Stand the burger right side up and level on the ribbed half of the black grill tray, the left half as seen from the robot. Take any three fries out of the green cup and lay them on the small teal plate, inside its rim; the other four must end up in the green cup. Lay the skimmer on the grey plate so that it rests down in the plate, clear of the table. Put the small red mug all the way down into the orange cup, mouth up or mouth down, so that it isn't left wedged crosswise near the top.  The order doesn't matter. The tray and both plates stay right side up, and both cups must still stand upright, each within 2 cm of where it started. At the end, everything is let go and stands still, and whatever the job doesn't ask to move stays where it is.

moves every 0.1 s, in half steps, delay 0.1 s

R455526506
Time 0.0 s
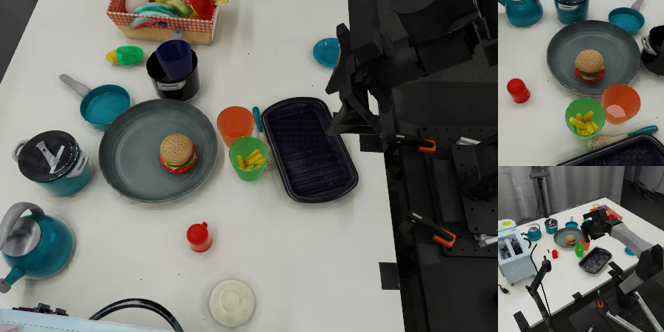C563 R531622335423564505507500600074

R409552516499502498500
R370576520
R354586525500504497500
R352574529
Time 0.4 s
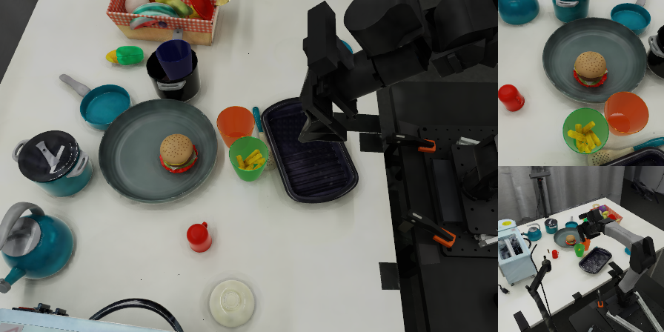C563 R519632336426567505507500600074

R347558529500504507500
R353548530500504510500
R362550529500504507500
R382552526501504504500
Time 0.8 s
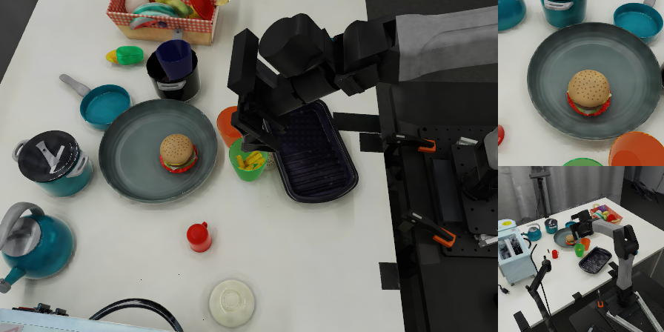C563 R499643339427568506508500600074

R395554524
R416550521
R430546520499504498500
R458532517
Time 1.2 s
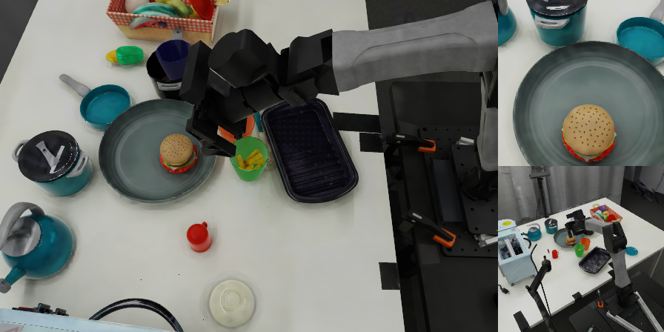C563 R480651342426567507509500600074

R480522513
R497520510
R502518509
R502520509
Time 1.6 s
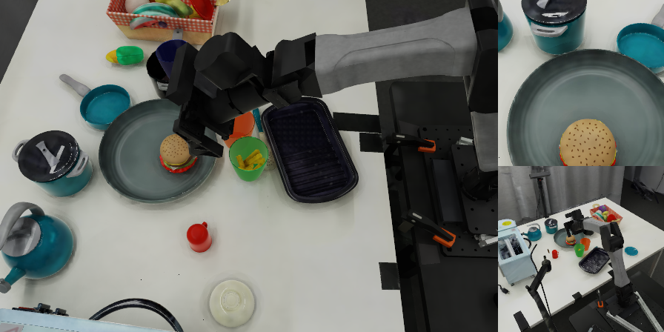C563 R475652342425566507509500600074

R503520508
R504518505
R503512500
R502506499
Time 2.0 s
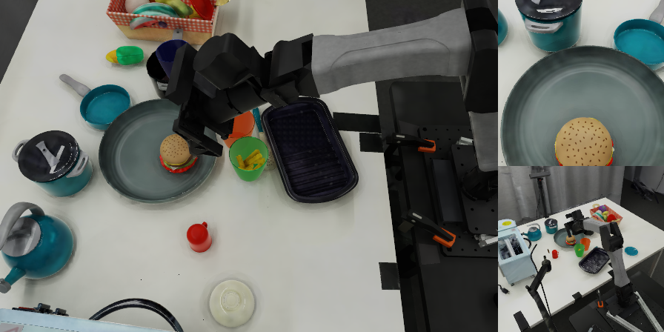C563 R475654344426567507510500600074

hold
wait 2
R484524502
R465546504
R455564506
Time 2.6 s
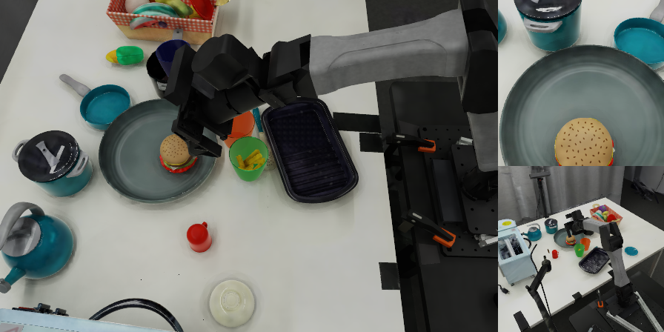C563 R474655344426567507510500599074

R466550505
R468534504
R464512505502500509500
R458502507501500512500
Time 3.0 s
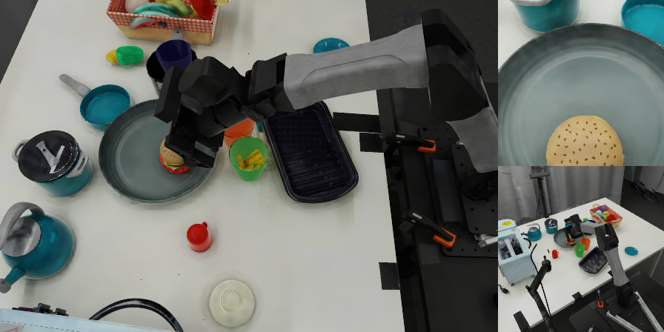C563 R471667344430571507510500599074

R460506507501500512500
R471510504502500509500
R475510504502500506500
R476506505502500506500
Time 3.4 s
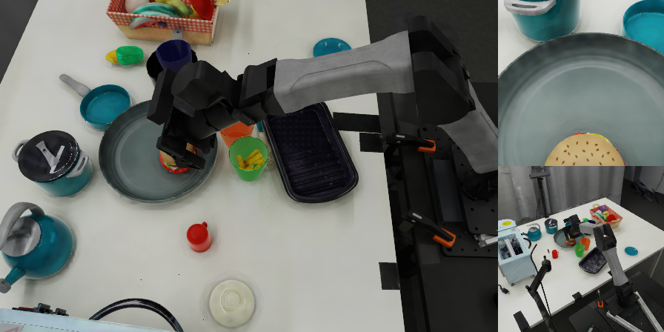C563 R466669344429570507510500599074

R474502505500500507500
R478504504500500507500
R478506504502500506500
R481506504502500506500
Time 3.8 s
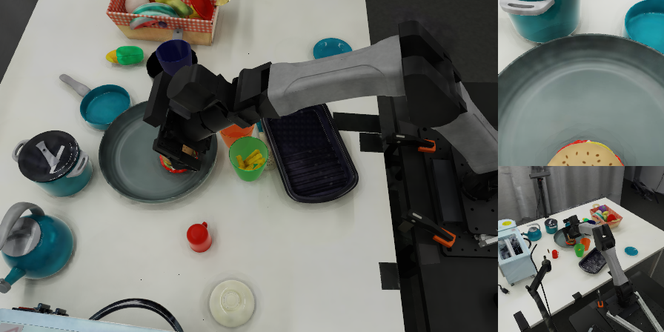C563 R464671345428569507510500599074

R482502503502500506500
R487496502502500506500
R487492502500500507500
R488490504500500507500
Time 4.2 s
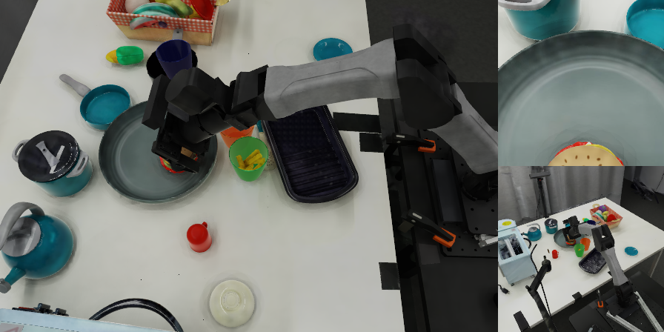C563 R464673345429570507510500599074

R488492504502500506500
R490492503
R492496503
R497498502
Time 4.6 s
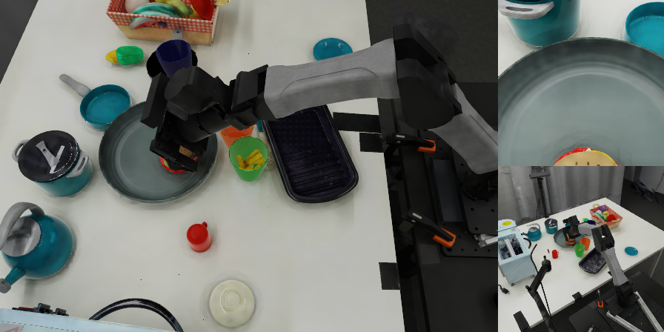C563 R462671345427568507510500599074

hold
hold
R501504502
R501504502
hold
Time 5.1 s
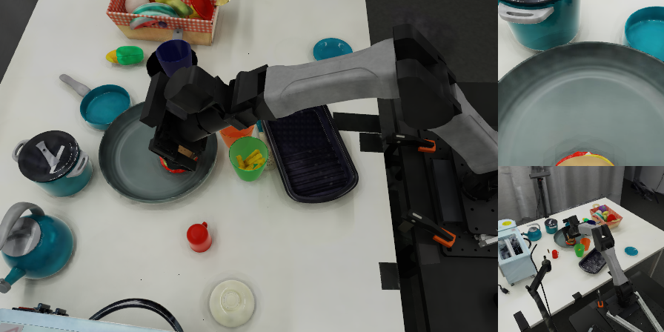C563 R462671345427567508510500599074

hold
hold
hold
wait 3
R502500499500498500460
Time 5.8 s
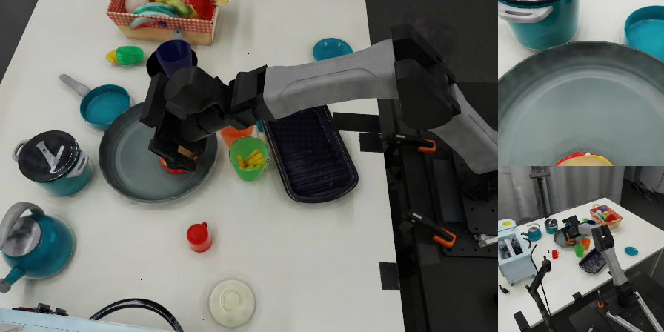C563 R462671345427567508510500599074

R502500499500498500460
R502500499500500500460
R502500499500500500460
R503500498500498500460
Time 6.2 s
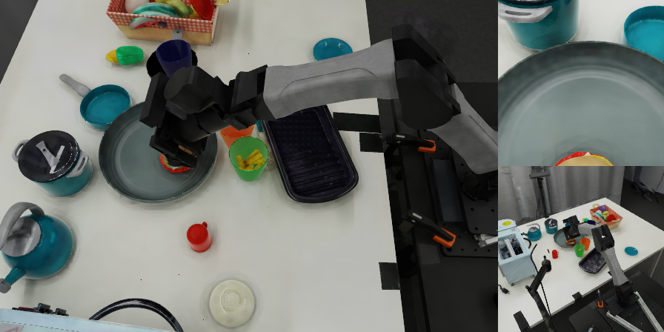C563 R462671345427567508510500599060

R502500499500498500460
hold
hold
hold
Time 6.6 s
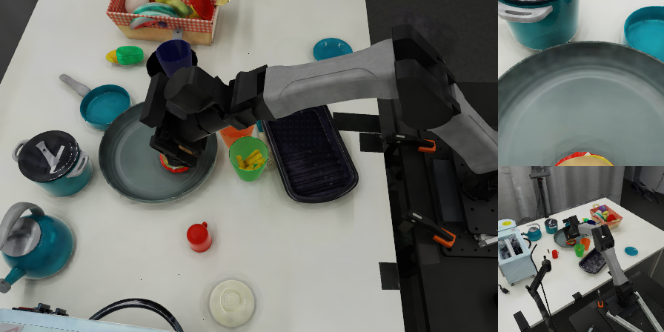C563 R462671345427568508510499599060

hold
R503458500
R503416500
R504374499
R500340500
R518340497
R541358494
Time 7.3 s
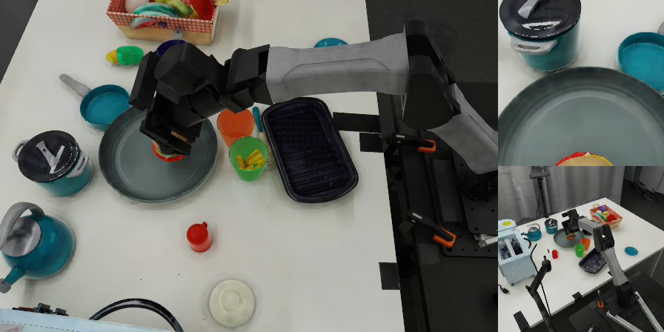C563 R460660346426567508510499599060

R578420491498502491490
R600456490497502490490
R612476489498502494490
R570472493
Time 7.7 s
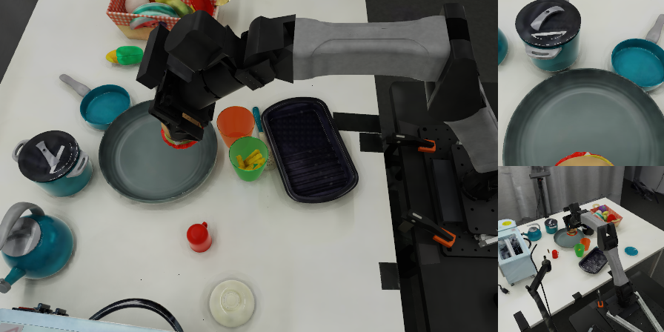C563 R471646344429570508510499599060

R552462496500502510490
R548456497500502517490
R569462496501502514490
R548456497501502514490
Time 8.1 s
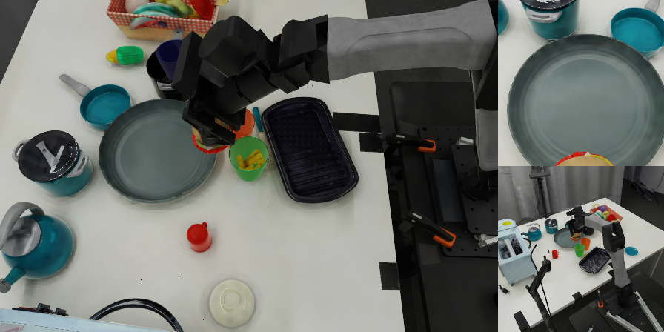C563 R484648343432573507510499599060

R542450496500502517490
R546456495500502517490
R572470493500502513490
R552468496500502510490
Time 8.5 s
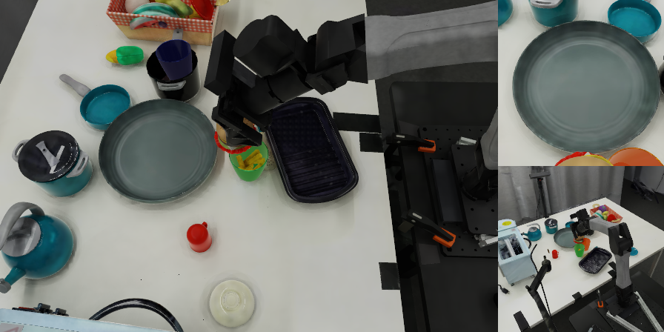C563 R493646343430571508510499599060

R548464497500502513490
R552468496500502513490
R578478494499502508490
R556476495500502507490
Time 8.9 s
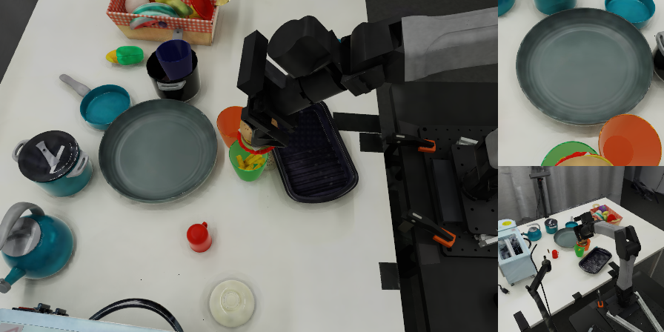C563 R503646342429570508511499599060

R552474496500502510490
R558480494499502508490
R581492492
R558488494499502506490
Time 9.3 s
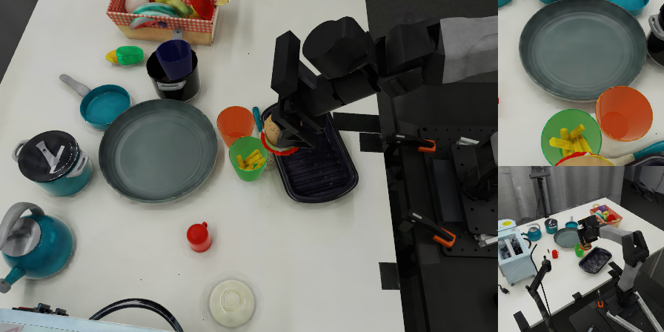C563 R514645341428569508511499599060

R552502496499502506490
R554522495
R566544495
R555552496
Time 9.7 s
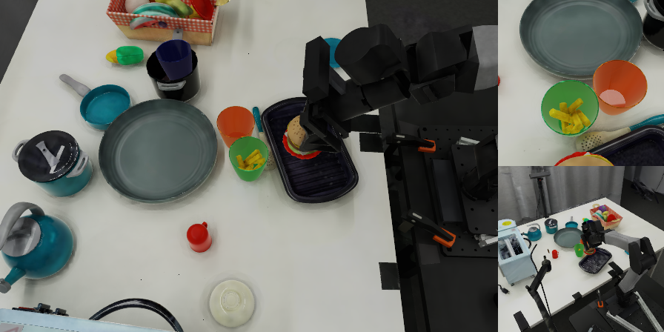C563 R527649340429570509512499599060

R532552499500502510490
R509538498501502512490
R494534499501500512490
R483524500501500514490
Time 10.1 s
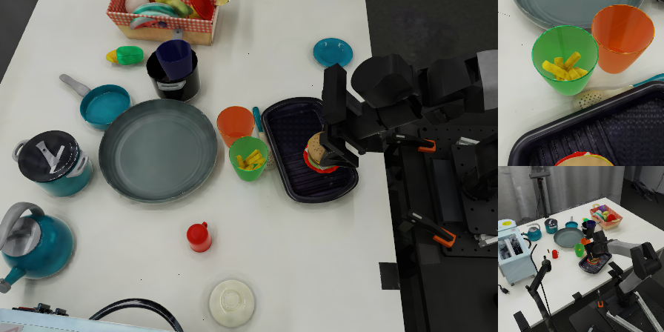C563 R536661340431572509512499599060

R478524501501500514490
R481518502501500512490
R483516500500500510490
R483510500500500510490
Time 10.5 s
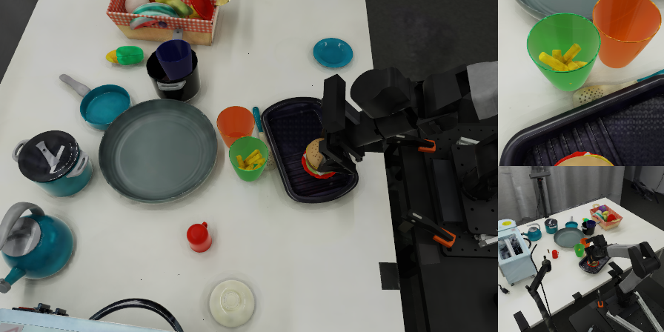C563 R535667340430570509513499599060

R483512500500500510490
R487514500499500506490
R490514500
R490510500
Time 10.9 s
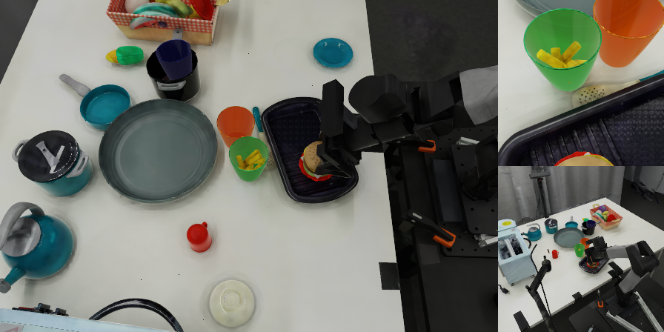C563 R535670340428569509513499599060

R490510500
R490510500
R492506499
R492500499
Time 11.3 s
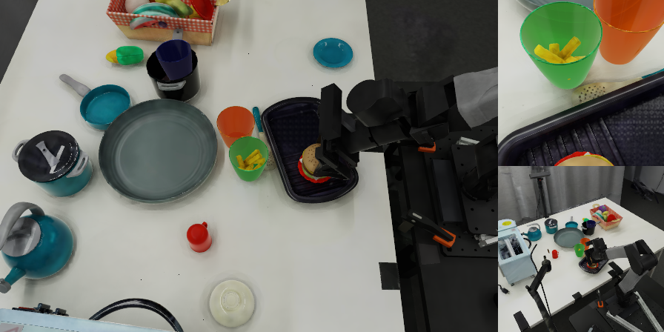C563 R534672340428569510513499599060

R492496499
R492496499
R494498499
R496498498
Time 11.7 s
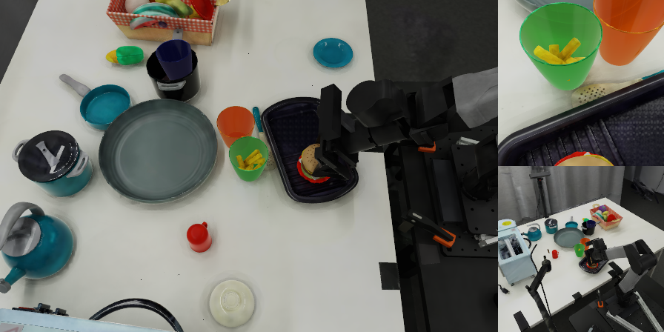C563 R534672340428569510513499599060

R496498498
hold
hold
hold
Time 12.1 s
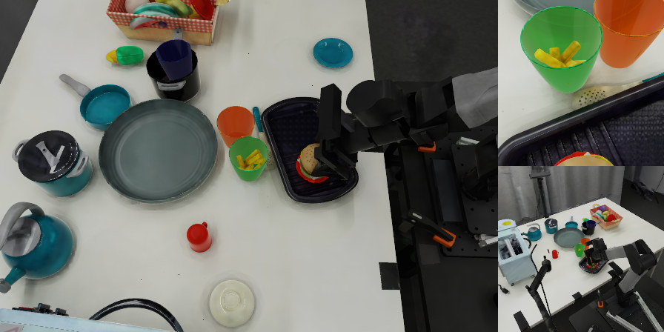C563 R533672340427568510512499599060

hold
R500500500500502500516
R500500500500502500516
R500500500500502500515
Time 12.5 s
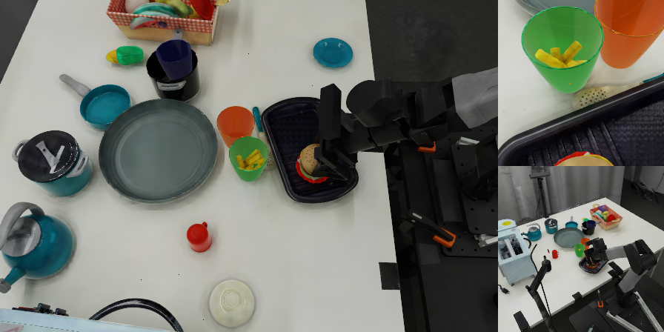C563 R533672340427568509512500599060

hold
hold
hold
hold
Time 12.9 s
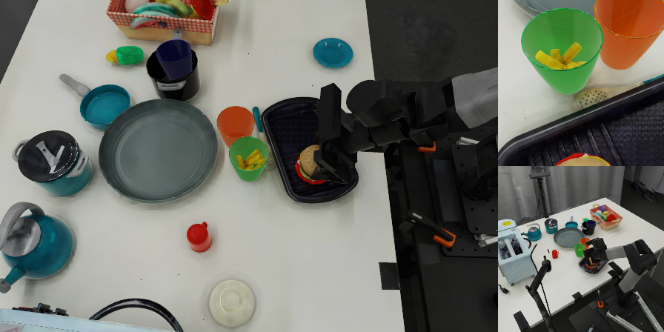C563 R533672340427567509513500599074

R502456499
R503410498
R485374486500496497500
R465354474502492496500
R434408439501482482500
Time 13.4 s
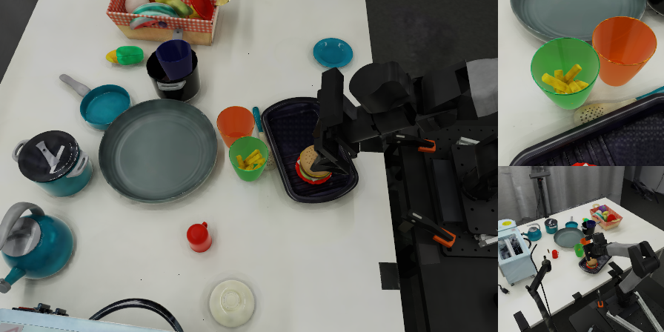C563 R530658339425565509512500599074

R421474412502474466500
R410528397502472453500
R412540399504472452500
R409518408504474459500
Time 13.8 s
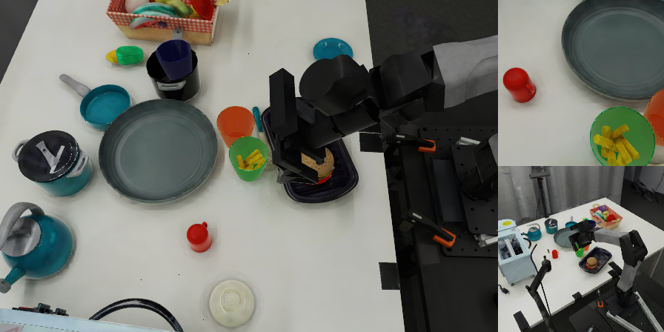C563 R511650325431573499498499600074

R406498415505474466500
R420494423504474469500
R436502428504474469500
R463512440503476468500
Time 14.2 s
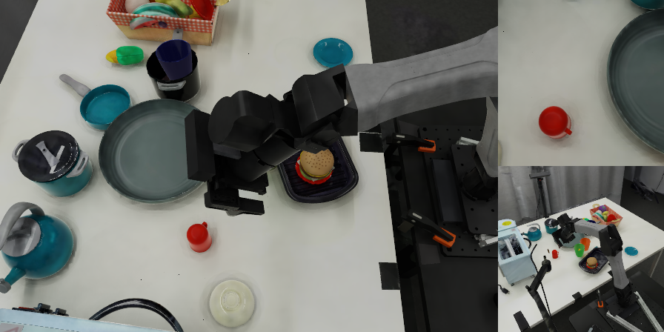C563 R490650311440580493486499599074

R478516447503478468500
R506516468504484472500
R526514485503488478500
R542514496504492479500
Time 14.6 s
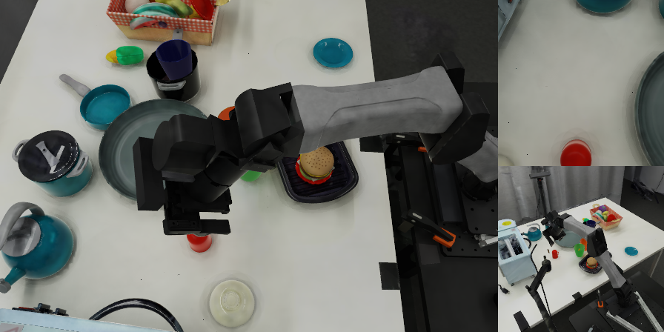C563 R480650303447584489478499598074

R532506499502494486500
R520502497501494492500
R514498495501494494500
R509498496500494497500
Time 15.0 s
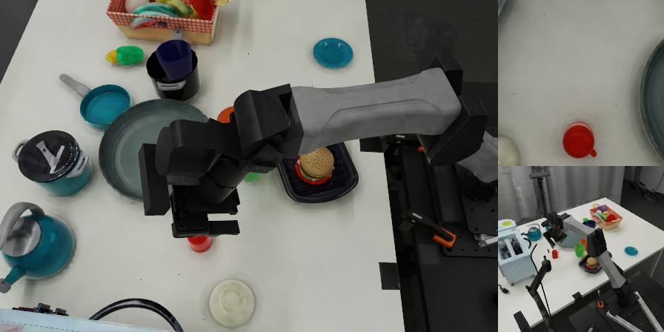C563 R484652304453587489477500597074

R505496494
R501500494
R502500496
hold
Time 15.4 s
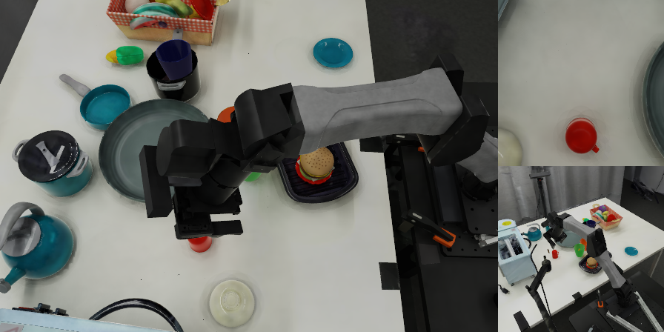C563 R485652303454588488475500597074

hold
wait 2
R486528498500502500488
R475554494500502500488
R468570491
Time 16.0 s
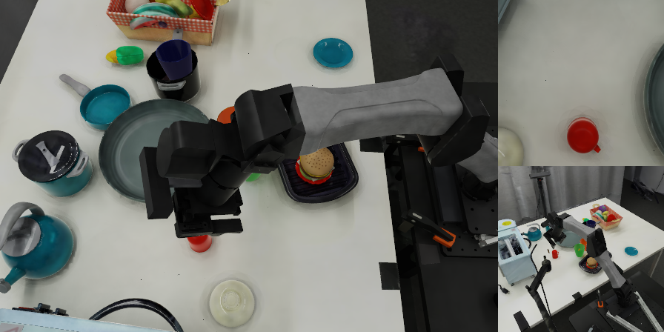C563 R485652303454588488475500597060

R466582491500502500508
R468578491
R470562493
R470546493
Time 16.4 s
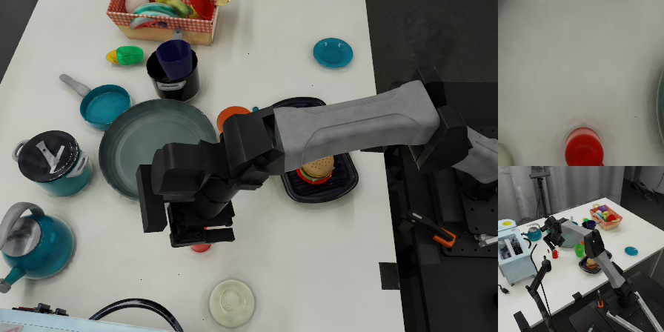C563 R482661302456589488474500597062

R474532495
R478530497
R480530497
R480530497
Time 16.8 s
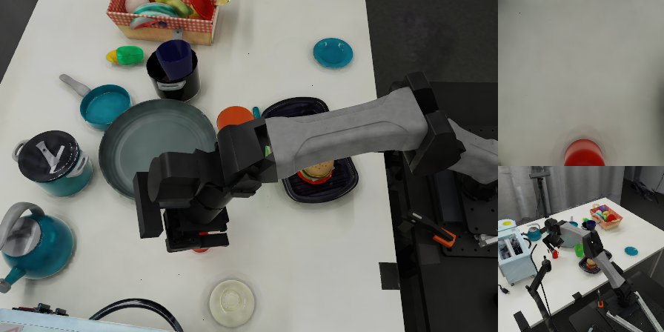C563 R479666301455588488474500597062

R480528497
R480526497
R479522496
R480514497
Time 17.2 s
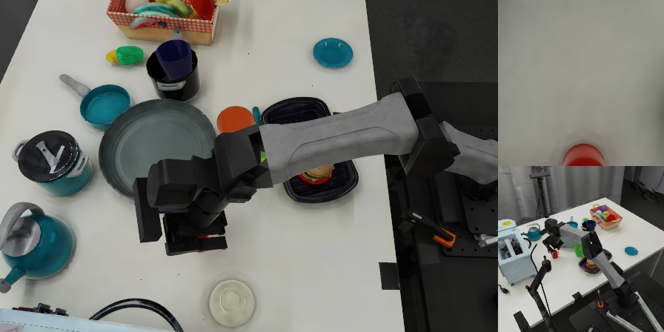C563 R479670301456589488474500597062

R482508496
R483504498
R483504498
R485504496
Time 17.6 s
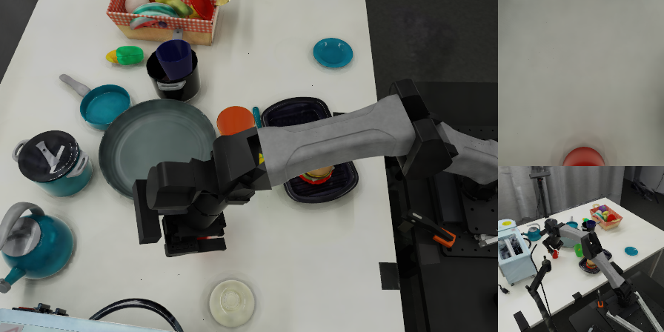C563 R478671301456589488474500597062

R486504498
R487504500
R492502499
R496500501
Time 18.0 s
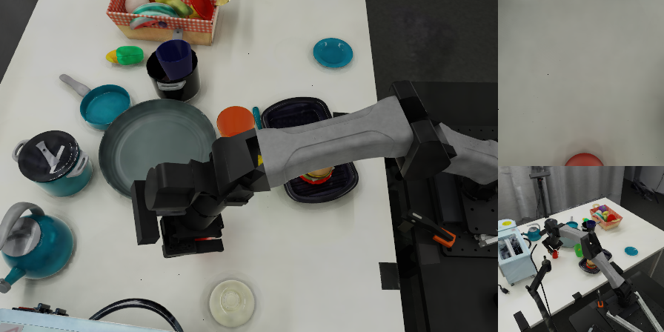C563 R477672301454588488474500597062

hold
hold
hold
hold
R501500502502500499460
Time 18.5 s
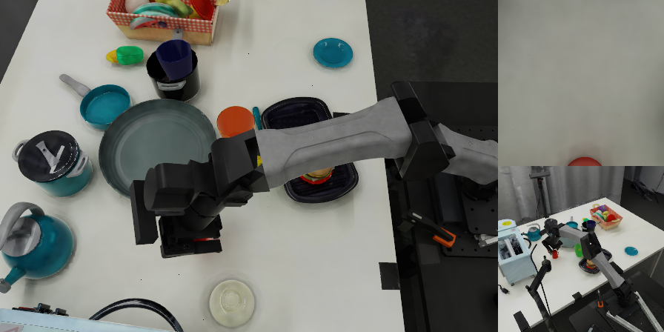C563 R476672300454588488475500597062

R501500502502500499460
R501500502502500499460
R504504502500500497464
R506506501500500497464
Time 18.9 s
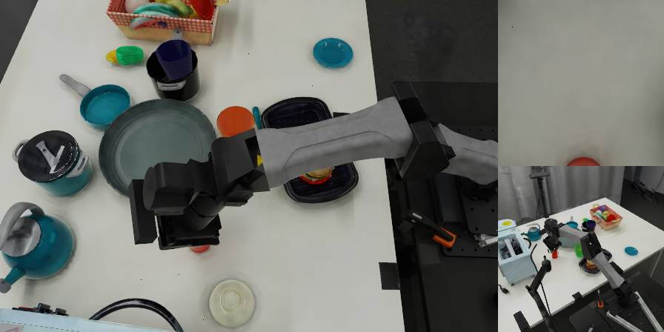C563 R475671300453587488475500597037

R506504501500500497464
R506504501
R504504502
R504504502
R503504500
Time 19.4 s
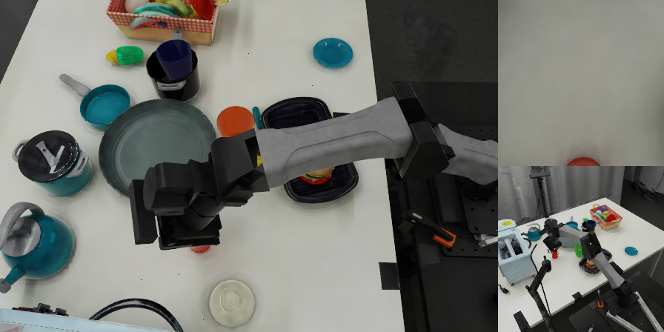C563 R476672300453588488475500597037

hold
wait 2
R510462503
R519426506
R529388508
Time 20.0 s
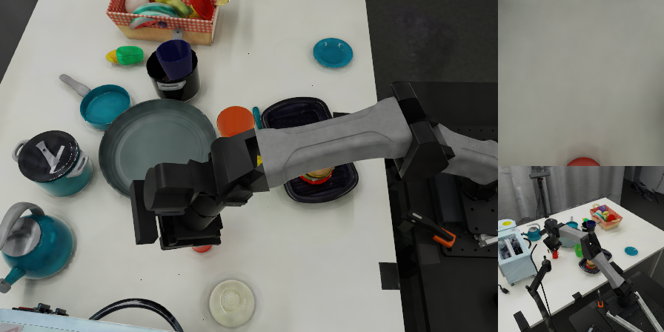C563 R477671300455588488475500597037

R537366510499500506490
R551362532499500506490
R563358550
R551356582498500511490
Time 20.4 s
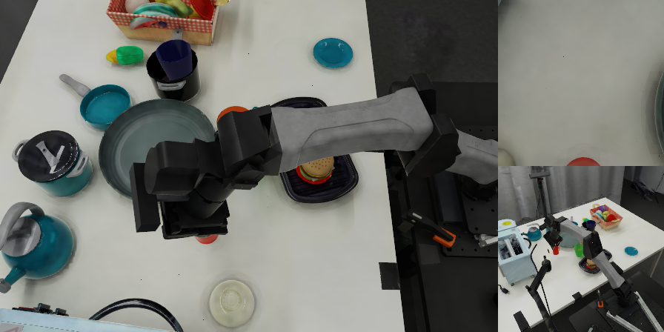C563 R481657301455588488475500597037

R539366608498500514490
R528400621498500511490
R526434615500498507490
R525456596502494503490
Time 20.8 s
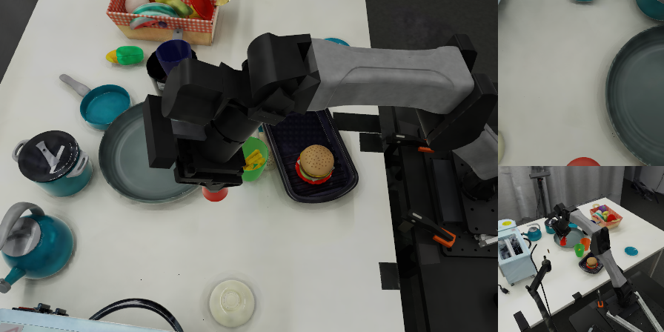C563 R485640317450586490478499598037

R522466556500492503490
R521462554500490503490
R521456562499492506490
R520452577499492508490
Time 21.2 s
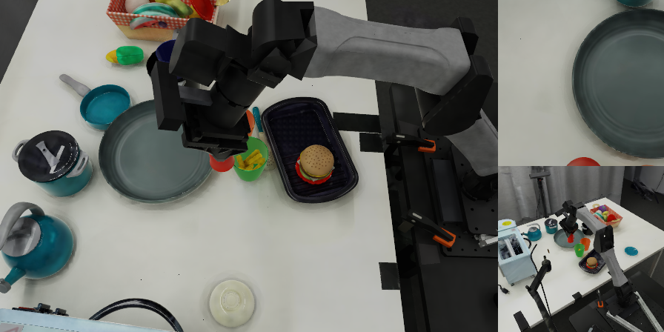C563 R488640329453588490478499597037

R514458569499496508490
R515464574502496509490
R514470569502494509490
R515478576502492509490
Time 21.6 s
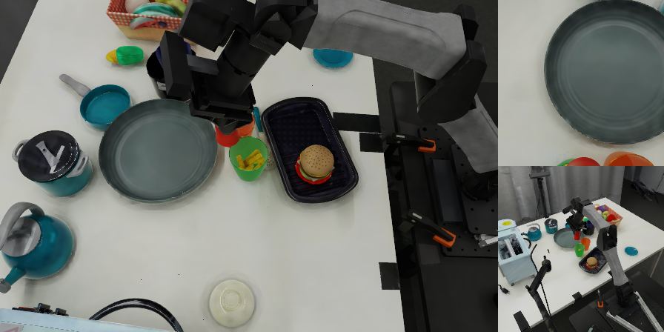C563 R490639341453588491479499598037

R514478555499492508490
R515496556499494506490
R511510554500494503490
R508524554498494501490
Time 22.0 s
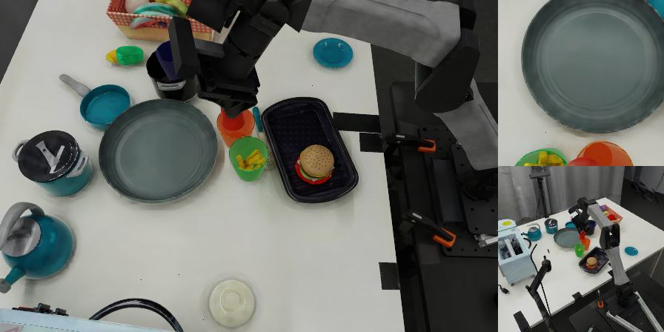C563 R492642351456589490478499598037

R500534543499494506490
R494556532499496506490
R491566514500496507490
R480546507502496516490
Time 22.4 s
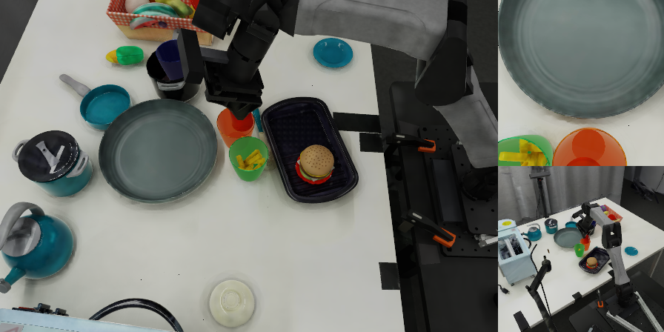C563 R496654356463592489478503597037

R470522507502496523490
R464500509503496528490
R464488509504496529490
R469474508505496526490
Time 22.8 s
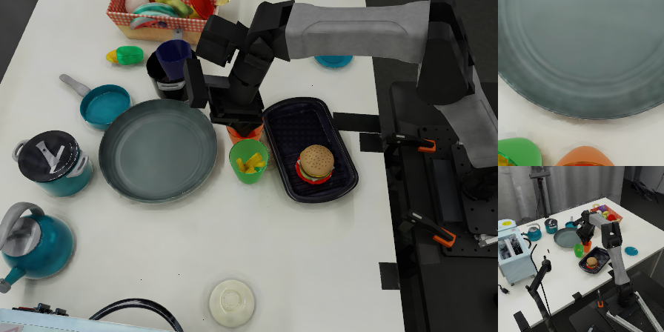C563 R497667356465593487477504597037

R473472508505496524490
R474470509504496522490
R478474507503498520490
R482478506503498518490
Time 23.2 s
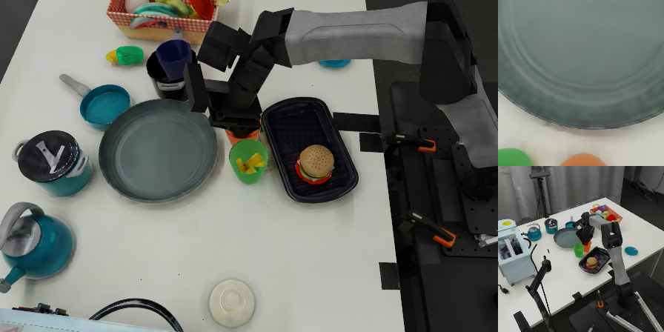C563 R495670356462592488477503597037

R484480505502498516490
R486486505501498514490
R486492505501498514490
R488492504501498512490
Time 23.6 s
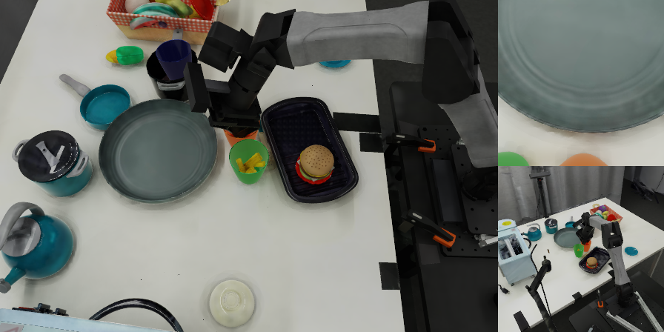C563 R494670357460591489476502597037

R488492504501498512490
R488492504500498510490
R491492504500498510490
R491492504500498510490
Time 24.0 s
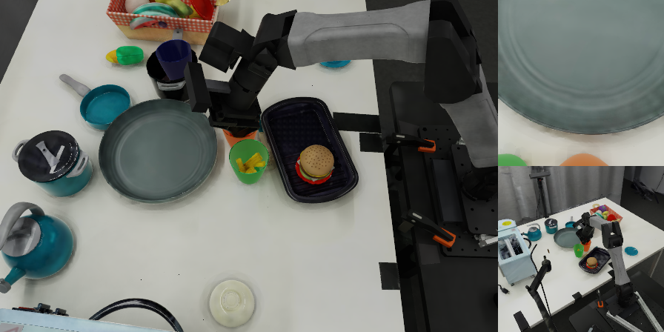C563 R494670357459590489476501597037

R491492504500498510490
R491492504500498507490
R492492503499498506490
R495494504
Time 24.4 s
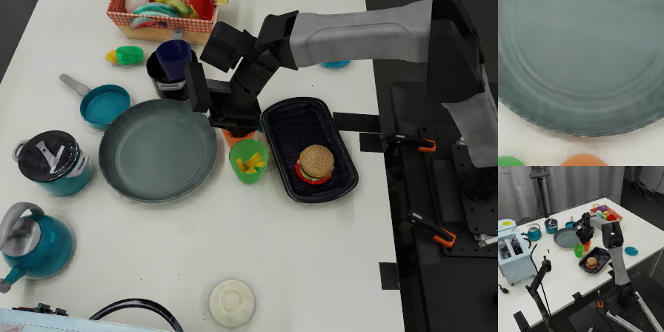C563 R493670357456589489476500597037

R500494503
R502496503
R504496502
R504496502
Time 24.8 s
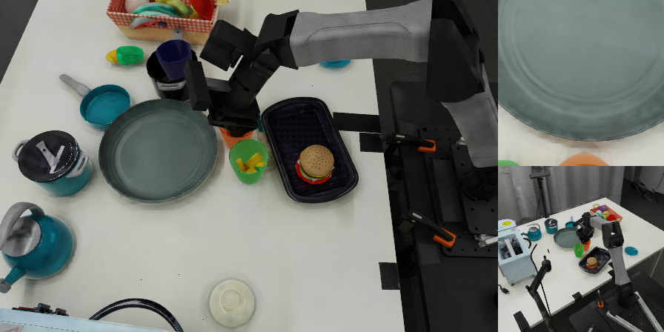C563 R493670357455589488475501597037

R504496502
R503496500
R503496500
R503496500
R503496500
R503496500
R503496500
R501496502
R501496502
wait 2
R498498501
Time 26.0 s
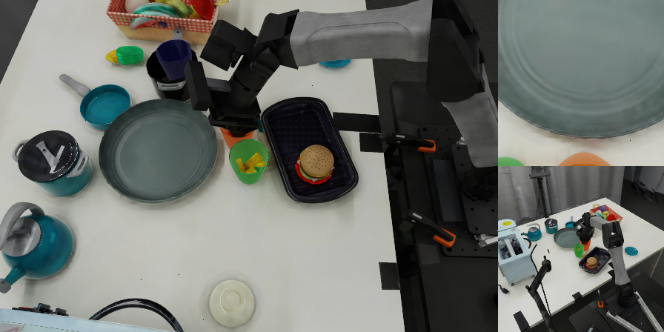C563 R493670357456589488475501597037

R497498502
R497498502
R497496502501500502514
R496496501501500502510
R497498500500500503510
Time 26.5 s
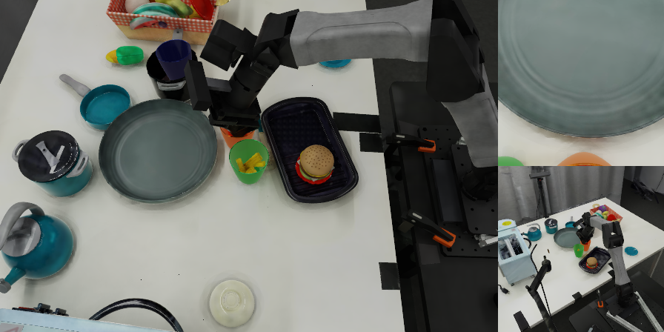C563 R493670357456589488475501597040

R497500500
R502502499
hold
R502470499
R502436499
R502404499
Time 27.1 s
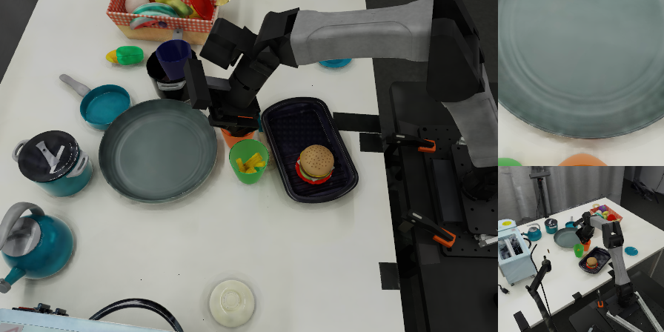C563 R493668357456589488475500597045

R502382499498502501500
R519410508492526493500
R539450518484548482500
R556500528477566472500
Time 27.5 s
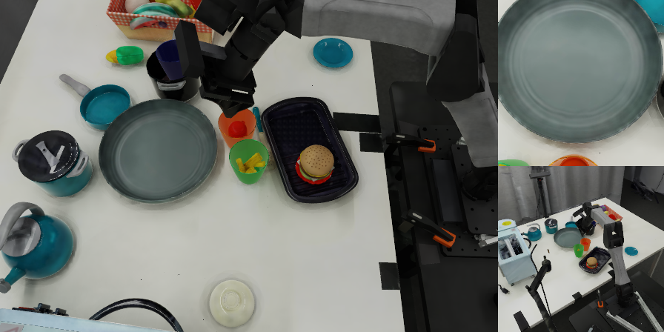C563 R490650359449586491480498598045

R558526534473576470500
R551542534471580472500
R543544530472582473500
R538550527471582474500
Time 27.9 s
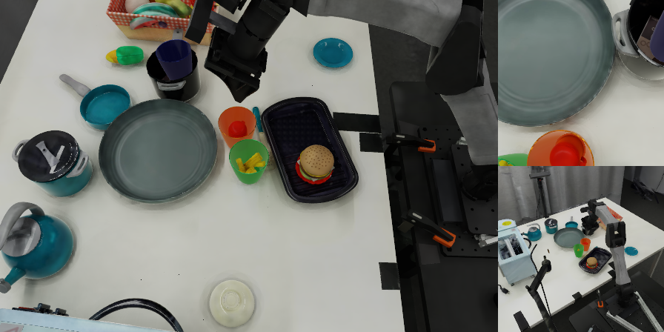C563 R497648366455589499515509598045

R534556525471582474500
R531562524471584474500
R531568524471584474500
R528568521474580475500
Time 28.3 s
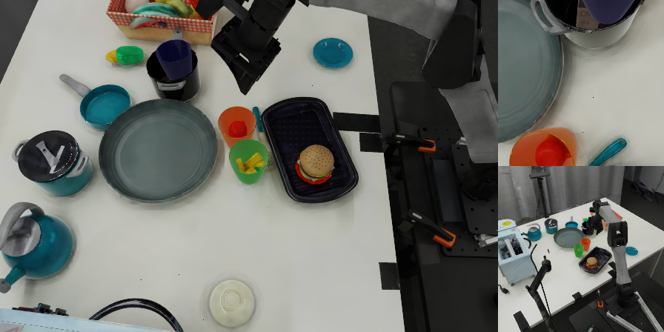C563 R501650371462592504553518583045

R527566520474576475500
R526566515475568476500
R526566511476562478500
R522558509480554480500
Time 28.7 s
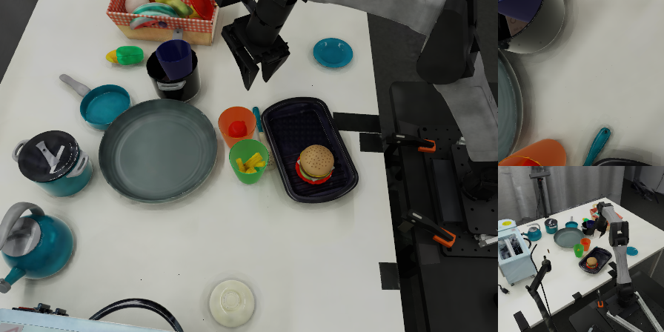C563 R504655375470595507579521557045

R519554506481548482500
R514550499485532484500
R511546494489520486500
R508544491490510487500
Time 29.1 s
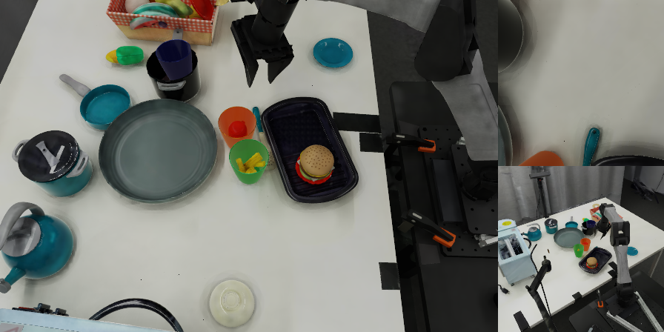C563 R506657378474596507590521538045

R508542491492506486500
R508542491493504488500
R508542491493502488500
R507534492494500489500
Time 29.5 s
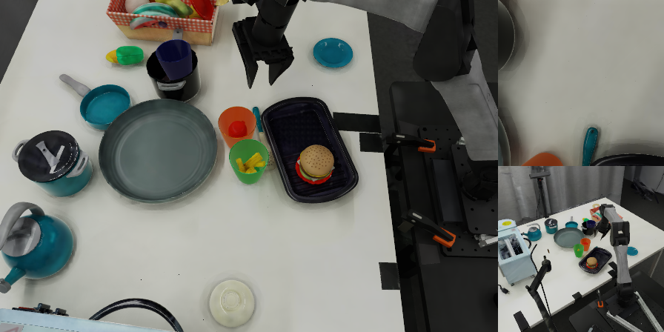C563 R506658377476597507592520535045

R505522494497500492500
R504508495
hold
R497494500
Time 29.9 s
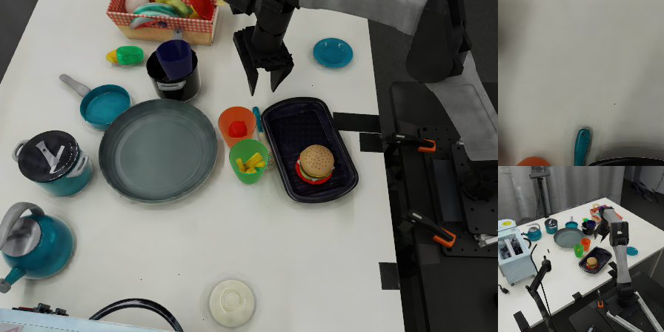C563 R507663377481598504593517533045

R498494501
R498494501
R498494501
R497494500
R498494501
R498494501
R498494501
R498494501
R498494501
R498494501
R497496500
R498494501
R498496501
R498496501
R493514500489508496484
R487534502477518490484
R486562501479518488493
R500592493476514485510
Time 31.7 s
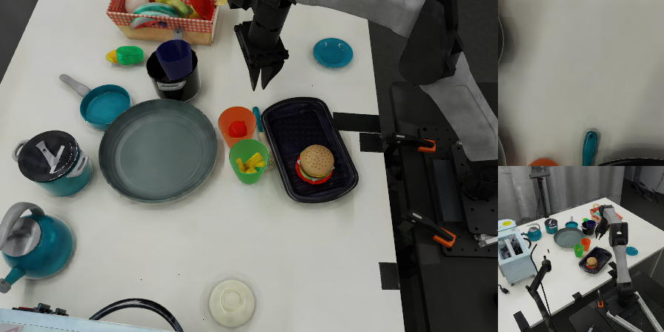C563 R504661378479598504593519531027

R516600485478510481500
R506584491483508488500
R498566497488506494500
R494558499492506499500
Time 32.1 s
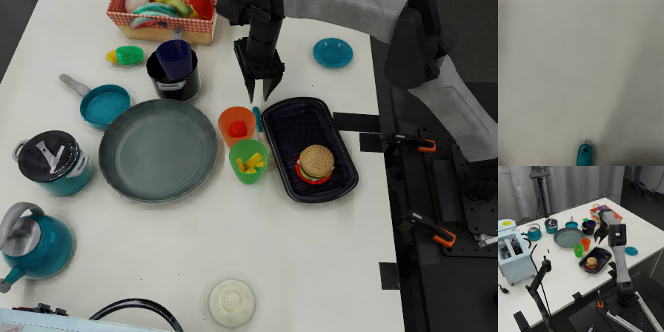C563 R505671377486599498596514525029

R496556498492504499500
R497554500493504498500
R493546500494504499500
R493548500494502499500
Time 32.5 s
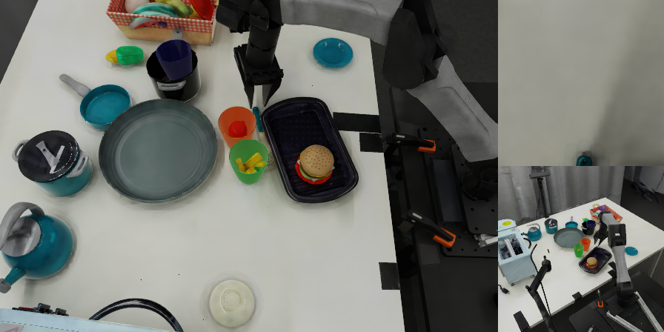C563 R505675377486599498596514524029

R499554498493502498500
R500556497492502496500
R502552496492502496500
R500544497493502498500
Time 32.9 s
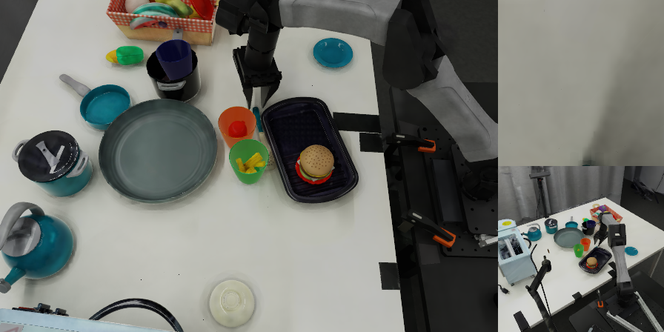C563 R504677377486599498596515524029

R502538496493502498500
R502536496493502498500
R502532496493502498500
R502530496493502498500
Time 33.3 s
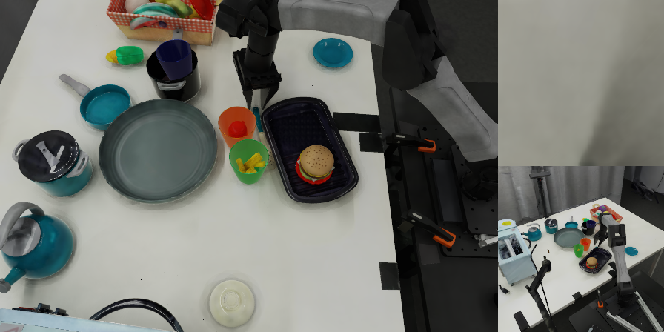C563 R504678377485599498596515524029

R502528496495502496500
R503524498495502496500
R504516499
R503504500
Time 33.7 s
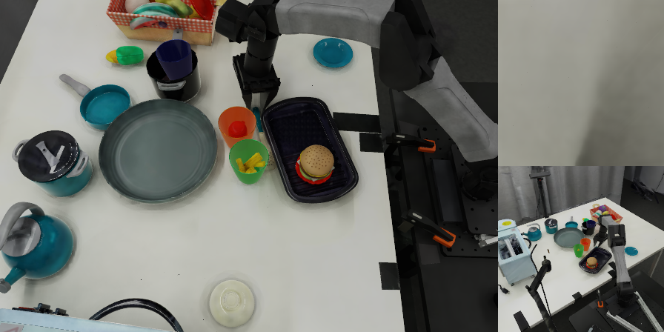C563 R504681376486599495596515523029

R503506500
R503506500
R503506500
R503504500
R503504500
R503504500
R503504500
R503504500
R503504500
R503504500
R503504500500500497471
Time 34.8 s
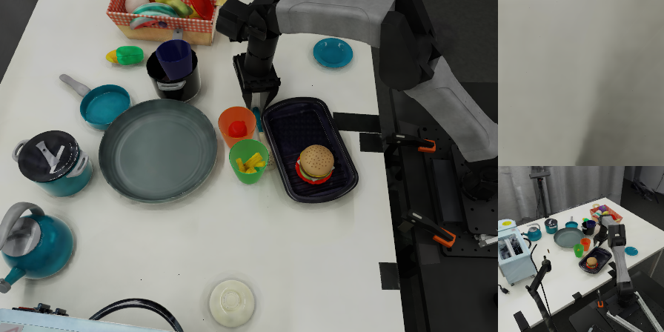C563 R504681376486599495596515523029

R503504500500500497471
R497502500500500500483
R496502498501498502489
R494502499501498502489
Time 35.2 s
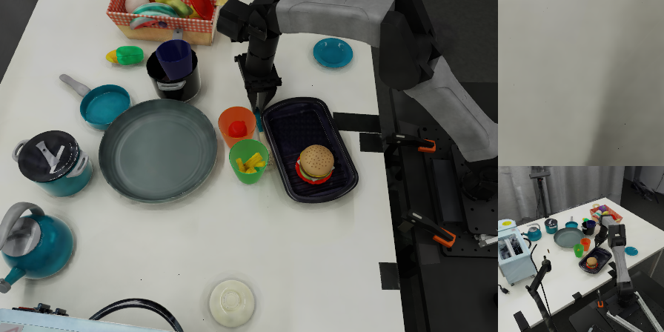C563 R505682377487599495597514522012

R494502499501498502489
R494502499
R494502499
R494502499
R494502499
R494502499
R494502499
R494502499
R496502498
R493498510501500504490
R490496520500502507490
R489490528500508513490
R486486538500514520490
R488488537503512518490
R486478538507512522490
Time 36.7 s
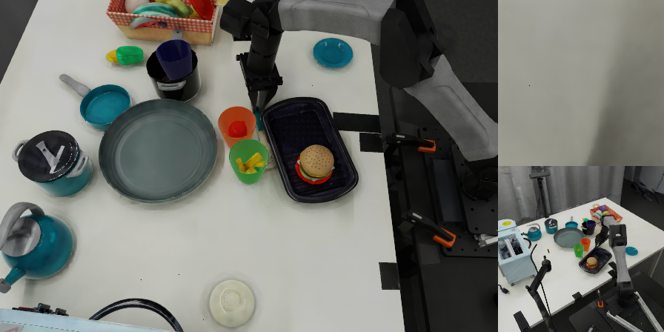C563 R505681377484598489597518518012

R487468540511510524490
R487458540513508528490
R487448540514506529490
R487450540515504524490
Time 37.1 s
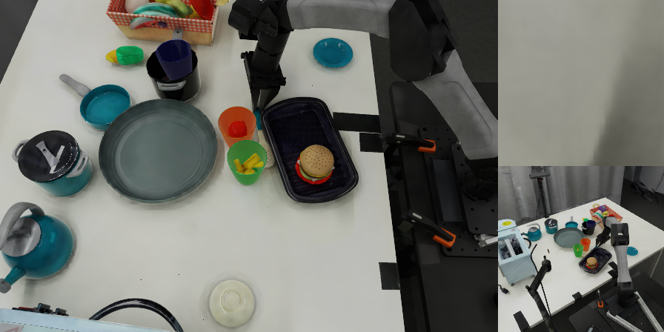C563 R505681377476596487596526514012

R486450538514504519490
R484450532515502516490
R485452524514500515490
R486452518512500513490
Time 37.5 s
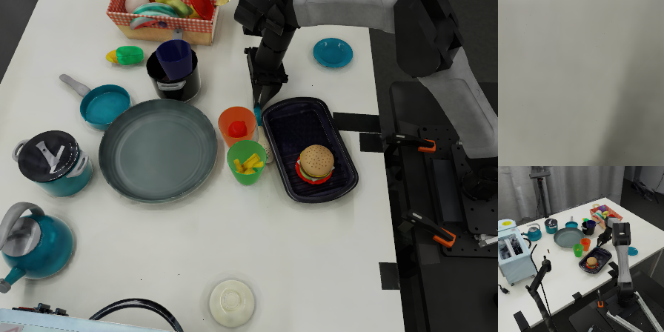C563 R505681380472595488595529512012

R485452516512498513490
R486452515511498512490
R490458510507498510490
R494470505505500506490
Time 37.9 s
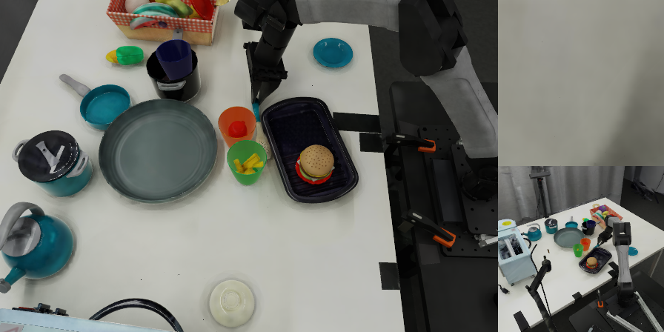C563 R504678382469595493594532513006

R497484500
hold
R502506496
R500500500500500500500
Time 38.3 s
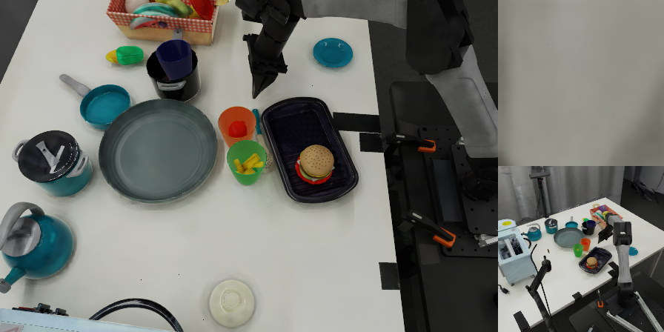C563 R503674383466594495593534514000

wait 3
R502488489497496490525
R505474476493492478525
R506480468492492476522
R518512457488492471500
R537548440484492465500
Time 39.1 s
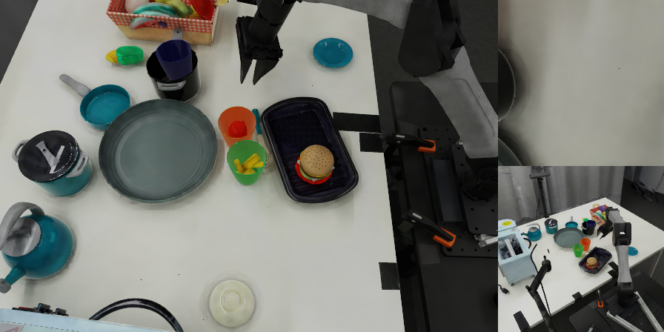C563 R500664385465594498592535516026

R535558444482492466500
R530550453486494471500
R521538462489494476500
R516530465492496479500
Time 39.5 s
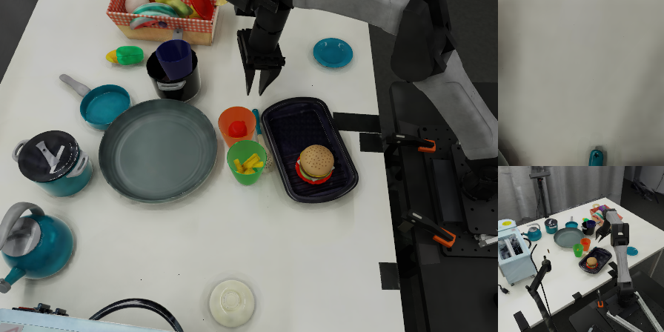C563 R503667379476597492595525517025

R510530470491496482500
R511534474491496484500
R509536478492498486500
R513536480492498486500
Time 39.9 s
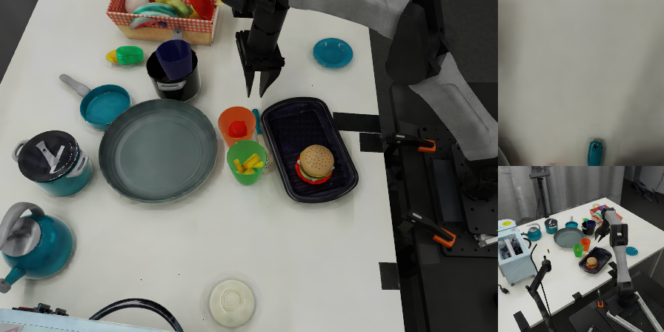C563 R503667377479597491596523518025

R511536482493498488500
R508536481493498488500
R506532485494498489500
R505522486495498494500
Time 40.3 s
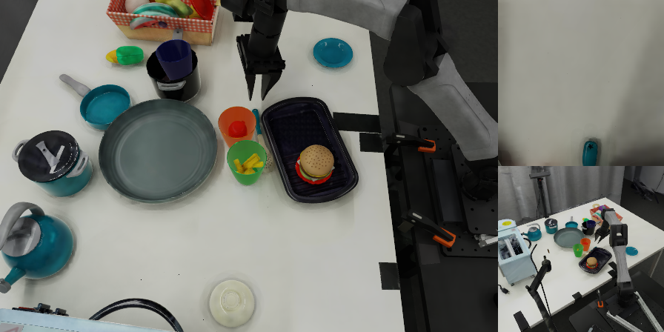C563 R504668376481598490596520518025

R501506494
R498492501
R497492502
R497492502
R497492502
R497492502
R497492502
R497492502
R497492502
R498492501
R498494501
R497494500
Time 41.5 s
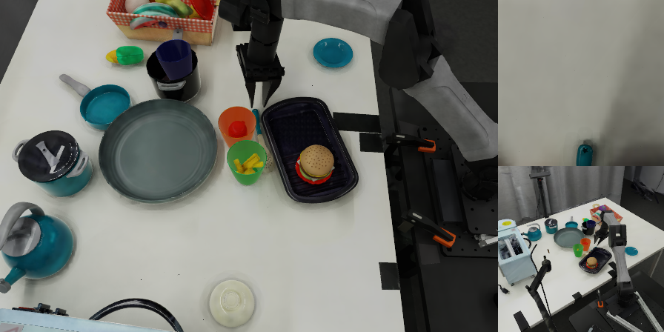C563 R505672374486598487597517518025

R497492500
R497492500
R498492501
R500494500
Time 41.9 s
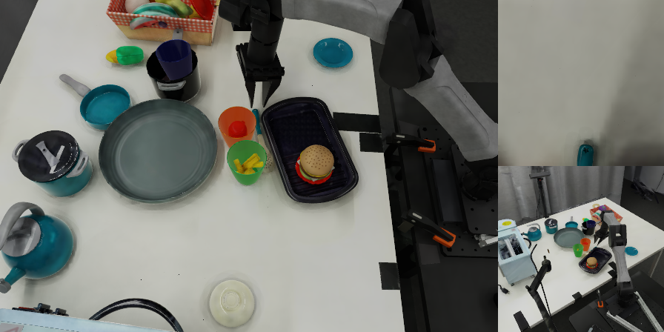C563 R505672374485598488597517519025

R500498500
hold
hold
R502504499
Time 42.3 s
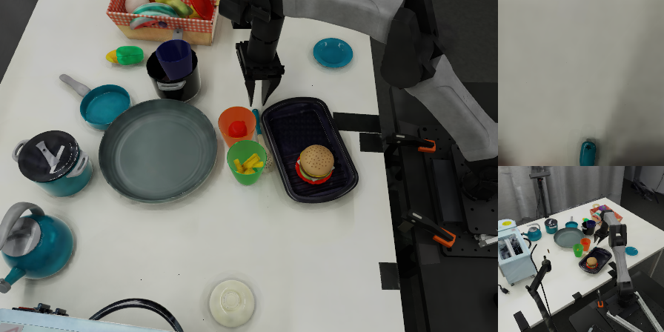C563 R505671375484598488597518519025

R502504499
R496522508512498496500
R492538519522494493500
R493536520522496493500
R494542515516496491500
R499550508509496488500
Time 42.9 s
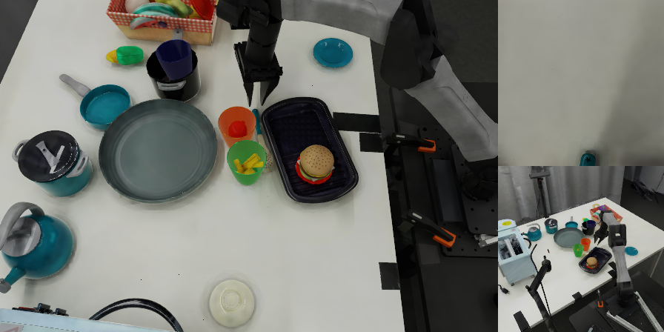C563 R504673376485599494596516521025

R503558508504498485500
R502558506502498486500
R505556496501498484500
R508548487498498484500
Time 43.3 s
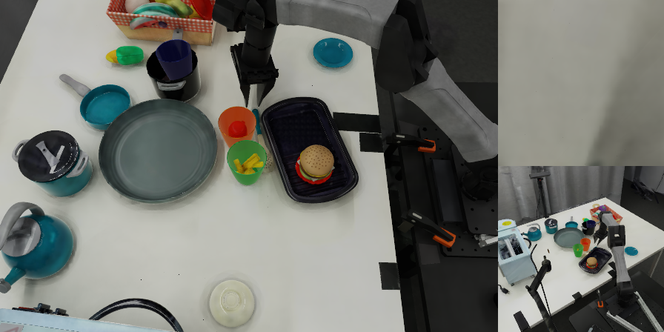C563 R502675377485599496596515522025

R505542484498498484500
R503538480499498486500
R507538480498500484500
R510538477498500484500
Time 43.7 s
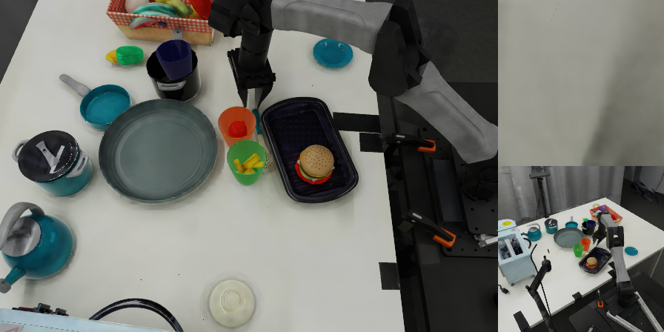C563 R501677376487599496596513523025

R511538484496502485500
R510536490498502487500
R511536494498502487500
R512536496499502488500
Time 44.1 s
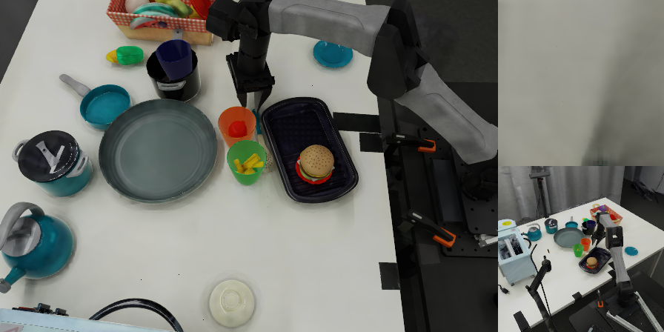C563 R501677374489599495596512524025

R510536497499502488500
R512536496499502488500
R510532497499502488500
R508522497500500493500
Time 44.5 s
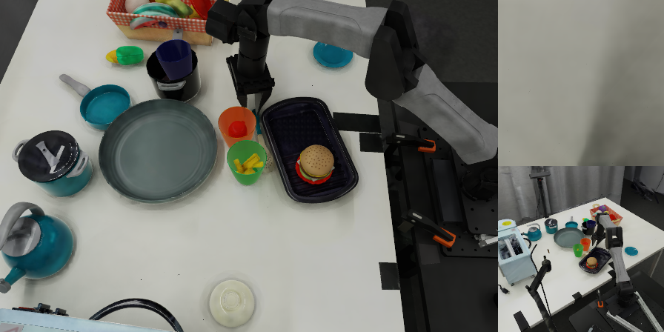C563 R502680374491599495597510523025

R506514498
R506514498
R505514496
R504514502502500496500
R502514509505500496500
R501514512508500497500
R499512518510502497500
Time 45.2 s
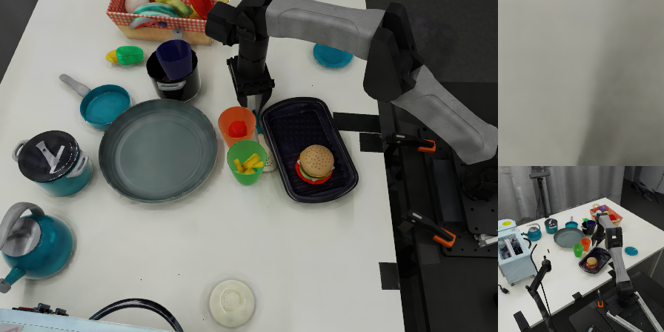C563 R502680374492600495597509523025

R496512525512502499500
R495512526513502500500
R496512525513502500500
R496512525510502500500
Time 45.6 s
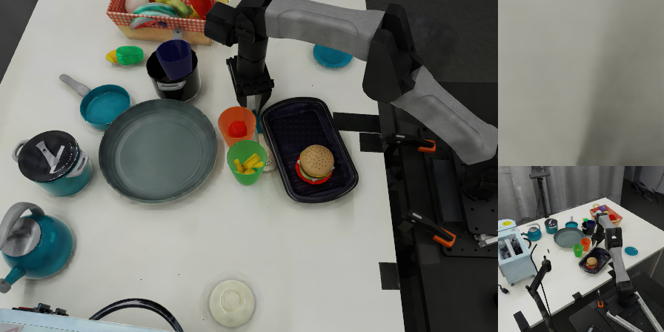C563 R502680374493600497597508523025

R497512522510500500500
R495512524510500500500
R497512522508500501500
R496512521508500501500
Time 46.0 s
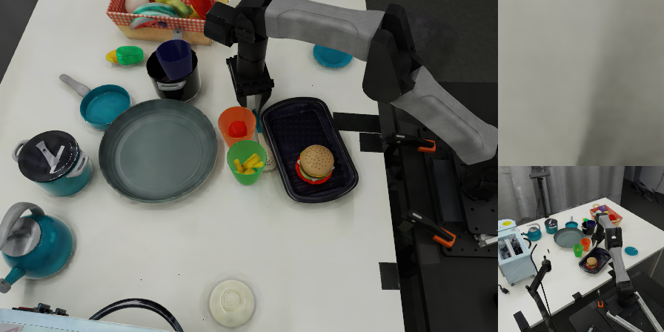C563 R502680374493600498597507523025

R496512515
R495512514
R489512536515502504500
R482510553526502505500
R475510574536504508500
R470508593543504510500
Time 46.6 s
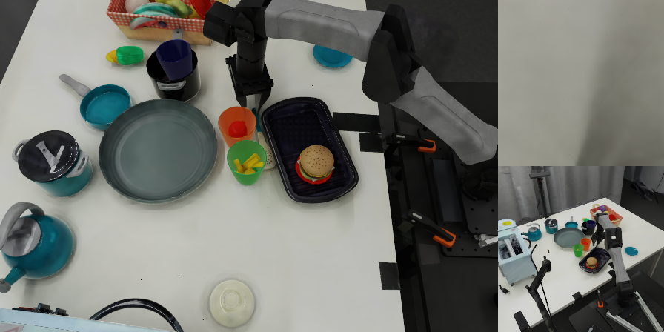C563 R501680376493600501597507523025

R465508604547504512500
R465508606548504514500
R476510581533504510500
R480510573529504508500
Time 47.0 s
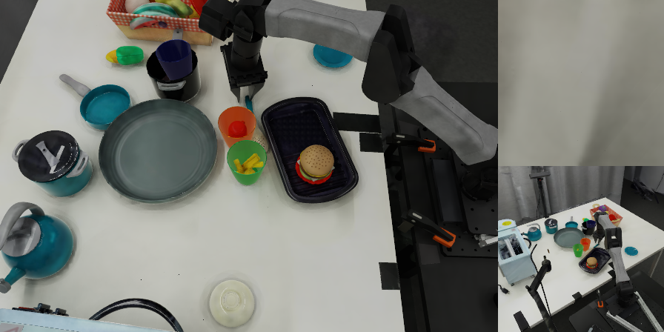C563 R498680385489598519597506523025

R484510569526504508500
R488512561522502506500
R494512545515502504500
R497512540511502502500
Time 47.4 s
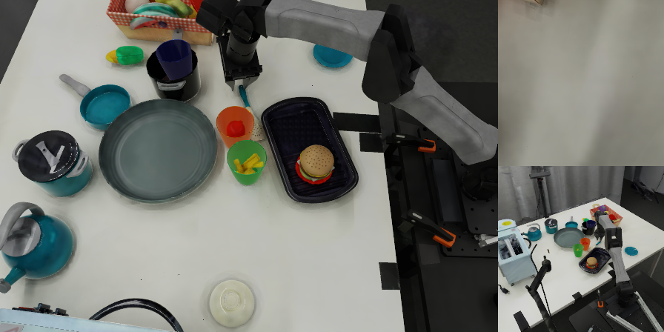C563 R494680394485593534597508523025

R499512536510502500500
R501512532508500501500
R500512530508500501500
R500512527506500501500
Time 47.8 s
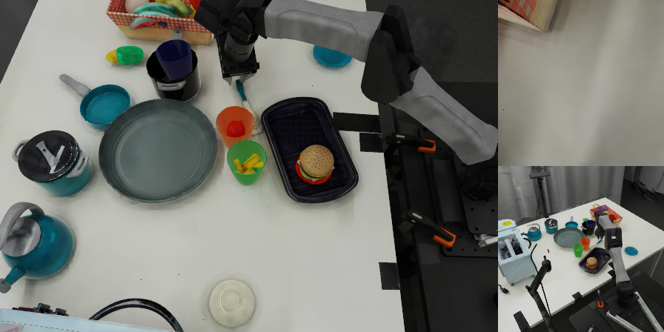C563 R492680398484589542597507522025

R502514526506500501500
R506514521
R506514515
R510514507
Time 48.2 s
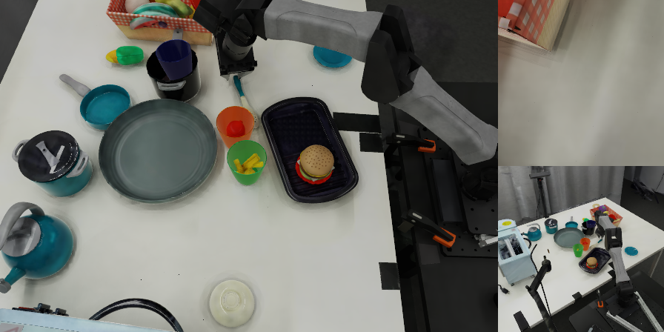C563 R490680401482587547597508522025

R512514506495498496500
R512514503493498498500
R512514503492498496500
R513514500492498496500
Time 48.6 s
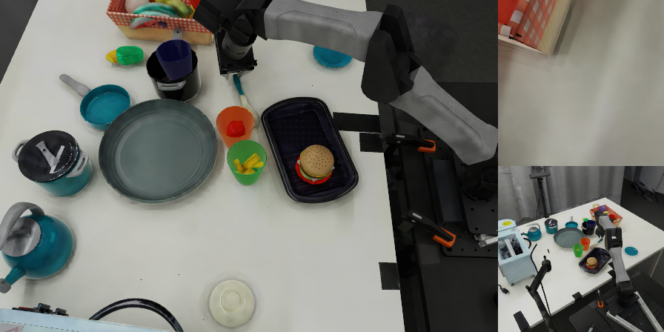C563 R490680402482586548597508522025

R512514499492498496500
R512514493492498496500
R511514492494498495500
R511514492494498495500
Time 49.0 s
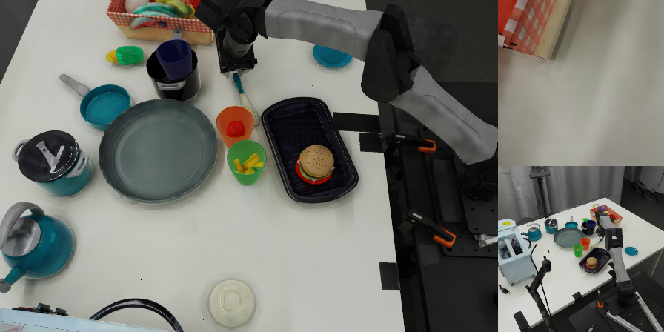C563 R490680403482586547597509522025

R511514492494498495500
R520482483496498495500
R530450473496496495500
R534428449508494497500
R536408431519490498500
R519390426530488507500
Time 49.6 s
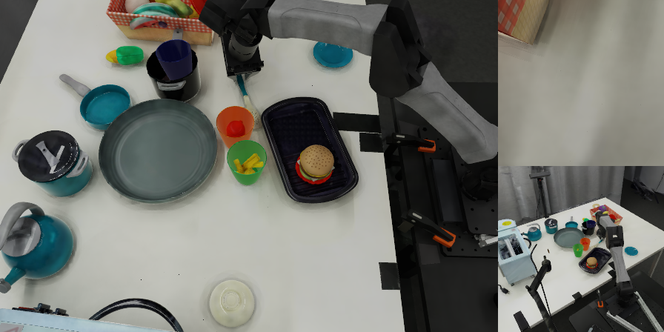C563 R497681400487588546597502522025

R491374424538486517500
R470382437539486526500
R473398450536490525500
R476416475528496524500
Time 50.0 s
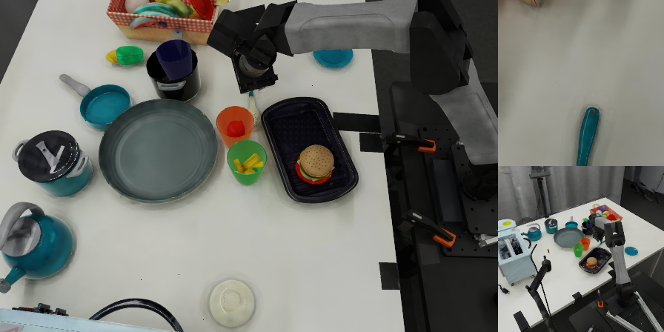C563 R502674386486583555595496530025

R475426494520498523500
R473430508514500522500
R476430508510500520500
R478428504509500518500
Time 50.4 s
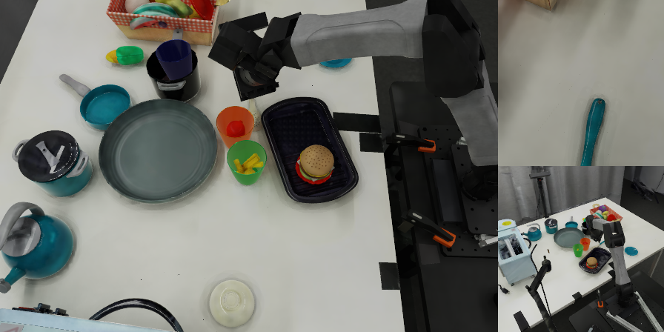C563 R502673384484579560595496532025

R480430503508500517500
R481434502508500517500
R483446500505500514500
R486466501503500510500
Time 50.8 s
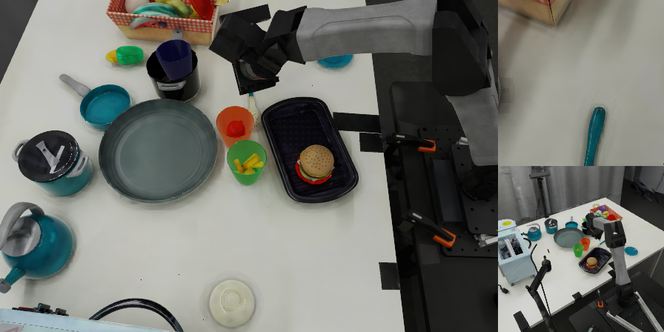C563 R501667385480576562595499531025

R492488499
R499506498
R502512496
R503512498
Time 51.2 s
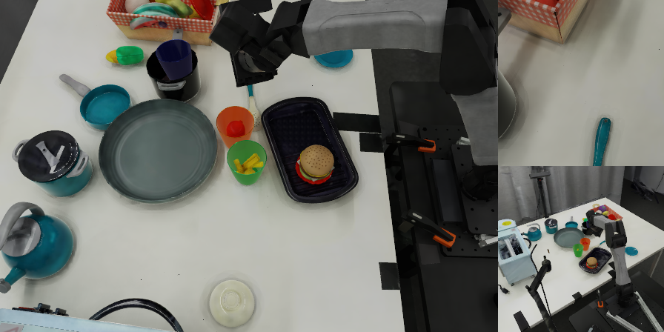C563 R499662385477574563595503531025

R503510498
R503510498
R502510496
R503510498
R503510498
R503510498
R503510498
R503510498
R503510498
R503510498
R502510496
R503508498
R509518498499514498505
R513526500500528500505
R518540507503538500500
R520540513504546502500
R510540523506536505500
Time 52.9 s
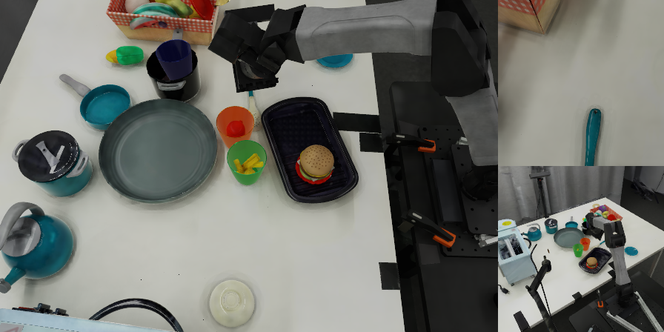C563 R501667385484576563597502522030

R502532529508524507500
R495526534509514506500
R491522532509510506500
R493518530509508506500
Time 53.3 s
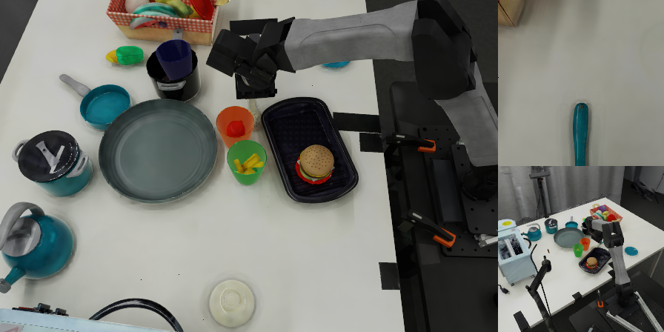C563 R502675386492576565600502510030

R496516531508506504500
R494512529508506507500
R494512529506504505500
R496514528508504504500
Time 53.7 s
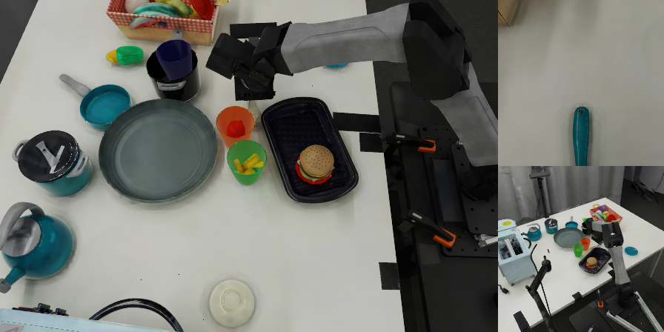C563 R502679388493575565600503508030

R496516528507502502500
R496516525507502502500
R498512524507502502500
R498506521507502502500
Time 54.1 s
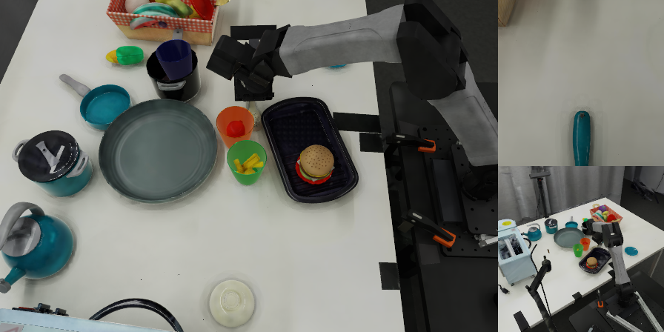C563 R502681389493575566600503507030

R498506521506502501500
R500506520506502501500
R500506520506502501500
R500506520506502501500
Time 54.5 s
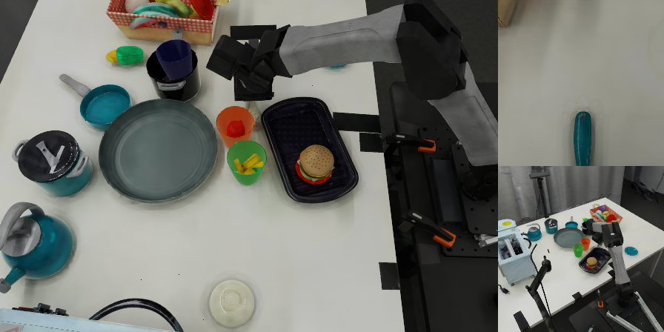C563 R501681389492575566600504507030

R502506519
R504506515
R507506510
R508508507
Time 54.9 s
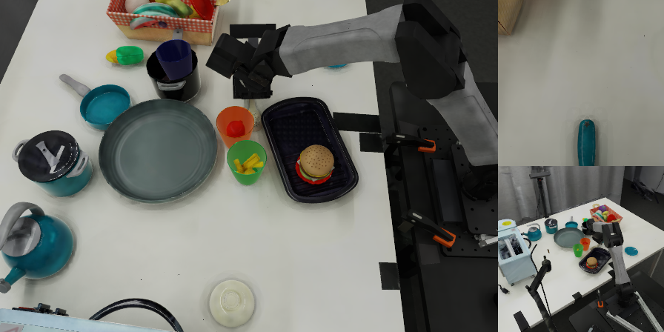C563 R500681391491574567600505507030

R508508504
R508508504
R508506504
R507506502
R508506501500502497470
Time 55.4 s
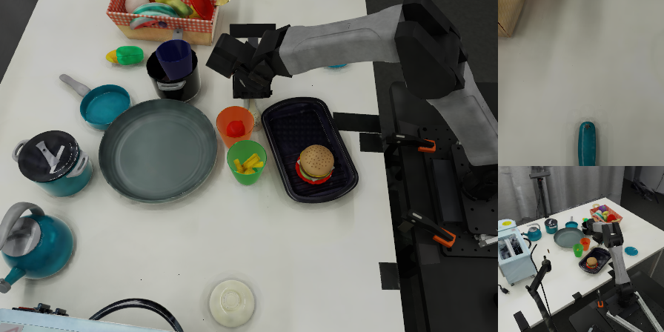C563 R500681391491573568600505507030

R508506501500502497470
R504506499499500498483
R500506497497500500492
R500504497497500500492
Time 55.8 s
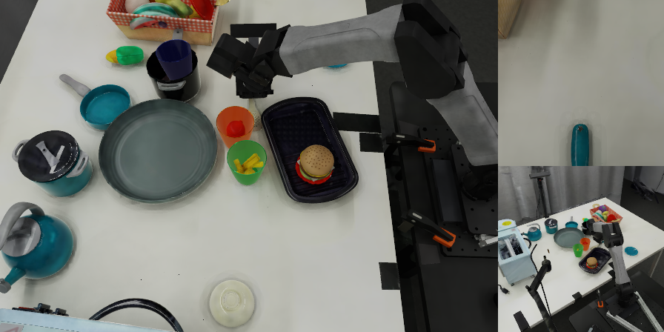C563 R501681392493573568600504507009

R500506497498500501492
R500506497
R500506497
R500506497
R500506497
R500506497
R500506497
R500506497
R500506497
R486492515
R473476530
R473440540
R480406537
R500500500500500500492
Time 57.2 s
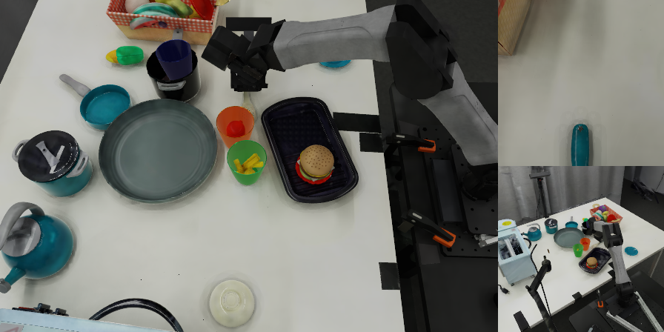C563 R498681397493572569600505505009

R500500500
R508518484
R497496482
R496496481
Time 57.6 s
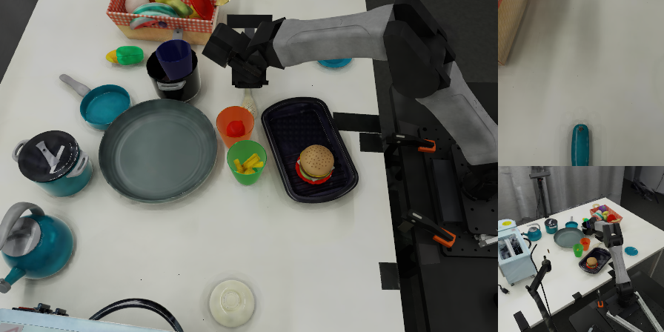C563 R499681400495571571600504504009

R496496481
R496454481
R497410480
R498368481
R491332484499496506492
R491358484499496508492
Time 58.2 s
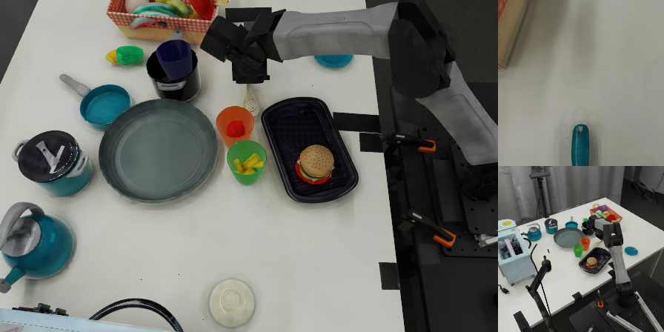C563 R500674399497571570600501504009

R492364466498492507492
R495366446495488504492
R478370424494482509492
R463390408495476514492
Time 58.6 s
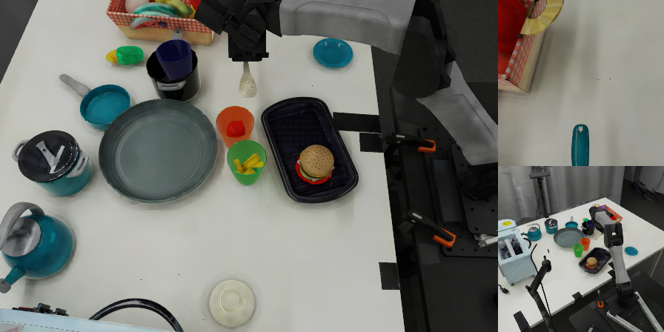C563 R498657400494570571600505504009

R461428384493470510492
R473444400490474507492
R466434405492474513492
R460422410493474520492
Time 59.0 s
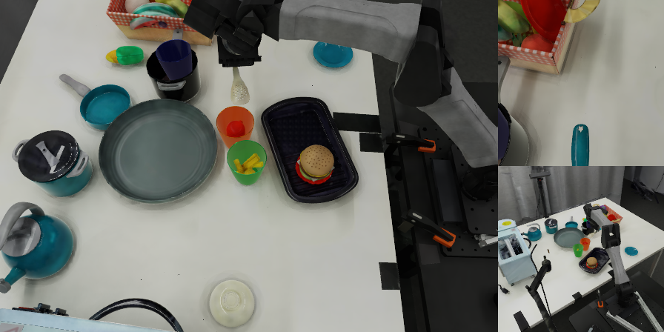C563 R493654390487572569599506513009

R451414404495472524492
R458414421496476525492
R442422413496474528492
R433432410496472531492
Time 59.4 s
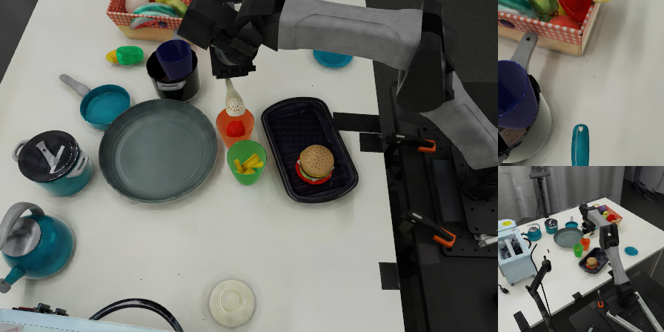C563 R489653381480573565597507521009

R423438408496470531492
R437440422496474528492
R432452426496474528492
R426468428495472526492
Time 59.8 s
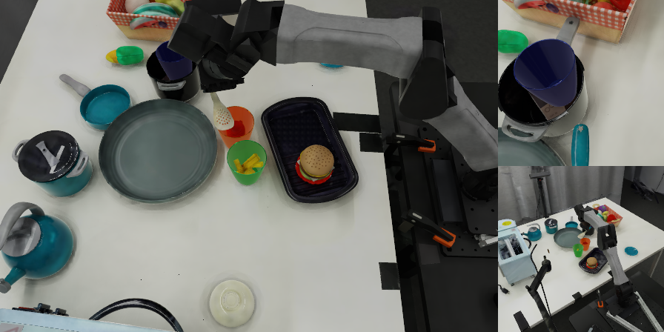C563 R480652372468572561594515532009

R418480424495470526492
R431480434497474522492
R428496427496472521492
R422504423494472519492
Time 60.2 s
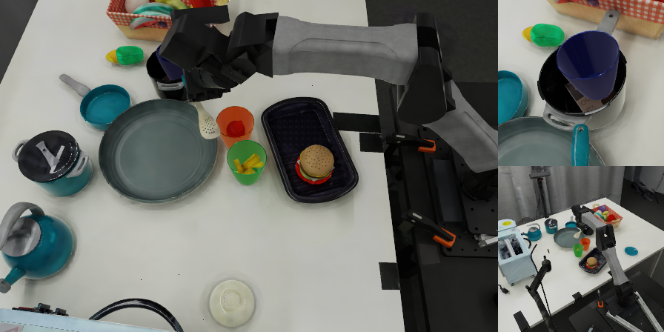C563 R472653366457569557589523540009

R414510419493470520492
R430498430494474519492
R431496432494474519492
R430492433497476522492
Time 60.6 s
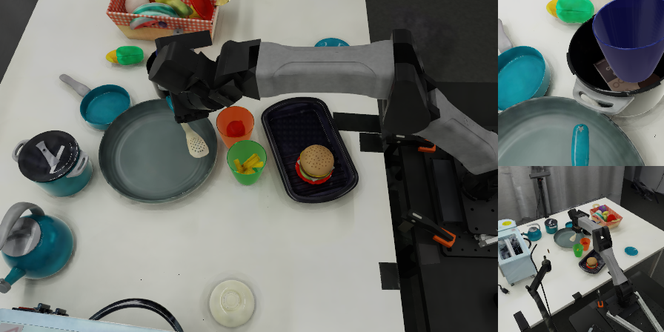C563 R464662361450570552585526547009

R429492438495478524492
R436508441497480520492
R446510445496482518492
R451500452496486518492
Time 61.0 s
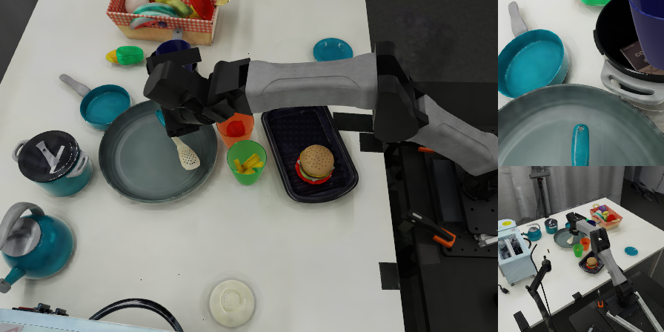C563 R458670357445568548581529552009

R460484457498488517492
R464484459498488514492
R470488460497488512492
R474490459498490511492
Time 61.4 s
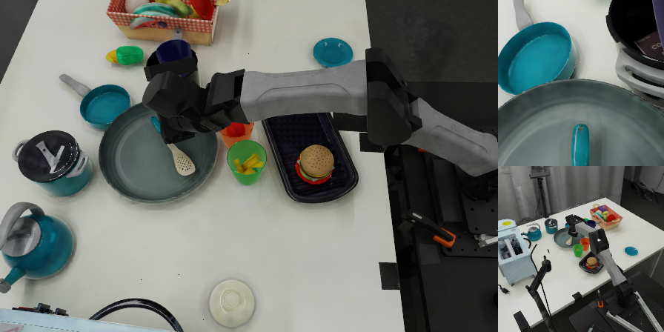C563 R455674357442567547579531553009

R477492460497490510492
R479492458497490510492
R477490460497490510492
R479490458498490507492
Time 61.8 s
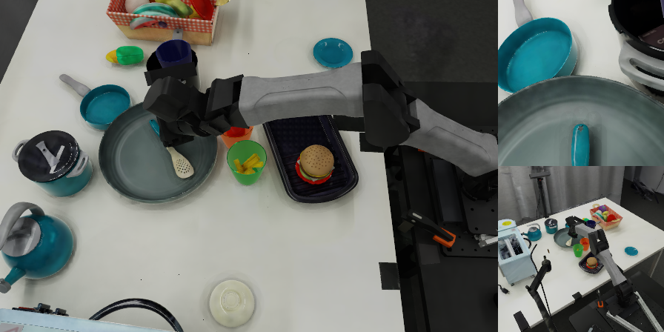C563 R454676357441566547578532553009

R477488460498490507492
R480484460498490507492
R480480460498490507492
R482480459498490507492
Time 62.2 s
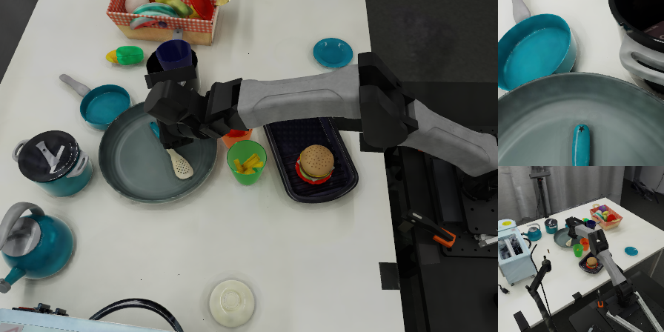C563 R453678357441566547578532553009

R482480459498490507492
R483480458498490507492
R484480459496490505492
R486480461496492505492
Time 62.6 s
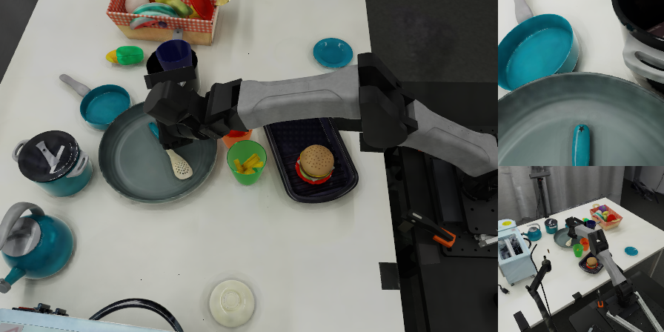C563 R453678356440565546578533554009

R488480474496494505492
R492482489
R495484504
R497486510
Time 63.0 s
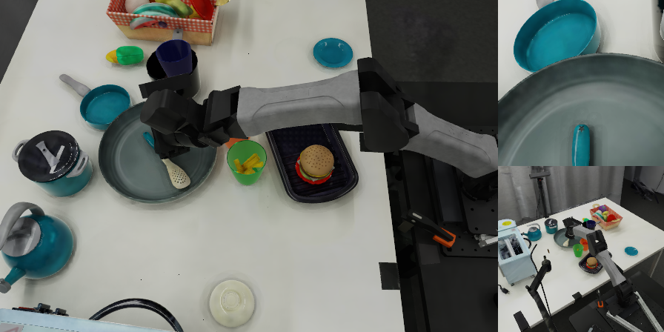C563 R451678350437565543575535557009

R499488508
R501492504
R502496506
R504498505
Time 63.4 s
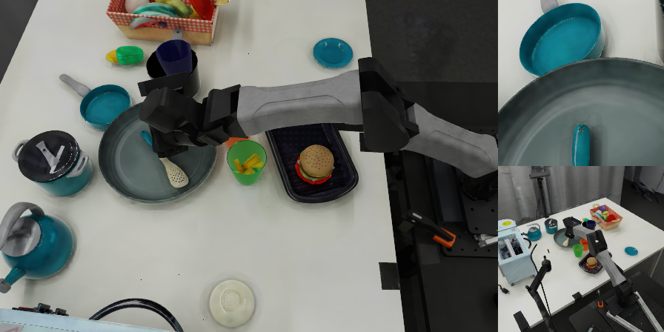C563 R451676350437565542574536557009

R504498505
R504498505
R504498505
R504498505
R502498503
R502498503
R502498503
R502498503
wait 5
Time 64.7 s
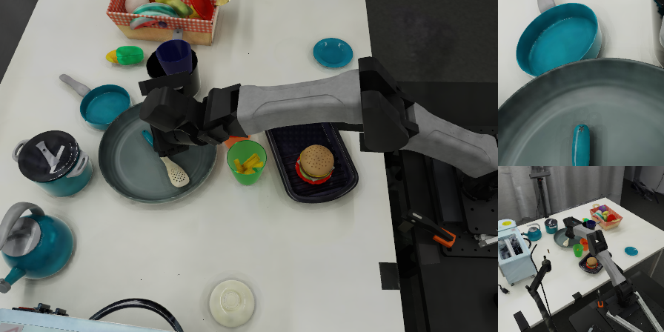C563 R451677351437565543575535556009

R500496500501500502518
R500496500501500502518
R500496500501500502518
R497494500
R496490501
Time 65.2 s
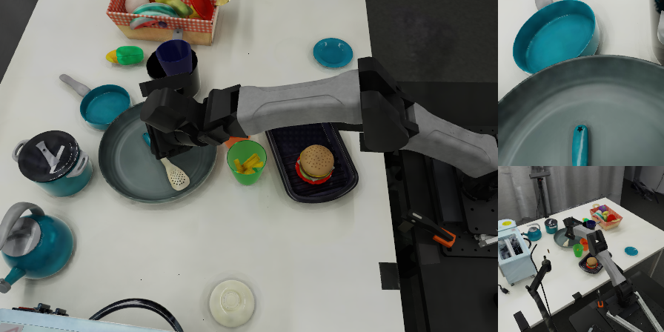C563 R451678351438566543575535556026

R496490501
R494490499
R496490498
R496490498
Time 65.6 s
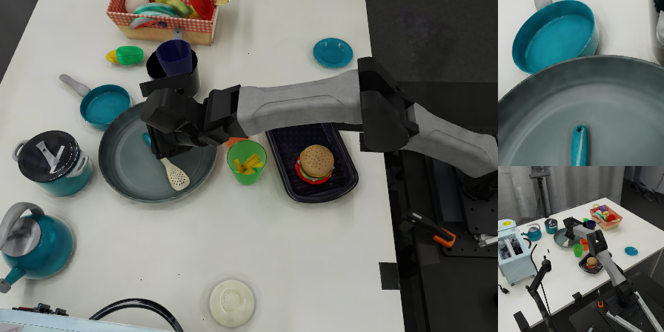C563 R451678351438565543575535556026

R497490500
R497494500
hold
hold
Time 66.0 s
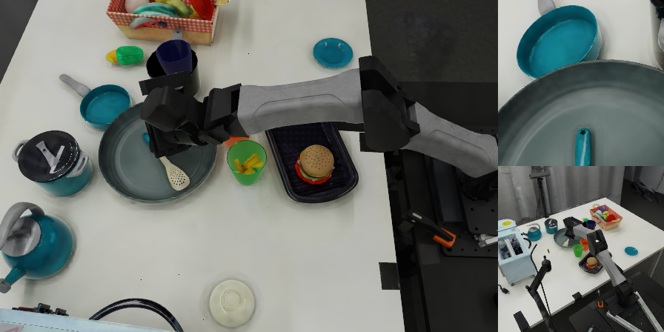C563 R451676351437564543575536556026

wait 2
R503458498
R508414497
R530378493501496494500
R552358489500490493500
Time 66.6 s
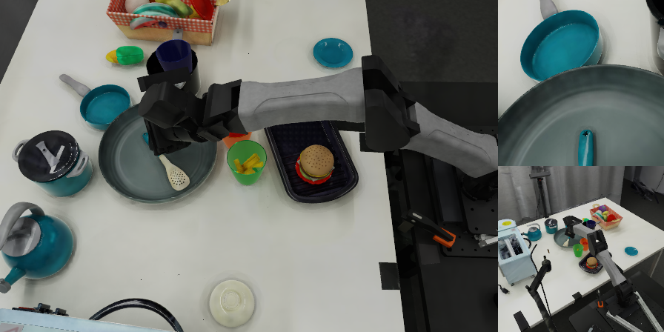C563 R451671351437564543575536556026

R594388482504470475500
R624428475506452461500
R642478473509436446500
R648514474509430438500
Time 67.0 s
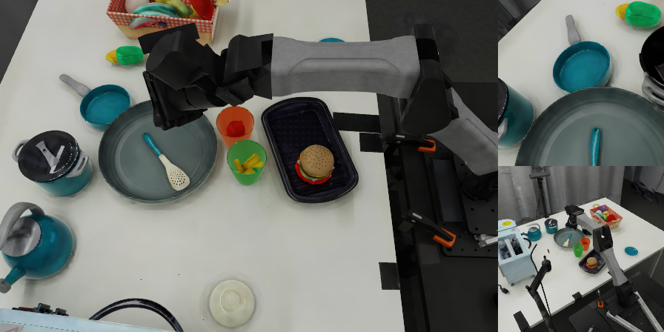C563 R459649349434564539570533564026

R647536473509424436500
R652540469510422433500
R654538465509420436500
R654532465508420437500
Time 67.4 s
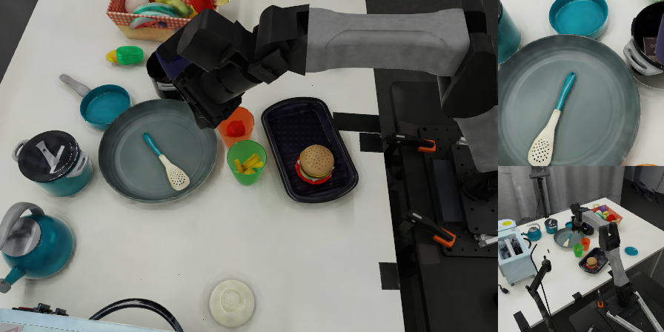C563 R480646347442578524552512584026

R652536469506424441500
R644538472505426444500
R632542473504434449500
R619538476504438452500
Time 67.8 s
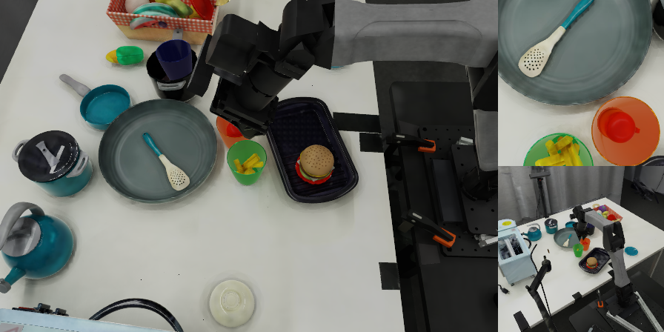C563 R503649343461591510517497598026

R600532477503448460500
R584526479502454466500
R558518481499466476500
R535512484497478482500
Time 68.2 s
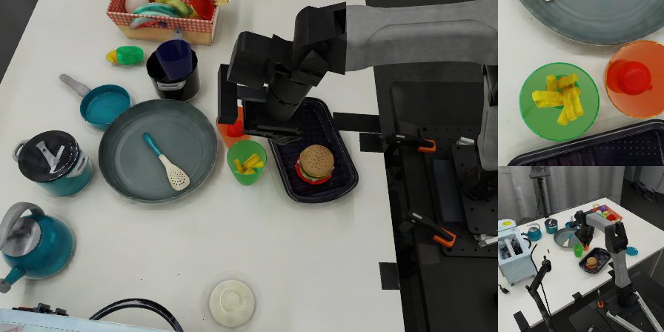C563 R516653342474596506496492600026

R519508486496486488500
R515508486496492491500
R512508486497494492500
R512508486495494494500
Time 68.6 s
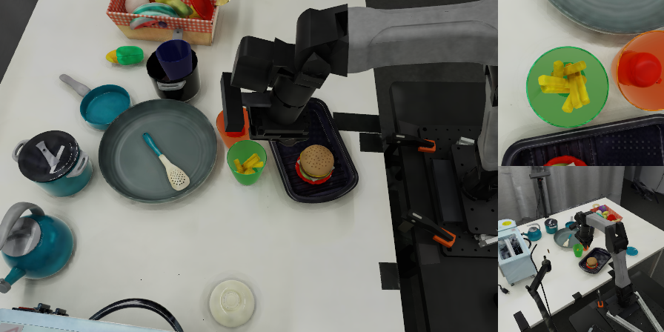C563 R519653342478597505489492599026

R510506487495494494500
R508506491496496495500
R506506495
R502506499
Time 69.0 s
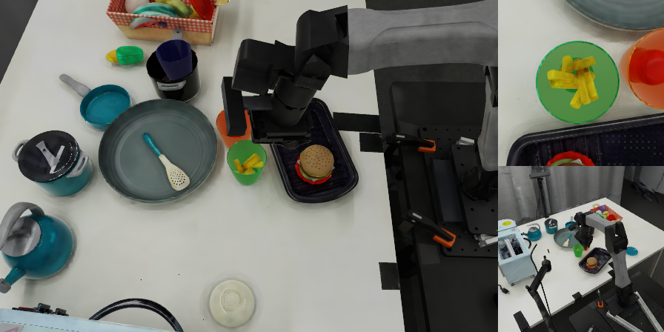C563 R520653340480598503486494599026

R500504500
hold
hold
R486502508498476507490
R472502513495452514490
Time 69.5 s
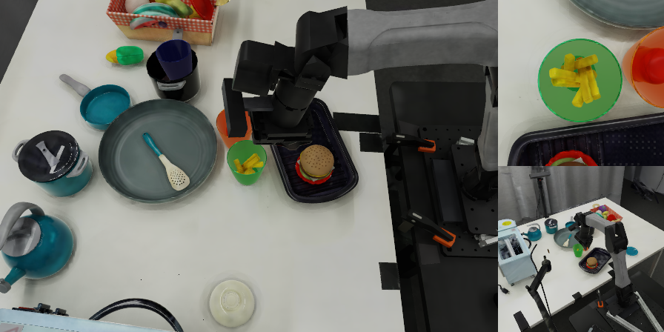C563 R521654340481598502485495599024

R460502520491432522495
R451500524490422527508
R446496531490416533500
R443492530491414534500
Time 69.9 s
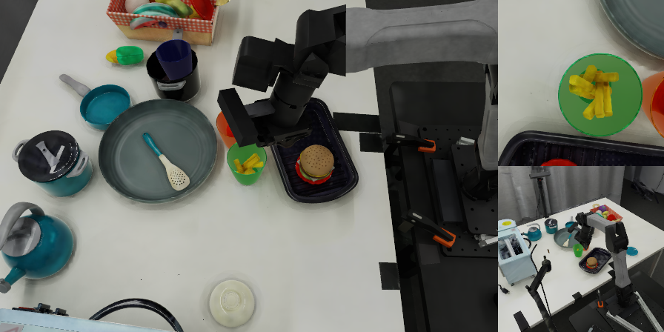C563 R517655341477597490456498590015

R442494526489410536500
R441494522488410534500
R438496521490412533500
R443502520490416530500
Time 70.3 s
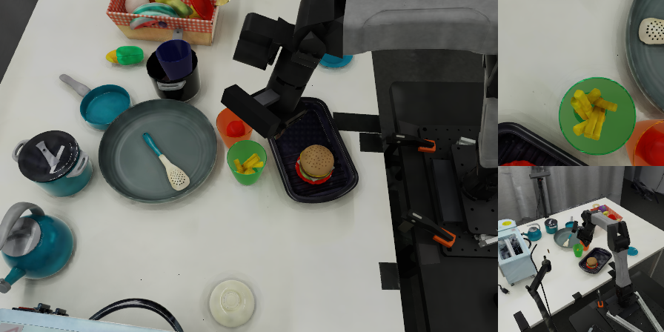C563 R511654345470591473424494564016

R459508516491422524500
R470508513490428520500
R476506511492440516500
R480504510492448513500
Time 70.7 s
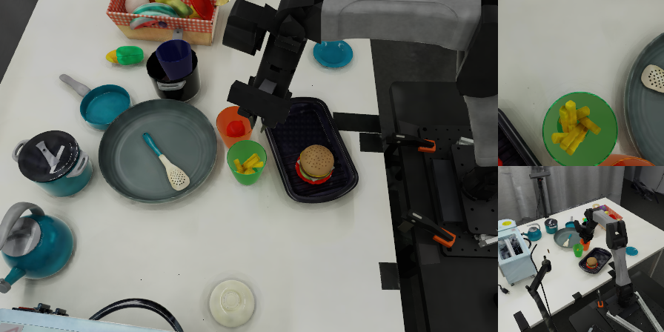C563 R504654348472586458407486533016

R492506506493466508500
R498508504495480504500
R504510505496490501500
R500508507
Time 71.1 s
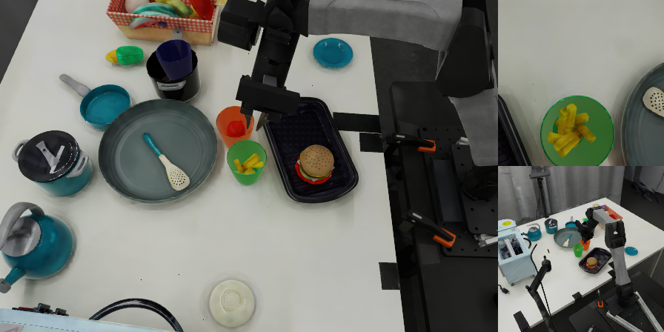C563 R502654348476584451403482516016

R497508510
R497510512
R496508511
R494506509
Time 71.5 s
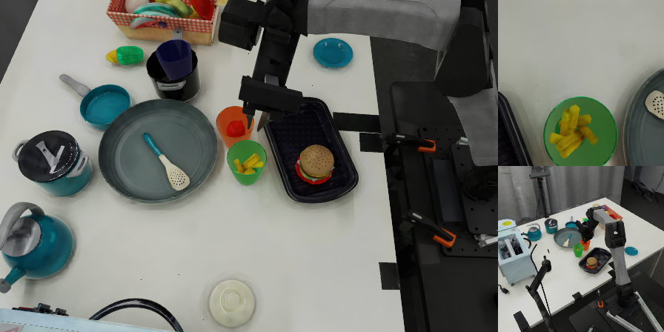C563 R502654348477583450403482515016

R495502504
R497498500
hold
hold
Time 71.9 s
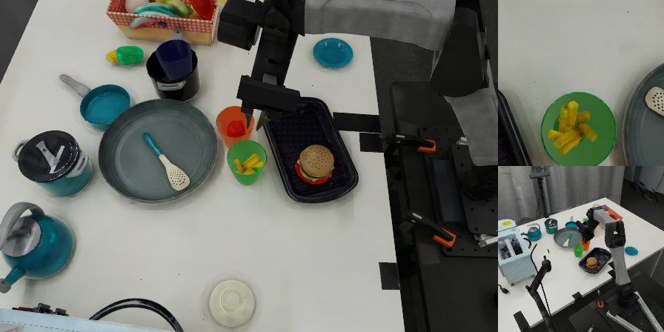C563 R502655349477583450403482515016

R495498474500496497500
R493498448500492493500
R490496427499488488500
R492502409498484484500
R498528411497486480500
R506550421498490477500
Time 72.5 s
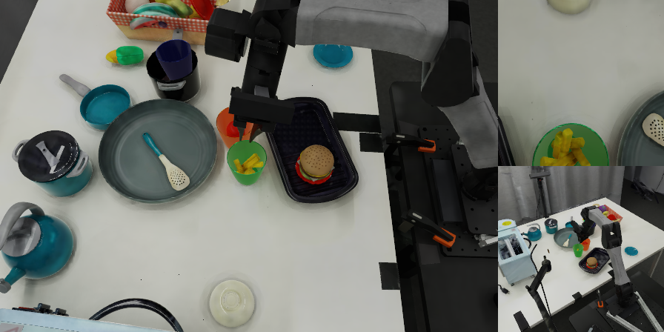C563 R498654339482583448402483508016

R511548452497496480500
R509552476500500483500
R508552491502502486500
R506540495503502490500
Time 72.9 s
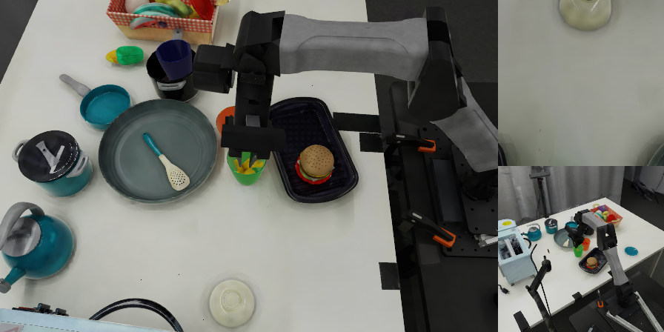C563 R499660331491584446400492504016

R506548498504502489500
R504552502506502491500
R502552503506502491500
R502550503506502491500
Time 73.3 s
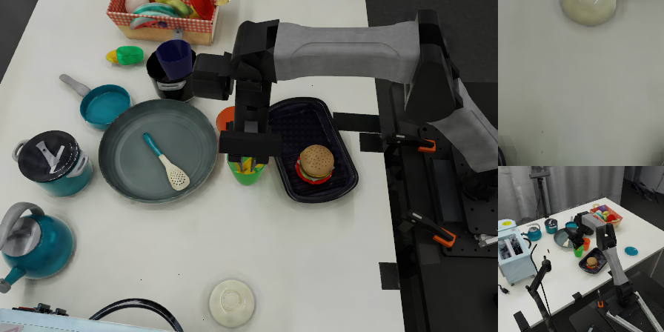C563 R500665331493584445400495505016

R501544504507502492500
R502538503505502494500
R502536503505500494500
R502536503505500494500
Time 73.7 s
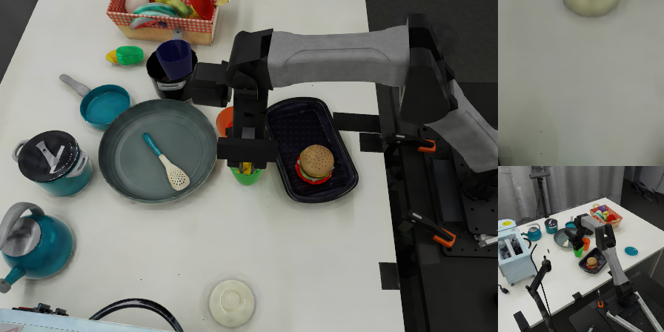C563 R499669331495584446400497505016

R502536503505500494500
R501526504
R501518504502500499500
R500514503
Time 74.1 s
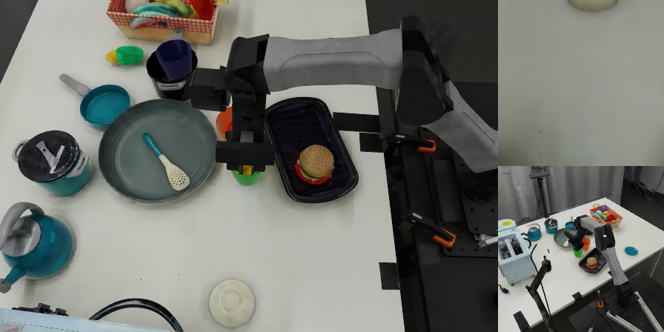C563 R500672331497584445400499505016

R501514502
R502514499
R502514499
R502512499
R502510499
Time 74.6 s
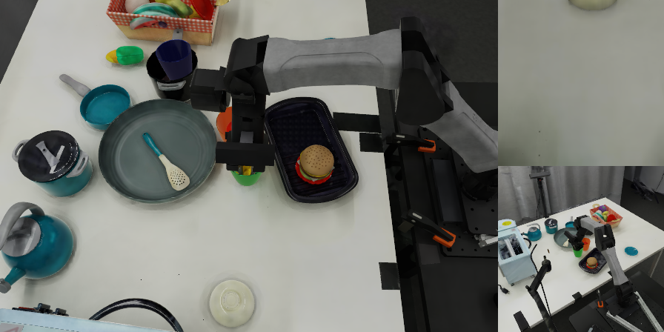C563 R499672331497584445400499505016

R500508500
R500506500
R501504502
R501504502
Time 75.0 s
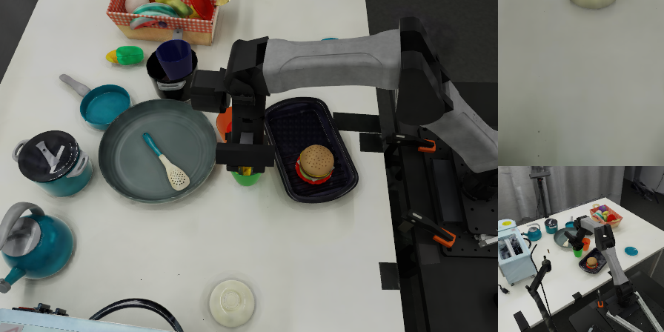C563 R499673331496584445400499505016

R502504503
R501504502
hold
hold
hold
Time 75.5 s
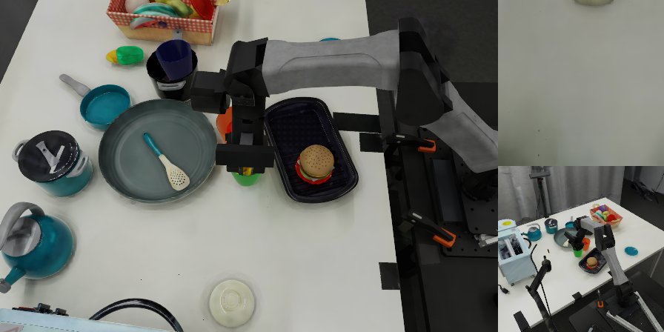C563 R499673331497584446400499505016

hold
hold
R500498500501500502485
R500498500501500502485
R500498500500500500494
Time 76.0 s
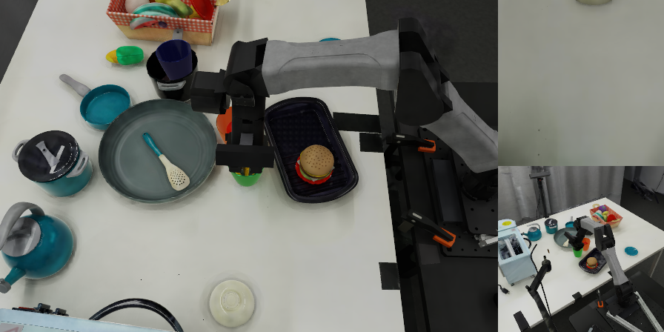C563 R500674331497584446400500505006

R500496500500500500495
R500496500500500500495
R500496500
hold
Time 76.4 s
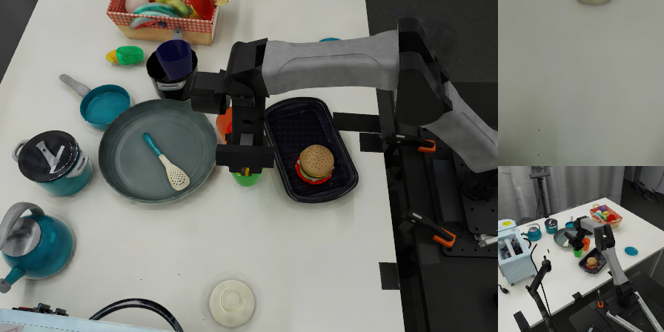C563 R500674331497584446400500505005

hold
hold
R500496500
hold
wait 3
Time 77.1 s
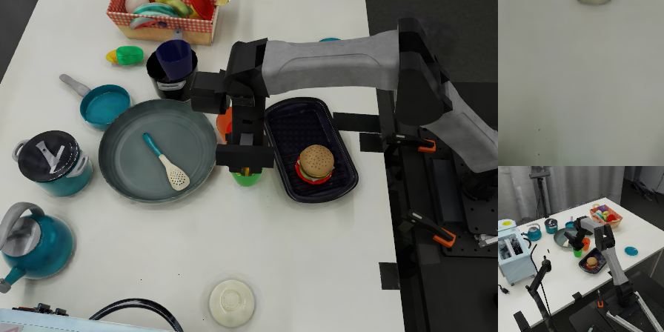C563 R500674331497584446400500505005

hold
hold
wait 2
R500476500
R500452500
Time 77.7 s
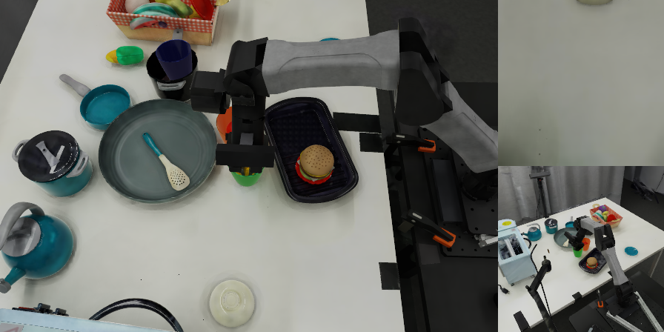C563 R500673331497584446400500505006

R501428502499500506495
R507420500500500507495
R516412498500500517495
R518386497500500530495
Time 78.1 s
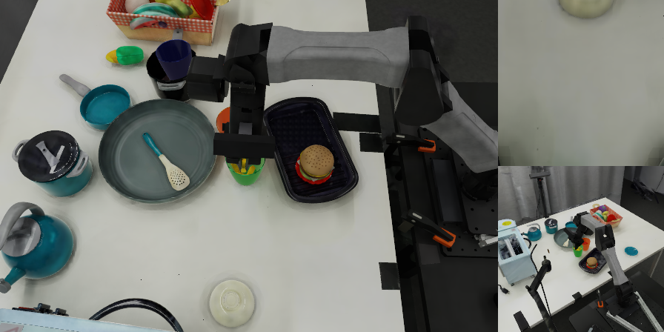C563 R498666332494584447400496505006

R518360507504504542495
R509348516506506551495
R514360545510518540495
R523378570514530525495
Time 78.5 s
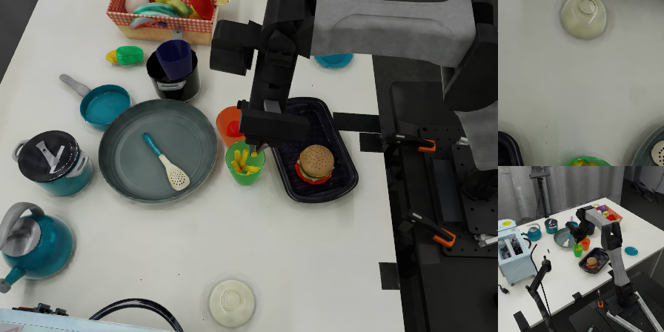C563 R503646332480584449402480506006

R535400594517540510495
R548410604520544500495
R560430600519542496495
R567448592518540491495
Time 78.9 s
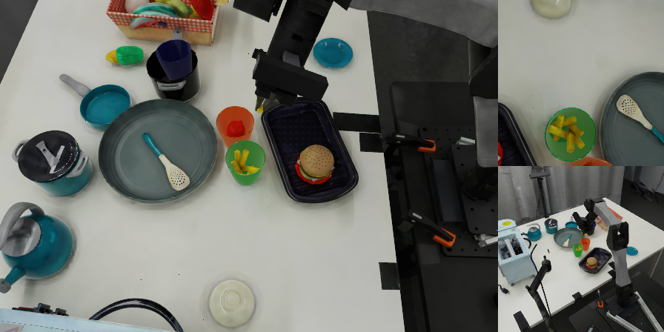C563 R505631346466585461406472521006

R566466578516534491495
R562482576514532489495
R559492578513532488495
R559500578513530488495
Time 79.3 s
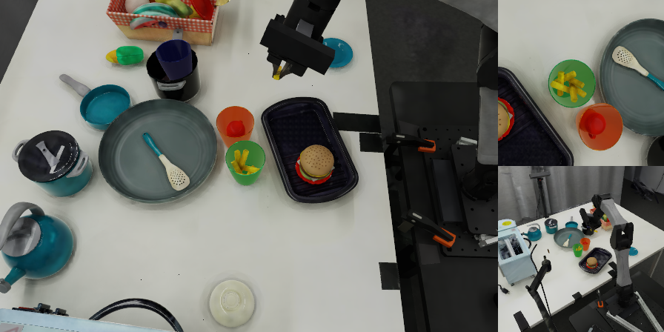C563 R513628359464590474410474534006

R562506579514530485495
R563510578514530485495
R559508576515530486495
R560510577515530486495
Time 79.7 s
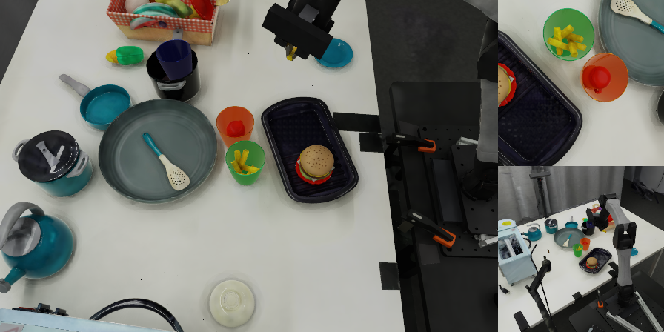C563 R519630370467593484413477544006

R559510578515530486495
R552510573513528488495
R550516573512530486495
R548528574510530483495
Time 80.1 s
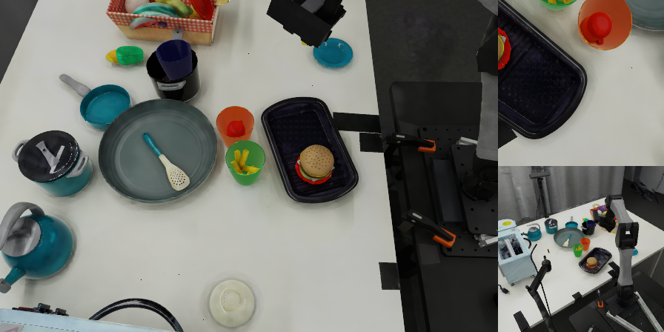C563 R527632382474596494419481555006

R543534568508528481495
R543548570507528480495
R543552570507530480495
R539548566507528482495
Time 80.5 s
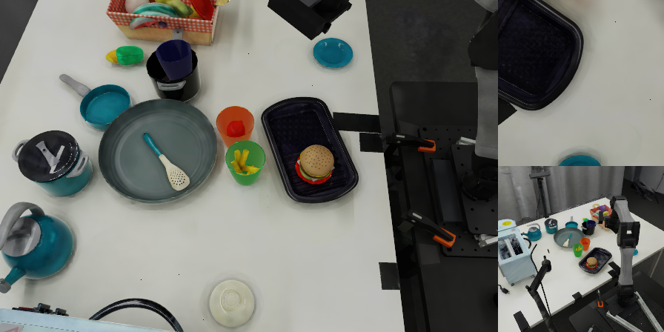C563 R535637393483598502427486566006

R538554567507530480495
R536564565506530478495
R531562562504528479495
R531562562506528481495
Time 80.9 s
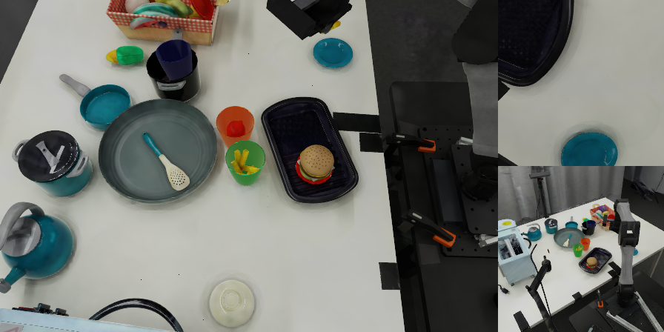C563 R541645402495600505435493576006

R530558563508530481495
R529556558508528481495
R521540544506522488495
R518538534504518489495
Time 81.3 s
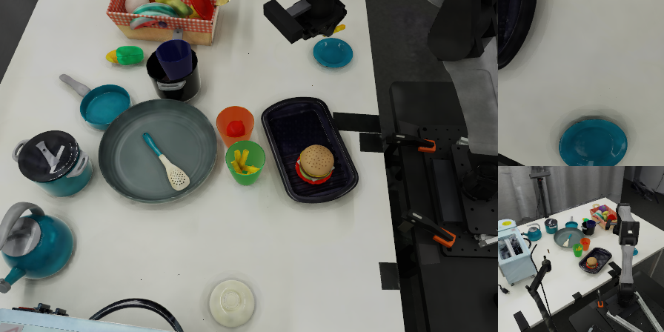C563 R545655411507599507445498583006

R519532528506516491495
R515530526504514492495
R514532525504514492495
R512530523502512493495
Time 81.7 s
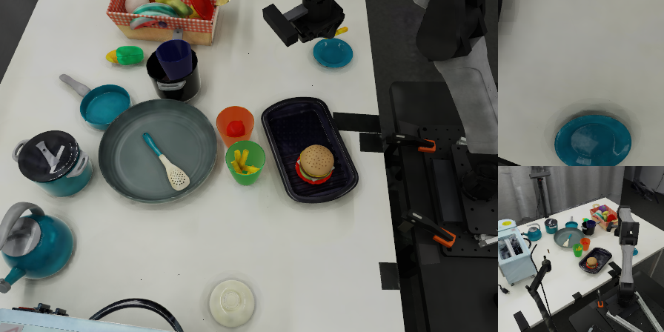C563 R547660414513599508450500587006

R513526520502512493495
R512520519502510496495
R512518516502510496495
R512518513501508494495
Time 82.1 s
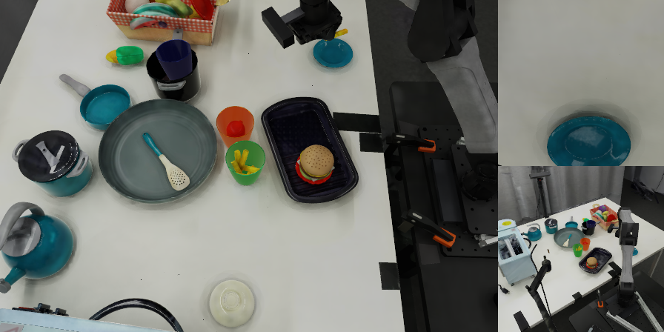C563 R548663416516598508454500589006

R511520514501508494495
R510518510499506496495
R511514504499506496495
R510508503
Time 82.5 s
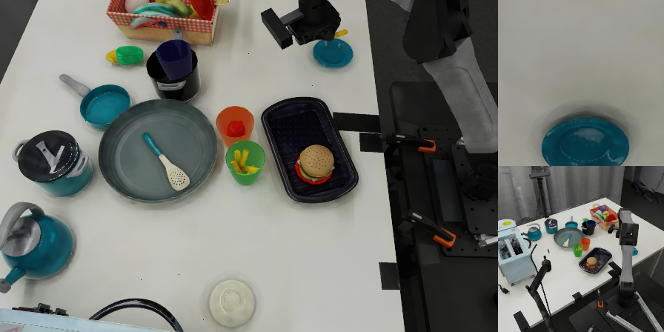C563 R549665418518598508456500590006

R510506503
R510506503
R507506502
R507506502
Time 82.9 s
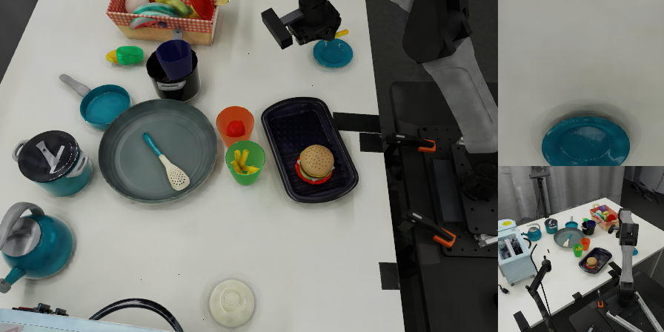C563 R549665418518598509457500590006

R506506501
hold
hold
hold
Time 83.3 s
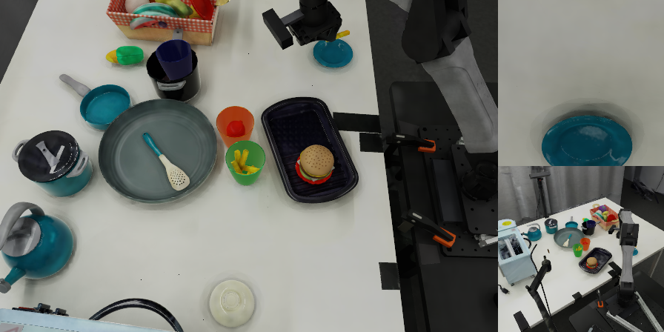C563 R550666419519598508458501591006

hold
R500520503
R498536504500504500495
R496548508
R493546510
R494542509
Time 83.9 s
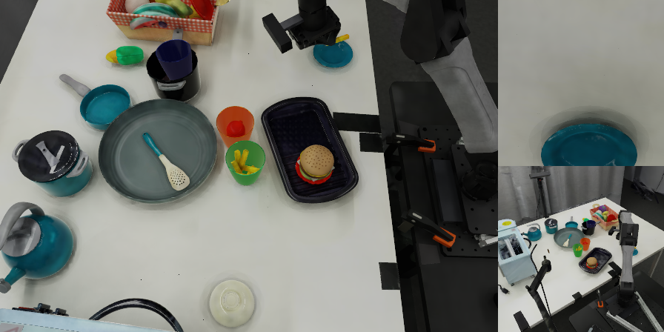C563 R550670419520598507459502591006

R495536506502502503495
R495530506
R493526508
R493524508
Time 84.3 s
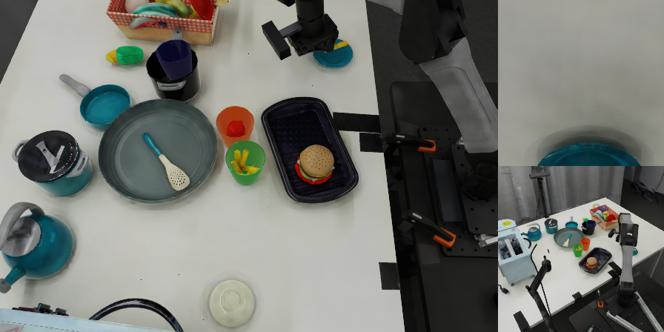C563 R550675419521598507460502591006

R495526506
R495526504
R495520504
R495514504
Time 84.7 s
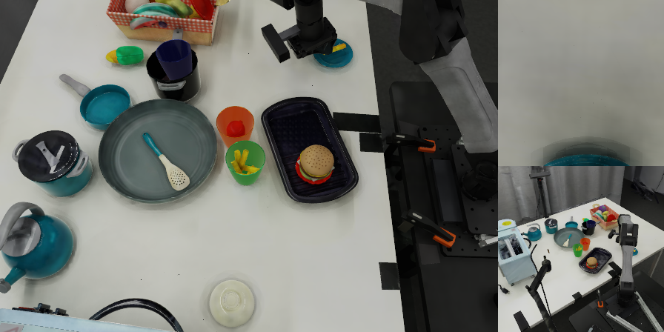C563 R550677419520598507460501592006

R497512502
R498512501
R498510501
R498506501
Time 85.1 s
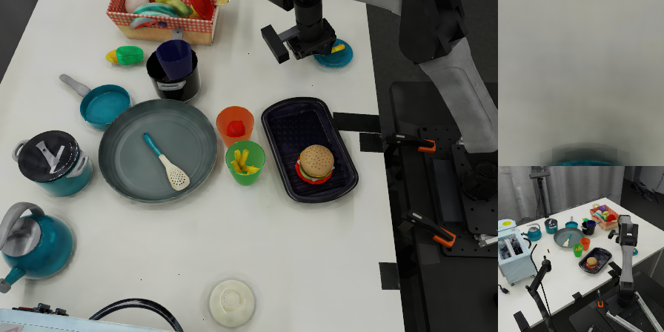C563 R549678419519598508460501592006

hold
hold
hold
hold
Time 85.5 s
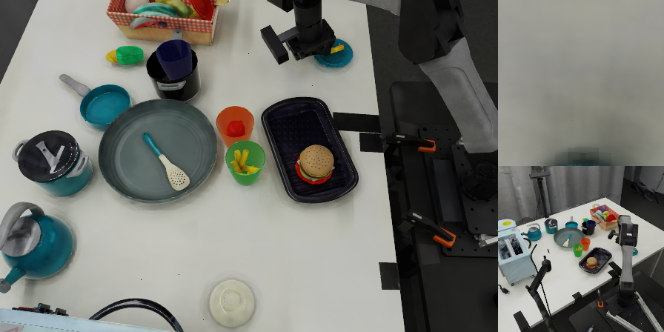C563 R549679420519598508460500592006

R500498500500502500514
R500498500500502500513
R500498500500502500513
hold
hold
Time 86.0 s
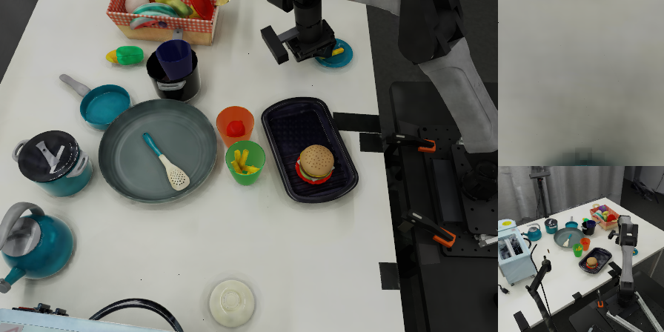C563 R549679420519598508460501592017

R500496500
R500496500
R499496498
R500496500
R498496501
hold
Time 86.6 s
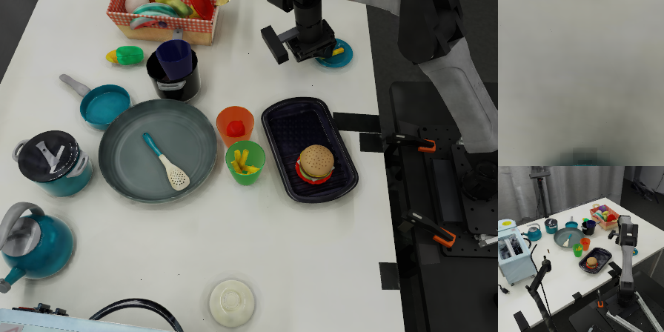C563 R550679420520598508461501592018

hold
hold
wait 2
R500460497
R500420497501498502500
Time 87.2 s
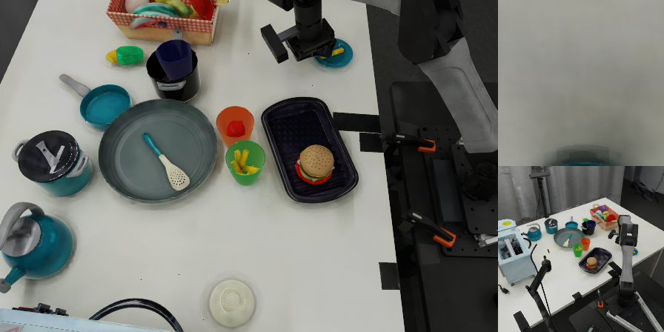C563 R549678420519598508461500592018

R485398474507498510500
R476398445510498517500
R462420399504496519500
R435434366502494526500
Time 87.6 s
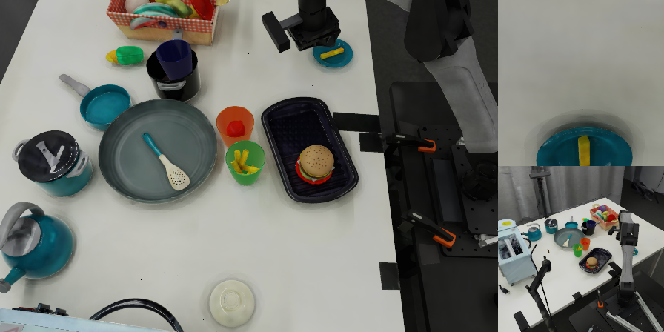C563 R549669419518598510462498592018

R411452354500494530500
R407468350497496532500
R413474353494500532500
R419474356492502533500
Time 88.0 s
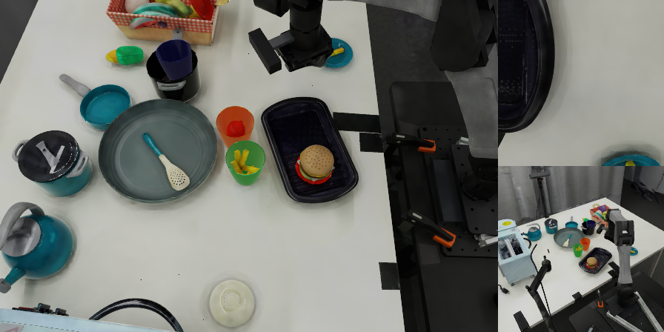C563 R539662394508599508457496590018

R421468357492504533500
R421466354492504533500
R425466359492502533500
R432468366493502530500
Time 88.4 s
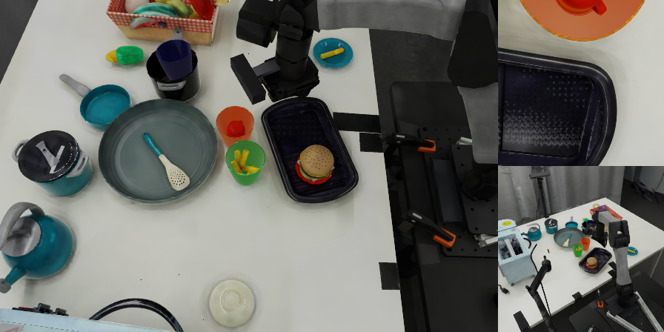C563 R527660372498600505456494590018

R441470382493504528500
R447470392492504526500
R454472409492504523500
R458470421494504522500
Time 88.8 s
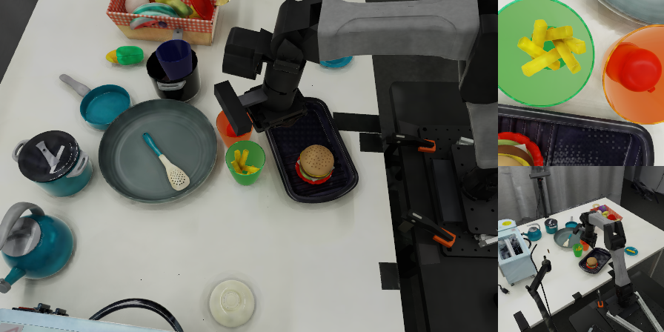C563 R519659354489599502456493589018

R469468448494502519500
R477468470498502517500
R481468484499502516500
R484470489499500516500
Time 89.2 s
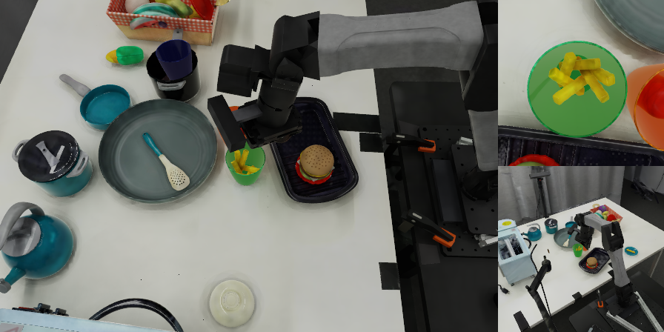C563 R517659346487599500457494590018

R485470494501500514500
R485470494501500514500
R488472494500500513500
R491480494499498508500
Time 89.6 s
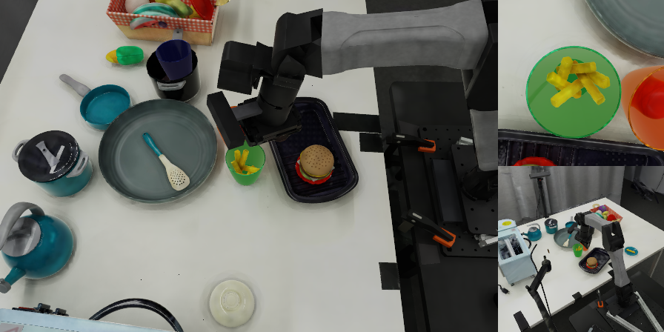C563 R515657346483599500458493591018

R495492494
R499502496
R500506497
R500506497
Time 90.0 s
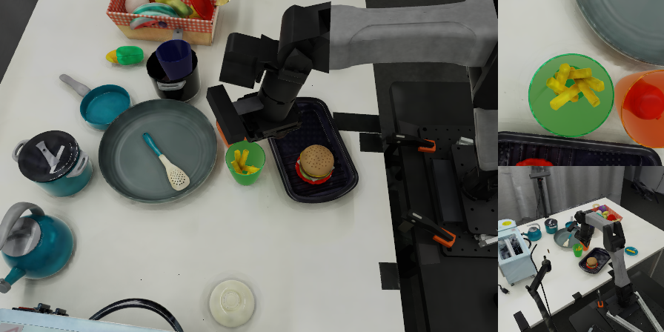C563 R514655346480598500458491591018

R502504499
R502504499
R503504500
R503504500
R503504500
R503504500
R503504500
R503504500
R503504500
R503504500
R503504500
R503504500
R503504500
R497506500504478495500
R493506500506454491500
R490506500507434490500
R487508500508424487500
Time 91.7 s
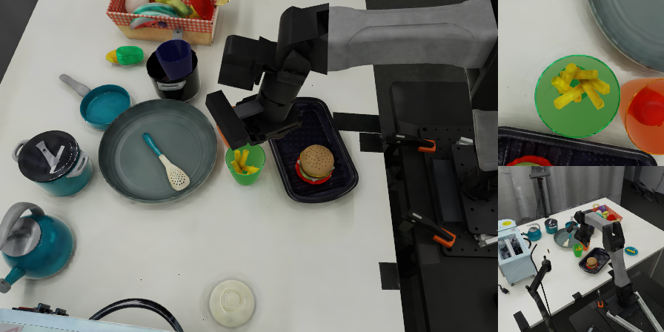C563 R514655346481598499448491585018

R491508502509420486500
R490508503508418484500
R491508502506420485500
R491508502506424485500
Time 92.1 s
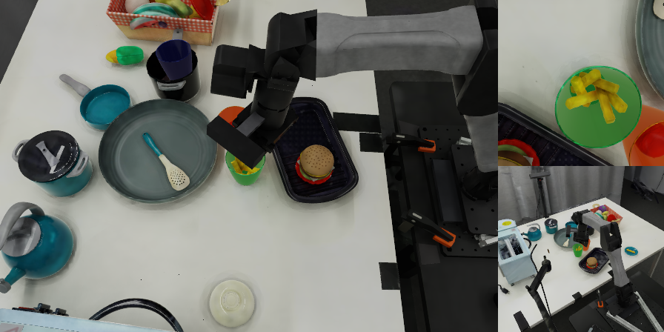C563 R512655346487599497423491563018

R496506501506430488500
R496506501506436488500
R496506501504446489500
R494506502506454491500
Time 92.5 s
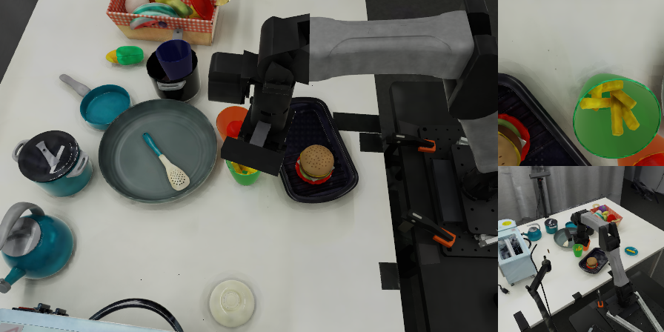C563 R510656346493600496406495532018

R494506502504468492500
R498506501504480495500
R500504503502490496500
R500504503503494498500
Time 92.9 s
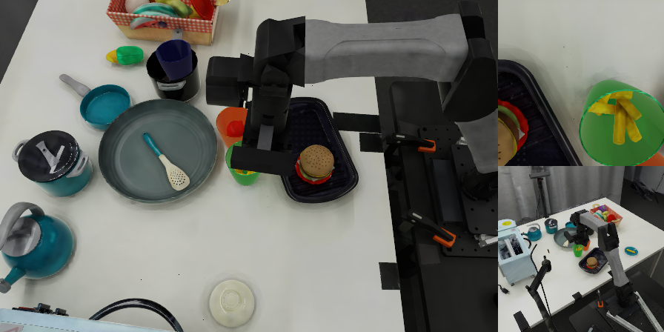C563 R509656345497600496401498515018

R501504504
R501504504
R500504503
R500504503
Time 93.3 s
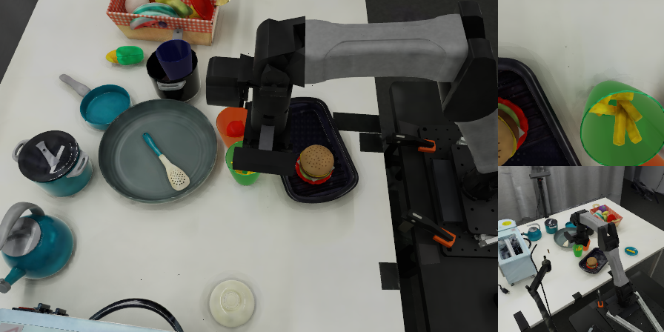C563 R509656345497600496401498512018

R500504503
hold
hold
hold
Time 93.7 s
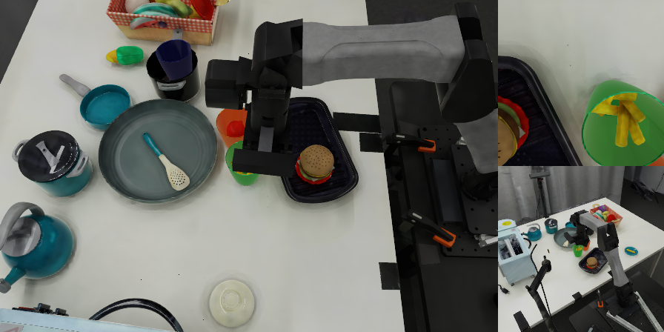C563 R509657346499600497401499512018

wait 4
R472498486495512504500
R447498472490522507500
R440500467489526508500
R463530470490522503500
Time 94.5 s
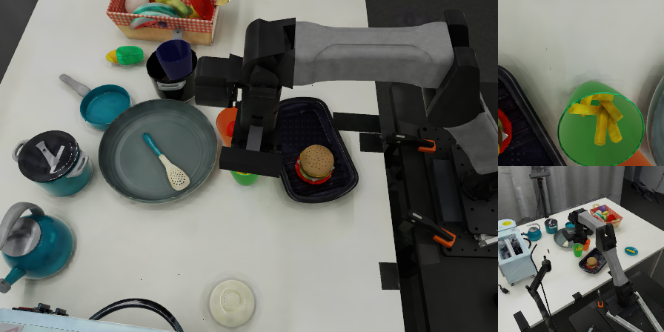C563 R505655345495600497401496514018

R488554477491516494500
R499566486492510493500
R497570490494506495500
R497570492494504499500
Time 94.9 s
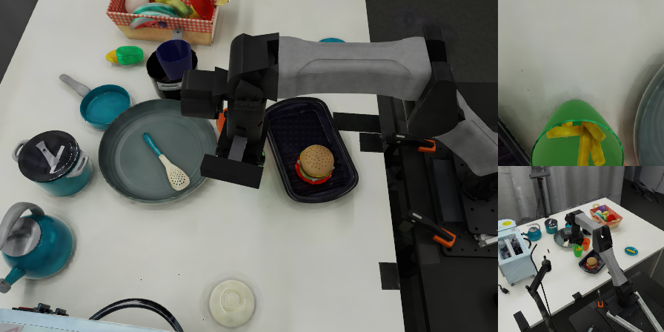C563 R500661342494600495403495522018

R491558492494504502500
R488544494494504505500
R485528494496504508500
R488528494495504506500
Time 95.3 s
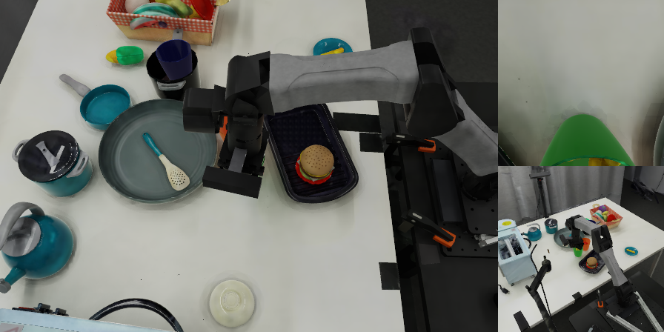C563 R500669342496600495403497523018

R494528495495504504500
R494522495495502504500
R495524494
R499520498498500501500
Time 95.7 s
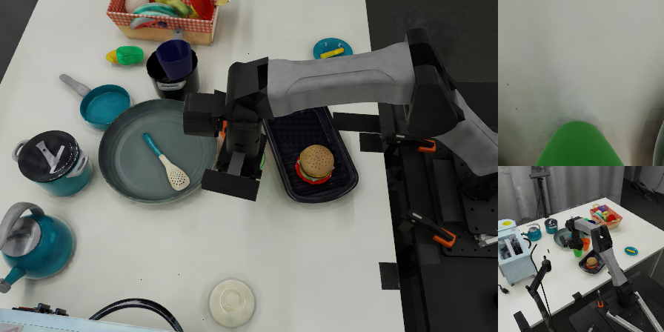C563 R499672342495600495403496523018

R498514504501500502500
R498508504
R500508503
R498508501
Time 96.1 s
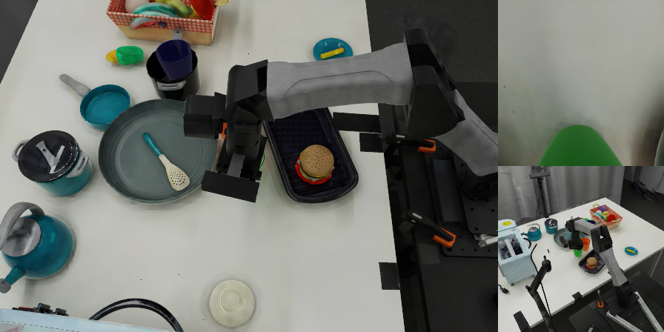C563 R499673342495600495403496523018

R500508500
R500508500
R501508502
R501506502
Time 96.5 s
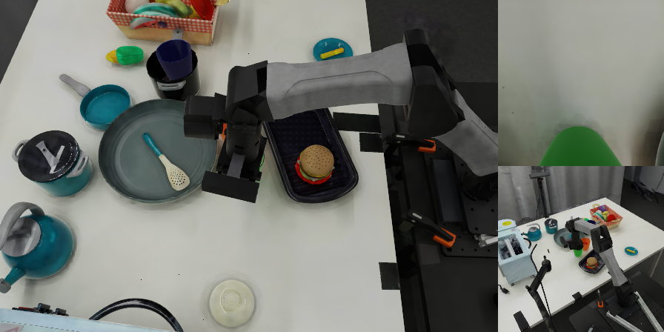C563 R499674342495600495403496523018

hold
hold
R497496500
R500496500
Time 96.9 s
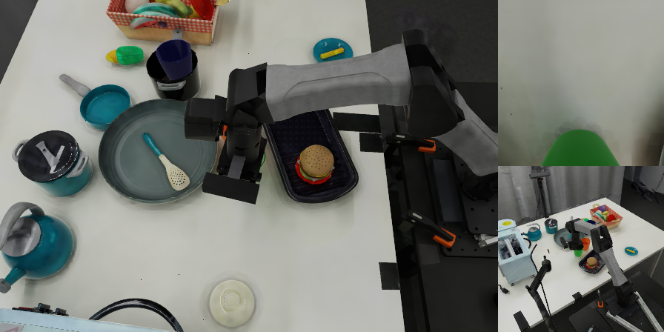C563 R499675342495600495403496523018

R500496500
R500496500
R500496500
R498496501
R500496500
R500496500
R500496500
R498496501
R498496501
R500496500
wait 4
R500496500500500500482
R500496500500500500482
R500496500500500500493
R500496500500500500495
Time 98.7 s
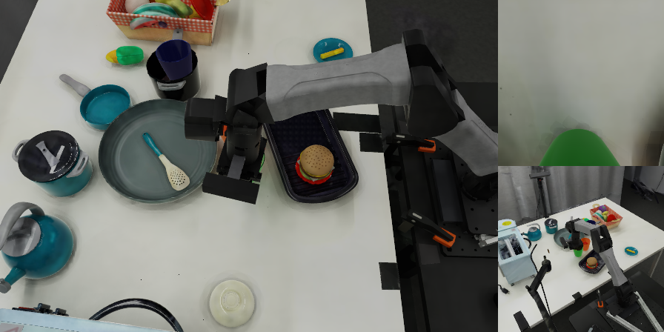C563 R499675342494600495403496523006

R500496500500500500495
R500496500500500500495
hold
hold
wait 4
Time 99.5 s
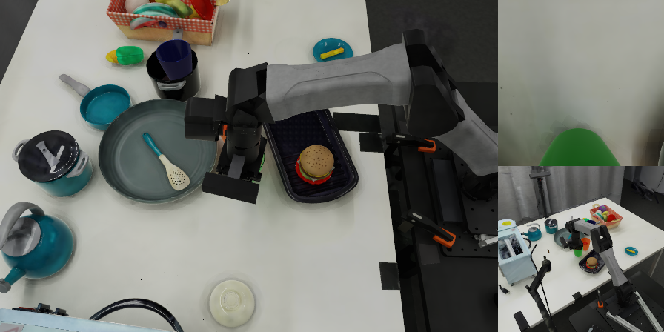C563 R499675342494600495403496523006

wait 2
R500476500
R500452500
R500430500
R506424501500500500495
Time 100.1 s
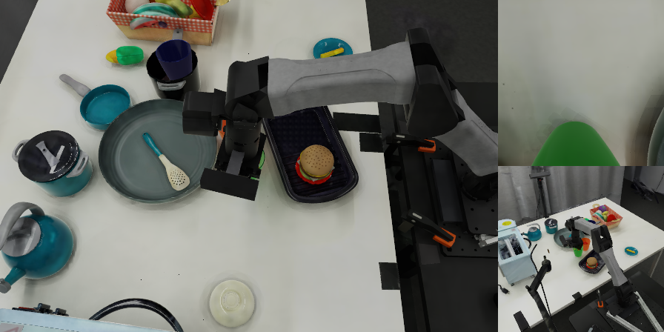C563 R498669342492600495403494523006

R518416501500500503495
R527410500502500506495
R548410514498504511495
R559406528494510519495
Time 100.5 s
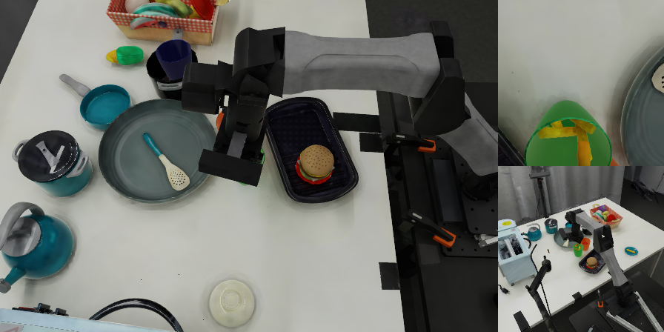C563 R498655342486599496403488523006

R570434543490516517495
R565464556485520516495
R554494559482520513495
R529518538486514508495
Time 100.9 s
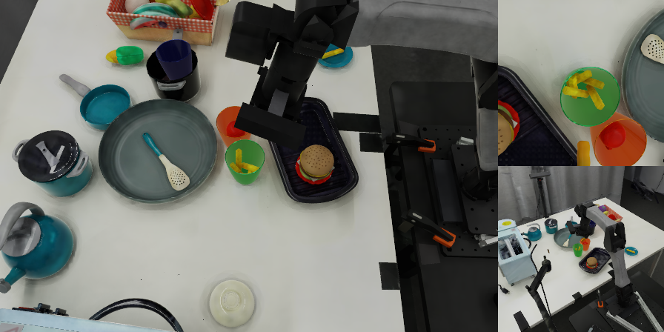C563 R511639349477597494407480531006

R524520535484512509495
R527518540484512512495
R544514549481516514495
R531508544487512512495
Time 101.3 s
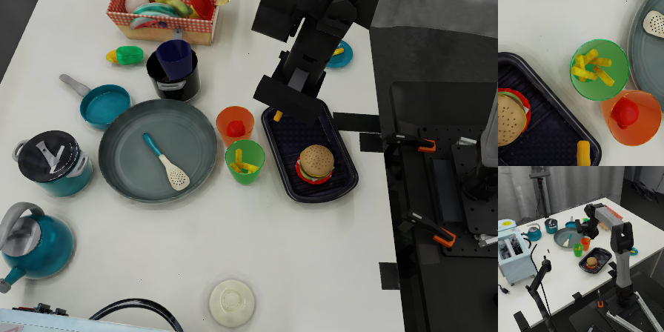C563 R519641355473596489411479541006

R523512548488512514495
R519524548485510514495
R532536556482512513495
R523532548486510511495
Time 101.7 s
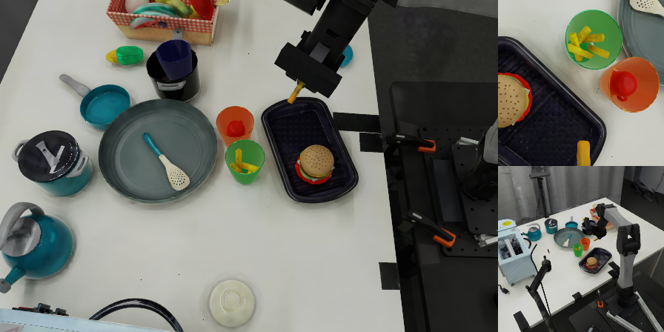C563 R526640364466593486417477550006

R520530550487508512495
R514532552486508515495
R523540560484510515495
R518536551488508511495
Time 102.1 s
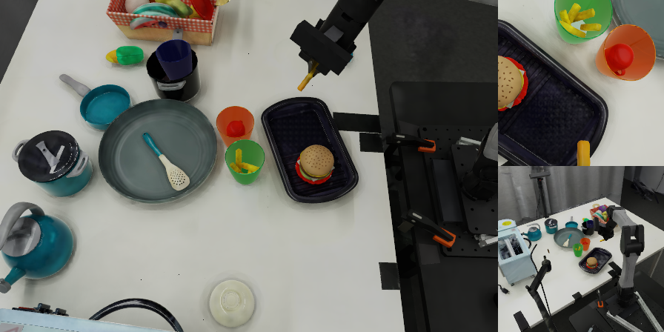C563 R531643372461590483422477558006

R517534550490508513495
R516536551486508515495
R524542559484510515495
R521536552487508512495
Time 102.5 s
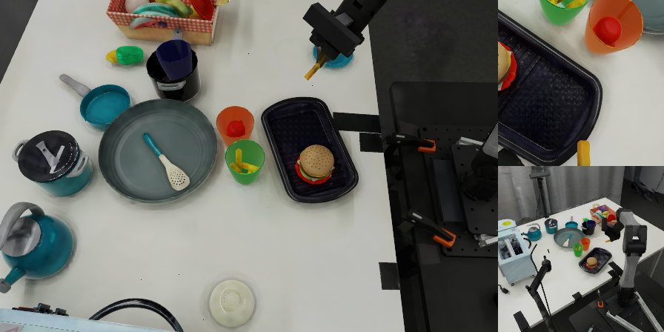C563 R537646382454587481429476566006

R520544553486508511495
R518554551483508510495
R526564561478510511495
R522560549483508508495
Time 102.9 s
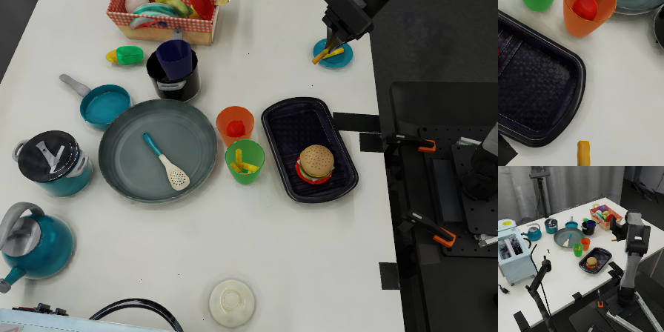C563 R541648392446582482436475573006

R523558550483508508495
R522554549483508510495
R526558561480510513495
R522550553483510510495
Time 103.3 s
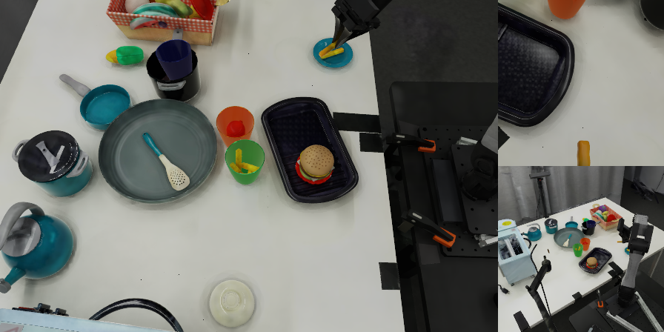C563 R547653400442579480443478579006

R520546557486510511495
R519544556485508514495
R524550565484510515495
R526570555482510513495
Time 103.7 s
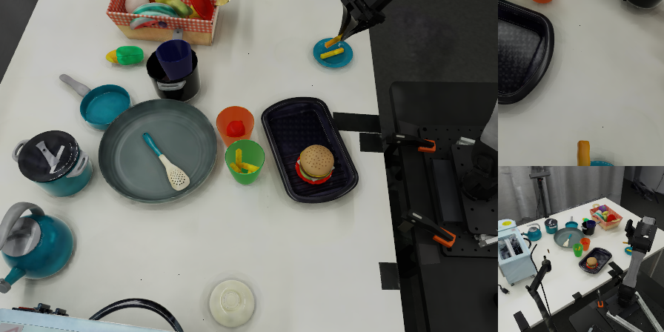C563 R551656409437575480449479584006

R523580538482508509495
R508578521486504508495
R499566516490502507495
R496560511495500506495
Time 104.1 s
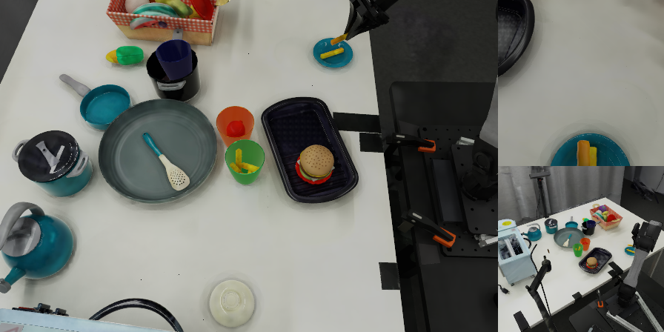C563 R557664417433571480456483588006

R497562502494500505495
R500566500492500503495
R503568498491500502495
R503564498493500500495
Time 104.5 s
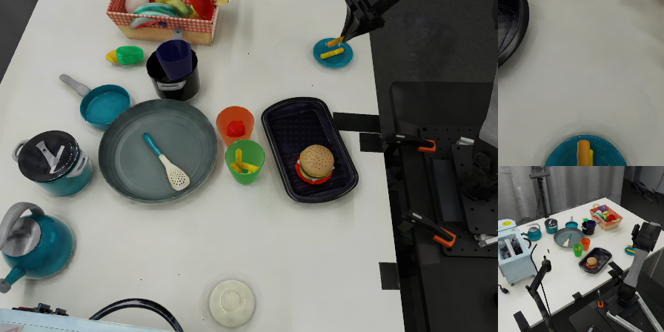C563 R555667418431570480456482588006

R503560498493500500495
R503558498493500500495
R503560498493500500495
R504556495493500500495
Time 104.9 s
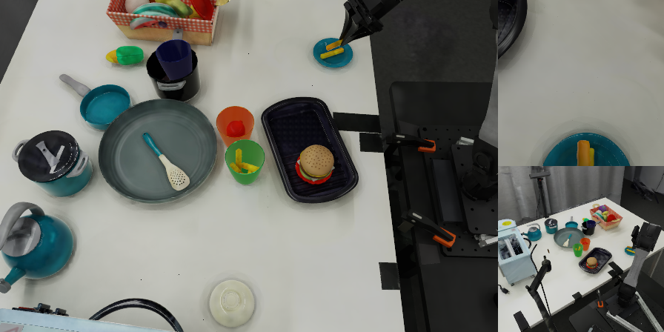C563 R555670419431570481457481588006

R505550494493500500495
R504546495493500500495
R504542495493500500495
R505542494493500500495
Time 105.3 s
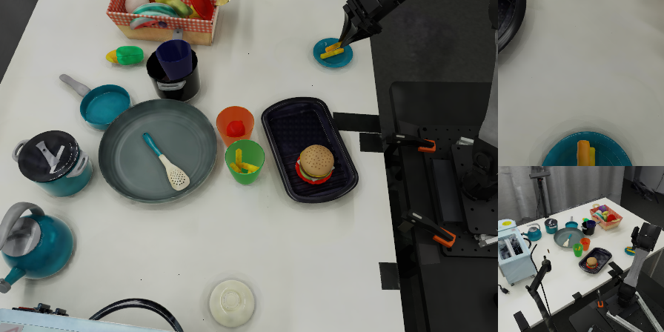C563 R555672419431570481457481588006

R505542494490500500495
R505538494492500499495
R504524495
R500506497
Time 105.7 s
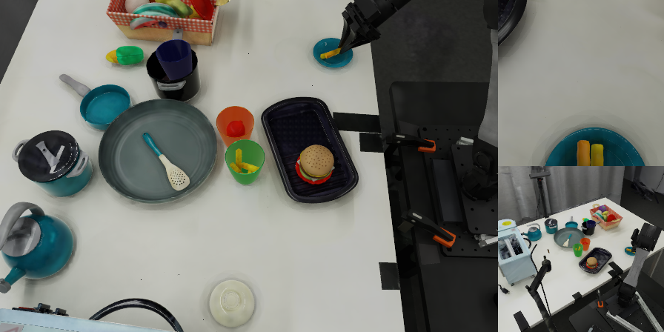C563 R556677418431569478457485589006

R497496502
R498494504
R498494504
R500494503
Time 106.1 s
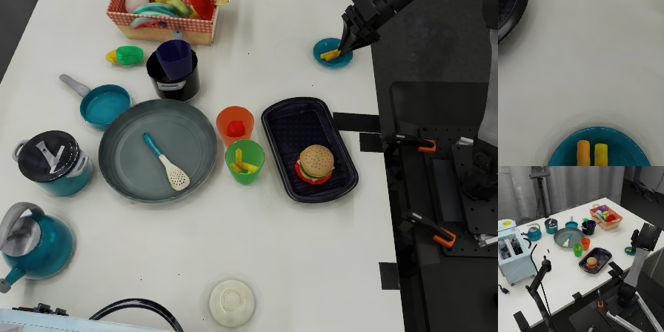C563 R556678418431569478456485589006

R500494503
R500494503
R500494503
R498494501
R498496501
R498496501
R500496503
R500496503
R498496501
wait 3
R502498499500500500514
R502498499500500500513
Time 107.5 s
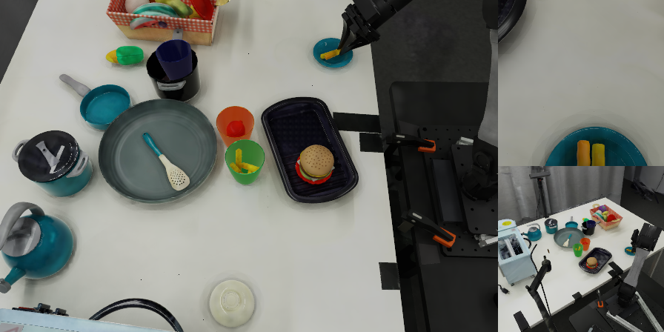C563 R556677418431569478456484589006

R500498497500500500513
hold
hold
hold
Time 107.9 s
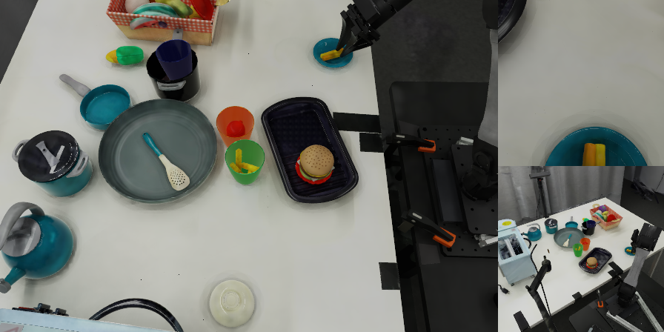C563 R556677418431569478457484589017

hold
R499456496
R500414493
R484394459494510485500
R468392427488518471500
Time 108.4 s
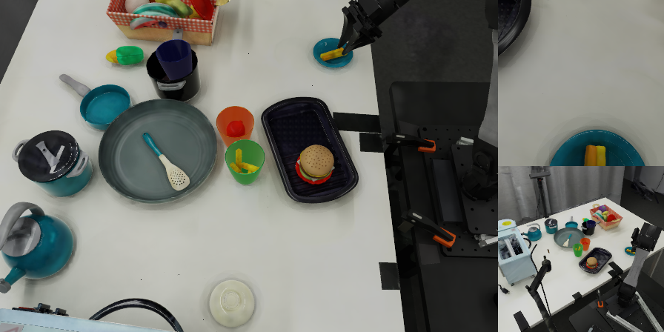C563 R556672418431569479457485589018

R453432380477528452500
R444474352467536440500
R454508345463546430500
R469524348464554425500
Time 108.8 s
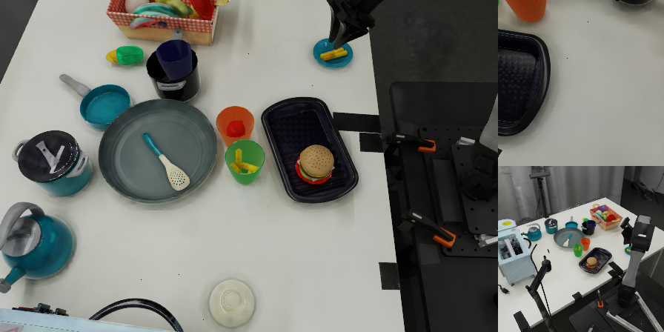C563 R545656401441578479461496592018

R475522354470562427500
R473512358480566433500
R467502362491568442500
R459494366499570448500
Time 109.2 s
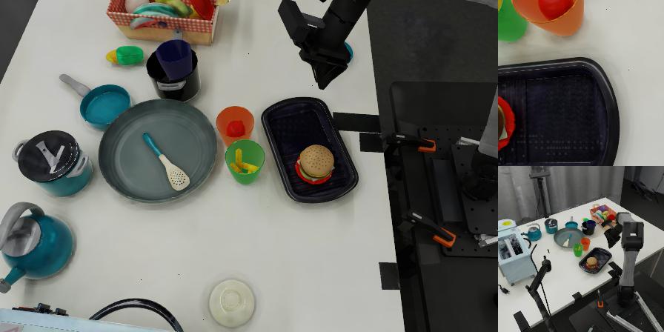C563 R537658374465591476483519597018

R455490369509572456500
R451490372516574461500
R452498379519574466500
R455508386522572466500
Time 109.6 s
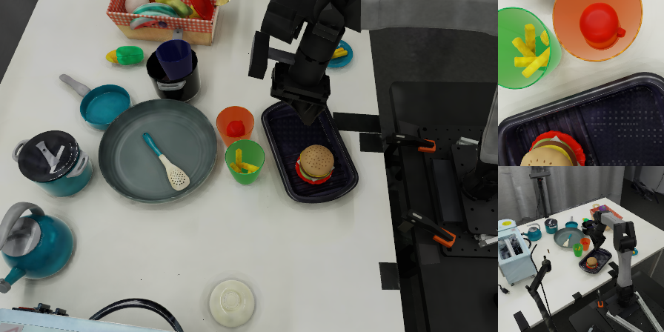C563 R528654350477596486511516598018

R462518403523568468500
R468520414522562469500
R478518431521554472500
R484516442519548476500
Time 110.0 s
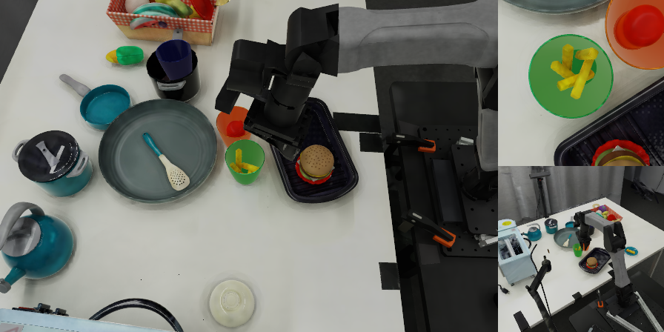C563 R520653333485599498534507594018

R497518470516536481500
R507520490512524483500
R514522505509514486500
R506520508507508490500
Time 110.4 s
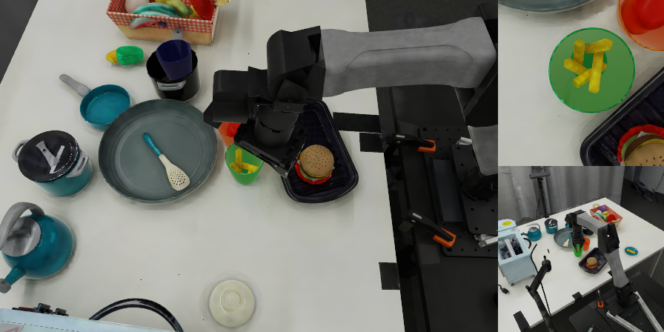C563 R518652324492599506550499587018

R500522507506506491500
R499522506506504491500
R499520506505502494500
R501512504
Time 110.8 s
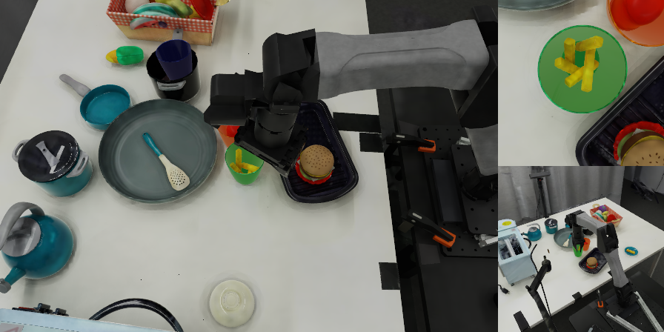C563 R518654325495600508553496585018

hold
hold
hold
hold
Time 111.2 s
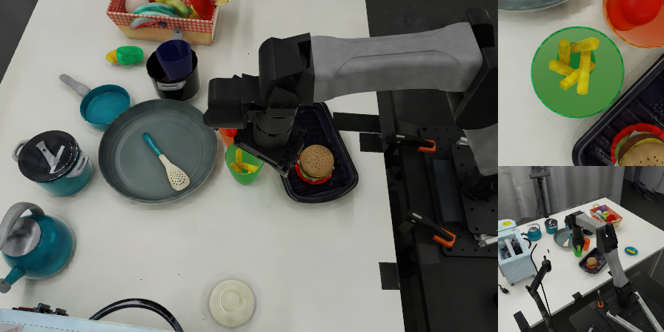C563 R518655326496599509553494585018

R496502498508516511506
R492502499520534523506
R487500502528548534500
R473484500533554548500
R460474500532554553500
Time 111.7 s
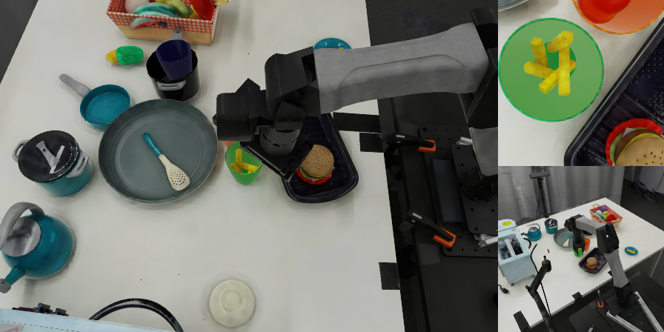C563 R521659326496598520564487575025

R458474504531554554500
R460478507527550550500
R467484510525546544500
R470482507522540539500
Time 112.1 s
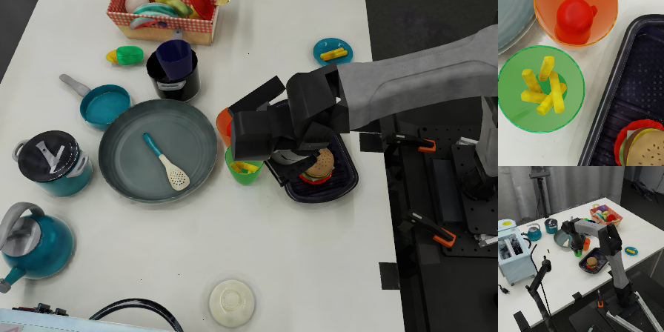C563 R518659326485591538582490557024

R475478506519536536500
R481476504513524528500
R485476504508514521500
R490478503503508518500
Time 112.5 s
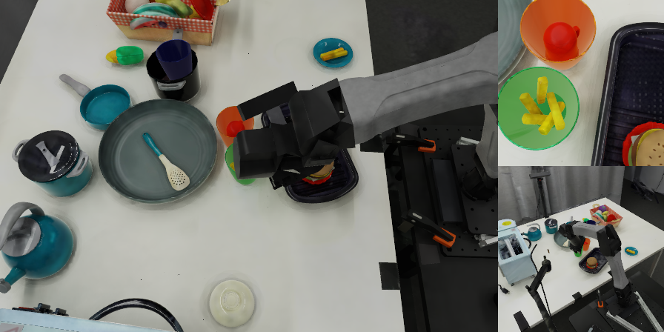C563 R515659326482585549590495543024

R491480502501504514500
R494480499501502512500
R493478498500500510500
R495480496500500510500
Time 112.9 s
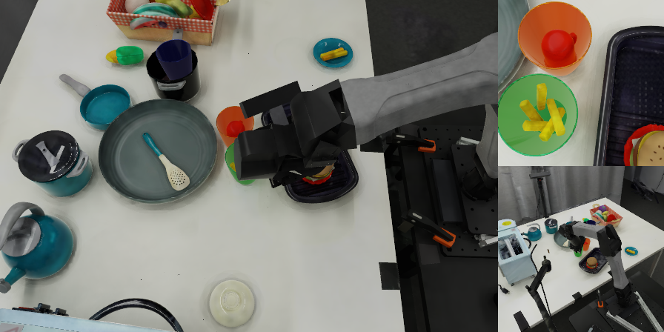C563 R515659327481584551591496541024

R496488498499500506500
hold
R500504500
R502506499
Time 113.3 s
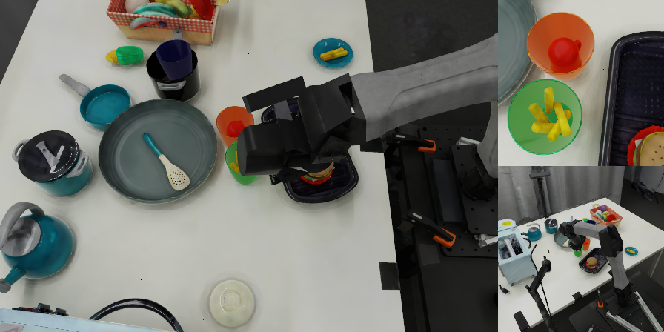C563 R514655327477583551591501541024

R502506499
R502506499
R502506499
R502504499
R502504499
R502504499
R502504499
R500504500
R500504500
R500504500
R500504500
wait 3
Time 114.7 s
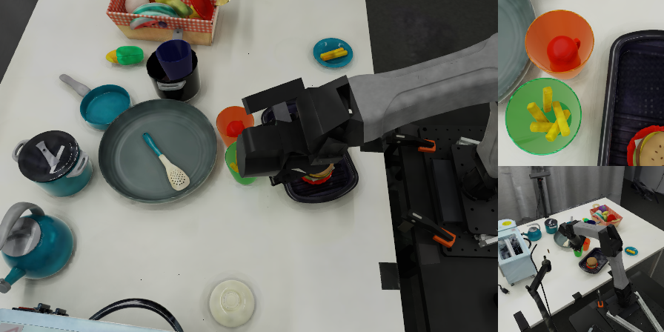C563 R514656327478583551591500541024

hold
hold
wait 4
R480490520498496501491
R459482538497492500491
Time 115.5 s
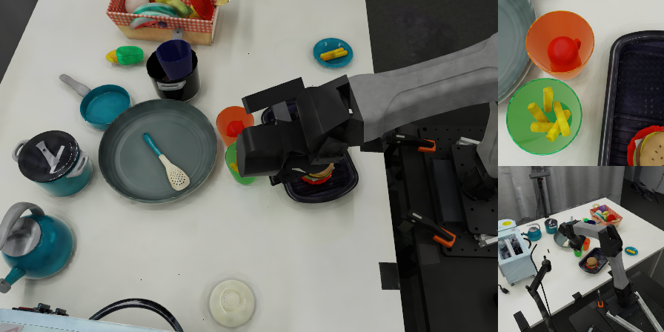C563 R514656327477583551591500541021

R441474552496490498500
R456482551498492497506
R461500552498490494500
R463518548500488493500
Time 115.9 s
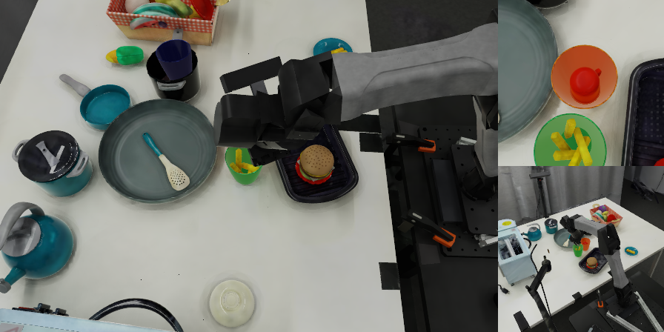C563 R505652334474583549590503542014

R447526552500488493500
R452546549499490496500
R461560542499492498500
R480564523498494501500
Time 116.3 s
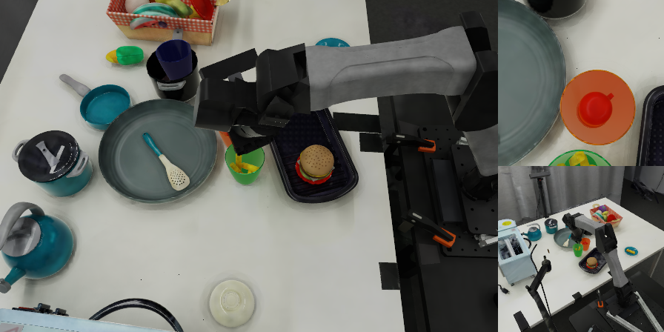C563 R498657341475584548589500546014

R486566511
R488564504
R488554504
R486544505
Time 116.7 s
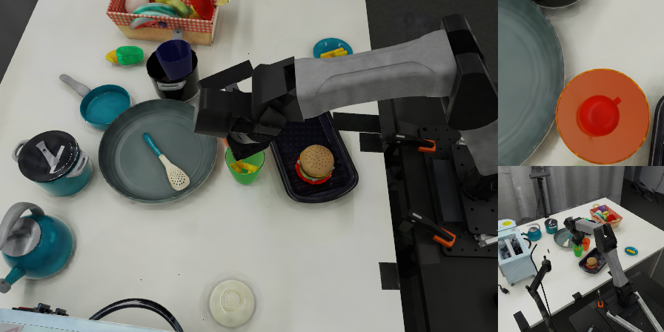C563 R497666342475585547588499548014

R489538506
R492534506
R496534505
R498534504
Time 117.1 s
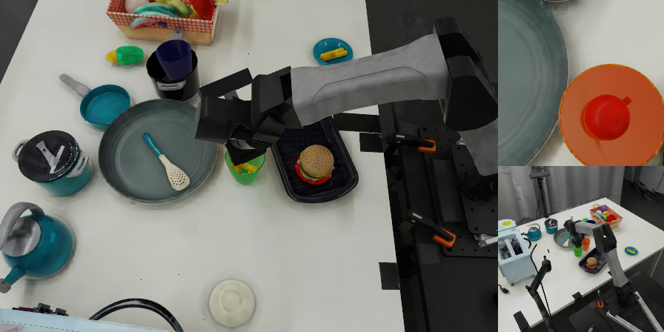C563 R496670342474584547588500548014

R499534506
R499530506
R498524504500500500500
R500516503503502500500
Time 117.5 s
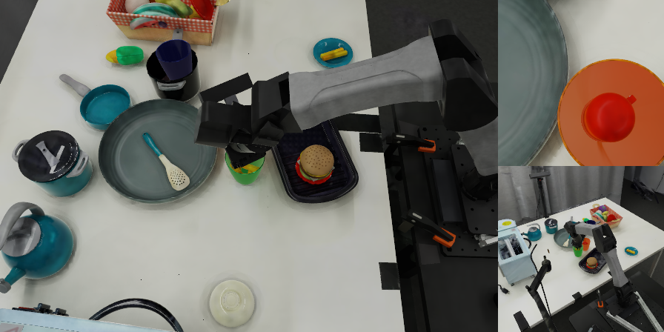C563 R496673342474584547588501548014

R500514503
R501512504
R500512507
R502512509
R500510510
R500510507
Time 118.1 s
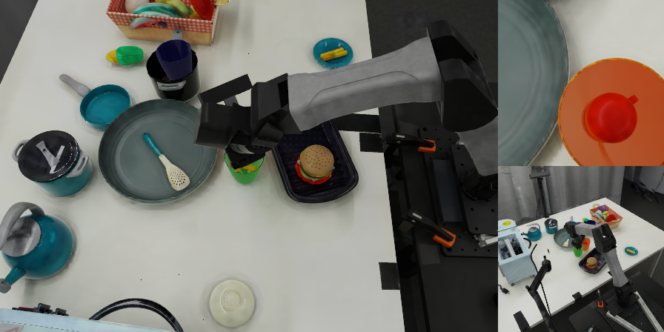C563 R495673342474584547588501548014

R501508504
R502506503
R502504503
hold
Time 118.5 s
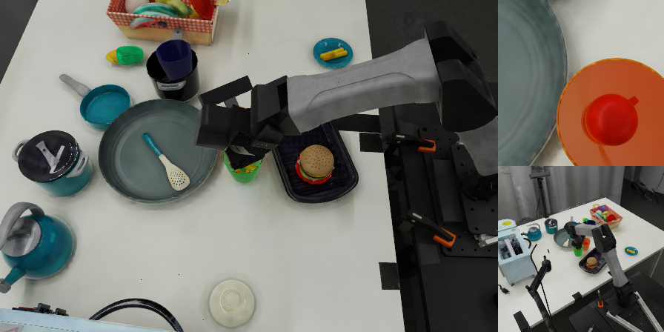C563 R495674343473583548588501547014

hold
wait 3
R503502500500500500486
R503502500500500500486
R504500499499500498495
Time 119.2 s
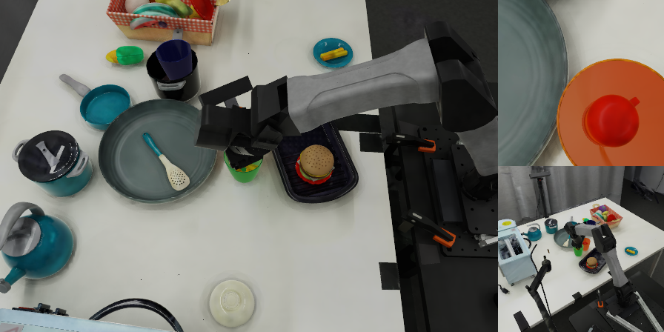C563 R495675343473583549588501547006

R502498499499498498495
R503498498499498498495
R502498496
R502498499
R502498499
R502498499
R500498497
R502498499
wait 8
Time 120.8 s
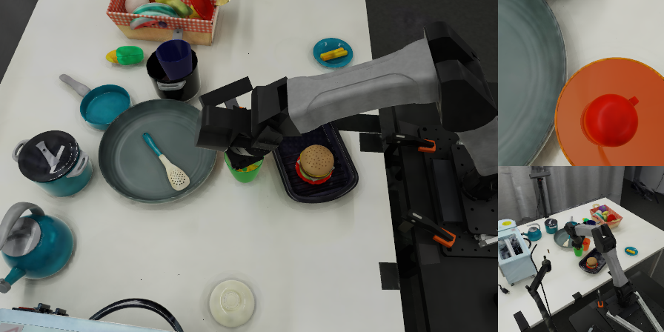C563 R495675343473583549588500547005

hold
hold
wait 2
R497472500
R498448501
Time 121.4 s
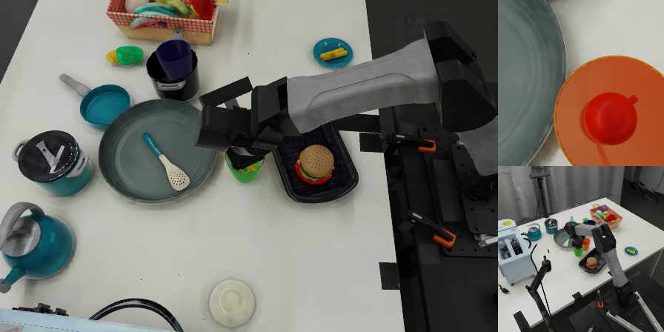C563 R496675343474584548588500548006

R496422501
R494406502
R497386502502502506495
R502372503
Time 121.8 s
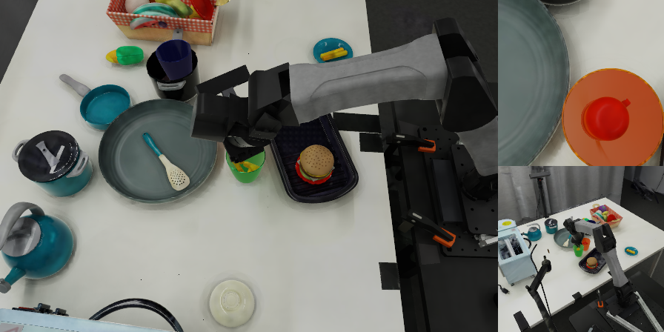C563 R496668342475584547588499548006

R516376521504496495495
R533392538506490485495
R554442562509484468495
R568488577512478453495
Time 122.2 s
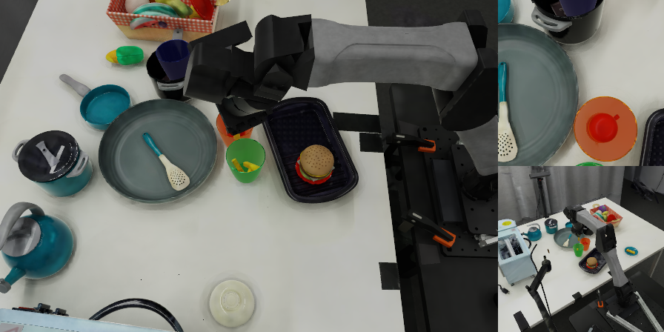C563 R495644345470583548586502551006

R558518561510482457495
R554520559509478458495
R550508560508474461495
R534502549507476472495
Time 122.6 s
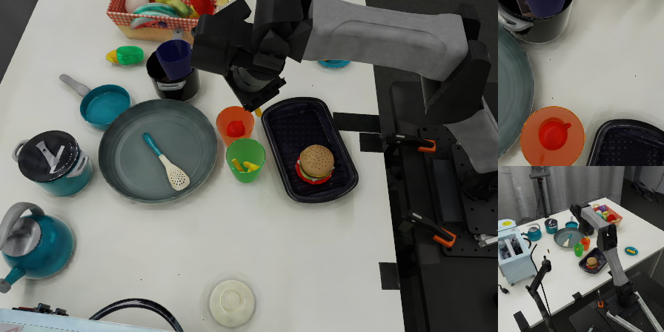C563 R504643355484586549580482558006

R534504562504474472495
R536508568503472470495
R529508556502476476495
R533514560500474473495
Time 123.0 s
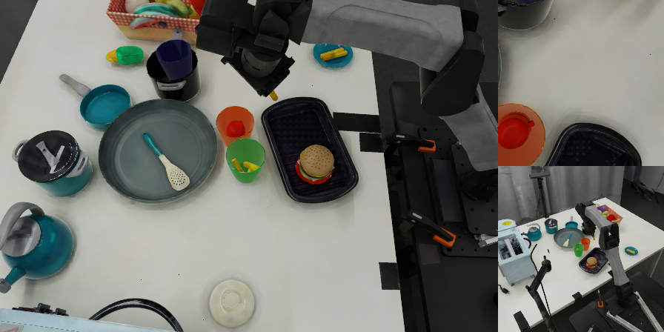C563 R511643364491587548569471566006

R535522564497470472495
R530524553496474475495
R534530562495472474495
R530524567494470475495
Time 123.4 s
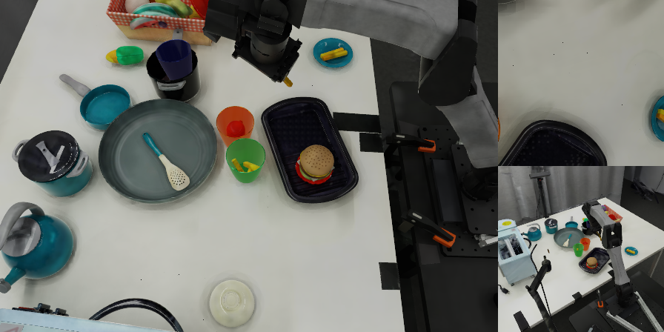C563 R518645373499589545556464574006

R524522555494472479495
R526526561493472478495
R531530564494468475495
R524530555493472478495
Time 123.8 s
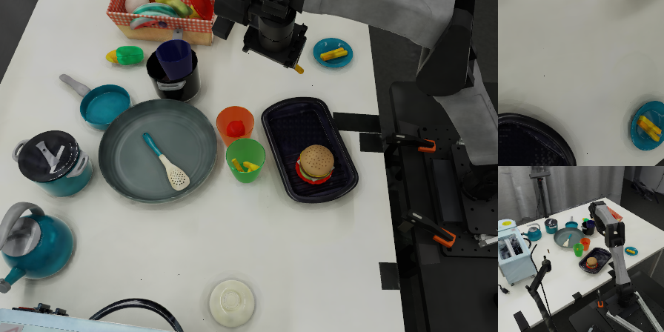C563 R523646381503591541544462581006

R530534563494472475495
R532534569492470473495
R526528558493474478495
R532528563494472475495
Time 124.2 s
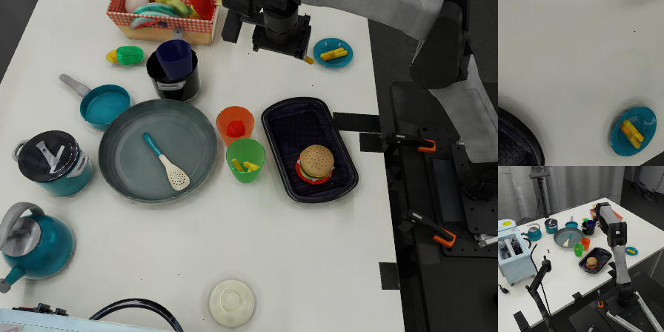C563 R529650390510592537528462588006

R533524568492470473495
R524518559494472479495
R529522566495472476495
R536522571494470475495
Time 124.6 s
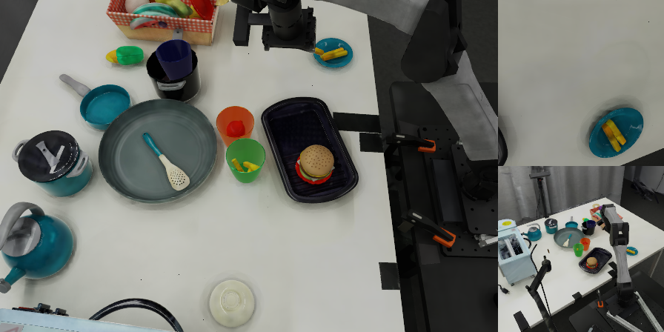C563 R535654399518593533511465593006

R527518562496472478495
R533520570498472477495
R538518577499470476495
R530514570502472479495
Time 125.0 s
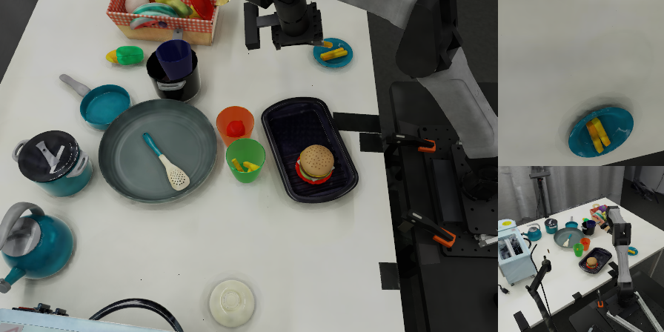C563 R541657407525592529496471596006

R535520576501472474495
R536530581500470470495
R526528568501474474495
R521536562502478479495
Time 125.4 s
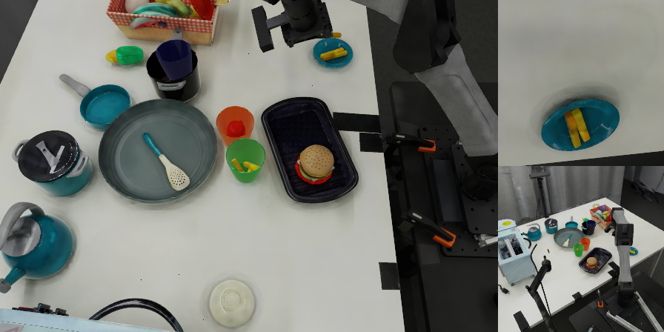C563 R547660415531591529480477595006

R512538553504480485495
R508542547506484488495
R504540539504488489495
R501542532507492492495
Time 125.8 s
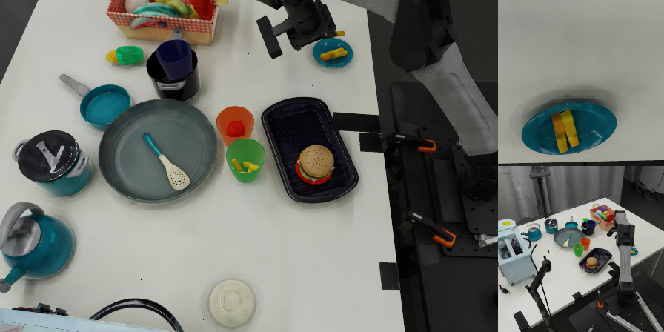C563 R551666422538588528468484594006

R498540527509496496495
R495534524512498499495
R494530522511498502495
R496530521511498502495
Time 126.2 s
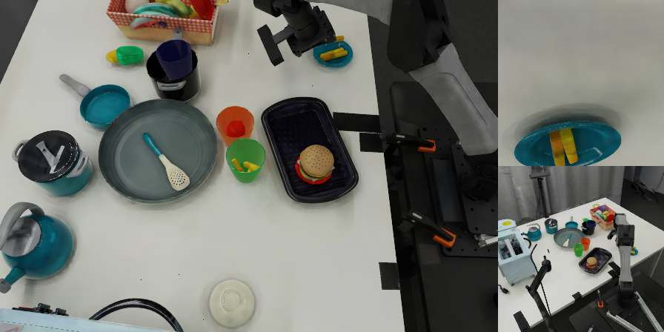C563 R552671423539588528466486593006

R496528521510500500495
R496522521511500502495
R494520522511500502495
R496518521511500502495
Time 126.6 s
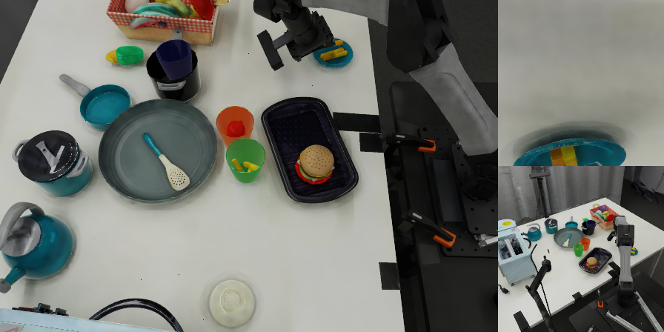C563 R552674423539588527465487593006

R496516518510500500495
R498514517510502500495
R499512516510502500495
R499512516510502500495
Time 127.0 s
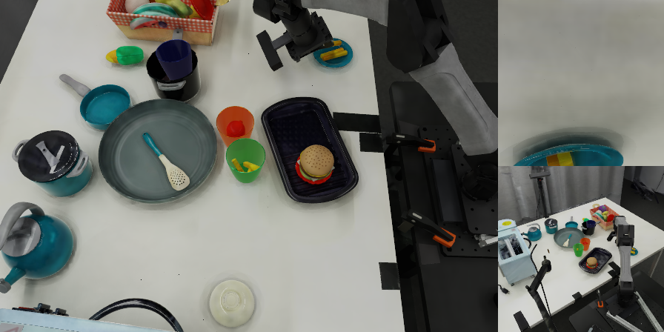C563 R551675423538588528465486593006

R499512516510502500495
R501508514509502498495
R500506510506502498495
R502504506
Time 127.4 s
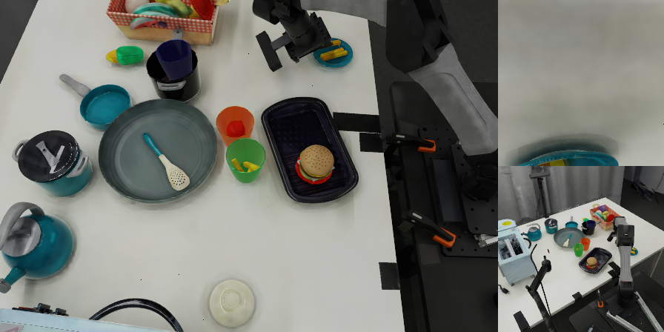C563 R551676425539587531465483592006

hold
R498494501
R498494501
R497494500
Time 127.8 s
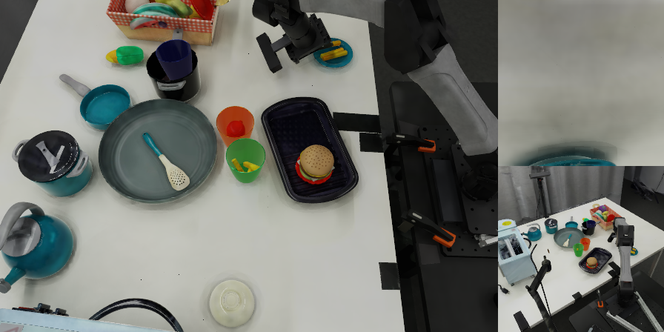C563 R552677425540586532465482592006

R497494500
R497494500
R497494500
R499496498
hold
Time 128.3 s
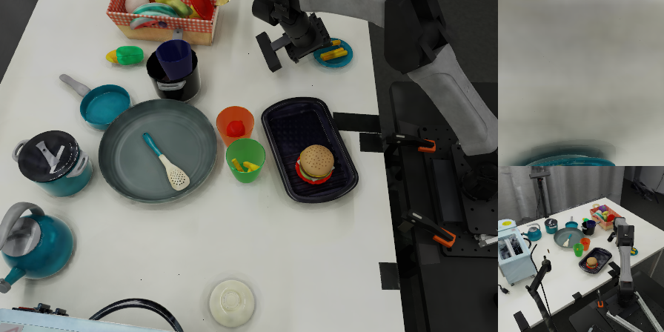C563 R551676426539586532465482592006

hold
hold
hold
hold
hold
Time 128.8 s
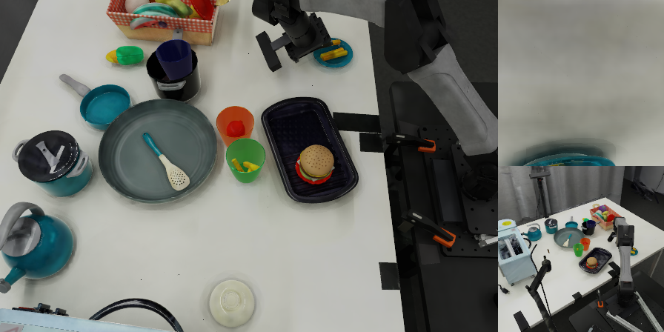C563 R551676426539586532465482592006

R500500500500498500514
R499500498500498500513
R500500500500498500513
hold
hold
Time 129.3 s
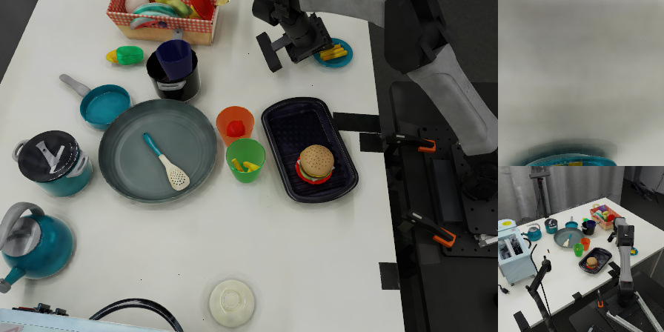C563 R552676425540586532465482592017

R498496501
R497494502
R498462501
R500430503
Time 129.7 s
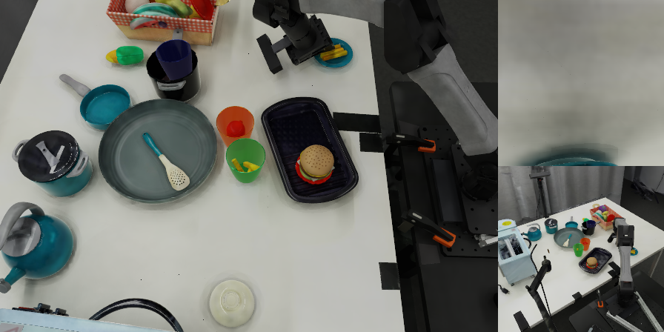C563 R552677425540586531465483592018

R512406506
R524392509
R543402508
R556420511
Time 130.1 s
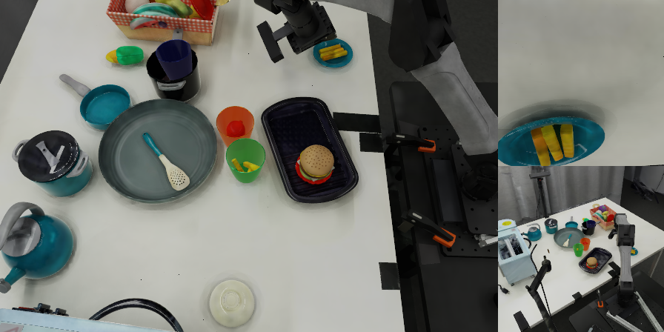C563 R552667426538586533465481592018

R543452508
R528478501
R513496498496500495500
R508500494496500495500
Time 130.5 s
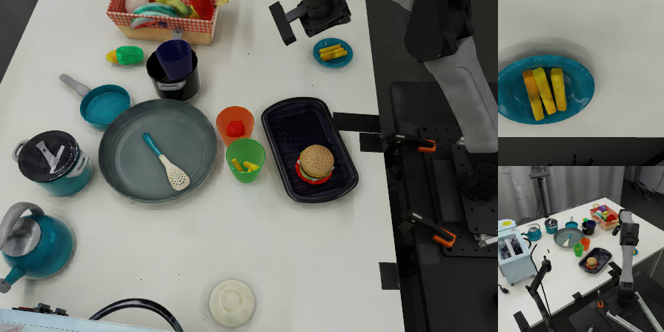C563 R558659428537587533466479592018

R505500494496500495500
R507500492496500495500
R506500495
R503502498
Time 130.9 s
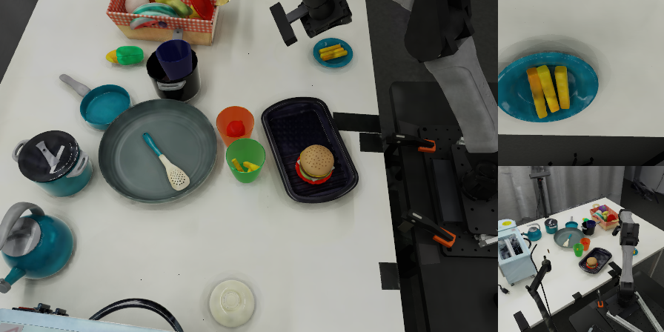C563 R558658428538587532466481592018

hold
hold
hold
hold
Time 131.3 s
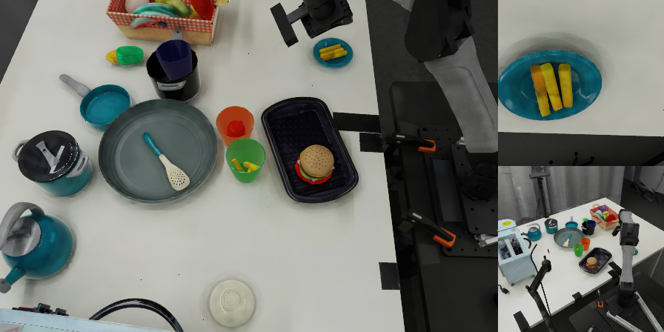C563 R559658427539586532466482592018

R498502501500500500540
R498502501500500500540
R498502501500500500540
R498502501500500500522
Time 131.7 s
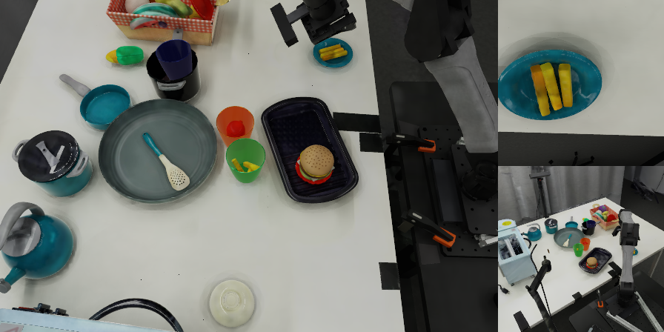C563 R559658427539586532466482592060

R498502501500500500508
hold
hold
hold
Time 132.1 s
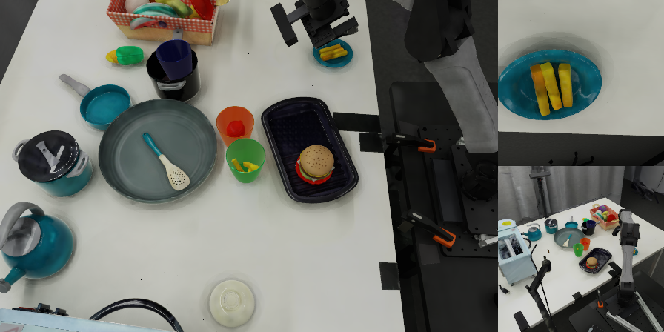C563 R559658427539586532466482592074

hold
R500504500
R500504500
R500504500
hold
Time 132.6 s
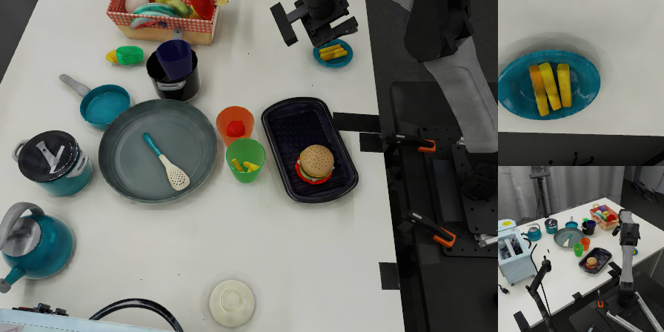C563 R559658427539586532466481592074

hold
hold
hold
hold
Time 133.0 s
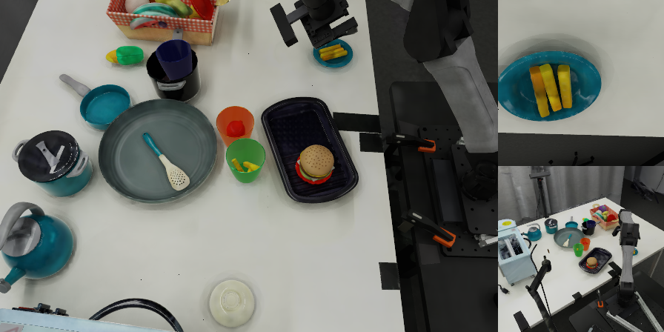C563 R559659427539586532466482592074

hold
hold
hold
hold
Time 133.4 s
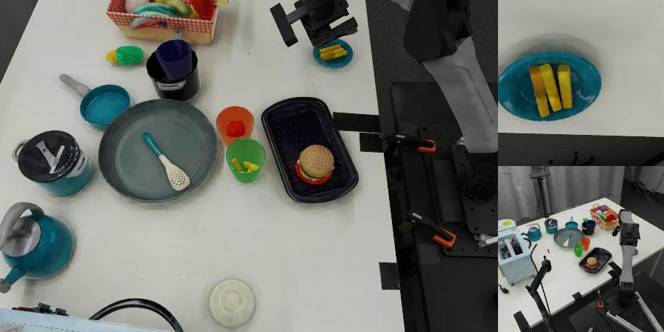C563 R559659427539586532466482592074

hold
hold
hold
hold
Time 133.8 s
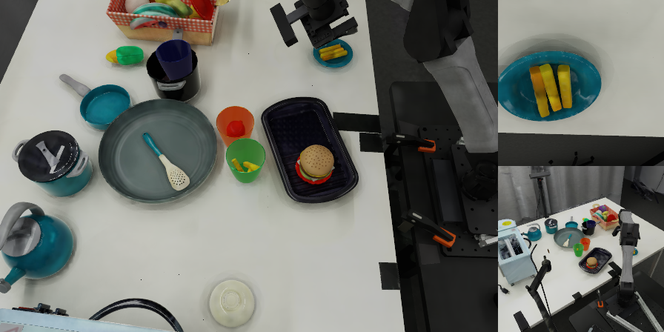C563 R559659427539586532466482592074

done
